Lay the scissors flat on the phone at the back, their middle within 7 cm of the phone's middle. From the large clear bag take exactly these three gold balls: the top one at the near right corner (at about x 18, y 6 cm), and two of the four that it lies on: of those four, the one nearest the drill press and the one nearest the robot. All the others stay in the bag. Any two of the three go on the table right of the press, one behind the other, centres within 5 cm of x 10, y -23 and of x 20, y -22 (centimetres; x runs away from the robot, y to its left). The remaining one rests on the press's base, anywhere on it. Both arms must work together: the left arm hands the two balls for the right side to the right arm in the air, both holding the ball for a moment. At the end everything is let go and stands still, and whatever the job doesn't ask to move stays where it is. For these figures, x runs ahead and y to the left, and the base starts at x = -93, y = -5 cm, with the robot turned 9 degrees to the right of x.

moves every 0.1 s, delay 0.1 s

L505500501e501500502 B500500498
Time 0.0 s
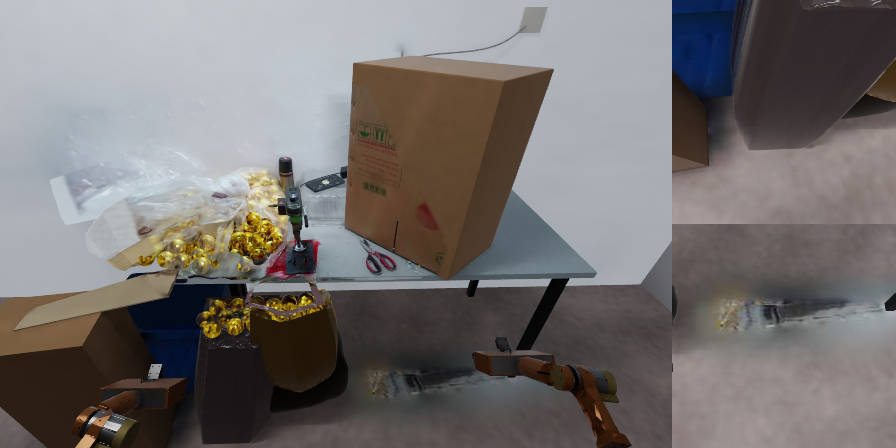C534 R609702384500575566600500501084e614652251 L388707371502572569600498499084e383652237 E500534

R503498503 L520502501498501498500e503501506
R503498504 L541500504496501494500e507501514
R501499502 L560496507494501492500e512501522
L575492507493502492500e516501528
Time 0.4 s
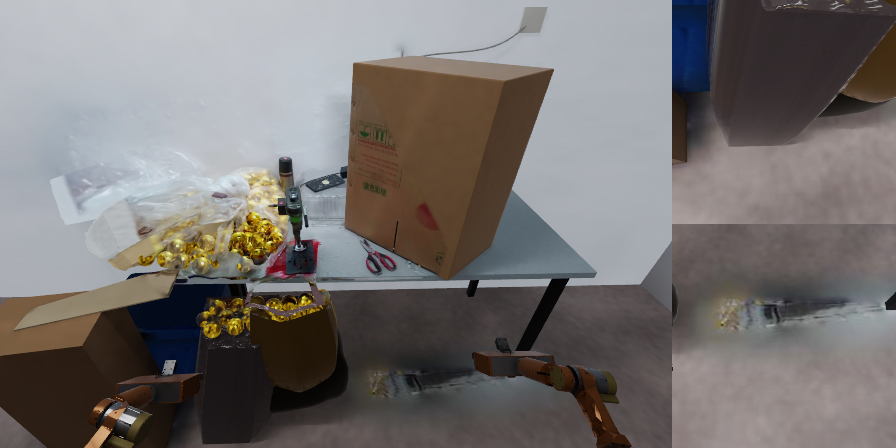C534 R609702383500575566600500501084e614652251 L401706373507575566600491499084e385653241 E500534

L586487504492502492500e519499533
L593481499491502493500e522497537
L596475494491502495500e525495541
L594471489491501497500e528492543
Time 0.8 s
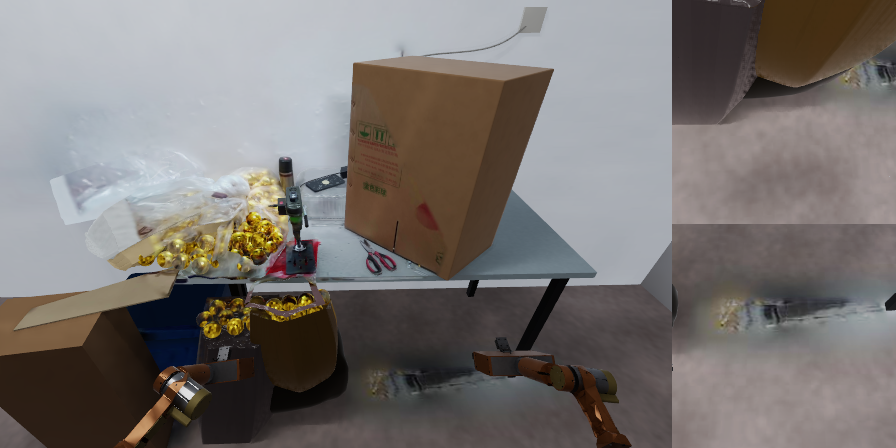C534 R609702384500575566600500501084e614652251 L440698374518581556598478500084e395652256 E500534

L588467483492501500500e531489544
L579464478494500503500e532485543
L569462475496498506500e533482542
L556462474499496508500e533479540
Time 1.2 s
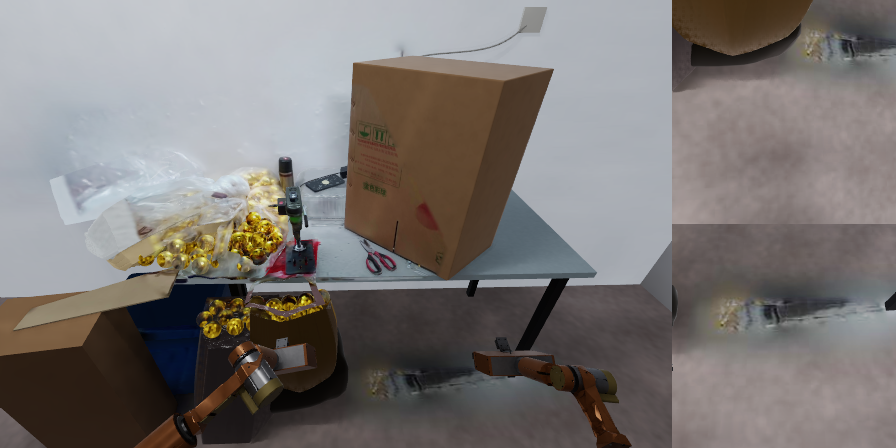C534 R609702384500575566600500501084e614652251 L477682365517587547598479504084e408646275 E500534

L545461475502495509500e532477536
L534462476505494510500e531476533
L524463479507493510500e529476528
L516465482509492509500e527476524
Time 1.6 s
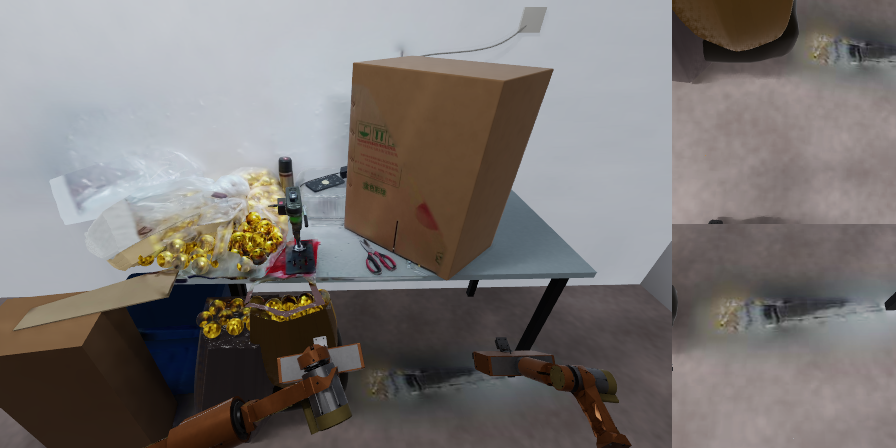C534 R609702384500575566600500501084e614652251 L495665353501586551599491514084e422637290 E500534

L511468485510492508500e523478520
L506472488510494507500e519481516
L503477491509495505500e515485512
L501485494507496504500e511489508
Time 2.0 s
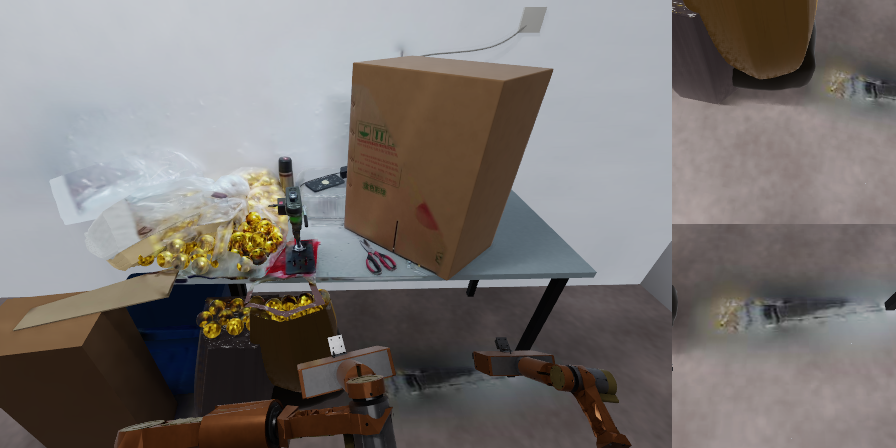C534 R609702384500575566600500501084e614652251 L500651347486577562597498524084e432628298 E500534

L500493496504498503500e506494504
L499499499e501499501
L498502500
L498503500
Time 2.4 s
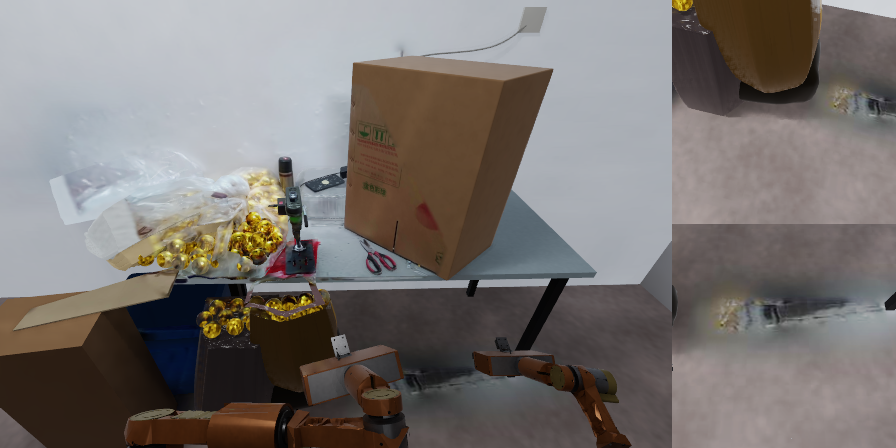C534 R609702384500575566600500501084e614652251 L500647345482574565596499527084e435625300 E500534

L499504500
L499503500
L498503500
L499502501
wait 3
R494497497502498501500e503500494
R475489485507494503500e509501475
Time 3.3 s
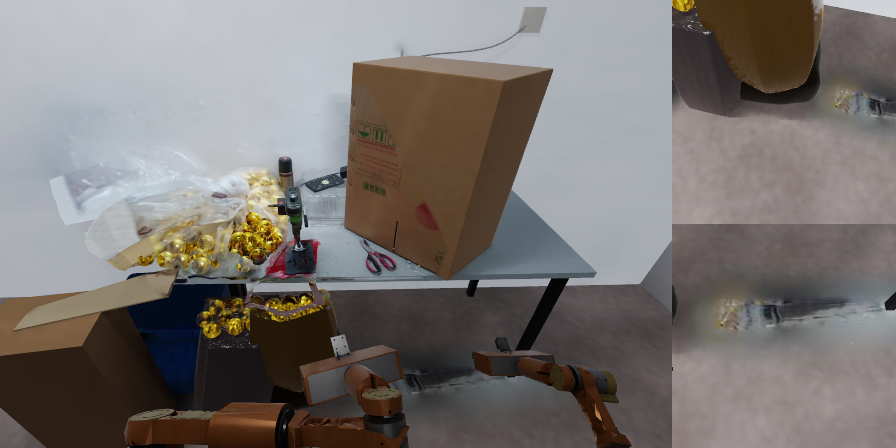C534 R608701384499574567600500501084e615652249 L500647346482573565596500527084e435625300 E500534

R449478466512490508500e517500452
R424468442514486514500e523496433
R406456418513484520500e526488422
R400445398510484525500e526480417
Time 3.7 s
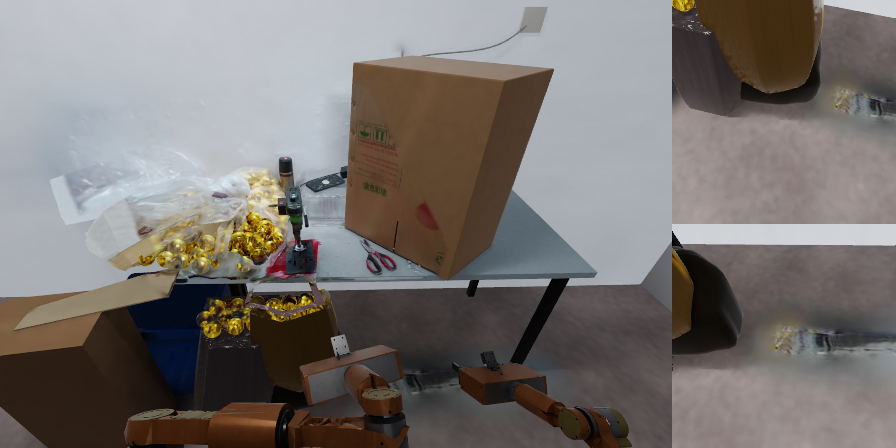C534 R581688366476558578597514519084e622650228 L500647346482573565596500527084e435625300 E500534

R407436389507486529500e525473420
R425434396502489529500e522469431
R448443417499493524500e515472448
R473463451498497515500e509482469
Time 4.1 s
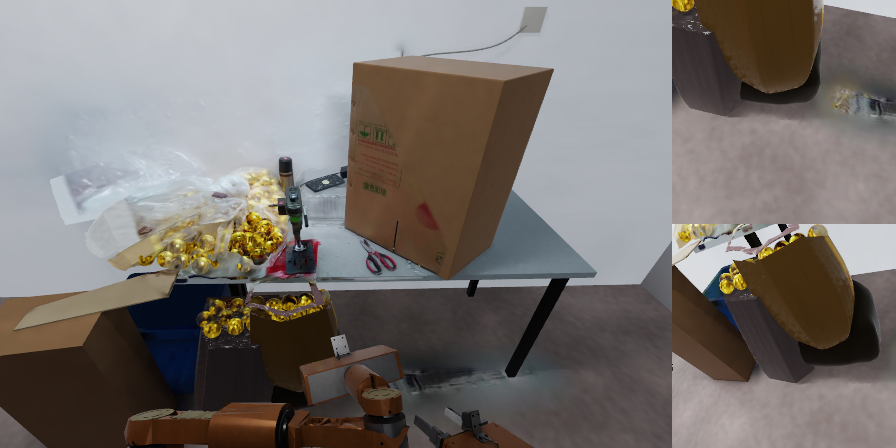C534 R544660322442533575578549539084e631640198 L500647346482573565596500527084e435625300 E500534

R492487482499499506500e503493488
R499498497
hold
hold
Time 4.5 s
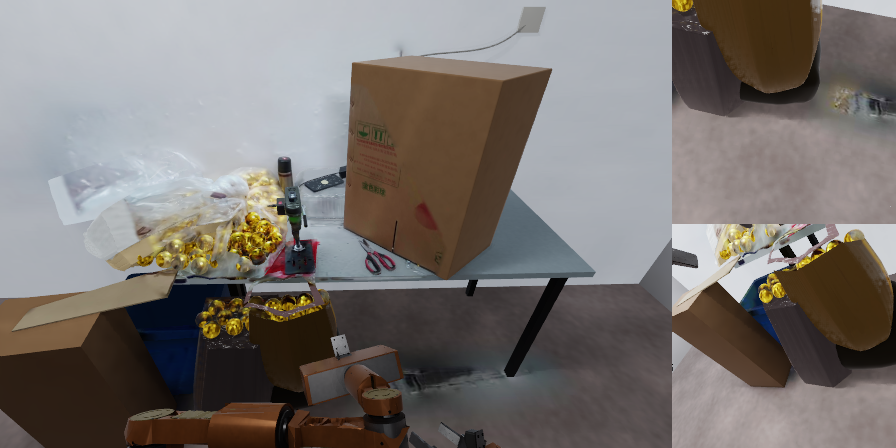C534 R541654315438528573572556541084e635637192 L501648346482573565596500528084e436626300 E500534

hold
B505502500
B509504501
B514506501
B516508501
B517509501
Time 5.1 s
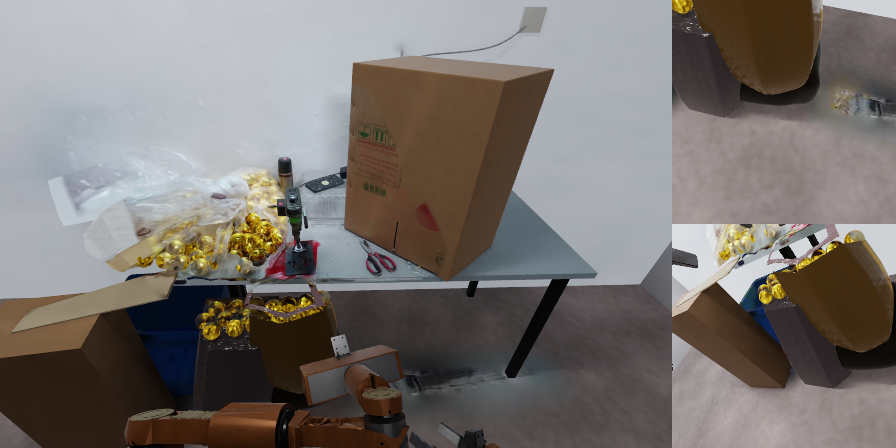C534 R539653315438528573572556540084e632636192 L500647346482573565596500527084e435625300 E500534

B517509501
B517509501
B517509502
B517509502
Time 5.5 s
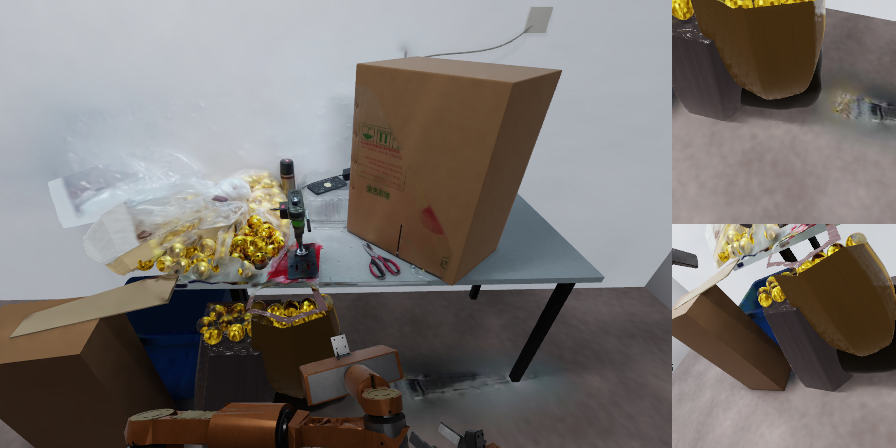C534 R540655315438528573572556540084e633639193 L500650346482573565596500527084e435627300 E500534

B517509501
B517508501
B517508501
B517508502
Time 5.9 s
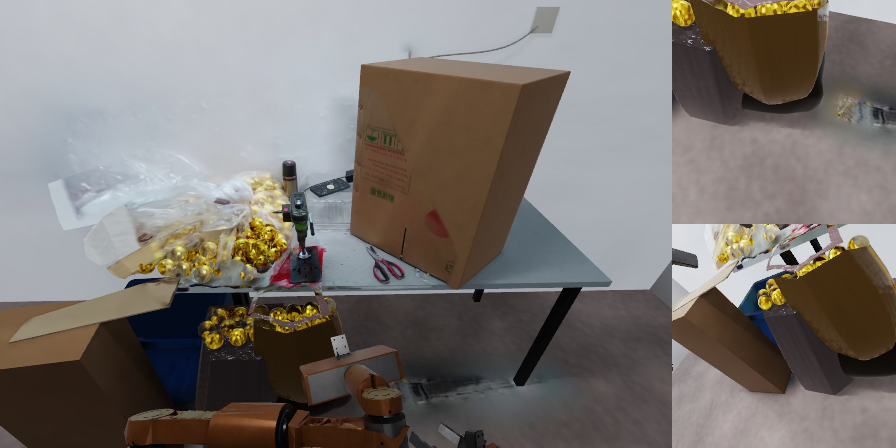C534 R537653312438528573572556540084e630637189 L497648343482573565596500527084e432626297 E500534

B517509501
B517509501
B517509501
B517509502
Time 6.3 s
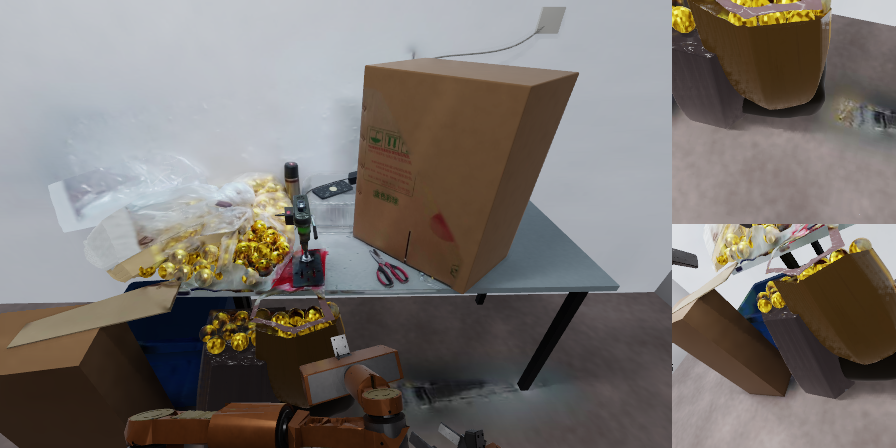C534 R543659314436528572572556542084e639642192 L503654344481573565596500529084e439631297 E500534

B517509502
B517509502
B517509501
B517509501
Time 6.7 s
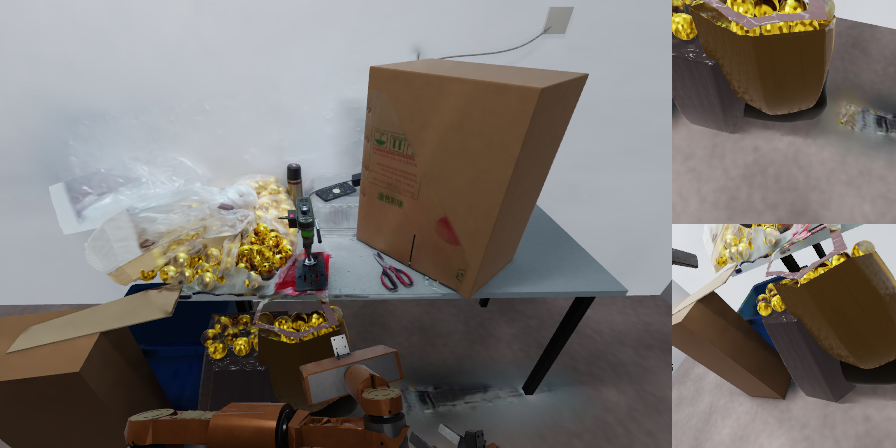C534 R541655316437528573572556541084e635638194 L501650347481573565596500528084e437627300 E500534

B517508501
B517508501
B517508501
B517509501
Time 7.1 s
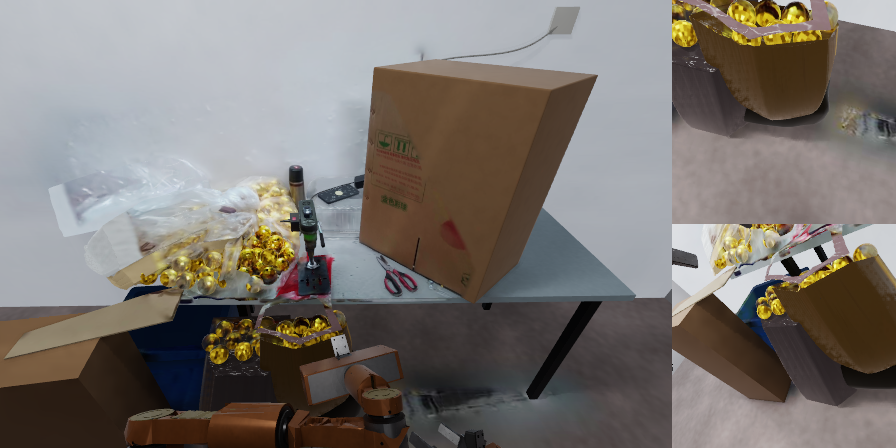C534 R541655315437528573572556541084e636638193 L501649346481573565596500528084e437627299 E500534

B517509502
B517509502
B517509502
B517509501
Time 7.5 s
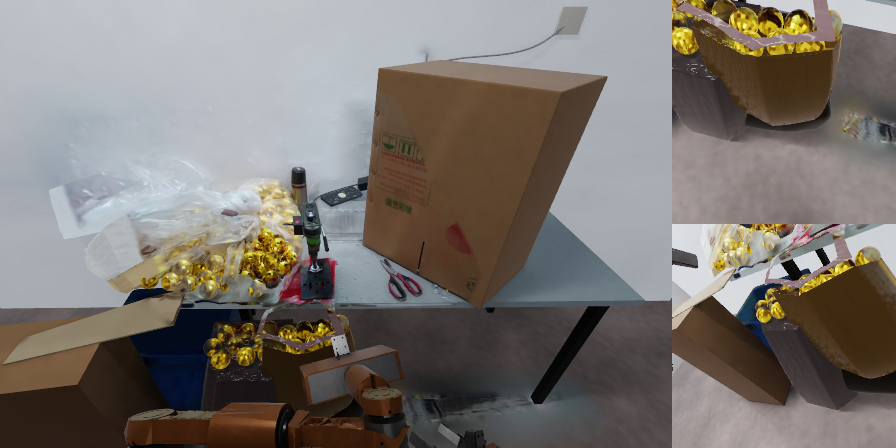C534 R539655317438528573572556540084e632639194 L500650348482573565596500527084e435628302 E500534

B517509501
B517509501
B517509501
B517508501
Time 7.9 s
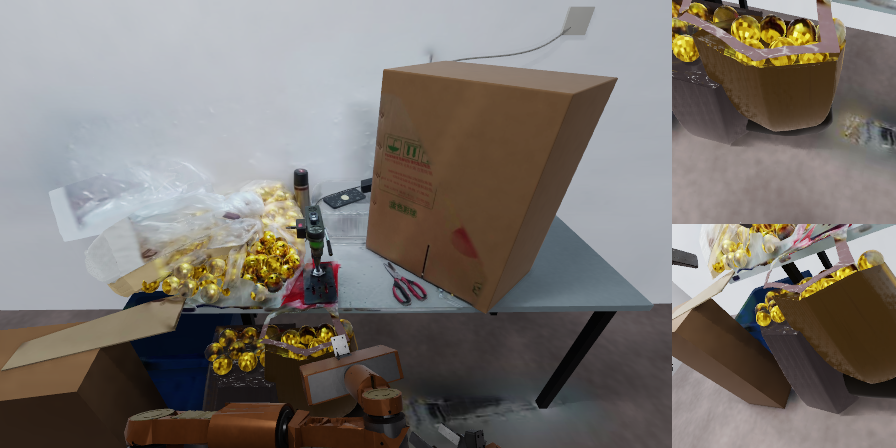C534 R540654316437528573572556541084e635637194 L500649347481573565596500528084e435626300 E500534

B517508501
B517508502
B517509502
B517509501
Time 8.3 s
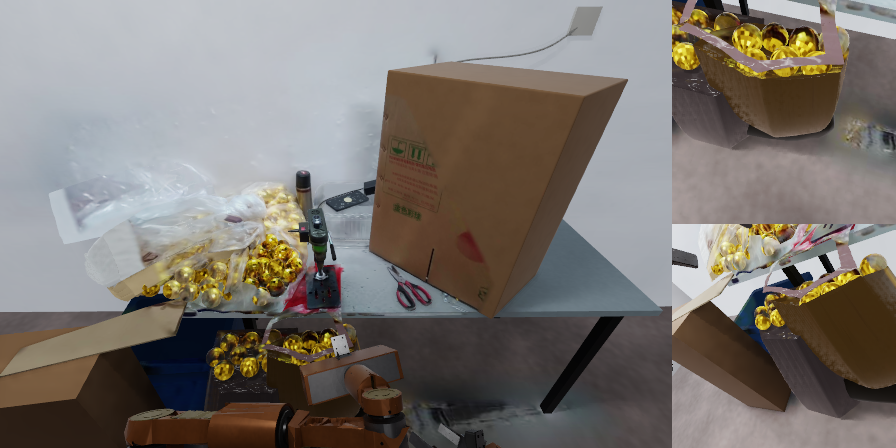C534 R538653313438528573572556540084e631636190 L498648344482573565596500527084e433625298 E500534

B517509501
B517509501
B517509501
B517509502
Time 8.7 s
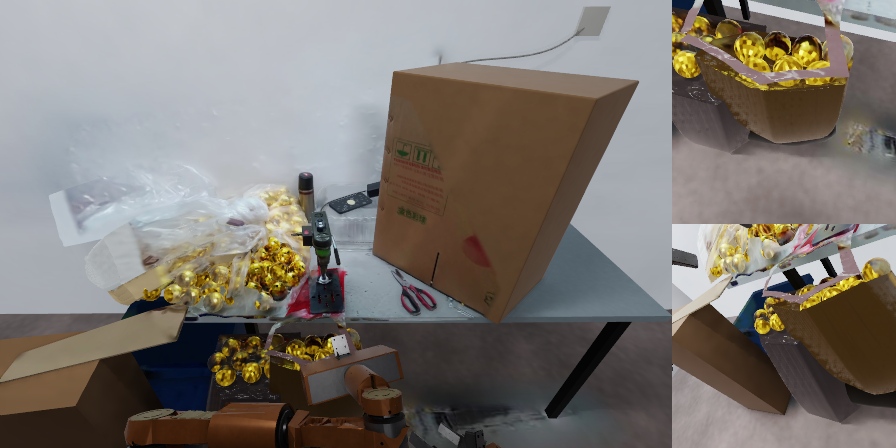C534 R533657314438528573572556541084e627641192 L493652345482573565596500527084e429629299 E500534

B517509502
B517509502
B517508501
B517508501
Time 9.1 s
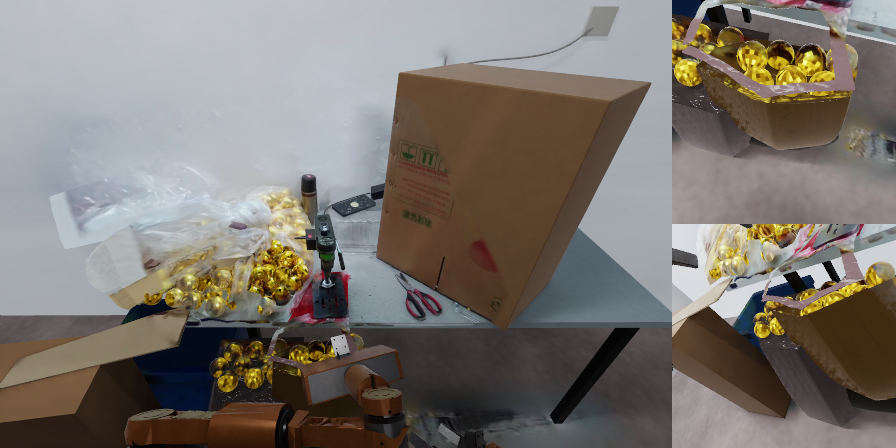C534 R538653316437528572572556541084e633636194 L498648347481573565596500528084e434625300 E500534

B517508501
B517509501
B518509502
B518509501
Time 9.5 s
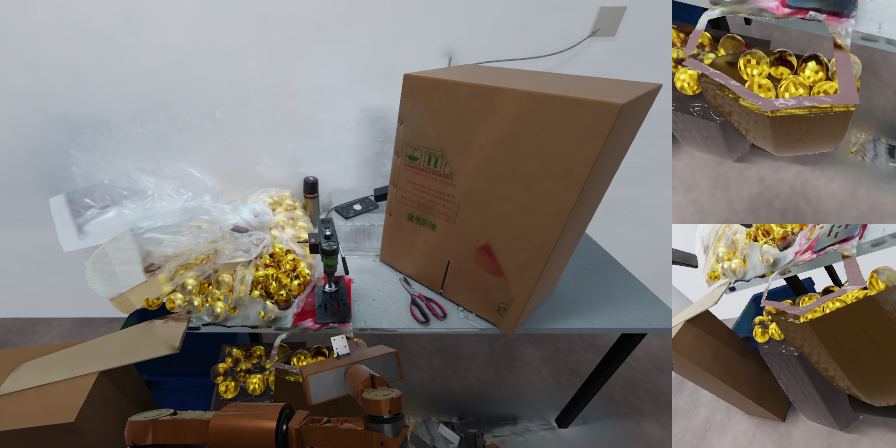C533 R543652315437528573572556541084e637636193 L503647346481573565596500528084e438624299 E500534

B518509501
B517509501
B517509502
B517509502
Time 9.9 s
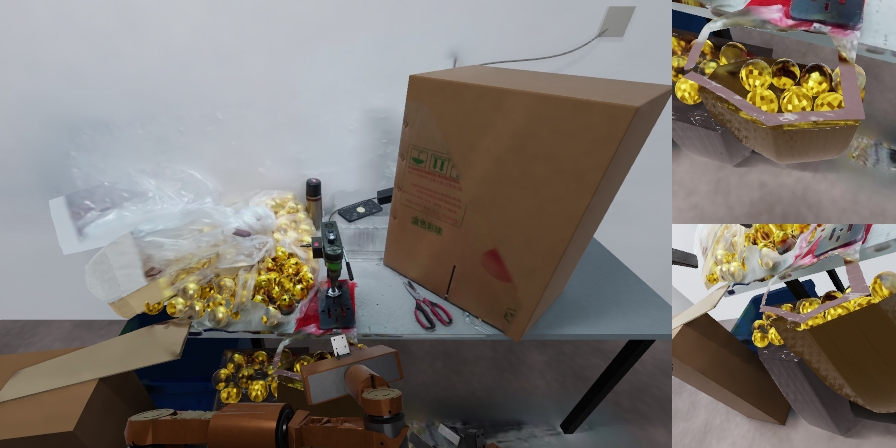C534 R541654316437528573572556541084e635638193 L501649347482573565596500528084e436626301 E500534

B517508502
B517508501
B517508501
B517509501
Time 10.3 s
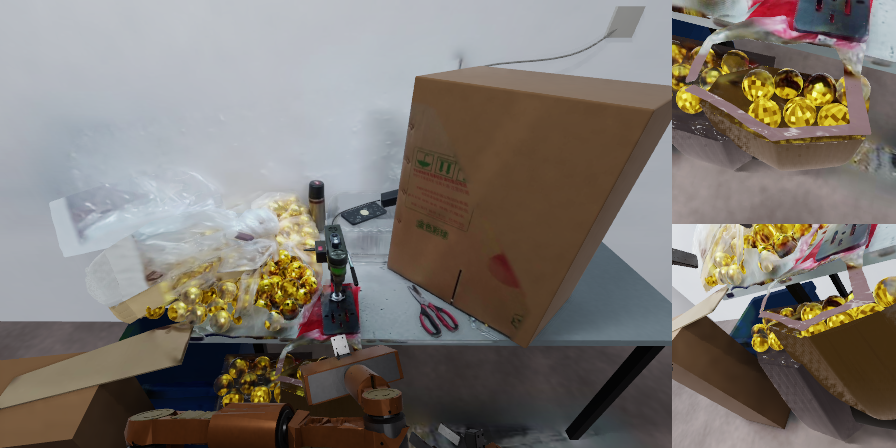C534 R540653318437528573572556541084e635636195 L500647348481573565596500528084e435625302 E500534

B517509501
B517509501
B517509502
B517509502
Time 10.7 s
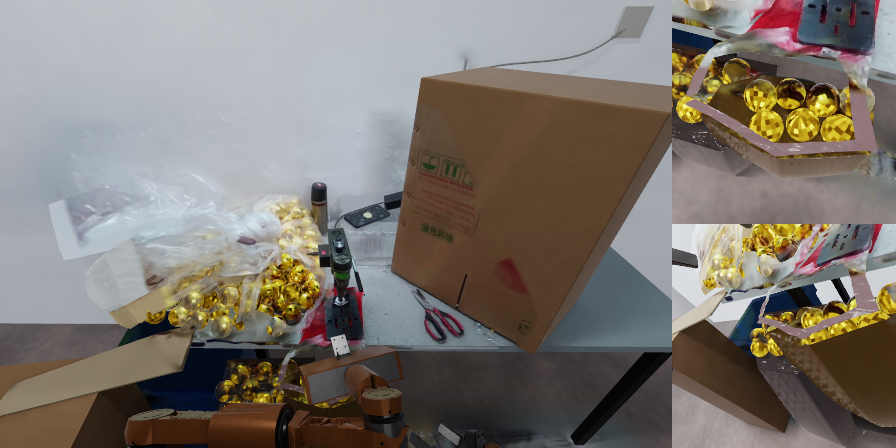C534 R535655317437528573572556541084e629639195 L495650348482573565596500528084e430627302 E500534

B517509501
B517509501
B517509501
B517508501
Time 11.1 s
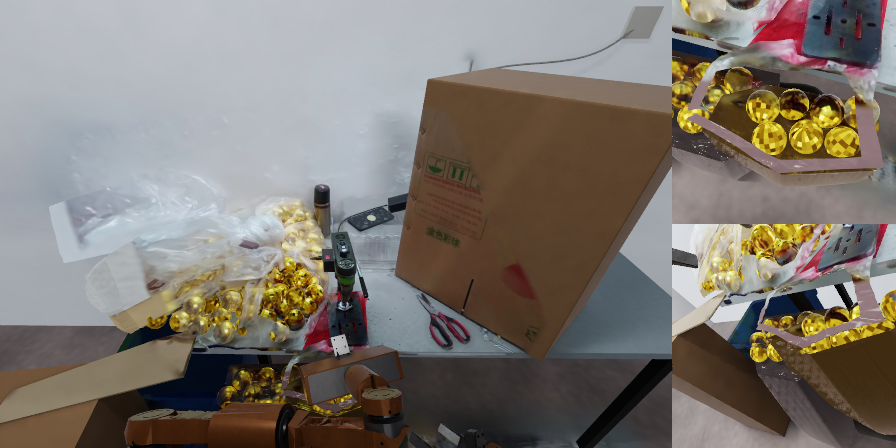C534 R540655314437528573572556541084e634638192 L501649345482573565596500528084e436627299 E500534

B517508502
B517508502
B517509502
B517509501
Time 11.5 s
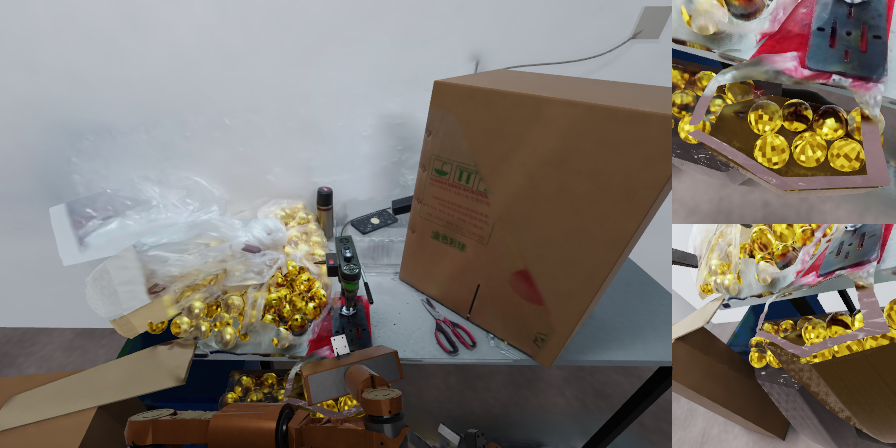C533 R535653315438528573572556540084e629636192 L496648346482573565596500527084e431625300 E500534

B517509501
B517509501
B517509501
B517509501
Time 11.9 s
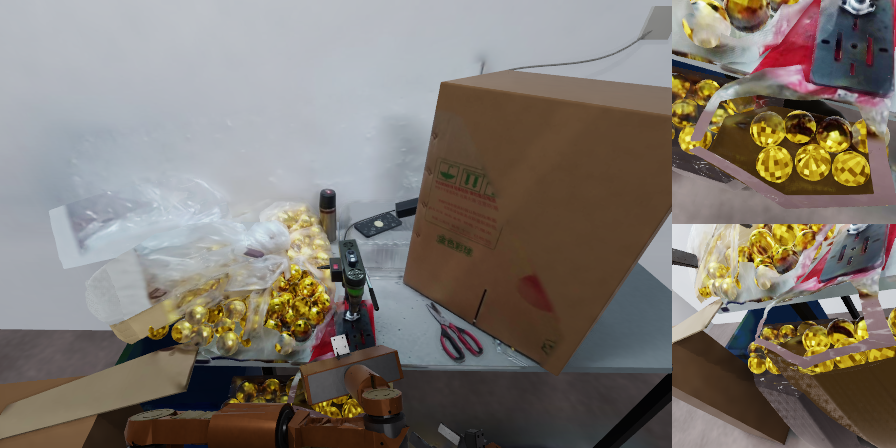C535 R535660314438528573572556540084e628643190 L495654345482573565596500527084e430632299 E500534

B517509502
B517508502
B517508501
B517508501
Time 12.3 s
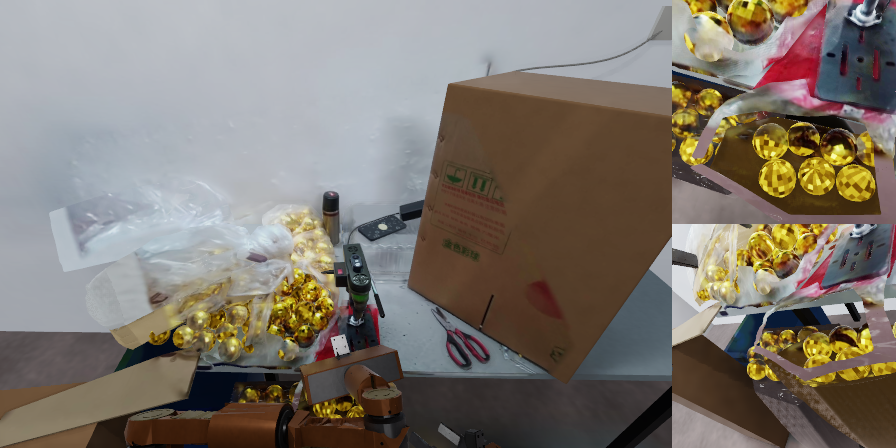C534 R538652315438528573572556541084e632635192 L498647346482573565596500527084e433624300 E500534

B517509501
B517509502
B517509502
B517509501
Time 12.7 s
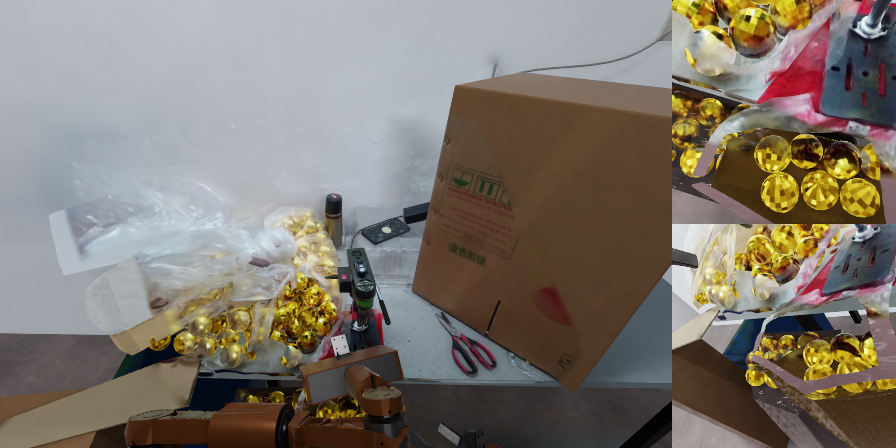C533 R534650315438528573572556540084e628633192 L495644347482573565596500527084e430622301 E500534

B517509501
B517509501
B518509501
B518508502
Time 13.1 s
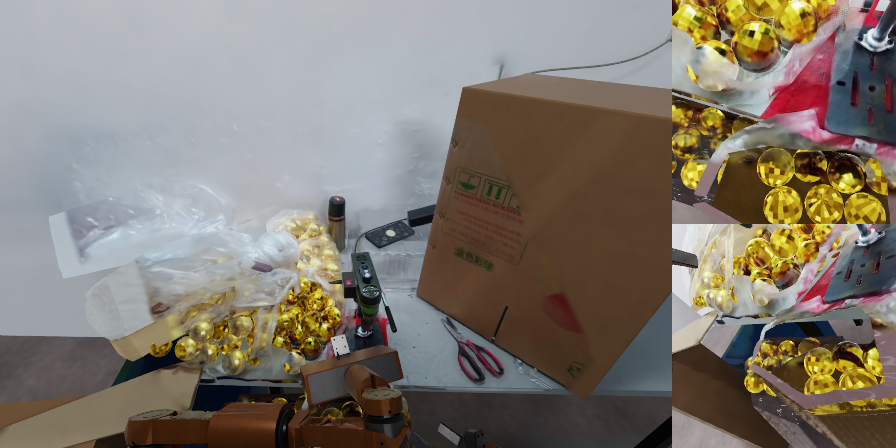C534 R539653315438528573572556541084e632636192 L499648346482573565596500527084e434625300 E500534

B518508502
B517508501
B517509501
B517509501
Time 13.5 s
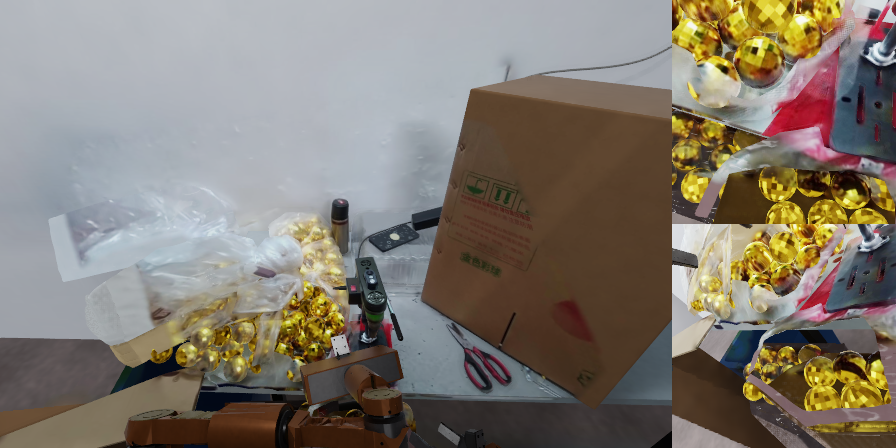C534 R540654317437528573572556541084e634638194 L500649347481573565596500528084e435626301 E500534

B517509501
B517509502
B517509502
B517509502
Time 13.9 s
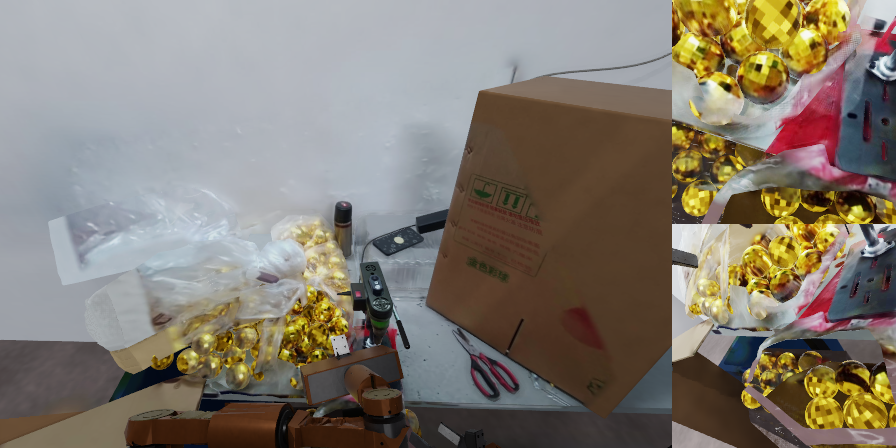C534 R539654315437528572572556542084e635637194 L499649346481573565596500529084e435626299 E500534

B517509501
B517509501
B517508501
B517508501
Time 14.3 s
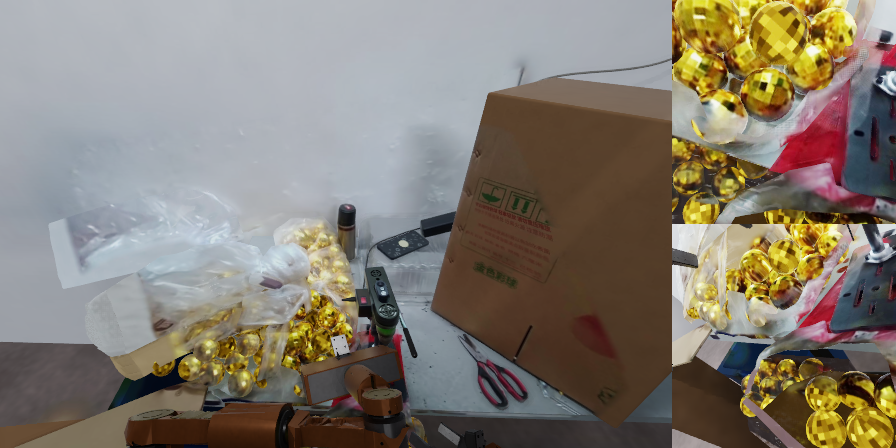C534 R540657316437528573572556541084e635640194 L500651346481573565596500528084e435629300 E500534

B517508501
B517509501
B513507501
B508505501
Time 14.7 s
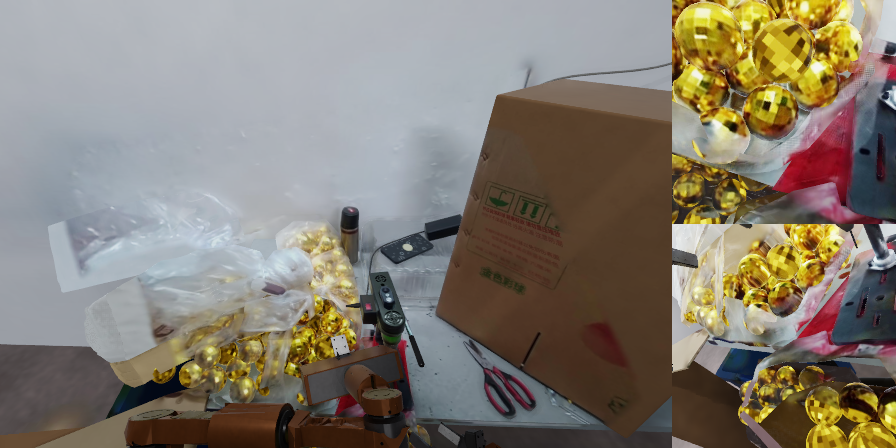C534 R539654312437528573572556541084e634638189 L499649343481573565596500528084e435626296 E500534

hold
hold
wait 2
L500509507e495498505
L497529525e485493518
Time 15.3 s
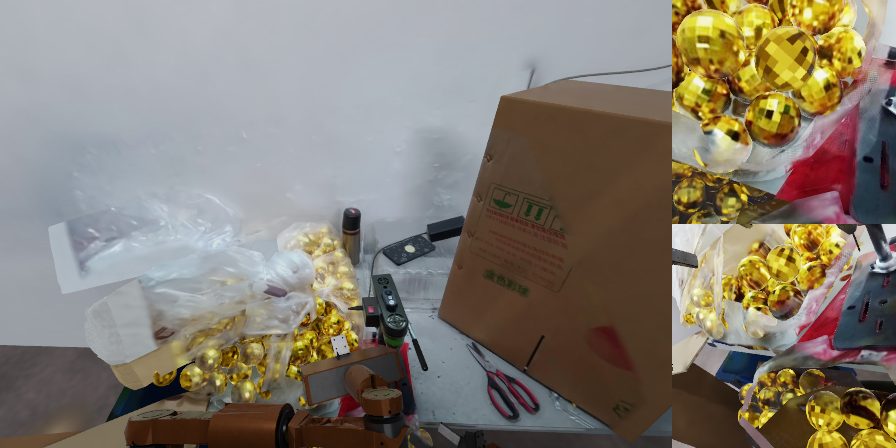C534 R539653316437528573572556541084e633636194 L500649348482574565596500527084e434624302 E500534

L491542539e477489526
L488534533e481490521
L493513514e491495509
L498502503
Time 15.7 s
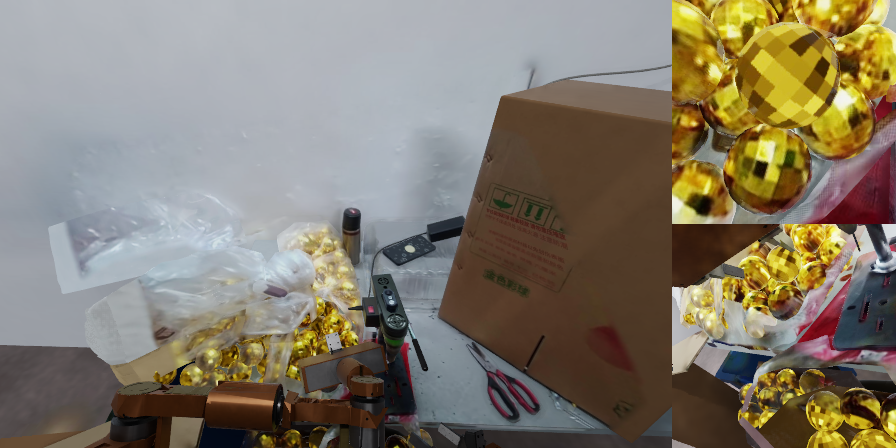C534 R539653316437528573572556541084e633636194 L496663360481573565596501528084e427621309 E500534

hold
hold
hold
L500503504500499500483
L499506509501499500483
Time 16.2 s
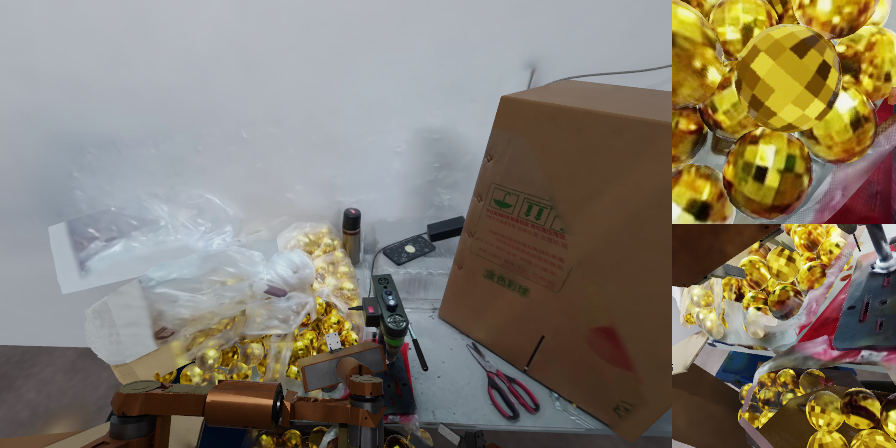C534 R539653316437528573572556541084e633636194 L496663361481573565596500528078e427621310 E500534

L499507510500500500495
L498507510e496493509
L498507510e496492510
L498507510
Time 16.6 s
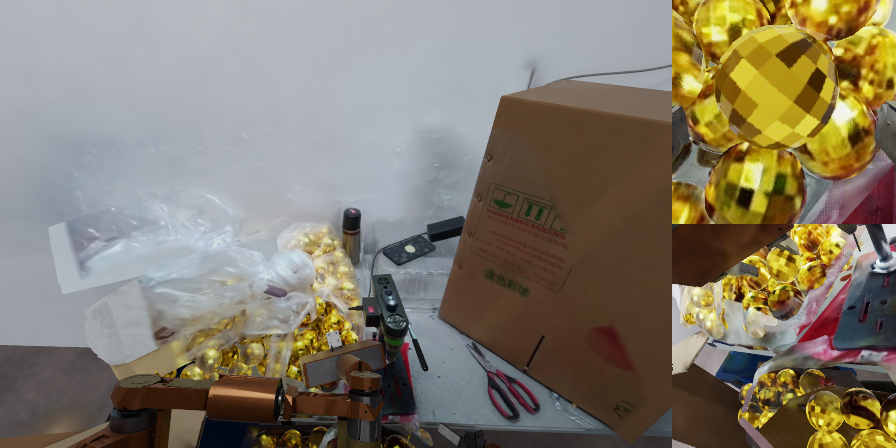C534 R539653316437528573572556541084e633636194 L497666364481574565596500528067e426620312 E500534

L498509509
L497509508
L497509508e496495507
L497509508e497494508
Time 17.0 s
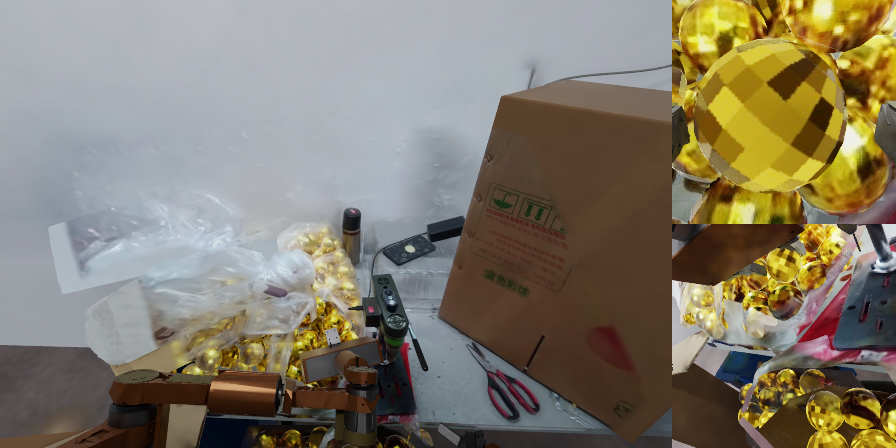C534 R539653316437528573572556541084e633636194 L496670368481574565596500528067e426619313 E500534

L498504506501500500481
L500501501501500500481
L500500500500500500493
L500500500500500500493
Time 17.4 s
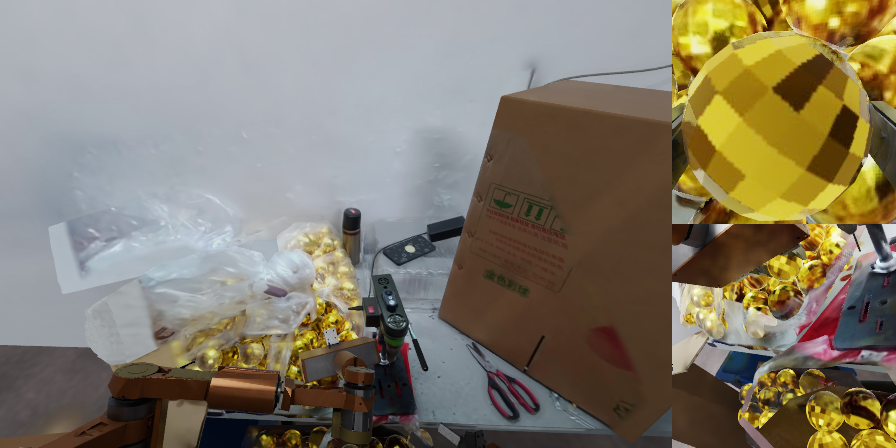C534 R539653316437528573572556541084e633636194 L495671370481573566596500528056e425618314 E500534

L500500500500500500493
L501490495
L501479490
L503474481
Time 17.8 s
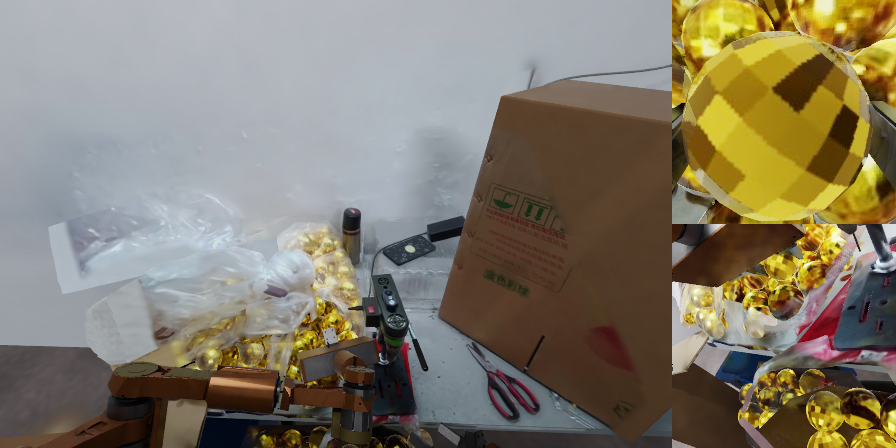C534 R539653316437528573572556541084e633636194 L494669368480573565596500528056e425617315 E500534

L505472474
L505478477e505492505
L503484482e504491507
L501491492
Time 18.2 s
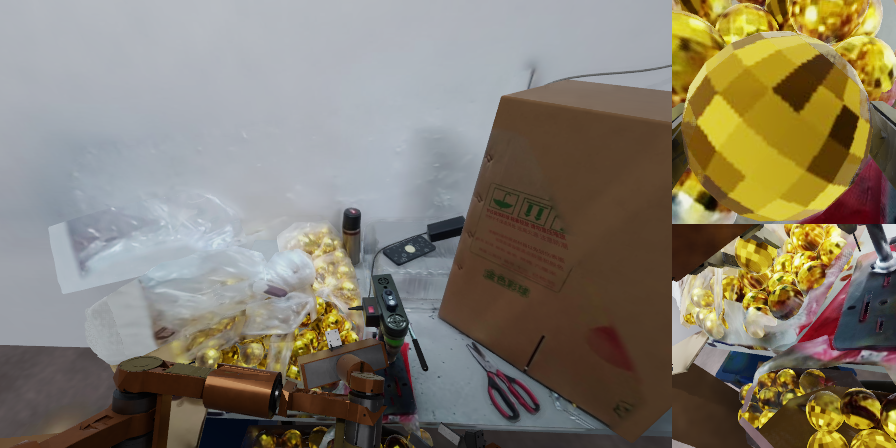C534 R539653316437528573572556541084e633636194 L496658359481573565596500528056e427615316 E500534

L501498499
hold
hold
L503503498499501498490e498502499
L510511493497502494490e495508495
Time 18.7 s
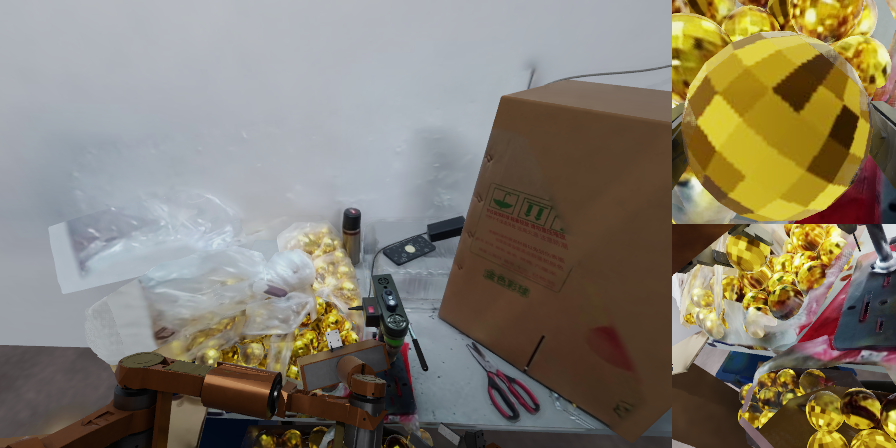C534 R539653316437528573572556541084e633636194 L497657357482573565596499528056e427615316 E500534

L520519486495504488490e491516489
L528525479492506483490e486523484
L534526473491507478490e482527479
L538522468490506475490e479530475
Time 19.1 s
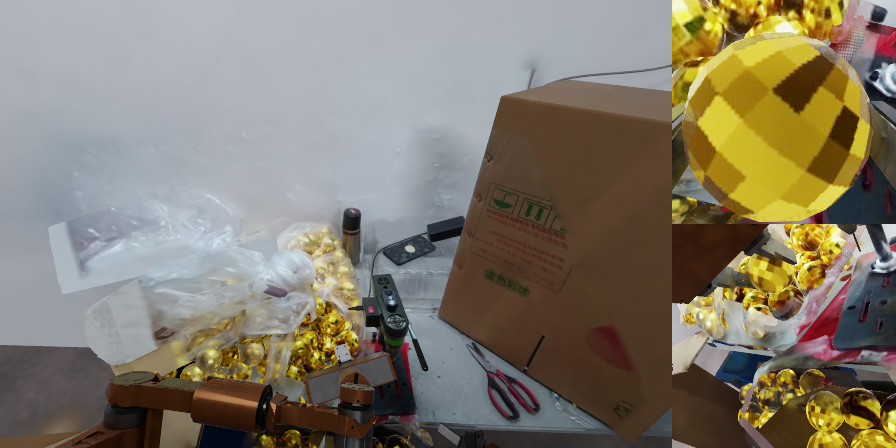C534 R539653316437528573572556541084e633636194 L507665351503580559596481521056e423622311 E500534

L539516465489506473490e479530470
L539506465490505471490e477530467
L534497468491503471490e477529465
L528488472492502472490e477526464
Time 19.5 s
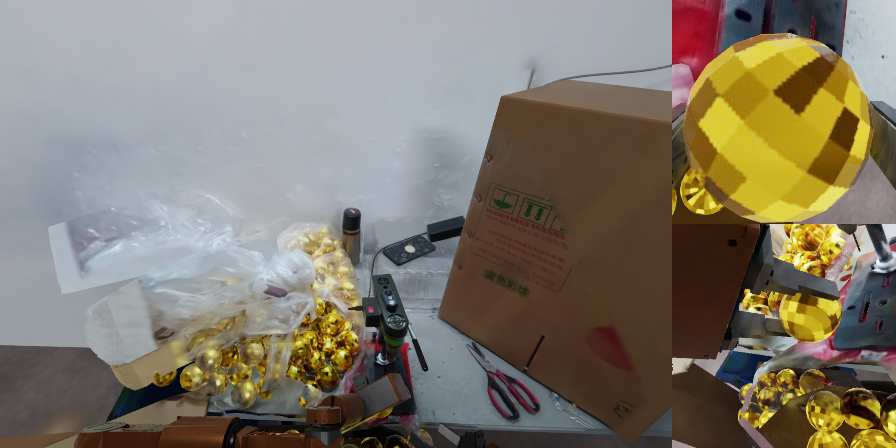C534 R539653316437528573572556541084e633636194 L525669336542579545582445519056e413634299 E500534

L520482476493501474490e479522465
L514480481494500477490e481518468
L508480487496499482490e485514473
L504484492497499487490e489510479
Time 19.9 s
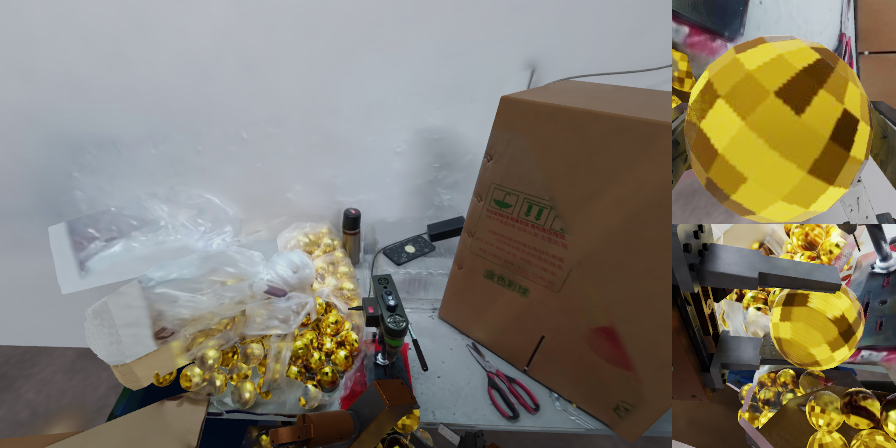C534 R539653316437528573572556541084e633636194 L534661327570561538556421524056e404643285 E500534

L501491495498500492490e493506487
L500497498499500497490e496502495
hold
hold
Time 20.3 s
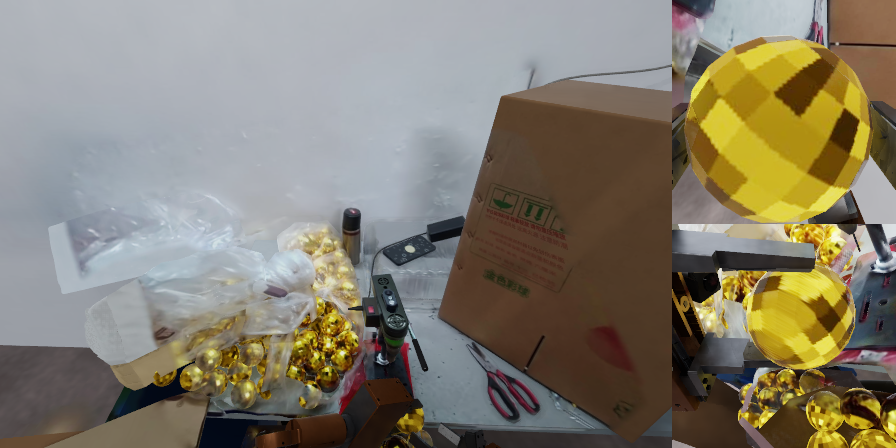C534 R539653316437528573572556541084e633637194 L534657325575555536548416526056e402645280 E500534

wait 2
R494506509e490507507
R480516528e475520525
R476516531e474522530
R487505516e487511516
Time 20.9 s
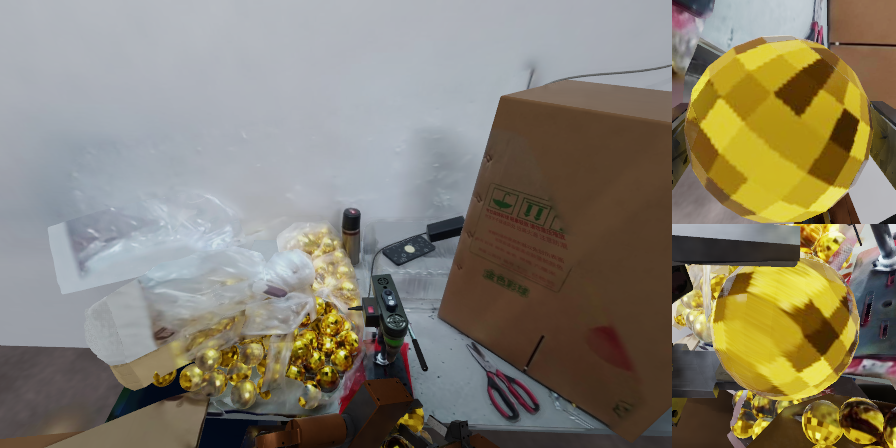C534 R535657324438528573572556540084e628640199 L534657325575555536548416527056e402645280 E500534

R497500503
hold
hold
hold
R500500500500500500465
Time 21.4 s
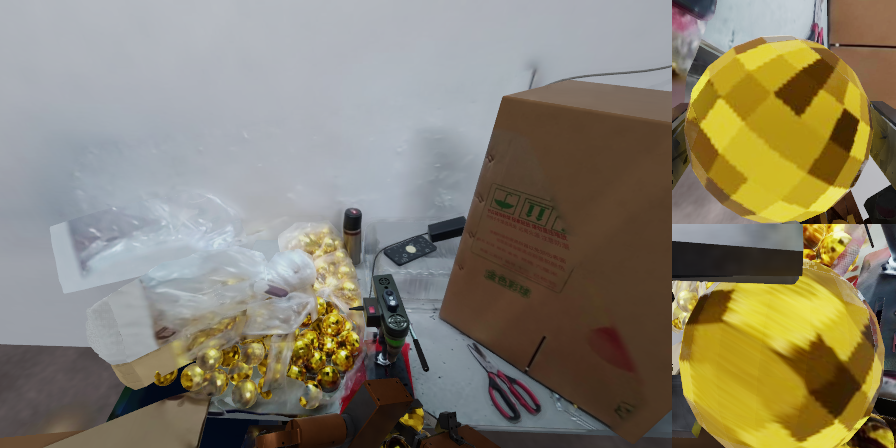C534 R533658326438528573572556540084e625643202 L534657325575555536548416527056e402645280 E500534

R500500500500500500465
R500500500500500500486
R500500500500500500493
R500500500500500500493
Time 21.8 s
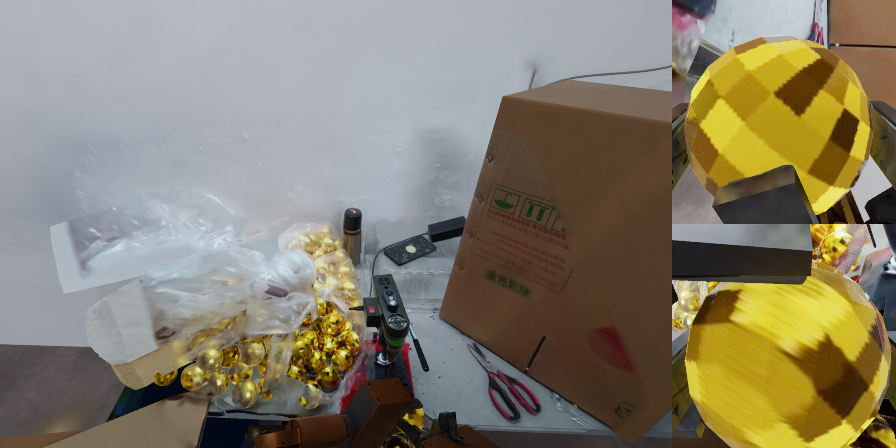C534 R533658326437528573572556541056e625643202 L534657325575555536548416527056e402645280 E500534

R500500500500500500494
hold
hold
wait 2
L500500501500500500515
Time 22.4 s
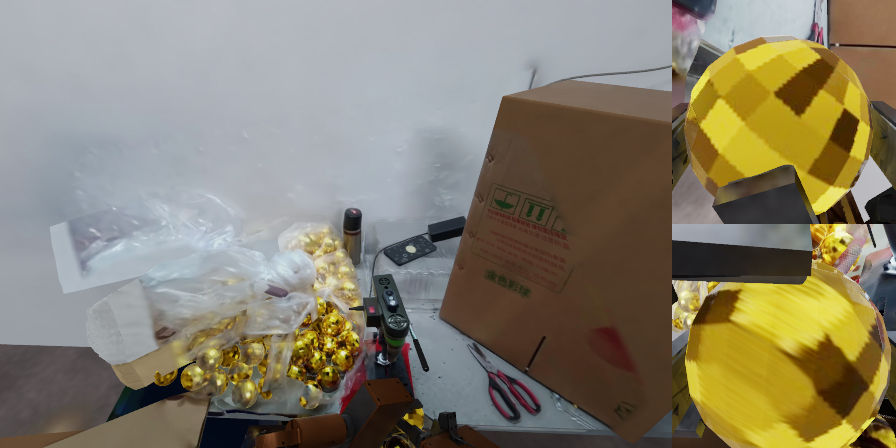C534 R533658326437528573572556541056e625643202 L534657325575555536548416527056e402645280 E500534

L500500500500500500515
hold
hold
hold
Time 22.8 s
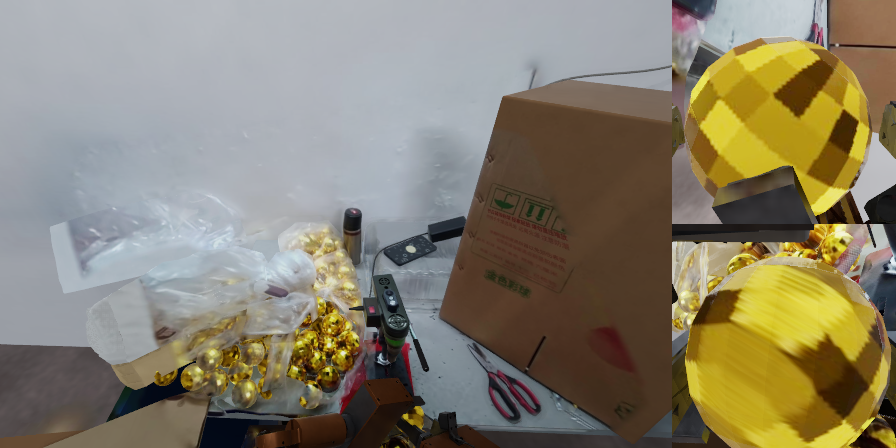C534 R533658326437528573572556541056e625643202 L534657325575555536548416527071e401645280 E500534

hold
L493495497
L486490494
L480487491500500500495
L476484489500500500495
L481487491e483499504
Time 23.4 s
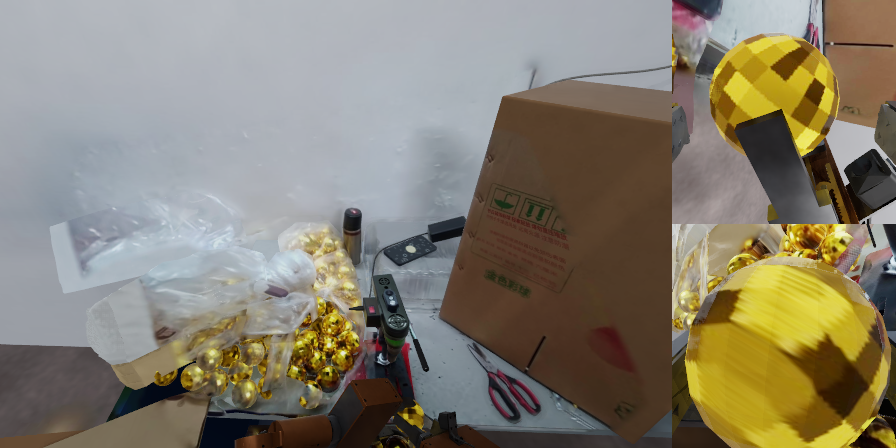C534 R533658326437528573572556541056e625643202 L528652322576554536548416527067e397646280 E500534

L487491493e487498505
L493497496
hold
hold
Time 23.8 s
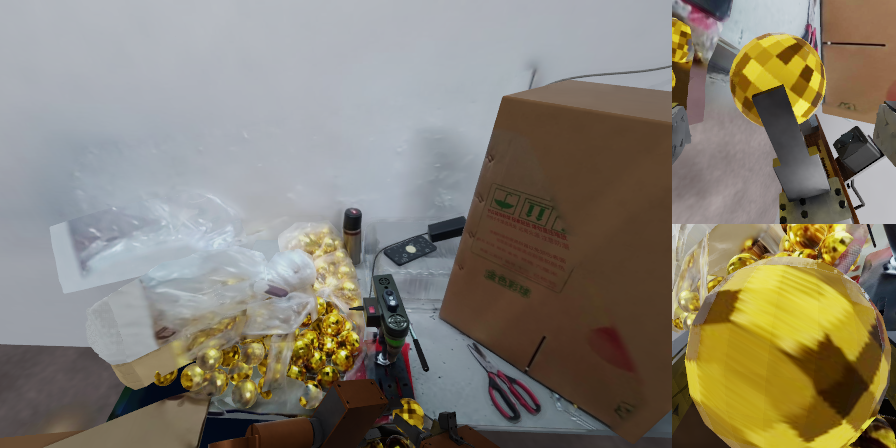C534 R533658326437528573572556541056e625643203 L523649320576554536547416527066e393646280 E500534

hold
R504508511501499495490e499504510
R517529541504498484490e496514534
R536546577506498472504e493521563
R552547601505499466500e491521582
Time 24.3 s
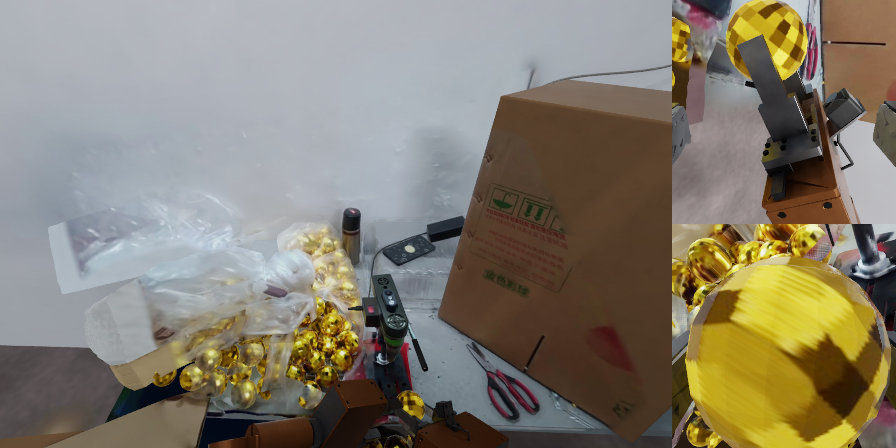C534 R538668338441536572580542544056e624646213 L523649320576554536547416527066e393646280 E500534

R561535606503500467490e489515587
R556520589500502474504e489507575
R537507556499502485500e493502548
R513500522500500495490e497500519
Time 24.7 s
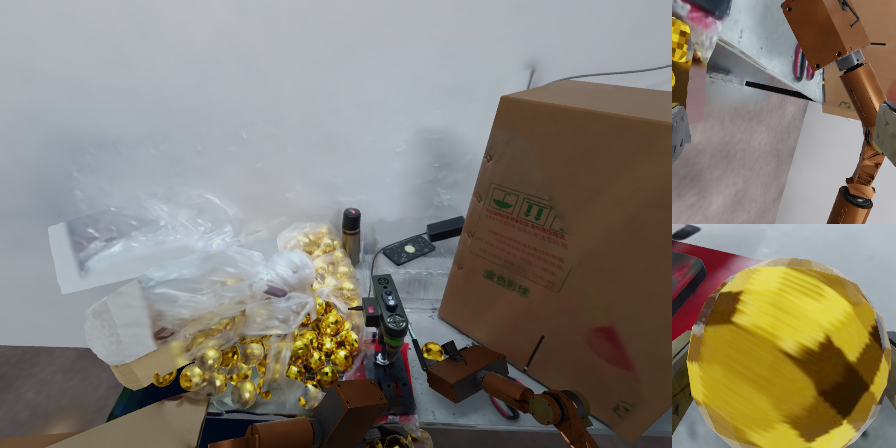C534 R562682377463556574590503544056e620652243 L523649320576554537547416527066e393646280 E500534

R501498504
R500500500500500500504
hold
R500500500500500500490
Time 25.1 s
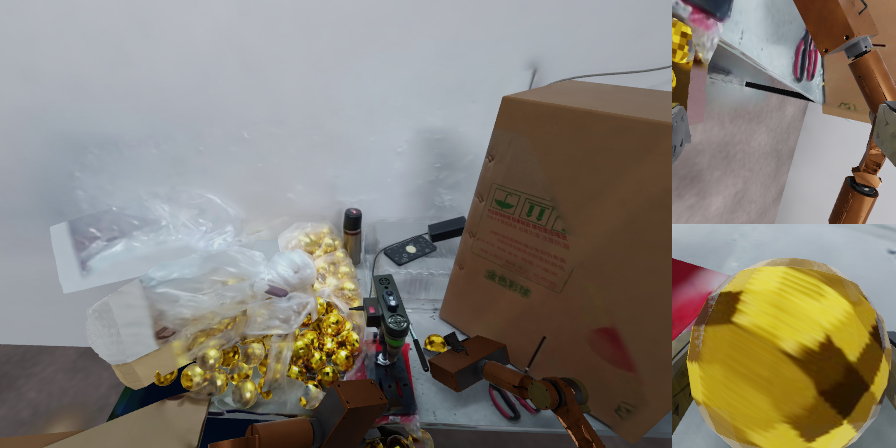C534 R564682380464557574590500544056e620652248 L523649320576554536547416527066e393646280 E500534

R500500500500500500504
hold
R500502500500500500490
R500504500
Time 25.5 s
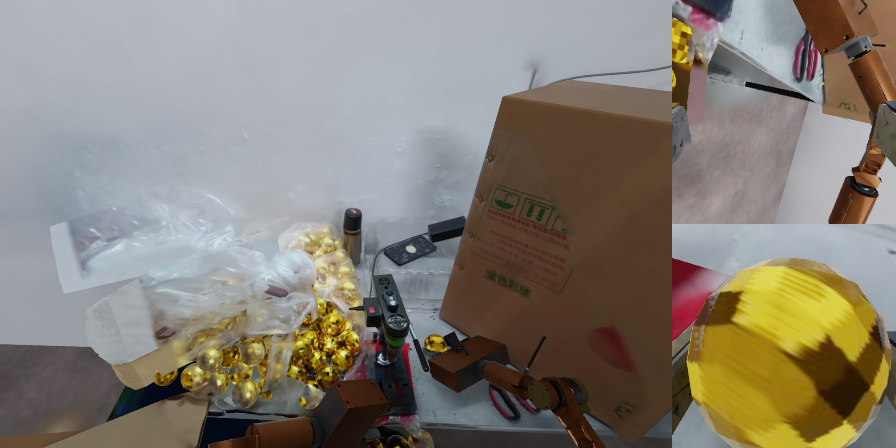C534 R564682380464557574590500544056e620652247 L523649320576554536547416527066e393646280 E500534

R500504500500500500504
R500503500
R500503500500500500490
R500504500500500500504
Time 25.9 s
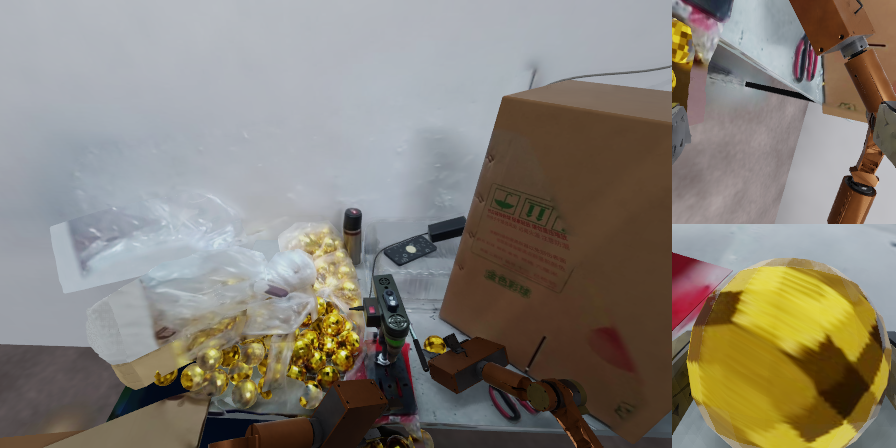C534 R564683380464557574590500544056e620652247 L523649320576554536547416527066e393646280 E500534

R500504500
R500504499500500499490
R500500500500500500490
R500500500500500500504
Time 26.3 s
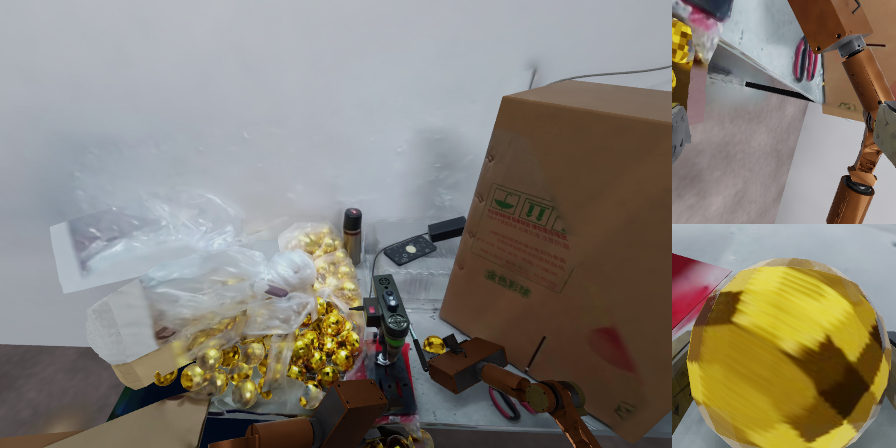C534 R564684380464556574590500544056e620652247 L523649320576554536547416527066e393646280 E500534

hold
R500501500500500500490
R500501500500500500529
R500501499500500500529
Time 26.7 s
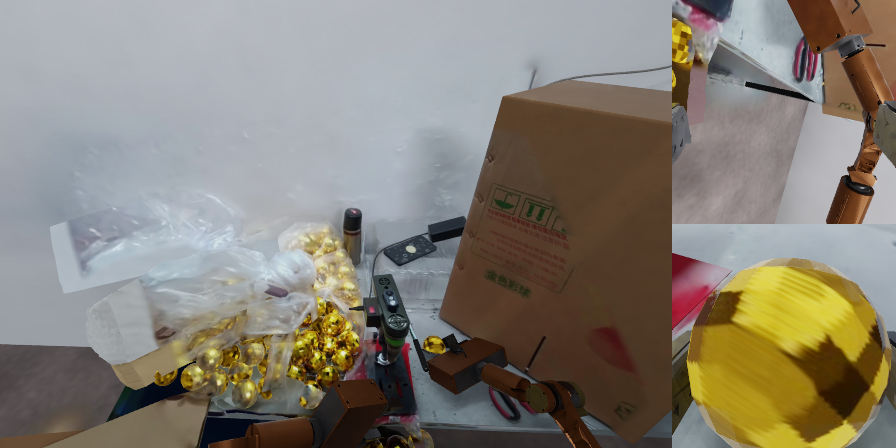C534 R564684380464556574590500544064e620652247 L523649320576554536547416527066e393646280 E500534

R500500499500500500512
hold
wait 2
R503494494
R506487488
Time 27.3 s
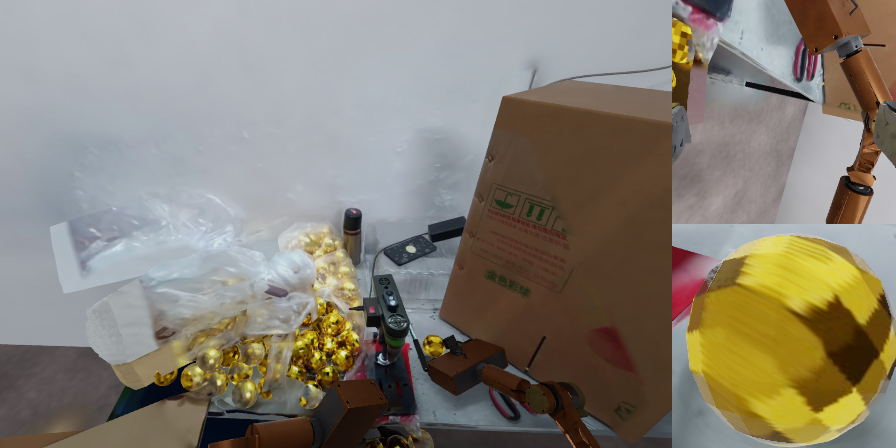C534 R564684379464557574590500544085e620652246 L523649320576554536547416527066e393646280 E500534

R509483482
R511481479
R509485483
R506489488
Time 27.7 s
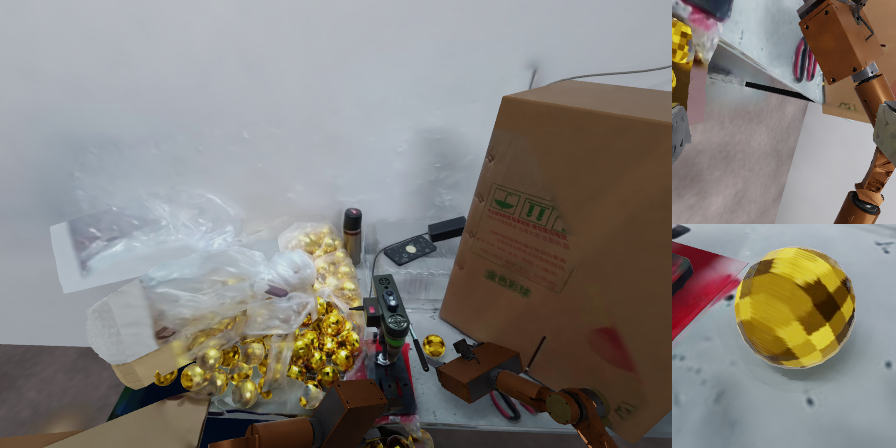C534 R567677372464557574590500544085e623652240 L523649320576554536547416527066e393646280 E500534

R503495494
R501499498
hold
hold
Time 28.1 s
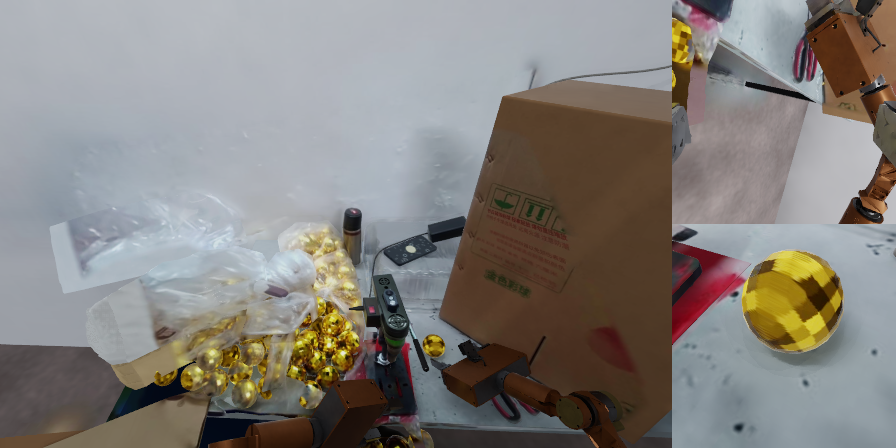C534 R568675369464557574590500544085e624651238 L523649320576554536547416527066e393645281 E500534

hold
L500505502501502503500e502497507
L500519507503505512500e507491523
L496533515506509523500e514480543
L487539525507513532500e519469558
L474536537508514537500e522459565
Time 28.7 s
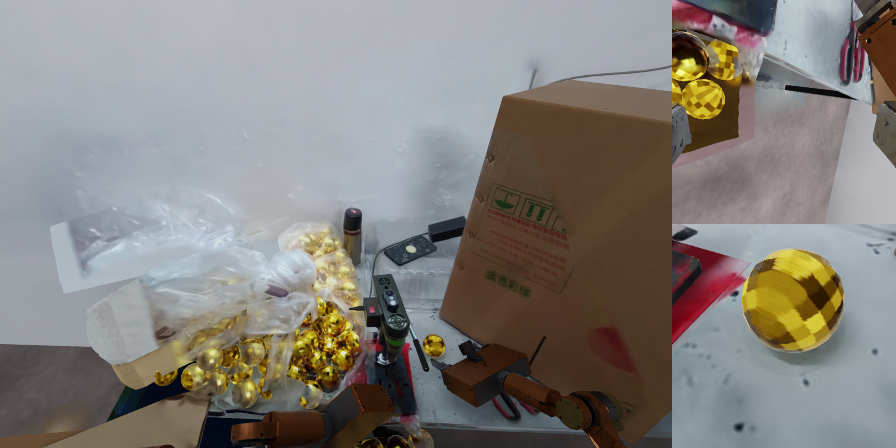C534 R568675369464557574590500544085e624651238 L521660324563571532570430516066e397639293 E500534

L462524547508514539500e523450564
L455509551507512539500e523446559
L455494549506509534500e521448548
L462486540504507526500e515457535
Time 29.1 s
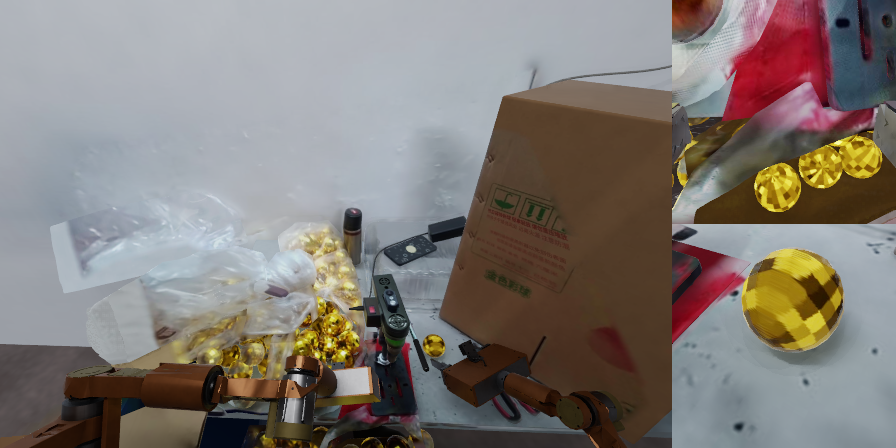C534 R568675369464557574590500544085e624651238 L504670342520592532598481493066e406620317 E500534

L477487524501504516500e509472520
L492493510500501506500e504489508
L500498502
hold
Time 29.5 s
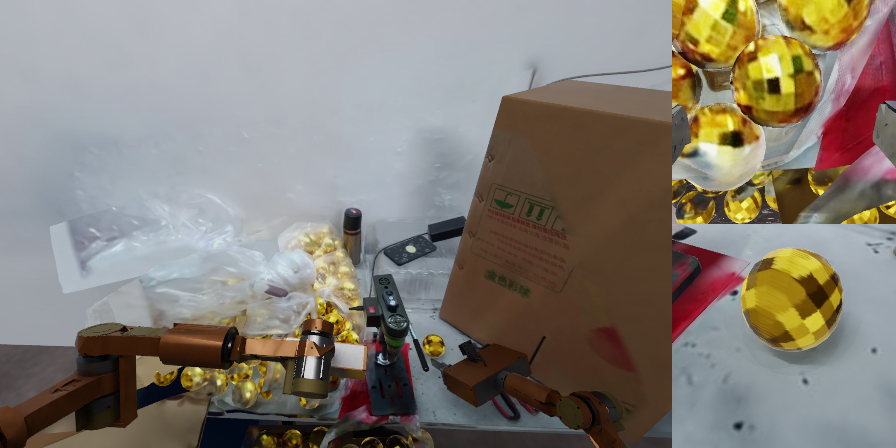C534 R568675369464557574590500544085e624651238 L495665352503594534599501488066e410609326 E500534

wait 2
L499509503e498503498
L498524508e496508495
L497527509e495508495
L498513504e497504498
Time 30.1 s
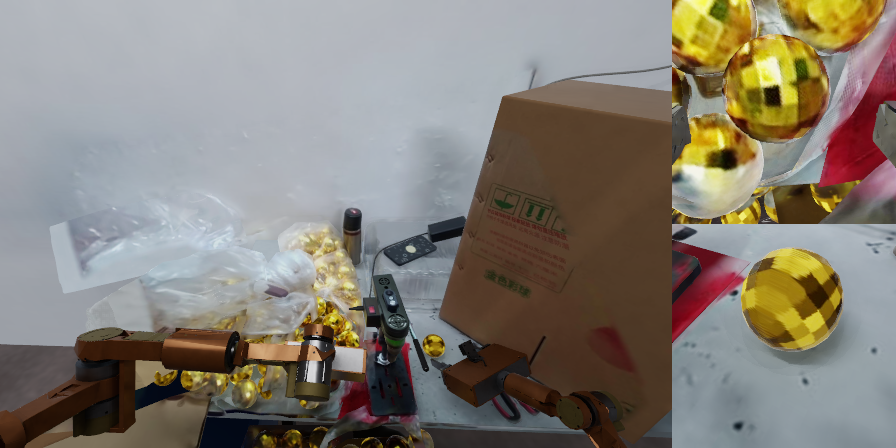C534 R568675369464557574590500544085e624651238 L495671354503594534599501488066e409610325 E500534

L500502501
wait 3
L500501501
L500503502
L501503502
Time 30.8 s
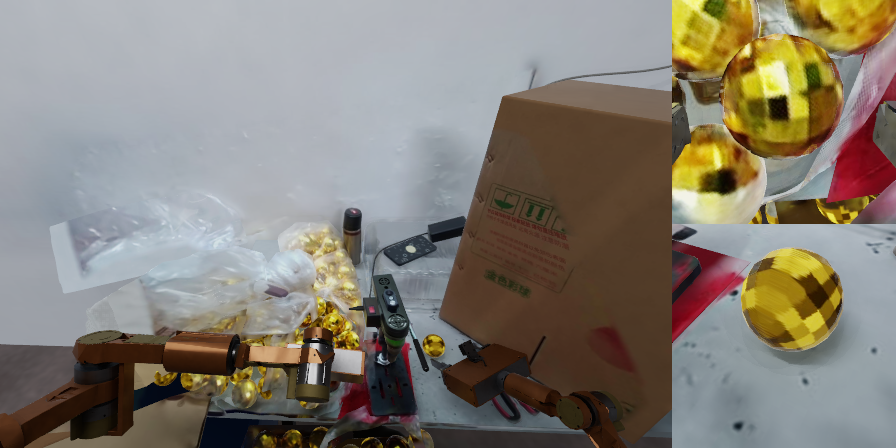C534 R568675369464557574590500544085e624651238 L495674355503594534599501488066e409611324 E500534

L501503502
L500503502
L500504502
L500504501
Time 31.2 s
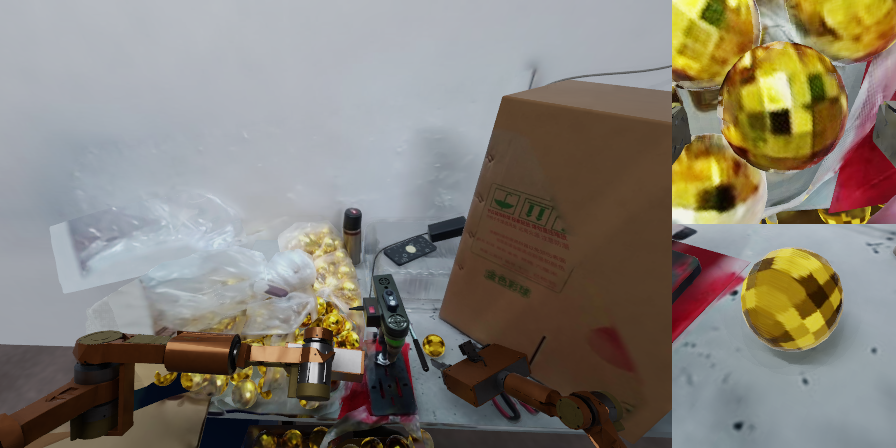C534 R568675369464557574590500544085e624651238 L495675356503594534599501488066e409611324 E500534

L500503501
L501503501
L501504501
L500504501
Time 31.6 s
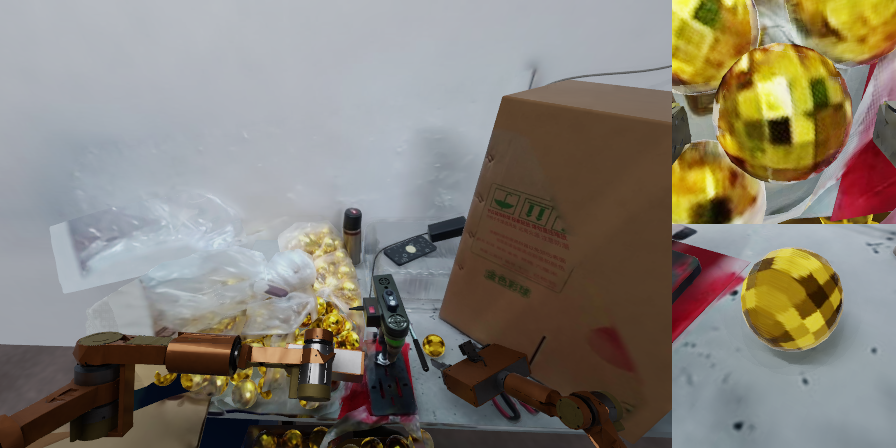C534 R568675369464557574590500544085e624651238 L495676356503594534599501489066e409612324 E500534

L500504501
L500504502
L501504502
L501504501
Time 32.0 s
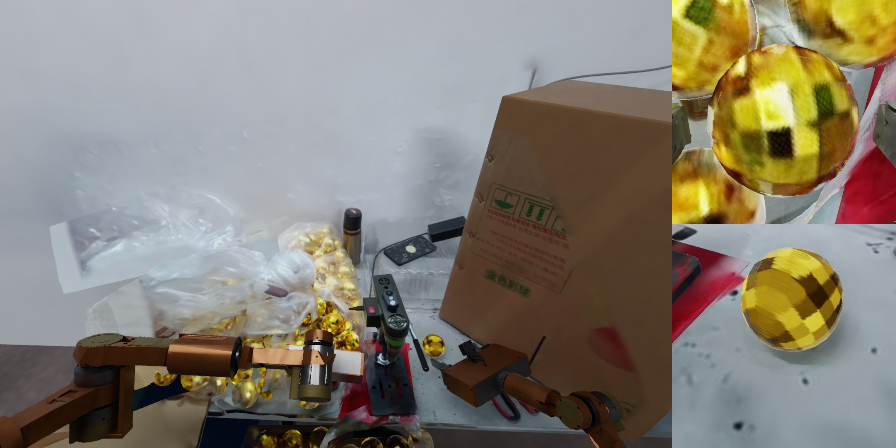C534 R568675369464557574590500544085e624651238 L495678357503594534599501489066e409612324 E500534

L500504501
L500500500
L500500500
hold
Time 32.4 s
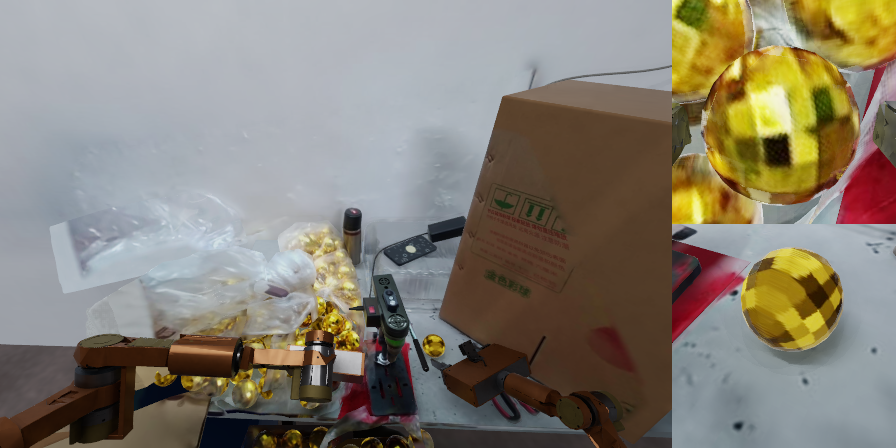C534 R568675369464557574590500544085e624651238 L495679357503594534599501488066e409612323 E500534

hold
L500501500500500500495
L500500500500500500495
L500500500500500500494
L500500500500500500494
L500500500500500500494
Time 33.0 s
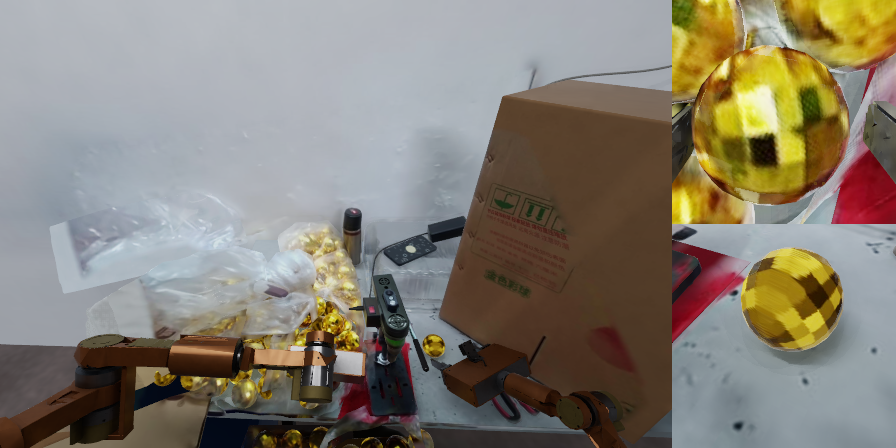C534 R568675369464557574590500544085e624651238 L496679357504594534599500488058e409612323 E500534

L500500500500500500494
L500500500500500500494
L500500500500500500494
L500500500500500500494
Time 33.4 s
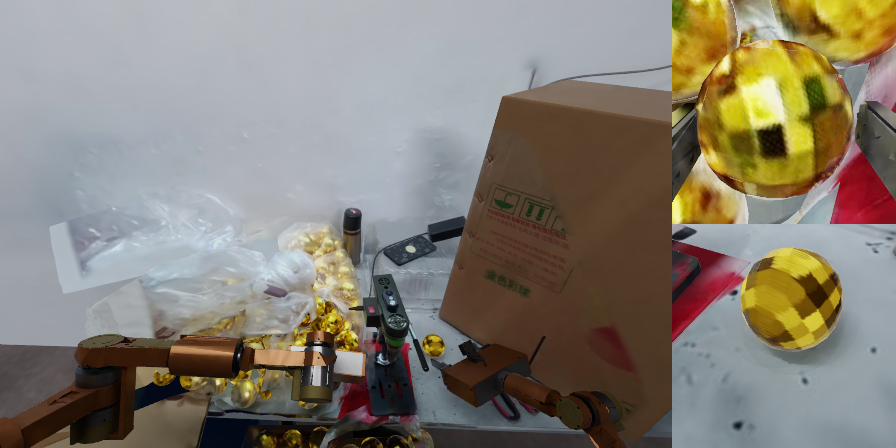C534 R568675369464557574590500544085e624651238 L496679357504594534599500488052e410612323 E500534

L500500500500500500495
L500500500500500500495
L500491500500500500507
L500481499
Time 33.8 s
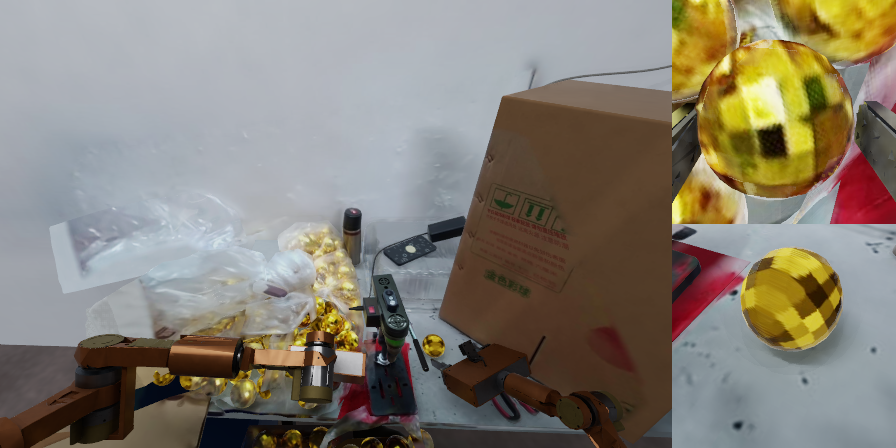C534 R568675369464557574590500544085e624651238 L496678357503594534599501488052e410612324 E500534

L502474494
L505471489
L506476489
L505481490
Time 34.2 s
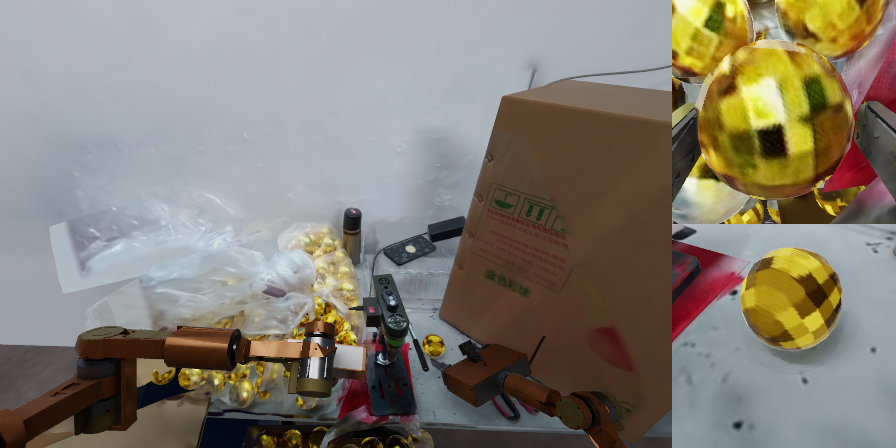C534 R568675369464557574590500544085e624651238 L495669354502594534599502489052e410609325 E500534

L503489495
L502497499
hold
hold
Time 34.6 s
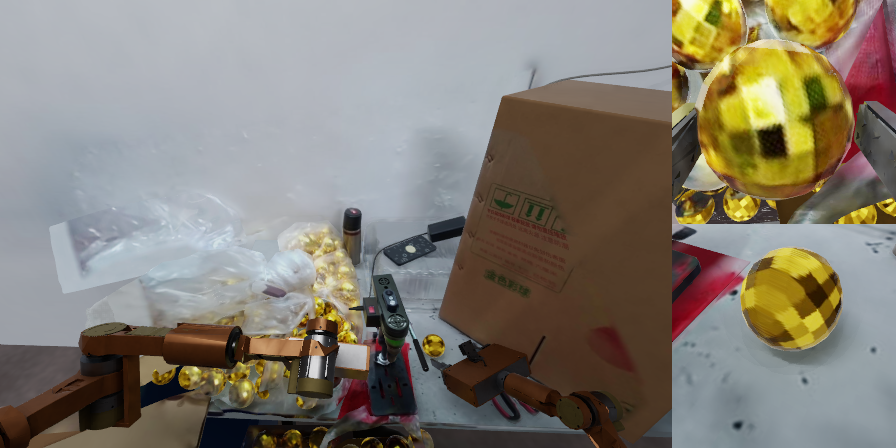C534 R568675369464557574590500544085e624651238 L496665351502594534599502488052e411609326 E500534

L503501501501499498500e500502499
L510507502503497494500e499509494
L520513502504496489500e498517488
L528517501505495485500e497523482
L533517498506494481500e496528477
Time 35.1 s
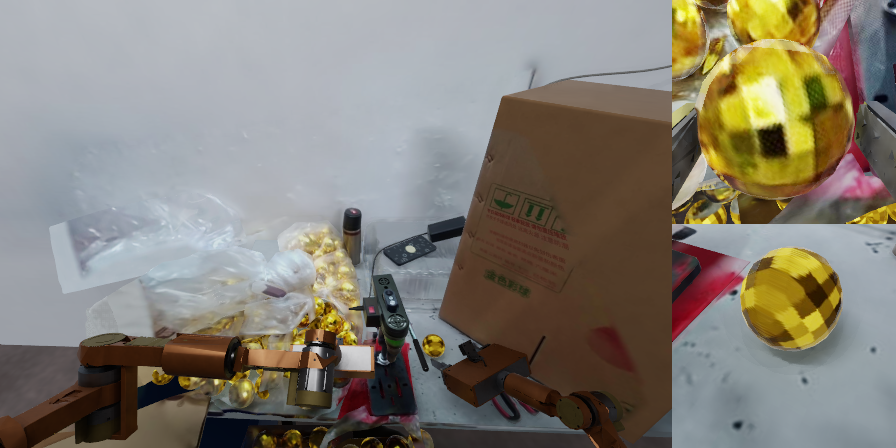C534 R568675369464557574590500544085e624651238 L503668353513591539599489493052e410613322 E500534

L535516495506494479500e495530473
L535513491506495479500e495530471
L534509486505497480500e495528471
L531506483504498481500e495525472
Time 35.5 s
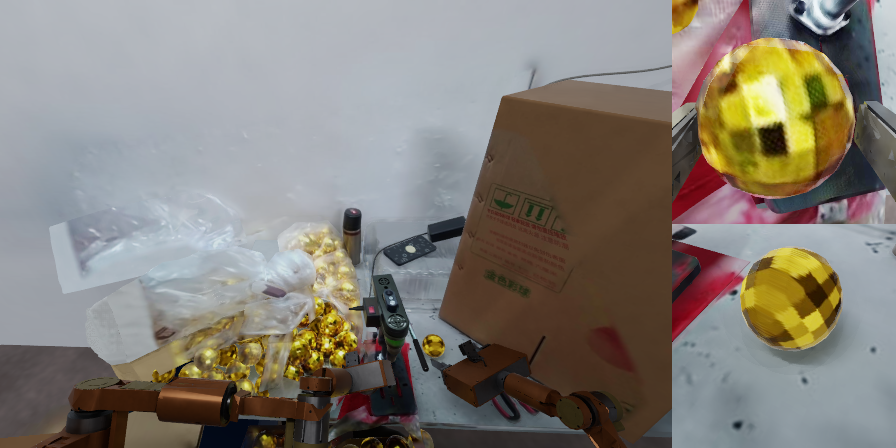C534 R568675369464557574590500544085e624651238 L519673351537579549591458499052e408625312 E500534

L525503483503499484500e495520475
L518502485502501488500e496515480
L511501490501501493500e497509488
L504501496e500503496
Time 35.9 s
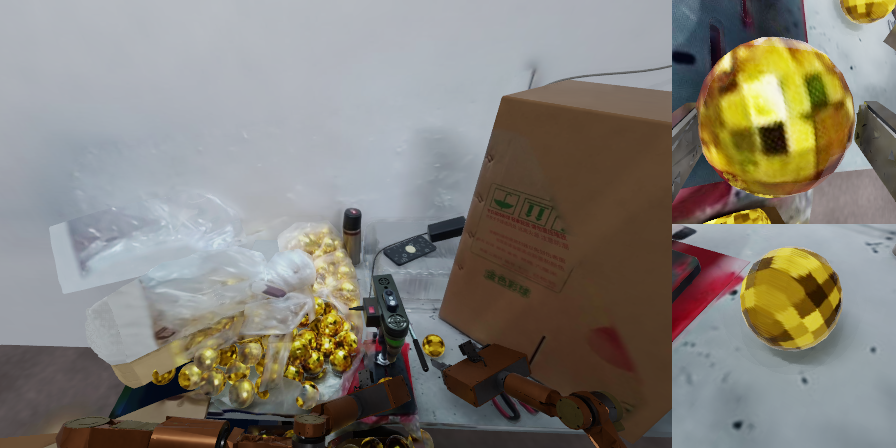C534 R568675369464557574590500544085e624651238 L528674345552567553580440498052e406633302 E500534

hold
hold
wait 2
L500502499
L500503500
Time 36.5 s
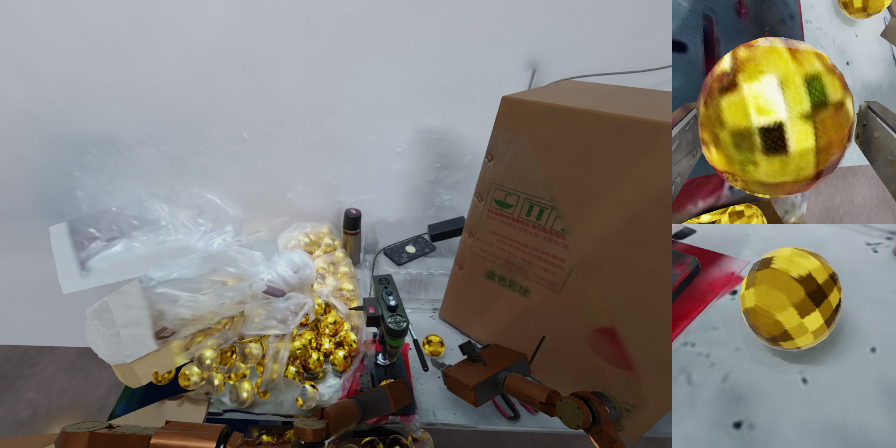C534 R568675369464557574590500544085e624651238 L529674344553566553579439497052e406634301 E500534

L500504500
L500503500
L500503500
L500504500
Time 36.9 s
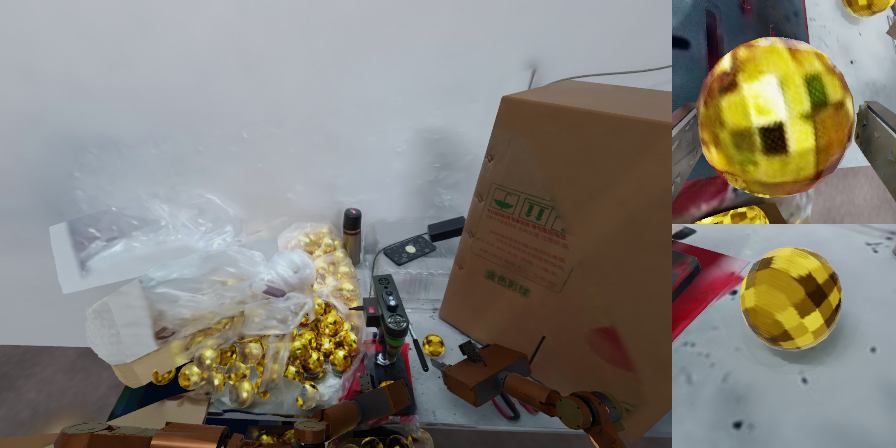C534 R568675369464557574590500544085e624651238 L529675344553566553579439497052e406634301 E500534

L500504499e500497505
L500504500e500496506
L500500500
L500500500
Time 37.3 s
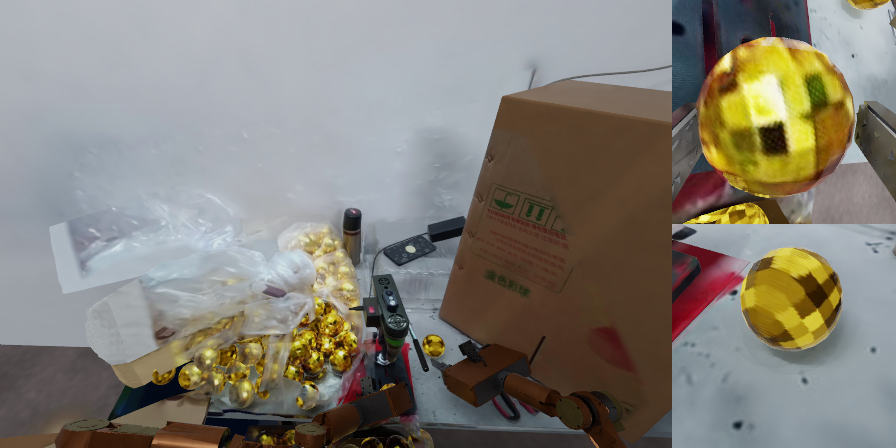C534 R568675369464557574590500544085e624651238 L530676343554566552579438497052e406633302 E500534

hold
hold
L500500500500500500514
L500500500500500500513
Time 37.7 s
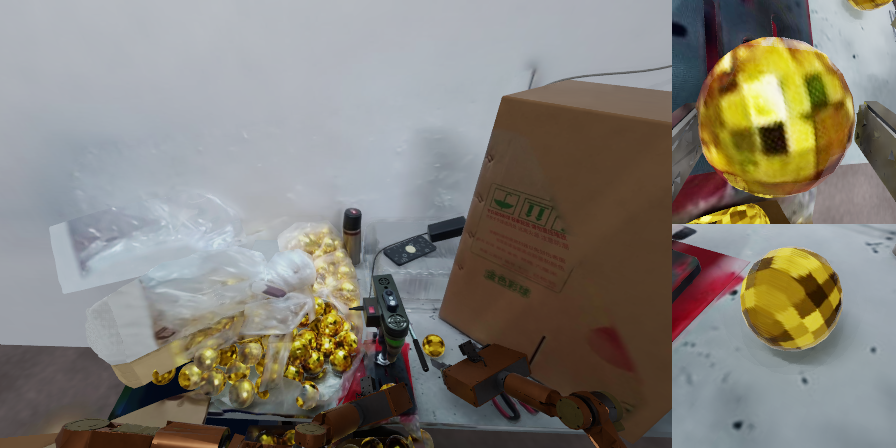C534 R568675369464557574590500544085e624651238 L530677343554566552579438497057e406633302 E500534

hold
hold
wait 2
L496494496
L492488492
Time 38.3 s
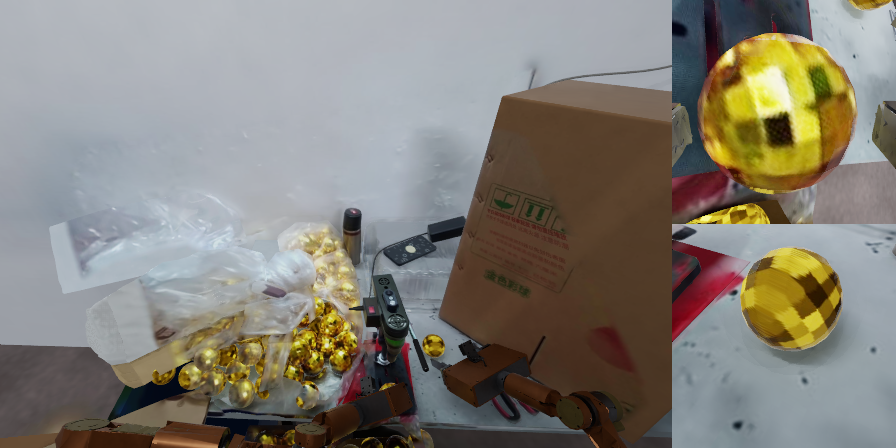C534 R568675369464557574590500544085e624651238 L529676343553566553579439498066e406633302 E500534

L489482488
L487479486
L489483490
L492488493
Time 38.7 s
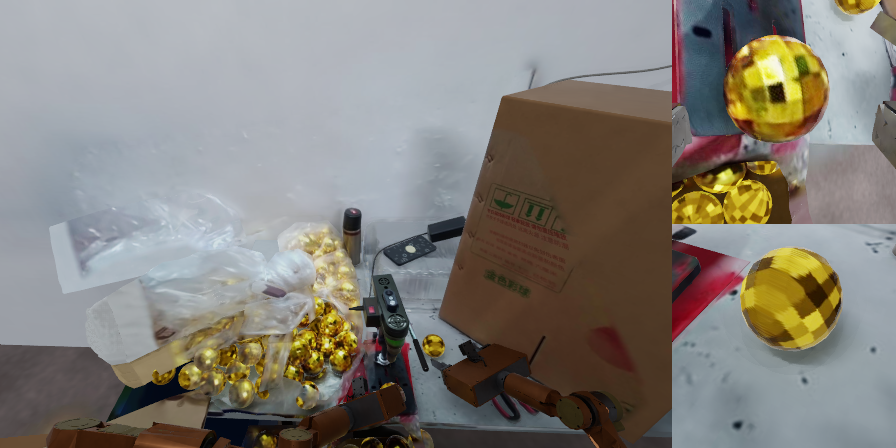C534 R568675369464557574590500544085e624651238 L524669338553566553579439497066e402633302 E500534

L496494496
hold
hold
hold
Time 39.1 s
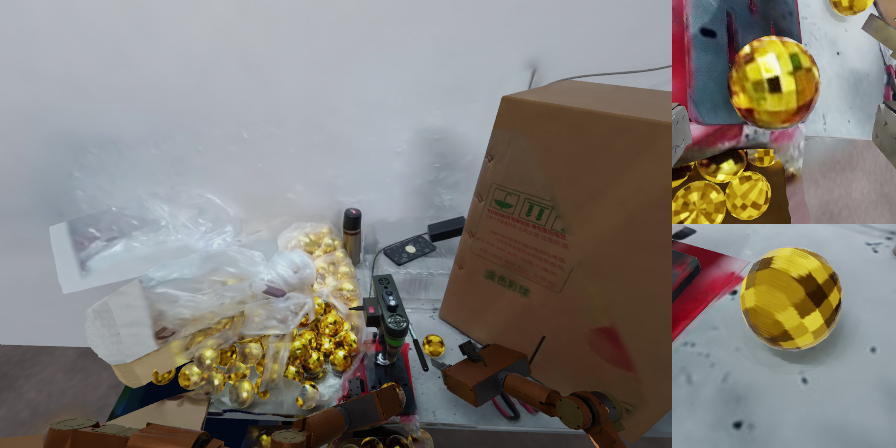C534 R568675369464557574590500544085e624651238 L523667337553566553579439497066e401634302 E500534

L497500506499498500500e500500500
L489499521494492501500e502499501
L479498535488486502500e506498502
L470498540484482501500e506498503
L467498536480481501500e508498503
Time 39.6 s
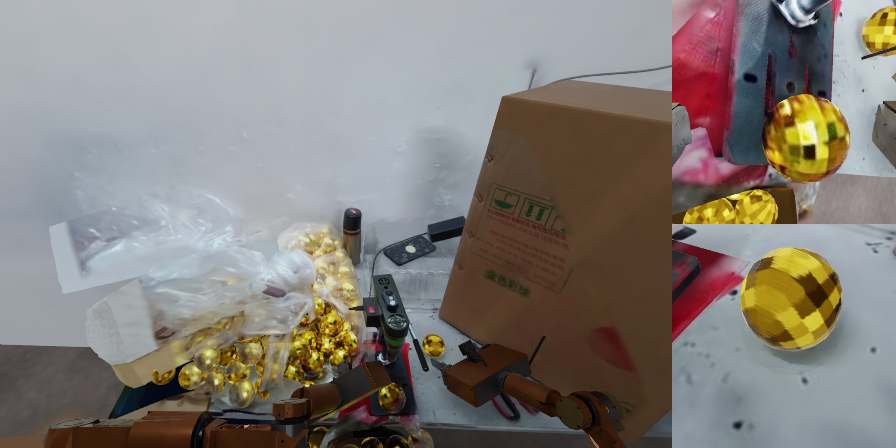C534 R568675369464557574590500544085e624651238 L515667347544574551579441518066e402633302 E500534

L468499526478483500500e509498502
L475499515479486499500e508499502
L482499507483490499500e507499502
L490498502489494498500e504500501
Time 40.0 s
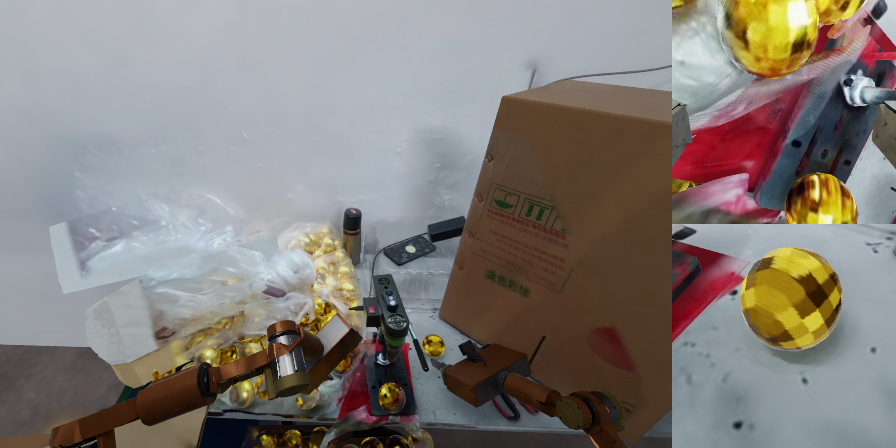C534 R568675369464557574590500544085e624651238 L503667357533588534571453553066e405633303 E500534

L497499500496498499500e501500500
hold
hold
hold
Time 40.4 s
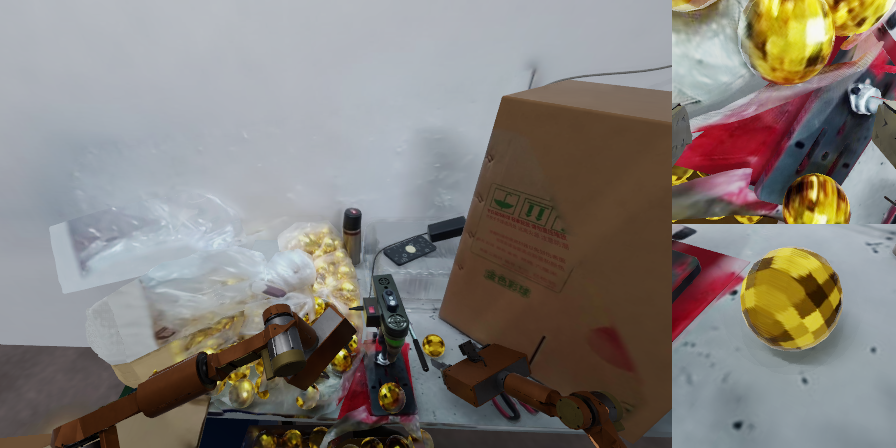C534 R568675369464557574590500544085e624651238 L501666358533590530568456558066e406633303 E500534

hold
L501505503
L501509506
L502510507
L502510507
L502510507e495495508
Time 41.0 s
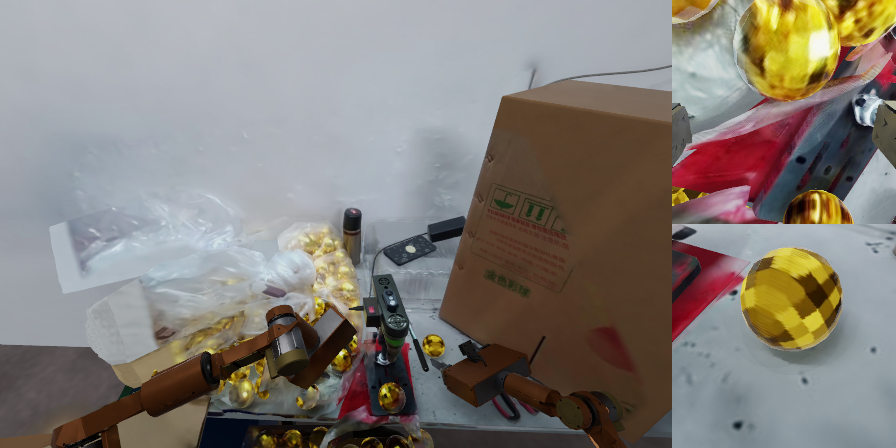C534 R568675369464557574590500544085e624651238 L501670360533590530568456558066e406632304 E500534

L501511507e494494509
L500510508
L501510507
L502510506
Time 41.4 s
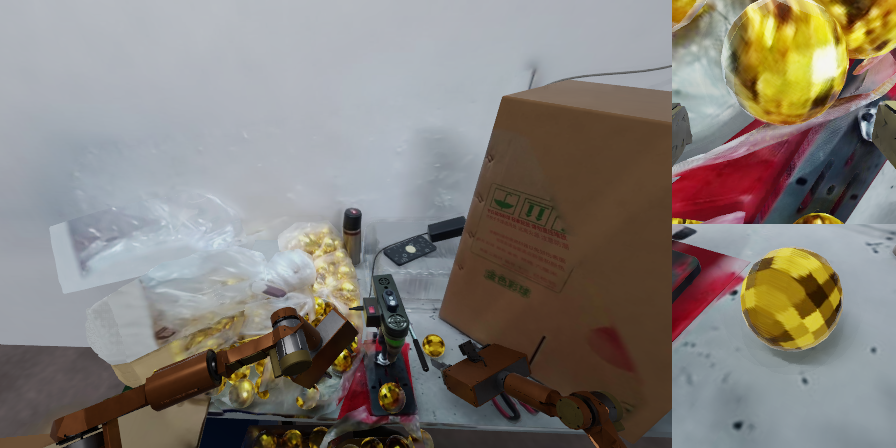C534 R568675369464557574590500544085e624651238 L502674363533590530568456558066e405631306 E500534

L503511505
L503510506
L503509508e500494508
L502510507e498494508
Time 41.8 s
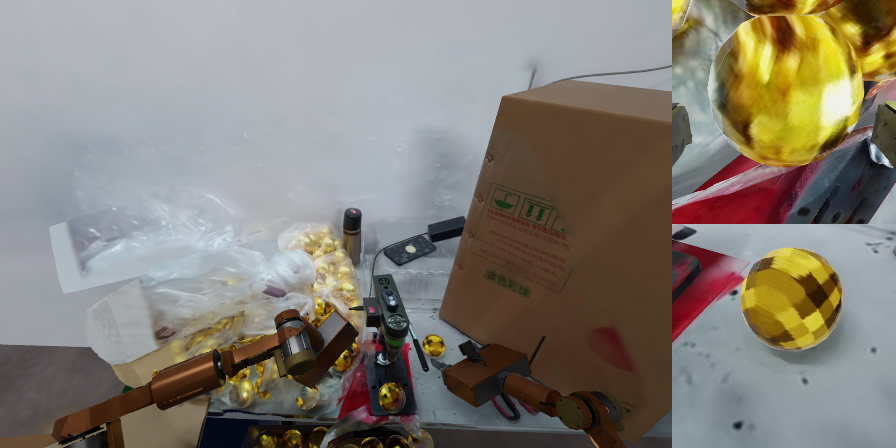C534 R568675369464557574590500544085e624651238 L503679366533590529568456558066e406631306 E500534

L500511506
L500507502500500500483
L501501500500500500483
L501500500500500500493
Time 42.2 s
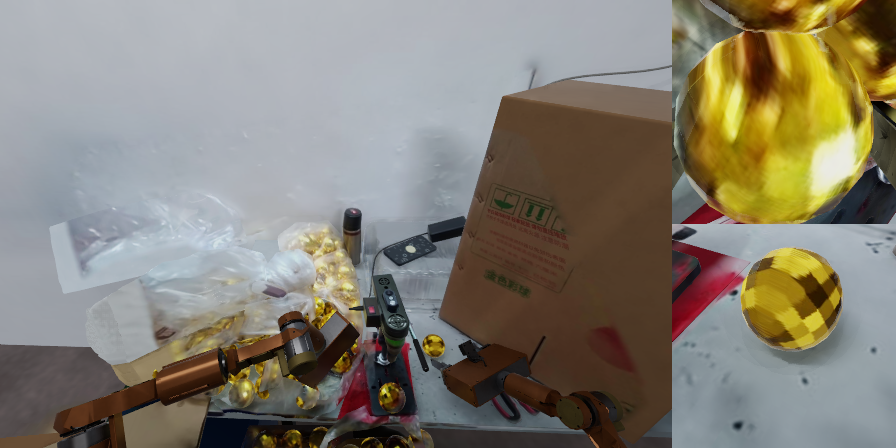C534 R568675369464557574590500544085e624651238 L504682368533590530568456558056e406629308 E500534

L500500500500500500493
L500500500500500500493
L499491497
L499481495
L499475491
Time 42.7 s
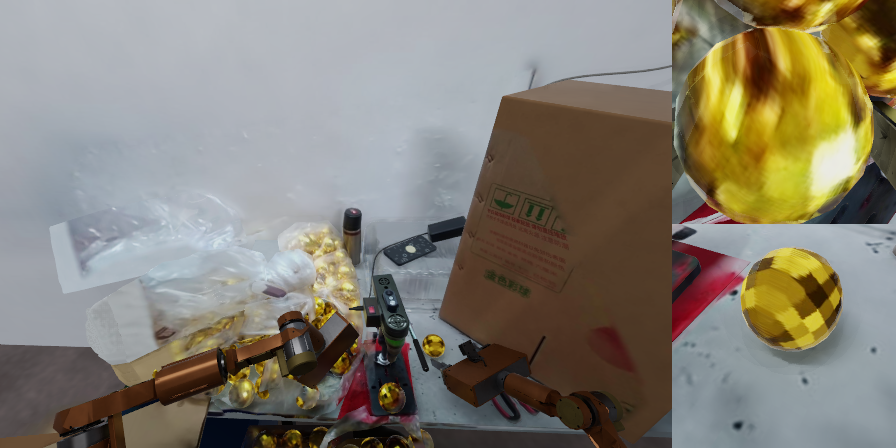C534 R568675369464557574590500544085e624651238 L503680367532590529569457558056e405629308 E500534

L498471488
L498469479e494496506
L498468472e494497504
L498476477
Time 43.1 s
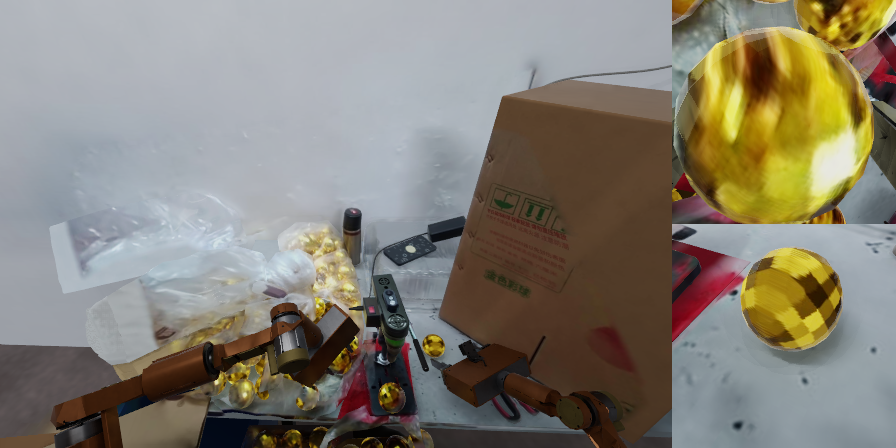C534 R568675369464557574590500544085e624651238 L502667359533590529568456558056e404628309 E500534

L499484484
L499493492
hold
hold
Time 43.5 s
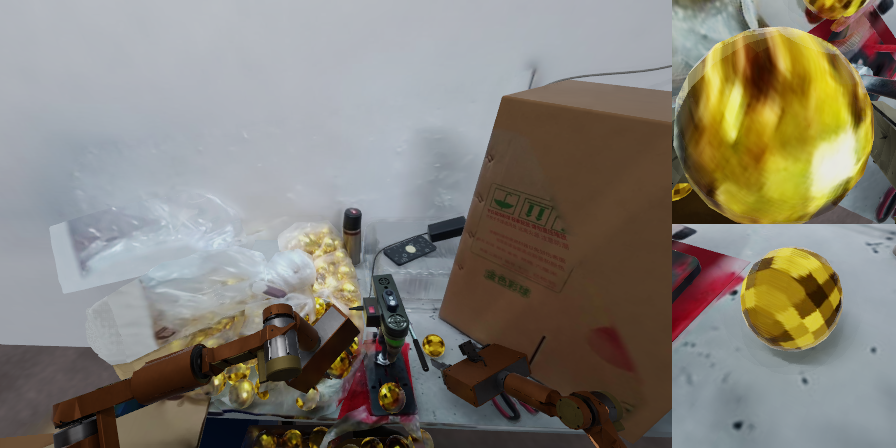C534 R568675369464557574590500544085e624651237 L502661354533590530569456558056e403628310 E500534

hold
R494500492500499502500e501500493
R478499469500497508500e503497473
R461494441500496515500e506493449
R451487419499496521500e508486430
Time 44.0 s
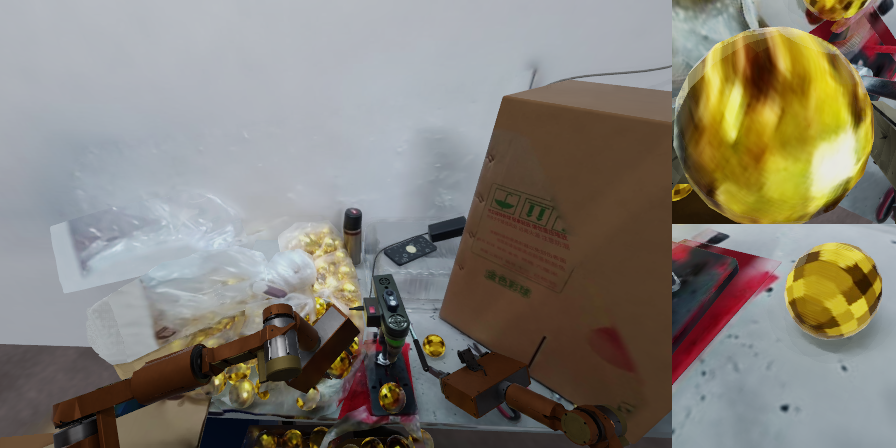C534 R562674360457553573588507546085e625650229 L502661354533590530569456558056e403628310 E500534

R452477409498498526500e507477421
R461467412496501528500e506470421
R473464424494504526500e504467431
R484468444493506520500e502470447
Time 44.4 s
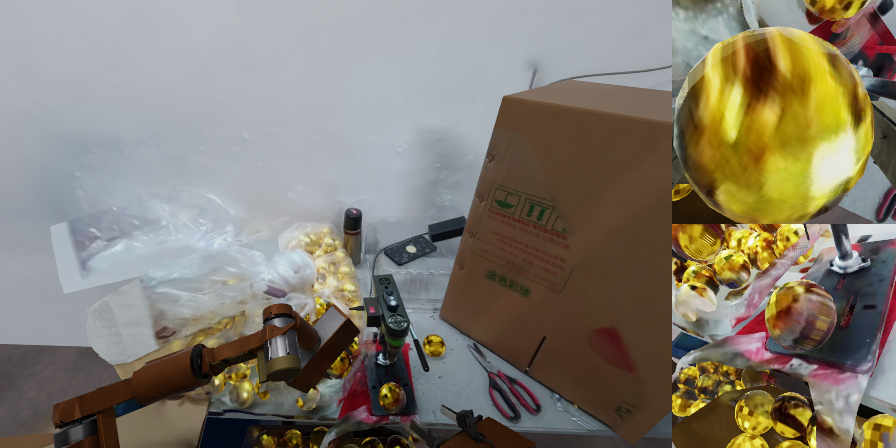C534 R543662324439534571578542546085e628641199 L502661354533590530569456558056e403628310 E500534

R493480467495504512500e501481468
R498493488499501504500e500492488
R500499498
hold
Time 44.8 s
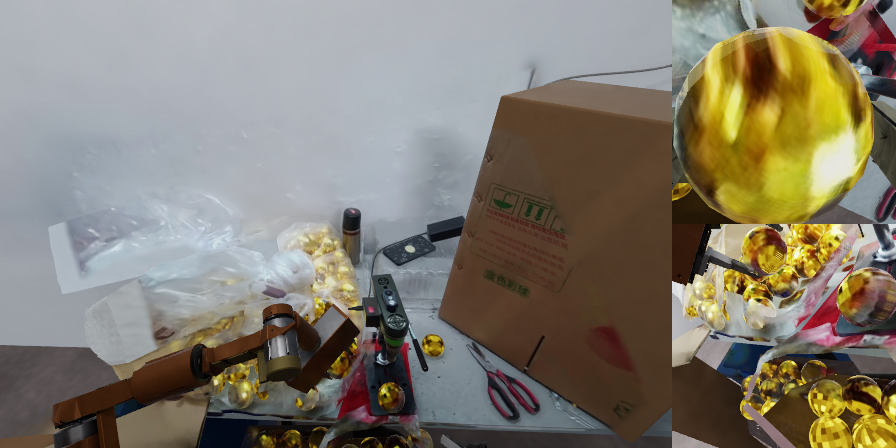C534 R539654312437528573572556541085e628633186 L502661354533590530569456558056e403628309 E500534

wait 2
L506502497501501498490e501504496
L519508487503504494490e501514482
L534513473506507488490e501526465
L546512459508509483490e501533450
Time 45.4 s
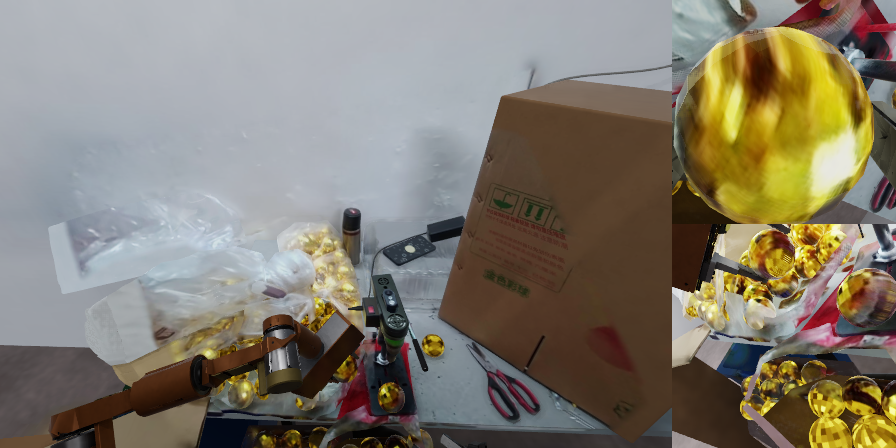C534 R539654312437528573572556541085e628633186 L508663351540586532567449553056e404632304 E500534

L549505451509510481490e501534441
L547495448510510480490e501530438
L540487450510508481490e501524441
L528484459508505485490e501516451
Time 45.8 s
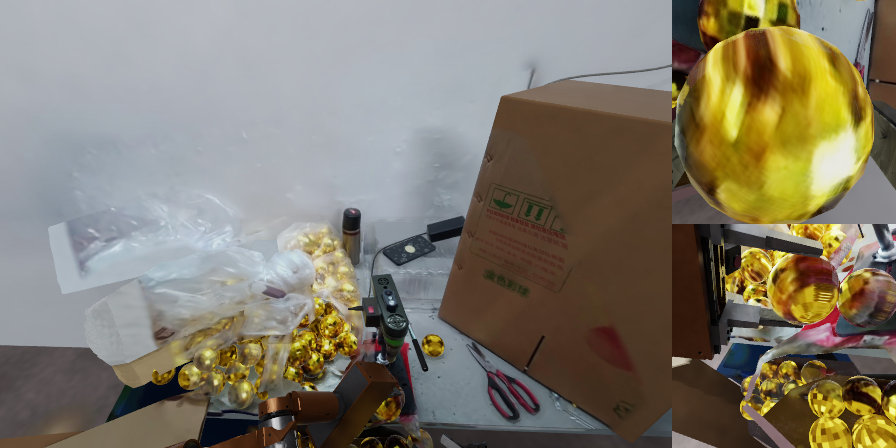C534 R539654312437528573572556541085e628633186 L528662331567565536555424534056e404645281 E500534

L516488474505503491490e501509470
L506496490502501497490e501503489
hold
hold
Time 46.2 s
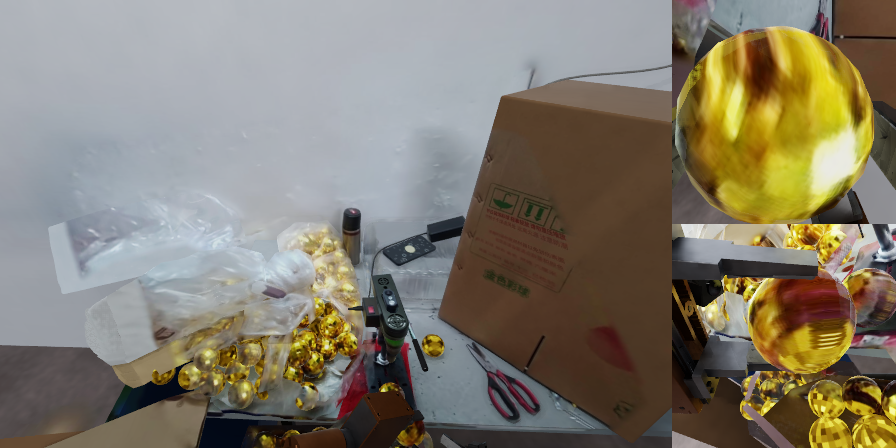C534 R539654312437528573572556541085e628634187 L534659321575554537547416527056e404649269 E500534

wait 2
R493507510e490508508
R479518527e474521523
R476517530e472522527
R487506515e486511514
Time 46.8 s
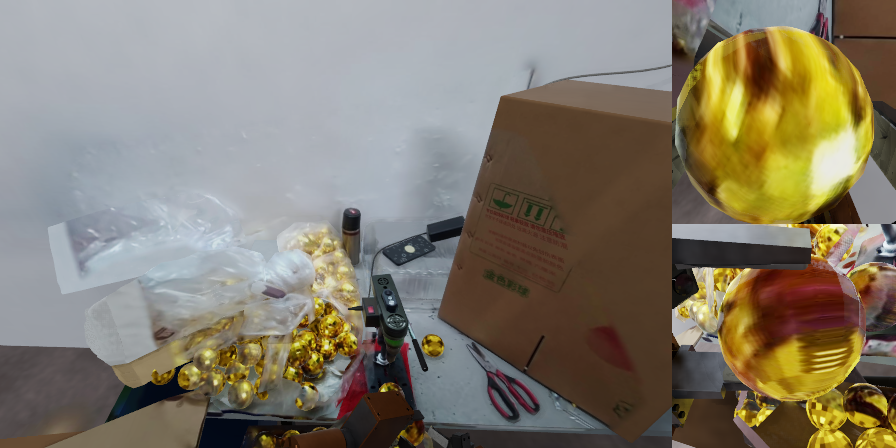C534 R534659319437529572572556540085e622638191 L534659321575554537547416527056e404649269 E500534

R497500503
hold
hold
hold
R500500500500500500464
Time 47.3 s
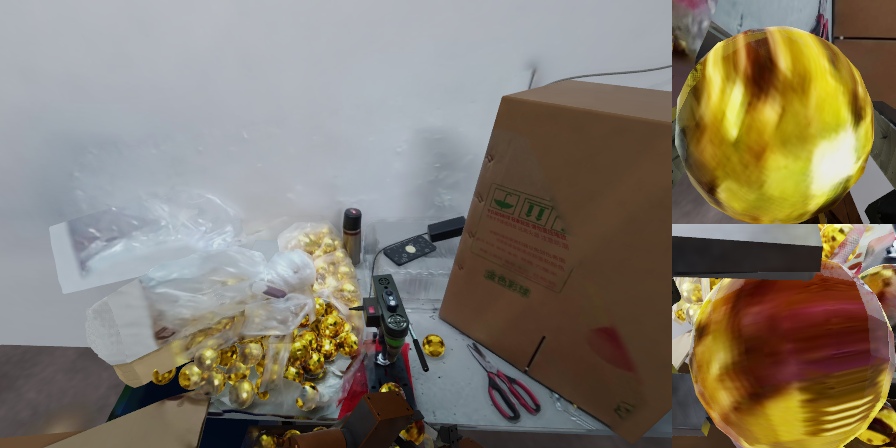C534 R532660321437528573572556540085e619640194 L534659321575554537547416527056e404649269 E500534

R500500500500500500464
R500500500500500500485
R500500500500500500493
R500500500500500500493
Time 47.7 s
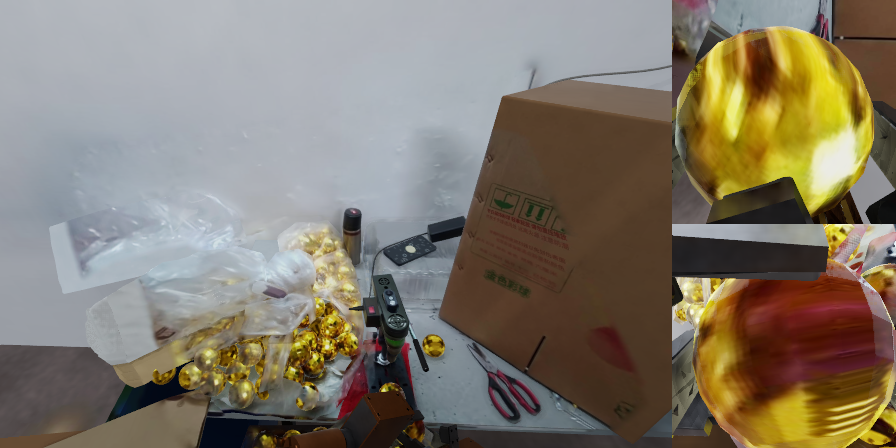C534 R532660321437528573572556541056e619640194 L534659321575554537547416527056e404649269 E500534

R500500500500500500493
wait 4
L500500500500500500515
L500500500500500500515
hold
hold
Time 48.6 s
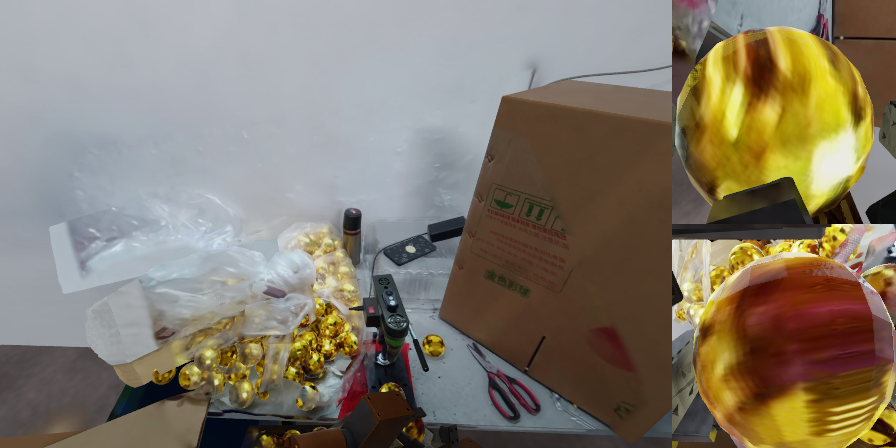C534 R532660321437528573572556541056e619640194 L534659321575554537547416527071e404649269 E500534

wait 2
L493495497
L486490493
L481486490500500500495e481499508
L476484489500500500495e477498510
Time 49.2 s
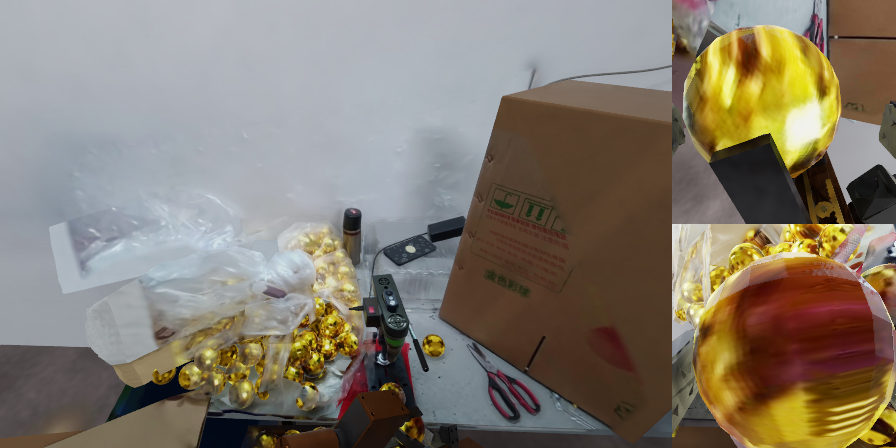C534 R532660321437528572572556541056e619640194 L531655319576554537547416527069e401649269 E500534

L480487492
L487491494
L494496496
L498500499
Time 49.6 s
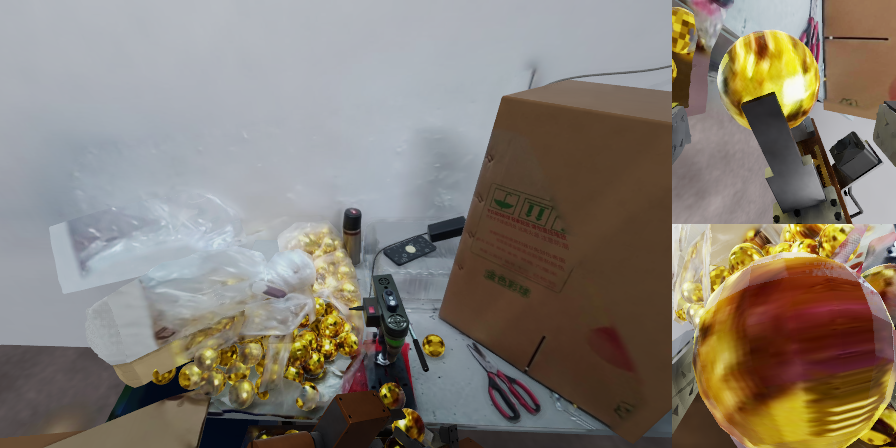C534 R532660321437528573572556541056e619640195 L523650316576554537547416527066e395649271 E500534

hold
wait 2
R505506508501500496490e498503505
R519520529504499485490e494510519
R539534552507498473504e490517536
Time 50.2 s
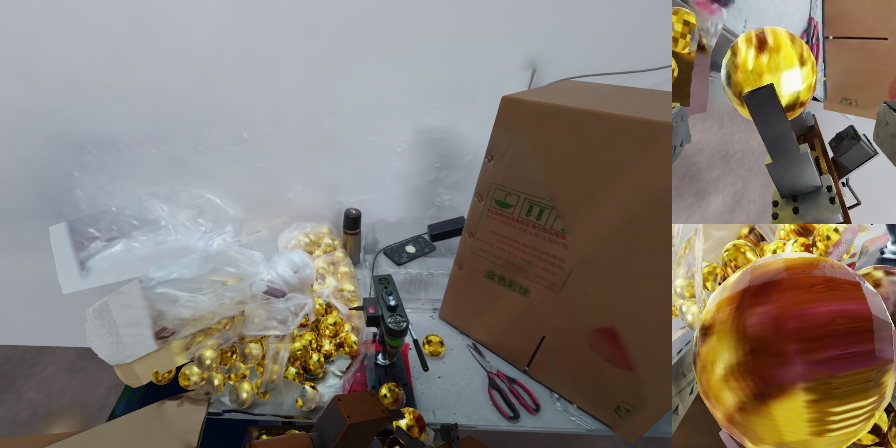C534 R535662324439531573575551542056e618641197 L523650316576554537547416527066e395649270 E500534

R558540567506498467500e488520547
R568538567502500467490e487518550
R563530555499502473490e488514544
R541517534498502484504e492508528
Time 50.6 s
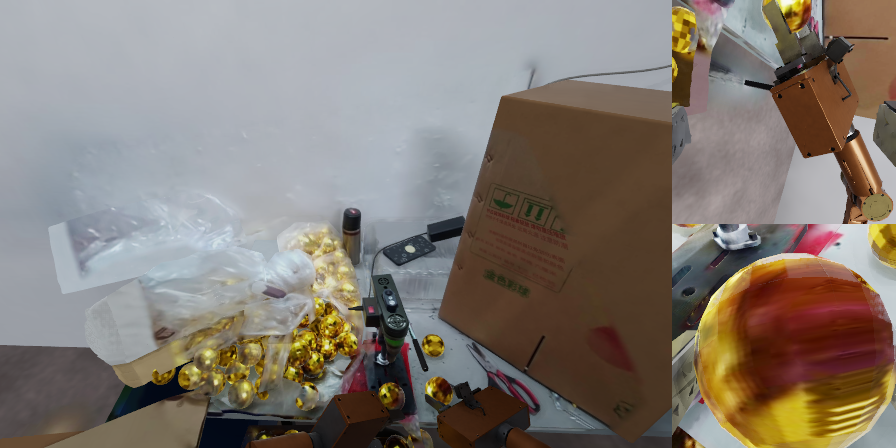C534 R560679350458553574589508545056e614649214 L523650316576554537547416527066e395649270 E500534

R516505513499501494500e497503511
R502500502500500499490
hold
R500500500500500500504
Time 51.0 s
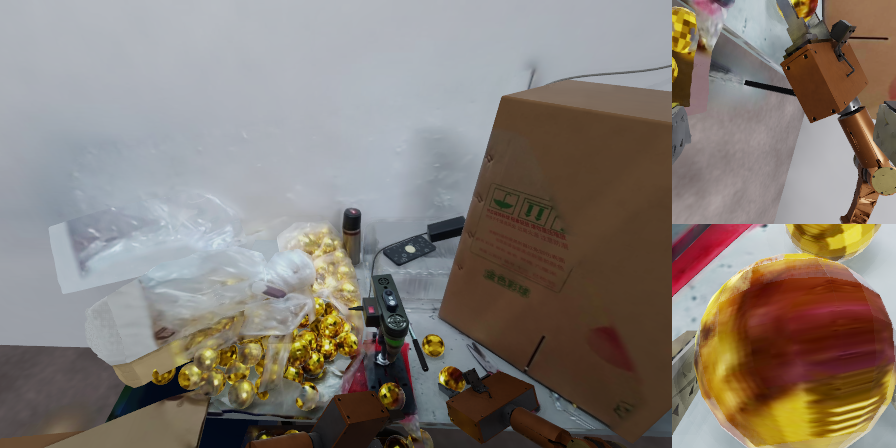C534 R568682356464557574590500544056e613650221 L523650316576554537547416527066e395649270 E500534

hold
R500502500500500500490
R500504500
R500504500500500500504
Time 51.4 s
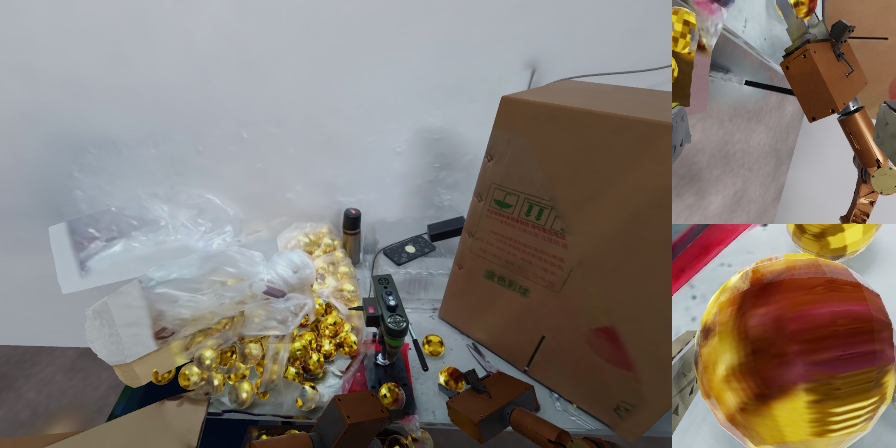C534 R568682356464557574590500544056e613650221 L523650316576554537547416527066e395649270 E500534

R500503500
R500503500500500500490
R500504500
R500504500500500500504
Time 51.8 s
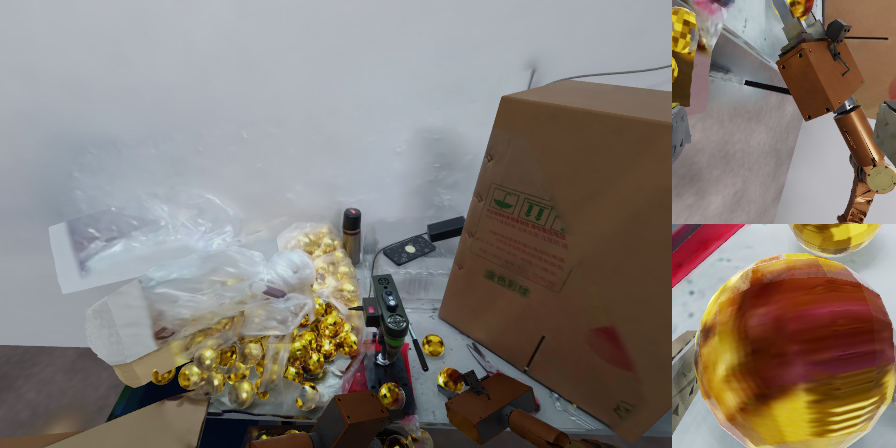C534 R567684357464557574590500544056e613650221 L523650316576554537547416527066e395649270 E500534

R500504500
R500500500500500500490
R500500500
R500502500500500500504
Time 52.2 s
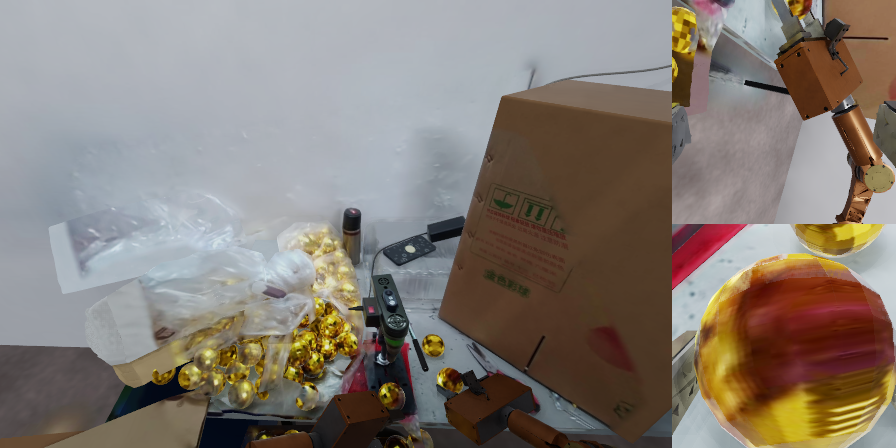C534 R567684357464556574590500544056e613650221 L523650316576554537547416527066e395649270 E500534

hold
R500500500500500500529
R500500500500500500529
R500500500500500500511
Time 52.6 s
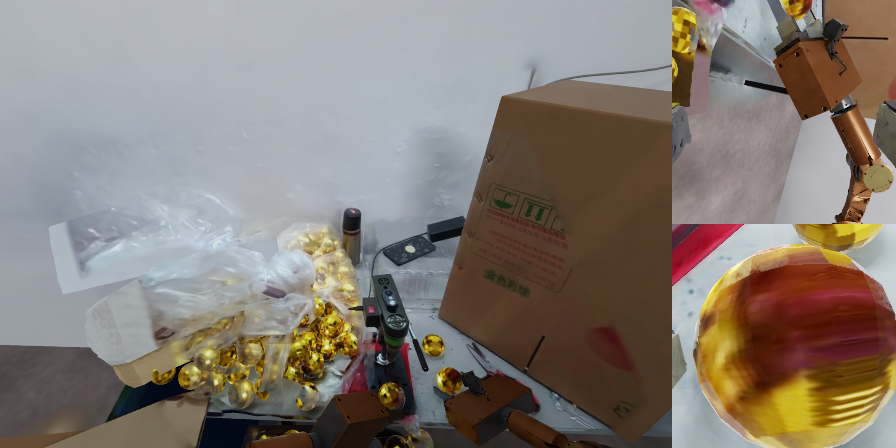C534 R567684357464556574590500543079e613650220 L523650316576554537547416527066e395649270 E500534

hold
hold
hold
R503494494
R506488488
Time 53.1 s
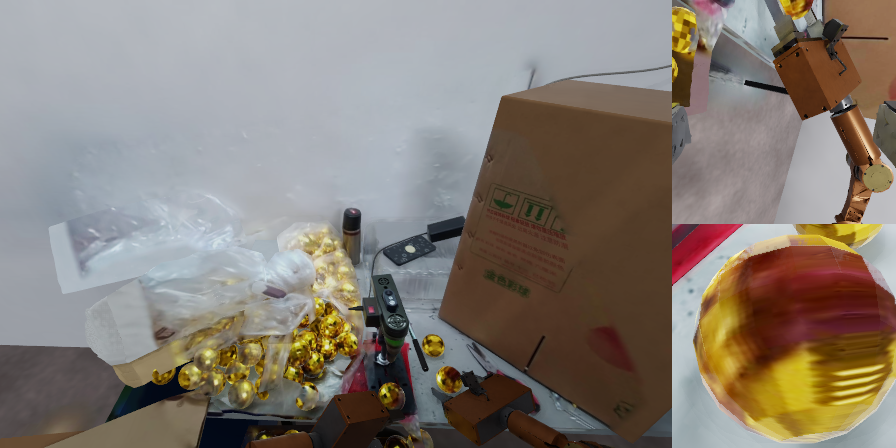C534 R567684356464557574590500544085e613650220 L523650316576554537547416527066e395649270 E500534

R509483482
R511480479
R509485483
R506489488
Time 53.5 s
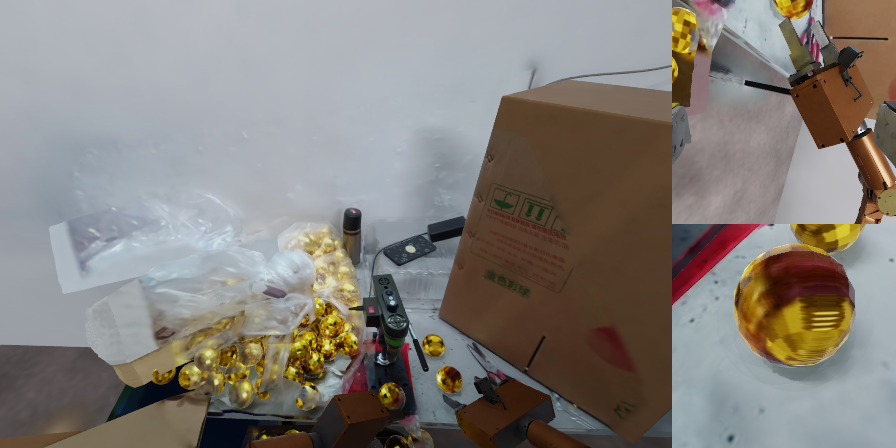C534 R571677349464557574590500544085e616648213 L523650316576554537547416527066e395649270 E500534

R503495494
R501499498
hold
hold
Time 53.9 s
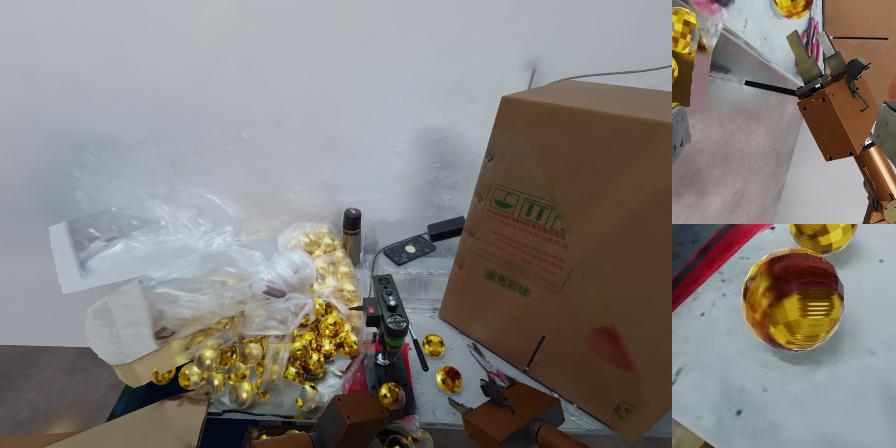C534 R572675346464557574590500544085e617647211 L523650316576554537547416527066e395649270 E500534

hold
R502501501498500500500e502501504
R507503502495500499500e509502512
R516504503491500497500e518503521
R525504504488501495500e524503530
R533503505487504494500e527502533
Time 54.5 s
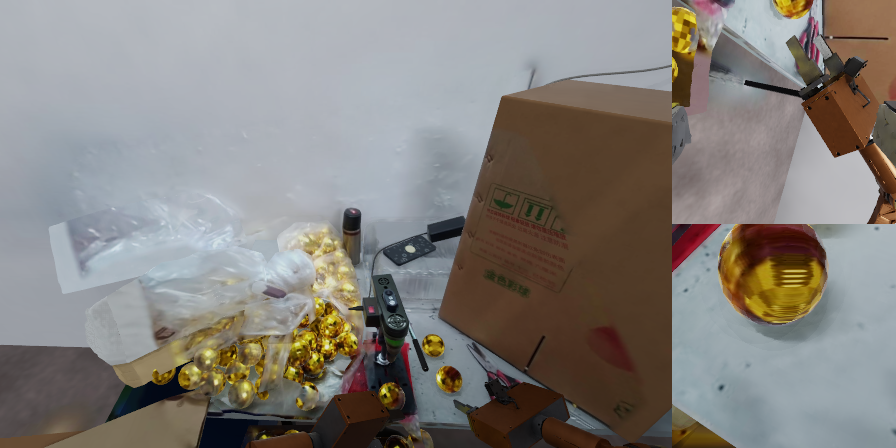C534 R577678346466566567590503543085e622648217 L523650316576554537547416527066e395649270 E500534

R538500505488506493500e527500534
R539497504489507493500e525498531
R533495503491507494500e520497526
R521496502495505496500e512498515
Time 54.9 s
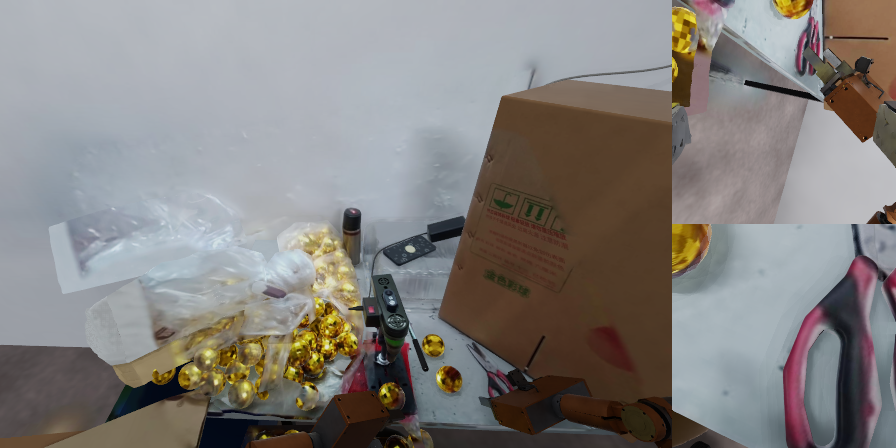C534 R592678347478580555594502534085e632648230 L523650316576554537547416527066e395649270 E500534

R508498502e505499505
hold
hold
hold
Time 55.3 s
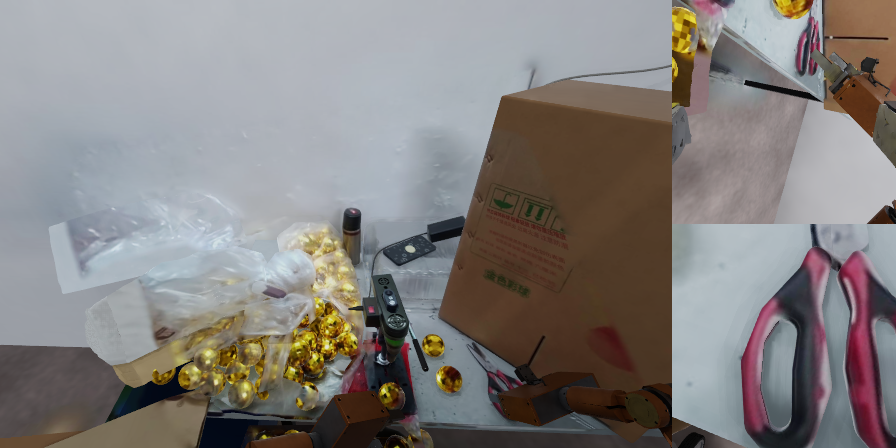C534 R596677348482582554595500531085e635648234 L523650316576554537547416527066e395649270 E500534

hold
R502508501e499500495
R506523503500501500500e497500489
R507526502e497500489
R503514499e499500493
R500503499
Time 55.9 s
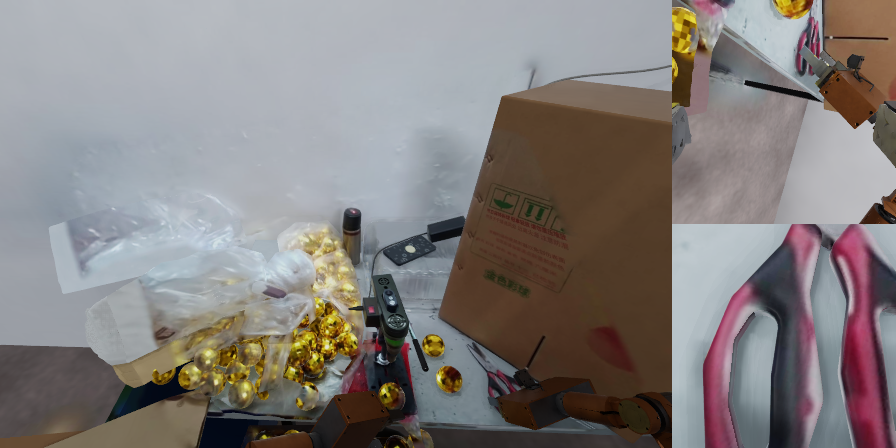C534 R598684349483582554595500530085e634648232 L523650316576554537547416527066e395649270 E500534

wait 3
R501501501
R502503502
R501502502
R500503500
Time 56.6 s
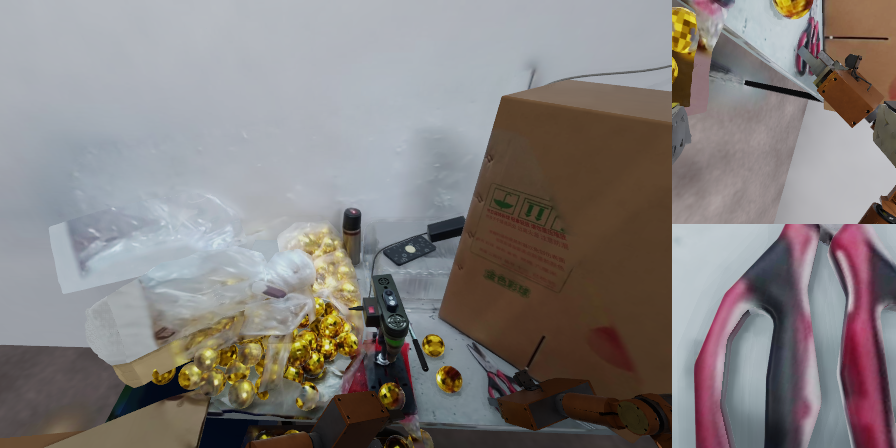C534 R599685349483582554595500530085e634648232 L523650316576554537547416527066e395649270 E500534

R500504500
R501504500
R501503500
R500503500
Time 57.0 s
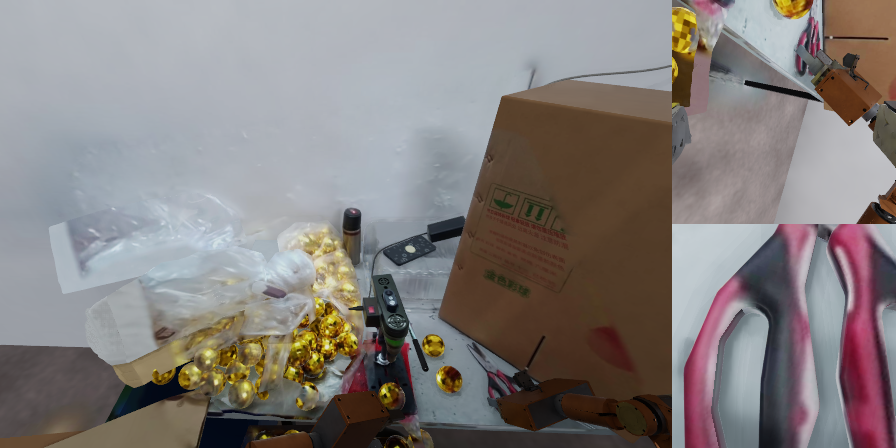C534 R599686350483582555595500530085e634648231 L523650316576554537547416527066e395649270 E500534

R500504500
R500504500
R500504500
R500503500
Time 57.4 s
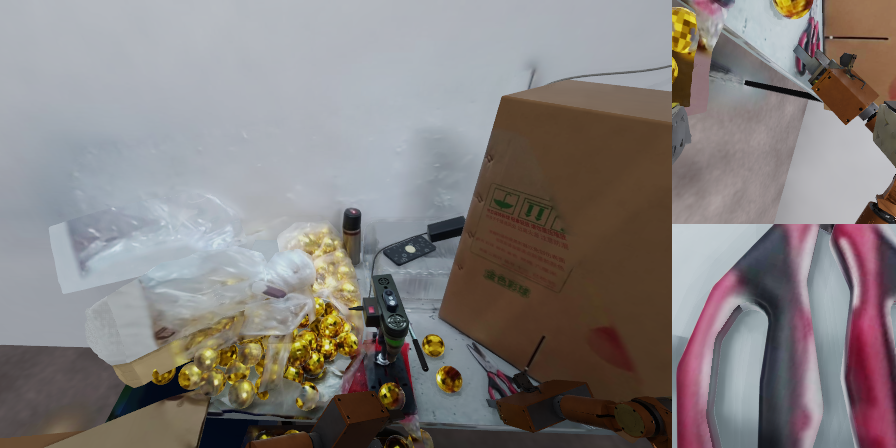C534 R599687350483582555595500530085e634648231 L523650316576554537547416527066e395649270 E500534

R500500500
R500500500
R500500500
R500499500
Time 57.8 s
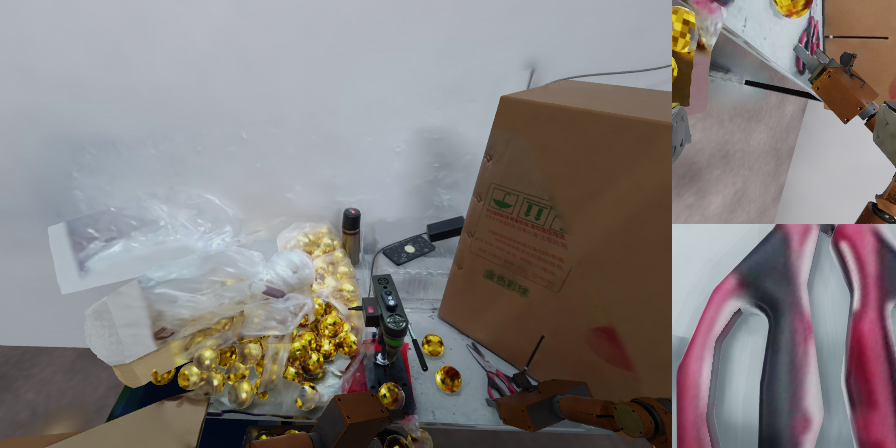C534 R598687350482581555595500530085e634648231 L523650316576554537547416527066e395649270 E500534

hold
hold
hold
R500499500
R500498499
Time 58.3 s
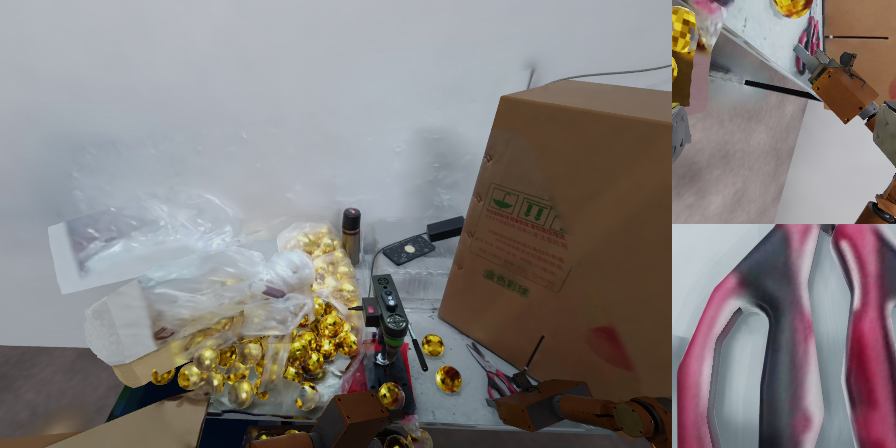C534 R598687350483582555595500530085e634648231 L523650316576554537547416527066e395649270 E500534

R500499500500500500469
R500499500500500500469
R500499500500500500481
R500500501500500500481
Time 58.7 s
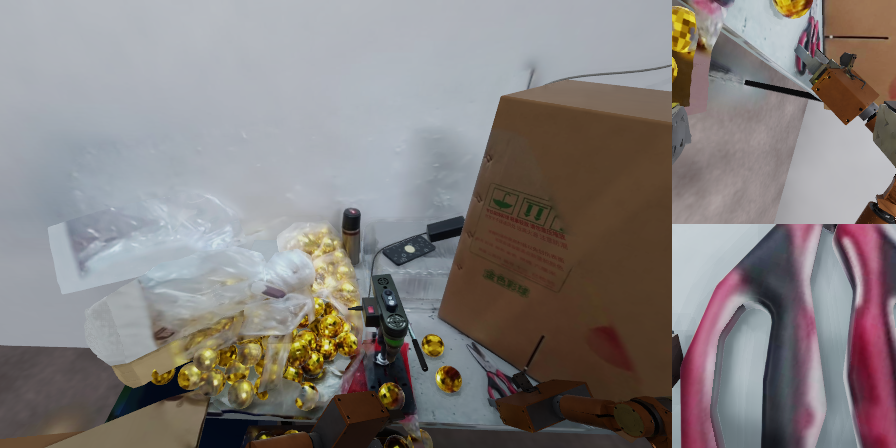C534 R598687350482582555595500530074e634648232 L523650316576554537547416527066e395649270 E500534

R500500500500500500481
R498488500
R497476501
R485468504
R473463507
R467462509
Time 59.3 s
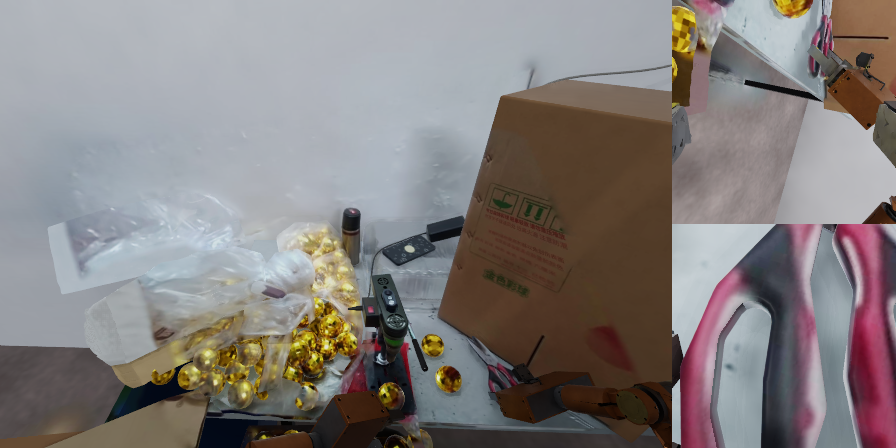C534 R595678350483583554595500530074e632649237 L523650316576554537547416527066e395649270 E500534

R465462510
R464461512
R464461513501501501490
R467461519502503501490
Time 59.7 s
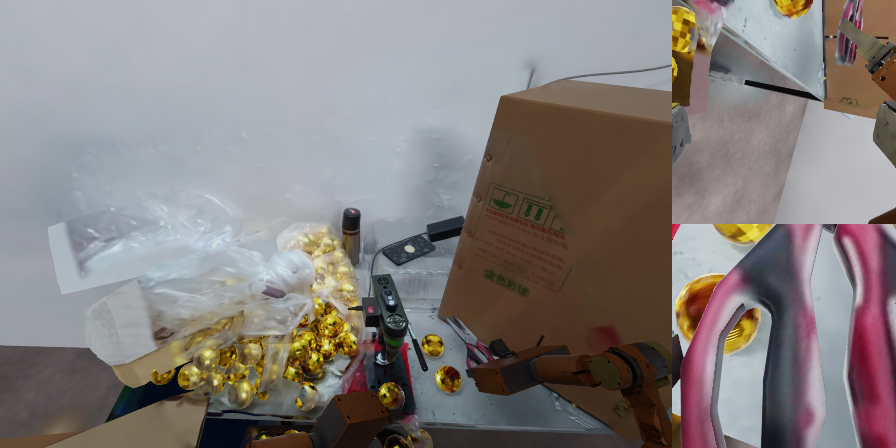C534 R580662354483583553595500530074e621651254 L523650316576554537547416527066e395649270 E500534

R469462524502504501490
R472464530503506502490
R476465535503508502490
R479467538503509502490
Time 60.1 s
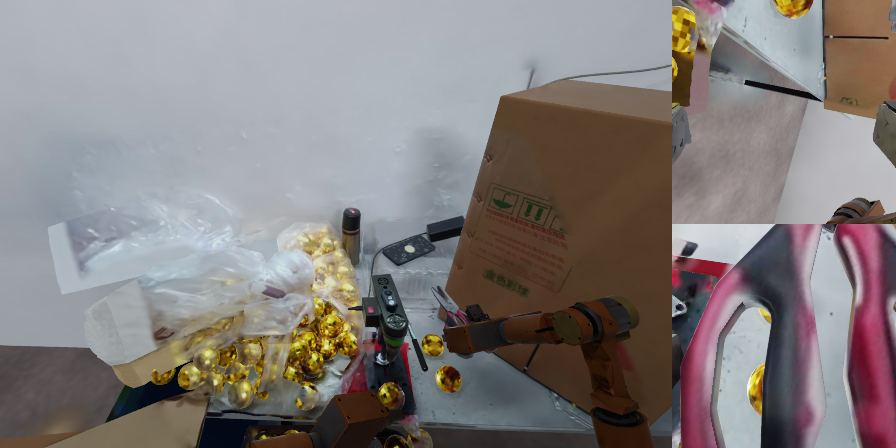C534 R567646365486581557598501522074e607649273 L523650316576554537547416527066e395649270 E500534

R481468540504510502490
R482469540503510502490
R482469541503510502490
R482469541503510502490
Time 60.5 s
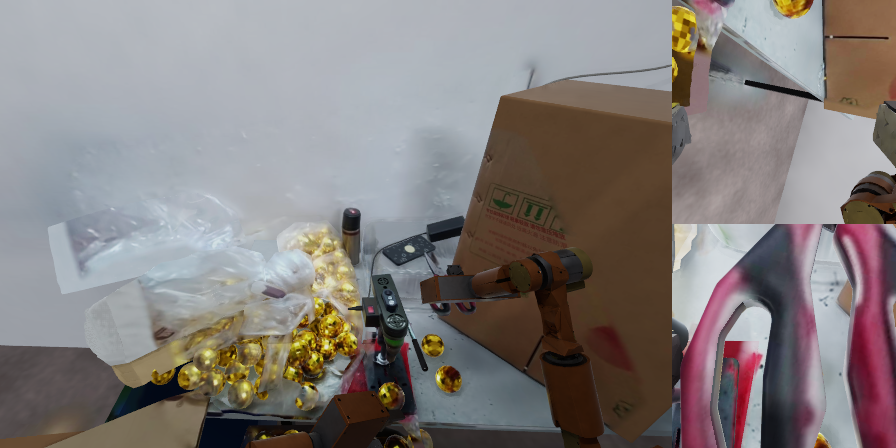C534 R560633382493578562600504506074e593641291 L523650316576554537547416527066e395649270 E500534

R482469540503510502490
R482469538503509502490
R483471537503509502490
R488478528503507502490
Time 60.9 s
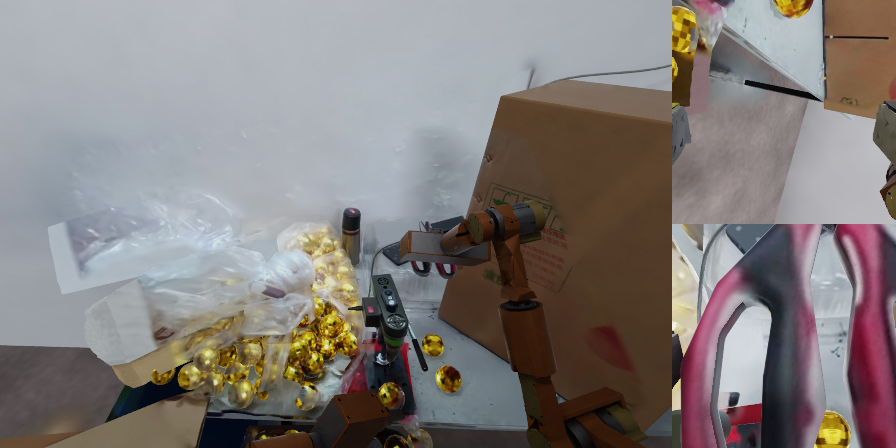C534 R553621399501575566599507491074e582630304 L523650316576554537547416527066e395649270 E500534

R491484519502504501490
R495492510
R499497503
hold
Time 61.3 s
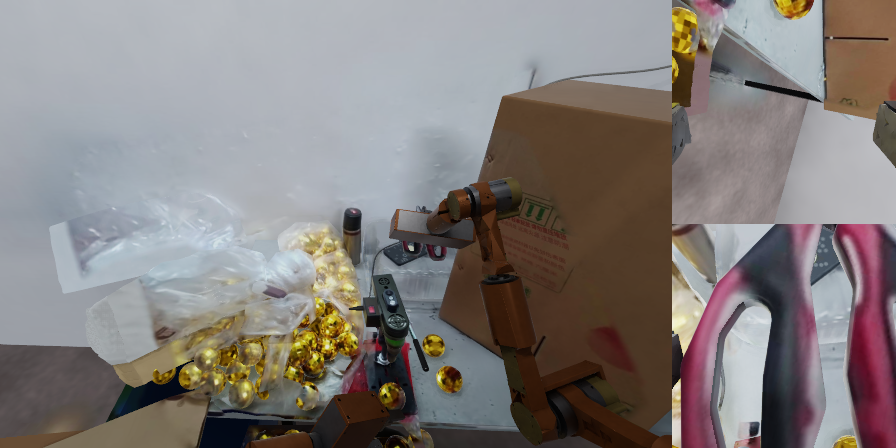C534 R549616406503574567599508486074e578624310 L523650316576554537547416527066e395649270 E500534

hold
R499503504e500500500
R499512516e501499502
R500523531e503498503
R500534540e504497505
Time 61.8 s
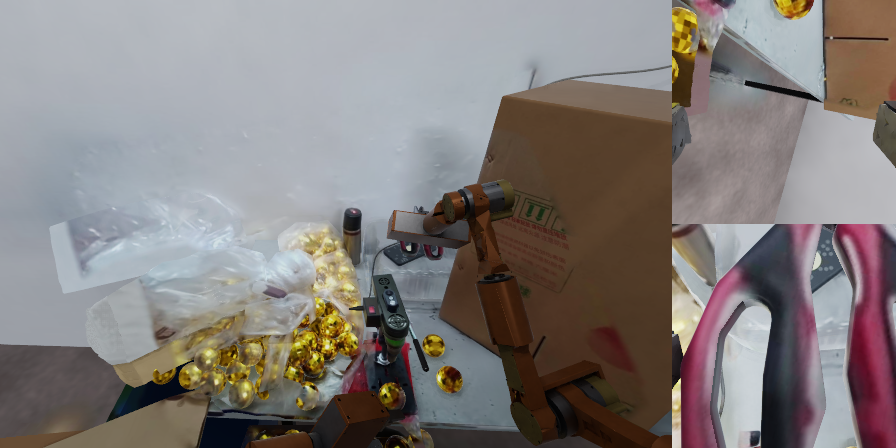C534 R549620411503574567599508486074e578624310 L523650316576554537547416527066e395649270 E500534

R501543543500500499490e505497505
R503549542e505497505
R503551537e505497505
R504547529e505497505
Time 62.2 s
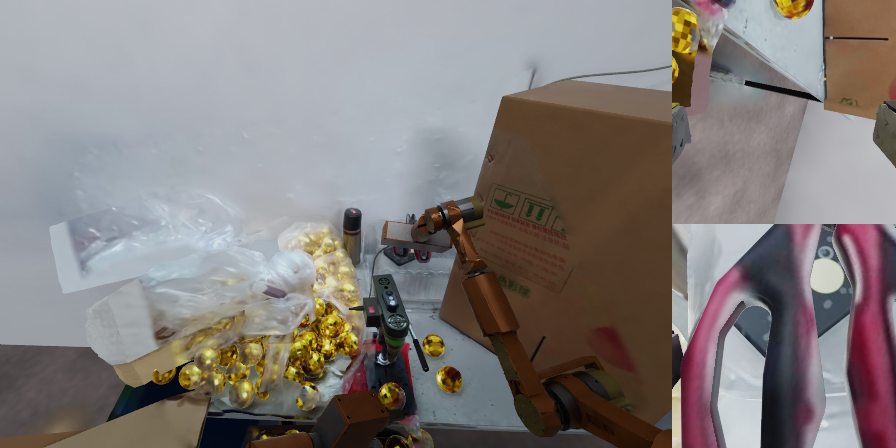C534 R549639429504574568599507486074e580623312 L523650316576554537547416527066e395649270 E500534

R504537520500500501490e504498504
R503522511e503499502
R501508504e501499501
hold
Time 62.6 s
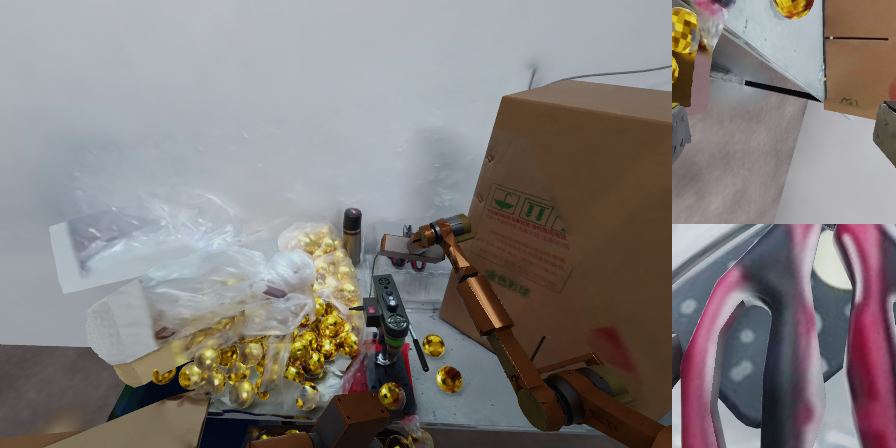C534 R550653436504574567599508486074e581622313 L523650316576554537547416527066e395649270 E500534

hold
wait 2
R500502500
R500503500
R500504500
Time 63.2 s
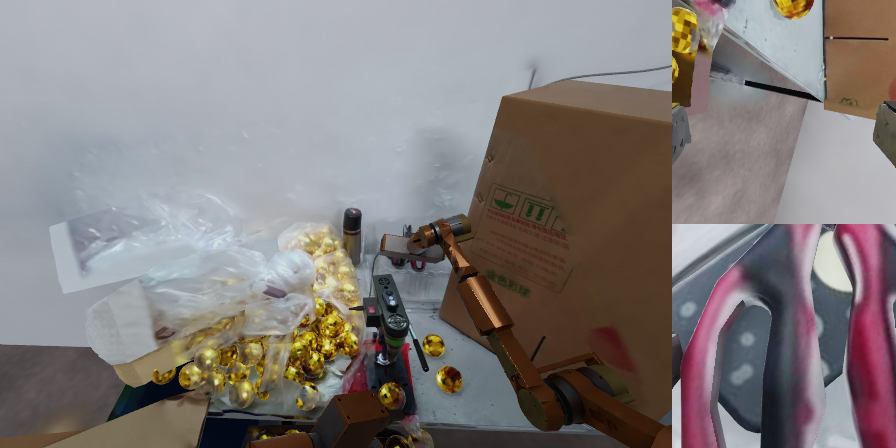C534 R550653437504574567599508486074e581622313 L523650316576554537547416527066e395649270 E500534

R500503501
R500503501
R500504500
R500504500
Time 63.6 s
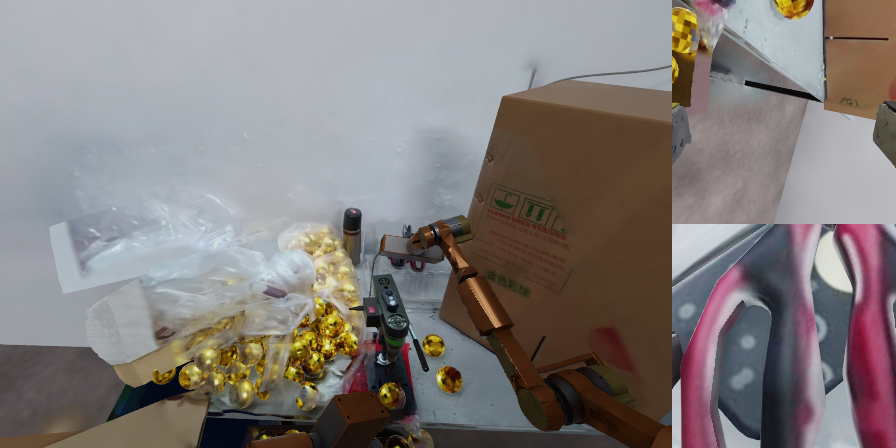C534 R550653437503573568599509486074e581622313 L523650316576554537547416527066e395649270 E500534

R499504501
R500500500
R500500500
hold
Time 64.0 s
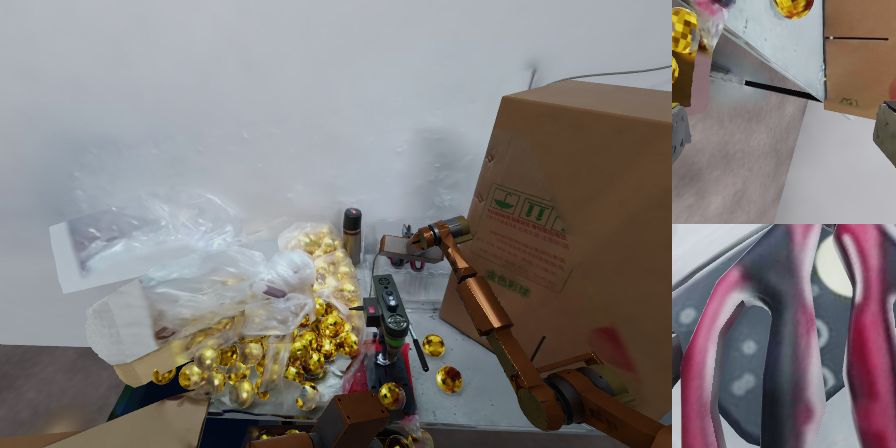C534 R550654438503573568599509486074e581622314 L523650316576554537547416527066e395649270 E500534

hold
R500500499
R500498499
R500498500500500500514
R500499500500500500510
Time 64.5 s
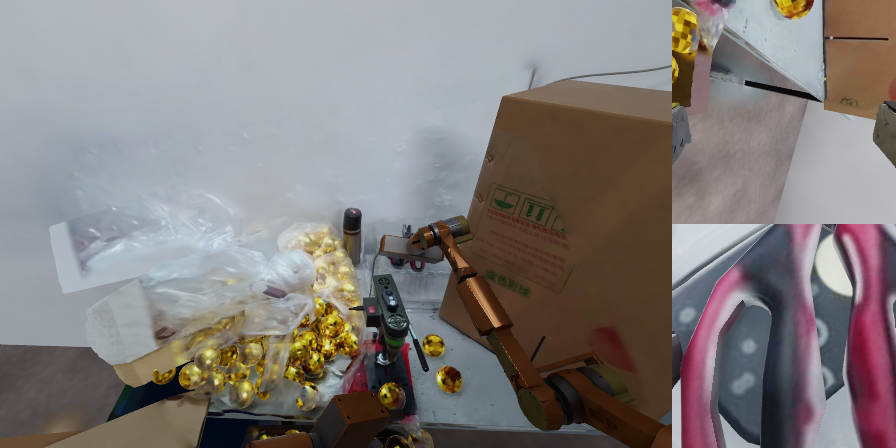C534 R550654438503573568599509486078e581622314 L523650316576554537547416527066e395649270 E500534

hold
hold
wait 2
R501491498
R501483497
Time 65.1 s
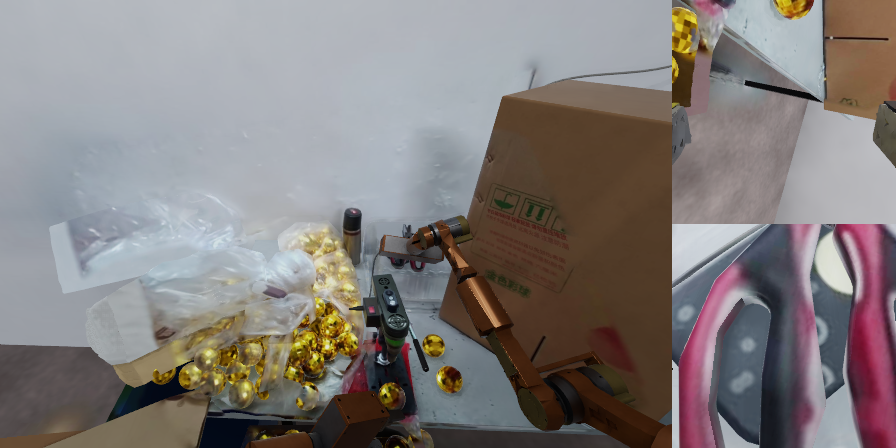C534 R550653437504574568599508486084e581622314 L523650316576554537547416527066e395649270 E500534

R500477491
R500472485
R500472481
R499474479
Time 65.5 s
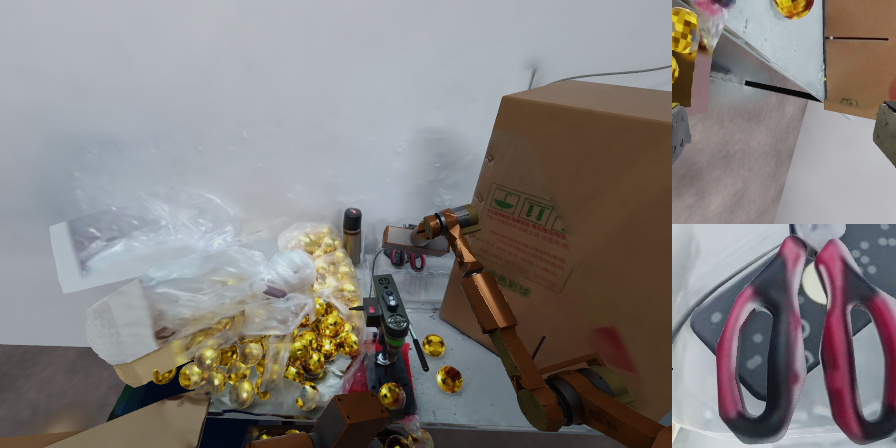C534 R551643432504573568599508485084e581623313 L523650316576554537547416527066e395649270 E500534

R499481484
R499487490
R500494495
hold
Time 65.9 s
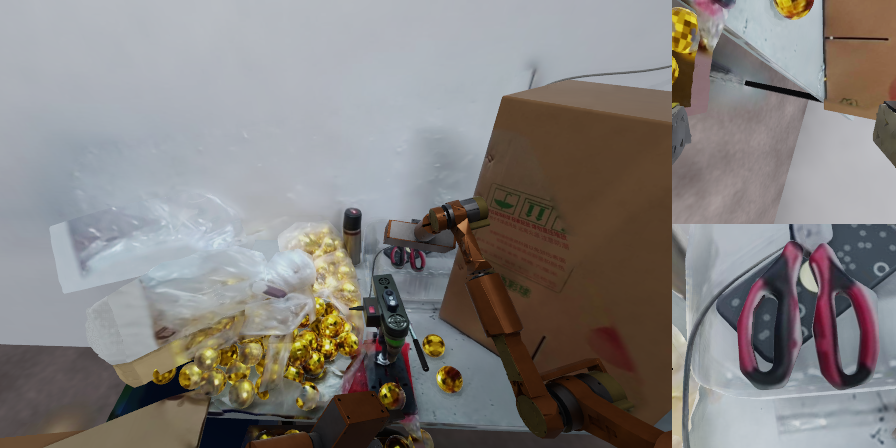C534 R550635427503574568599509485084e580624312 L523650316576554537547416527066e395649270 E500534

hold
hold
hold
hold
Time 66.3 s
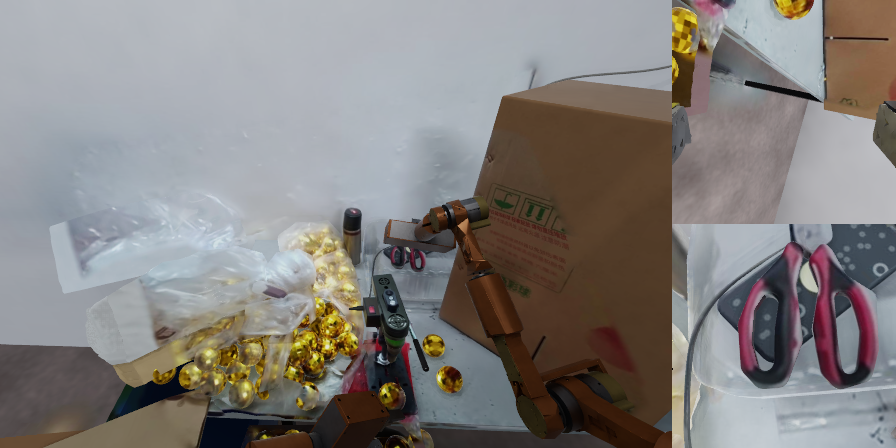C534 R550635426503574568599509485084e580624312 L523650316576554537547416527066e395649270 E500534

hold
hold
hold
hold
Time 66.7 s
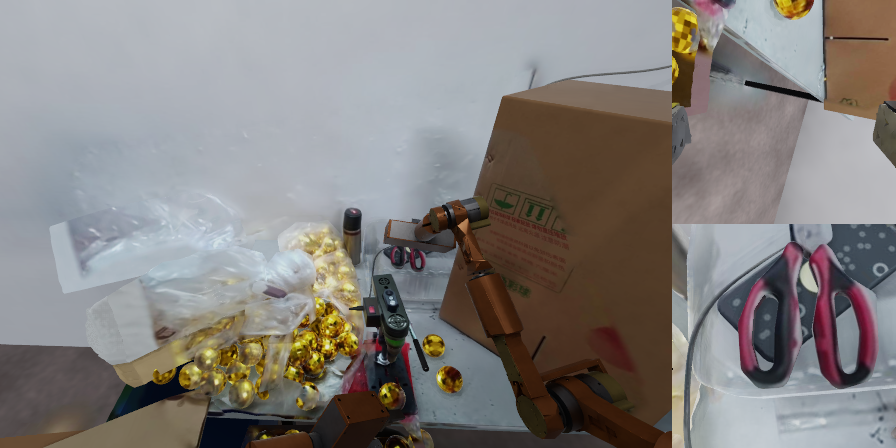C534 R550635426503574568599509486084e580624312 L523650316576554537547416527066e395649270 E500534

hold
hold
hold
hold
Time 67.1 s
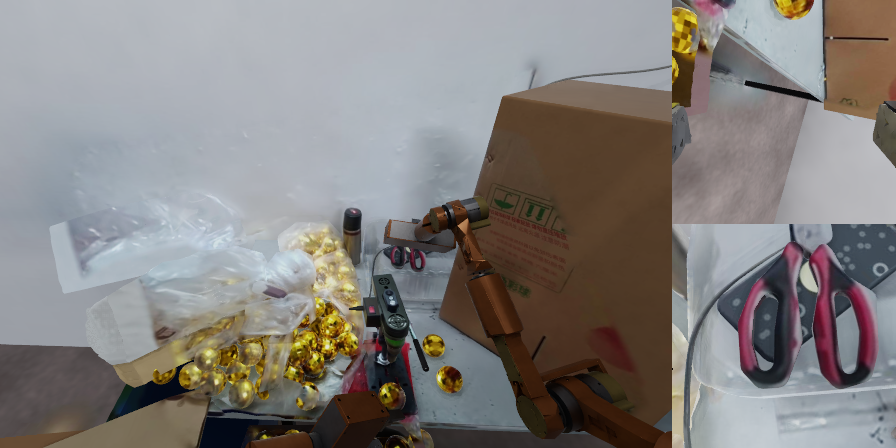C534 R550635426503574568599509486084e580624312 L523650316576554537547416527066e395649270 E500534

done
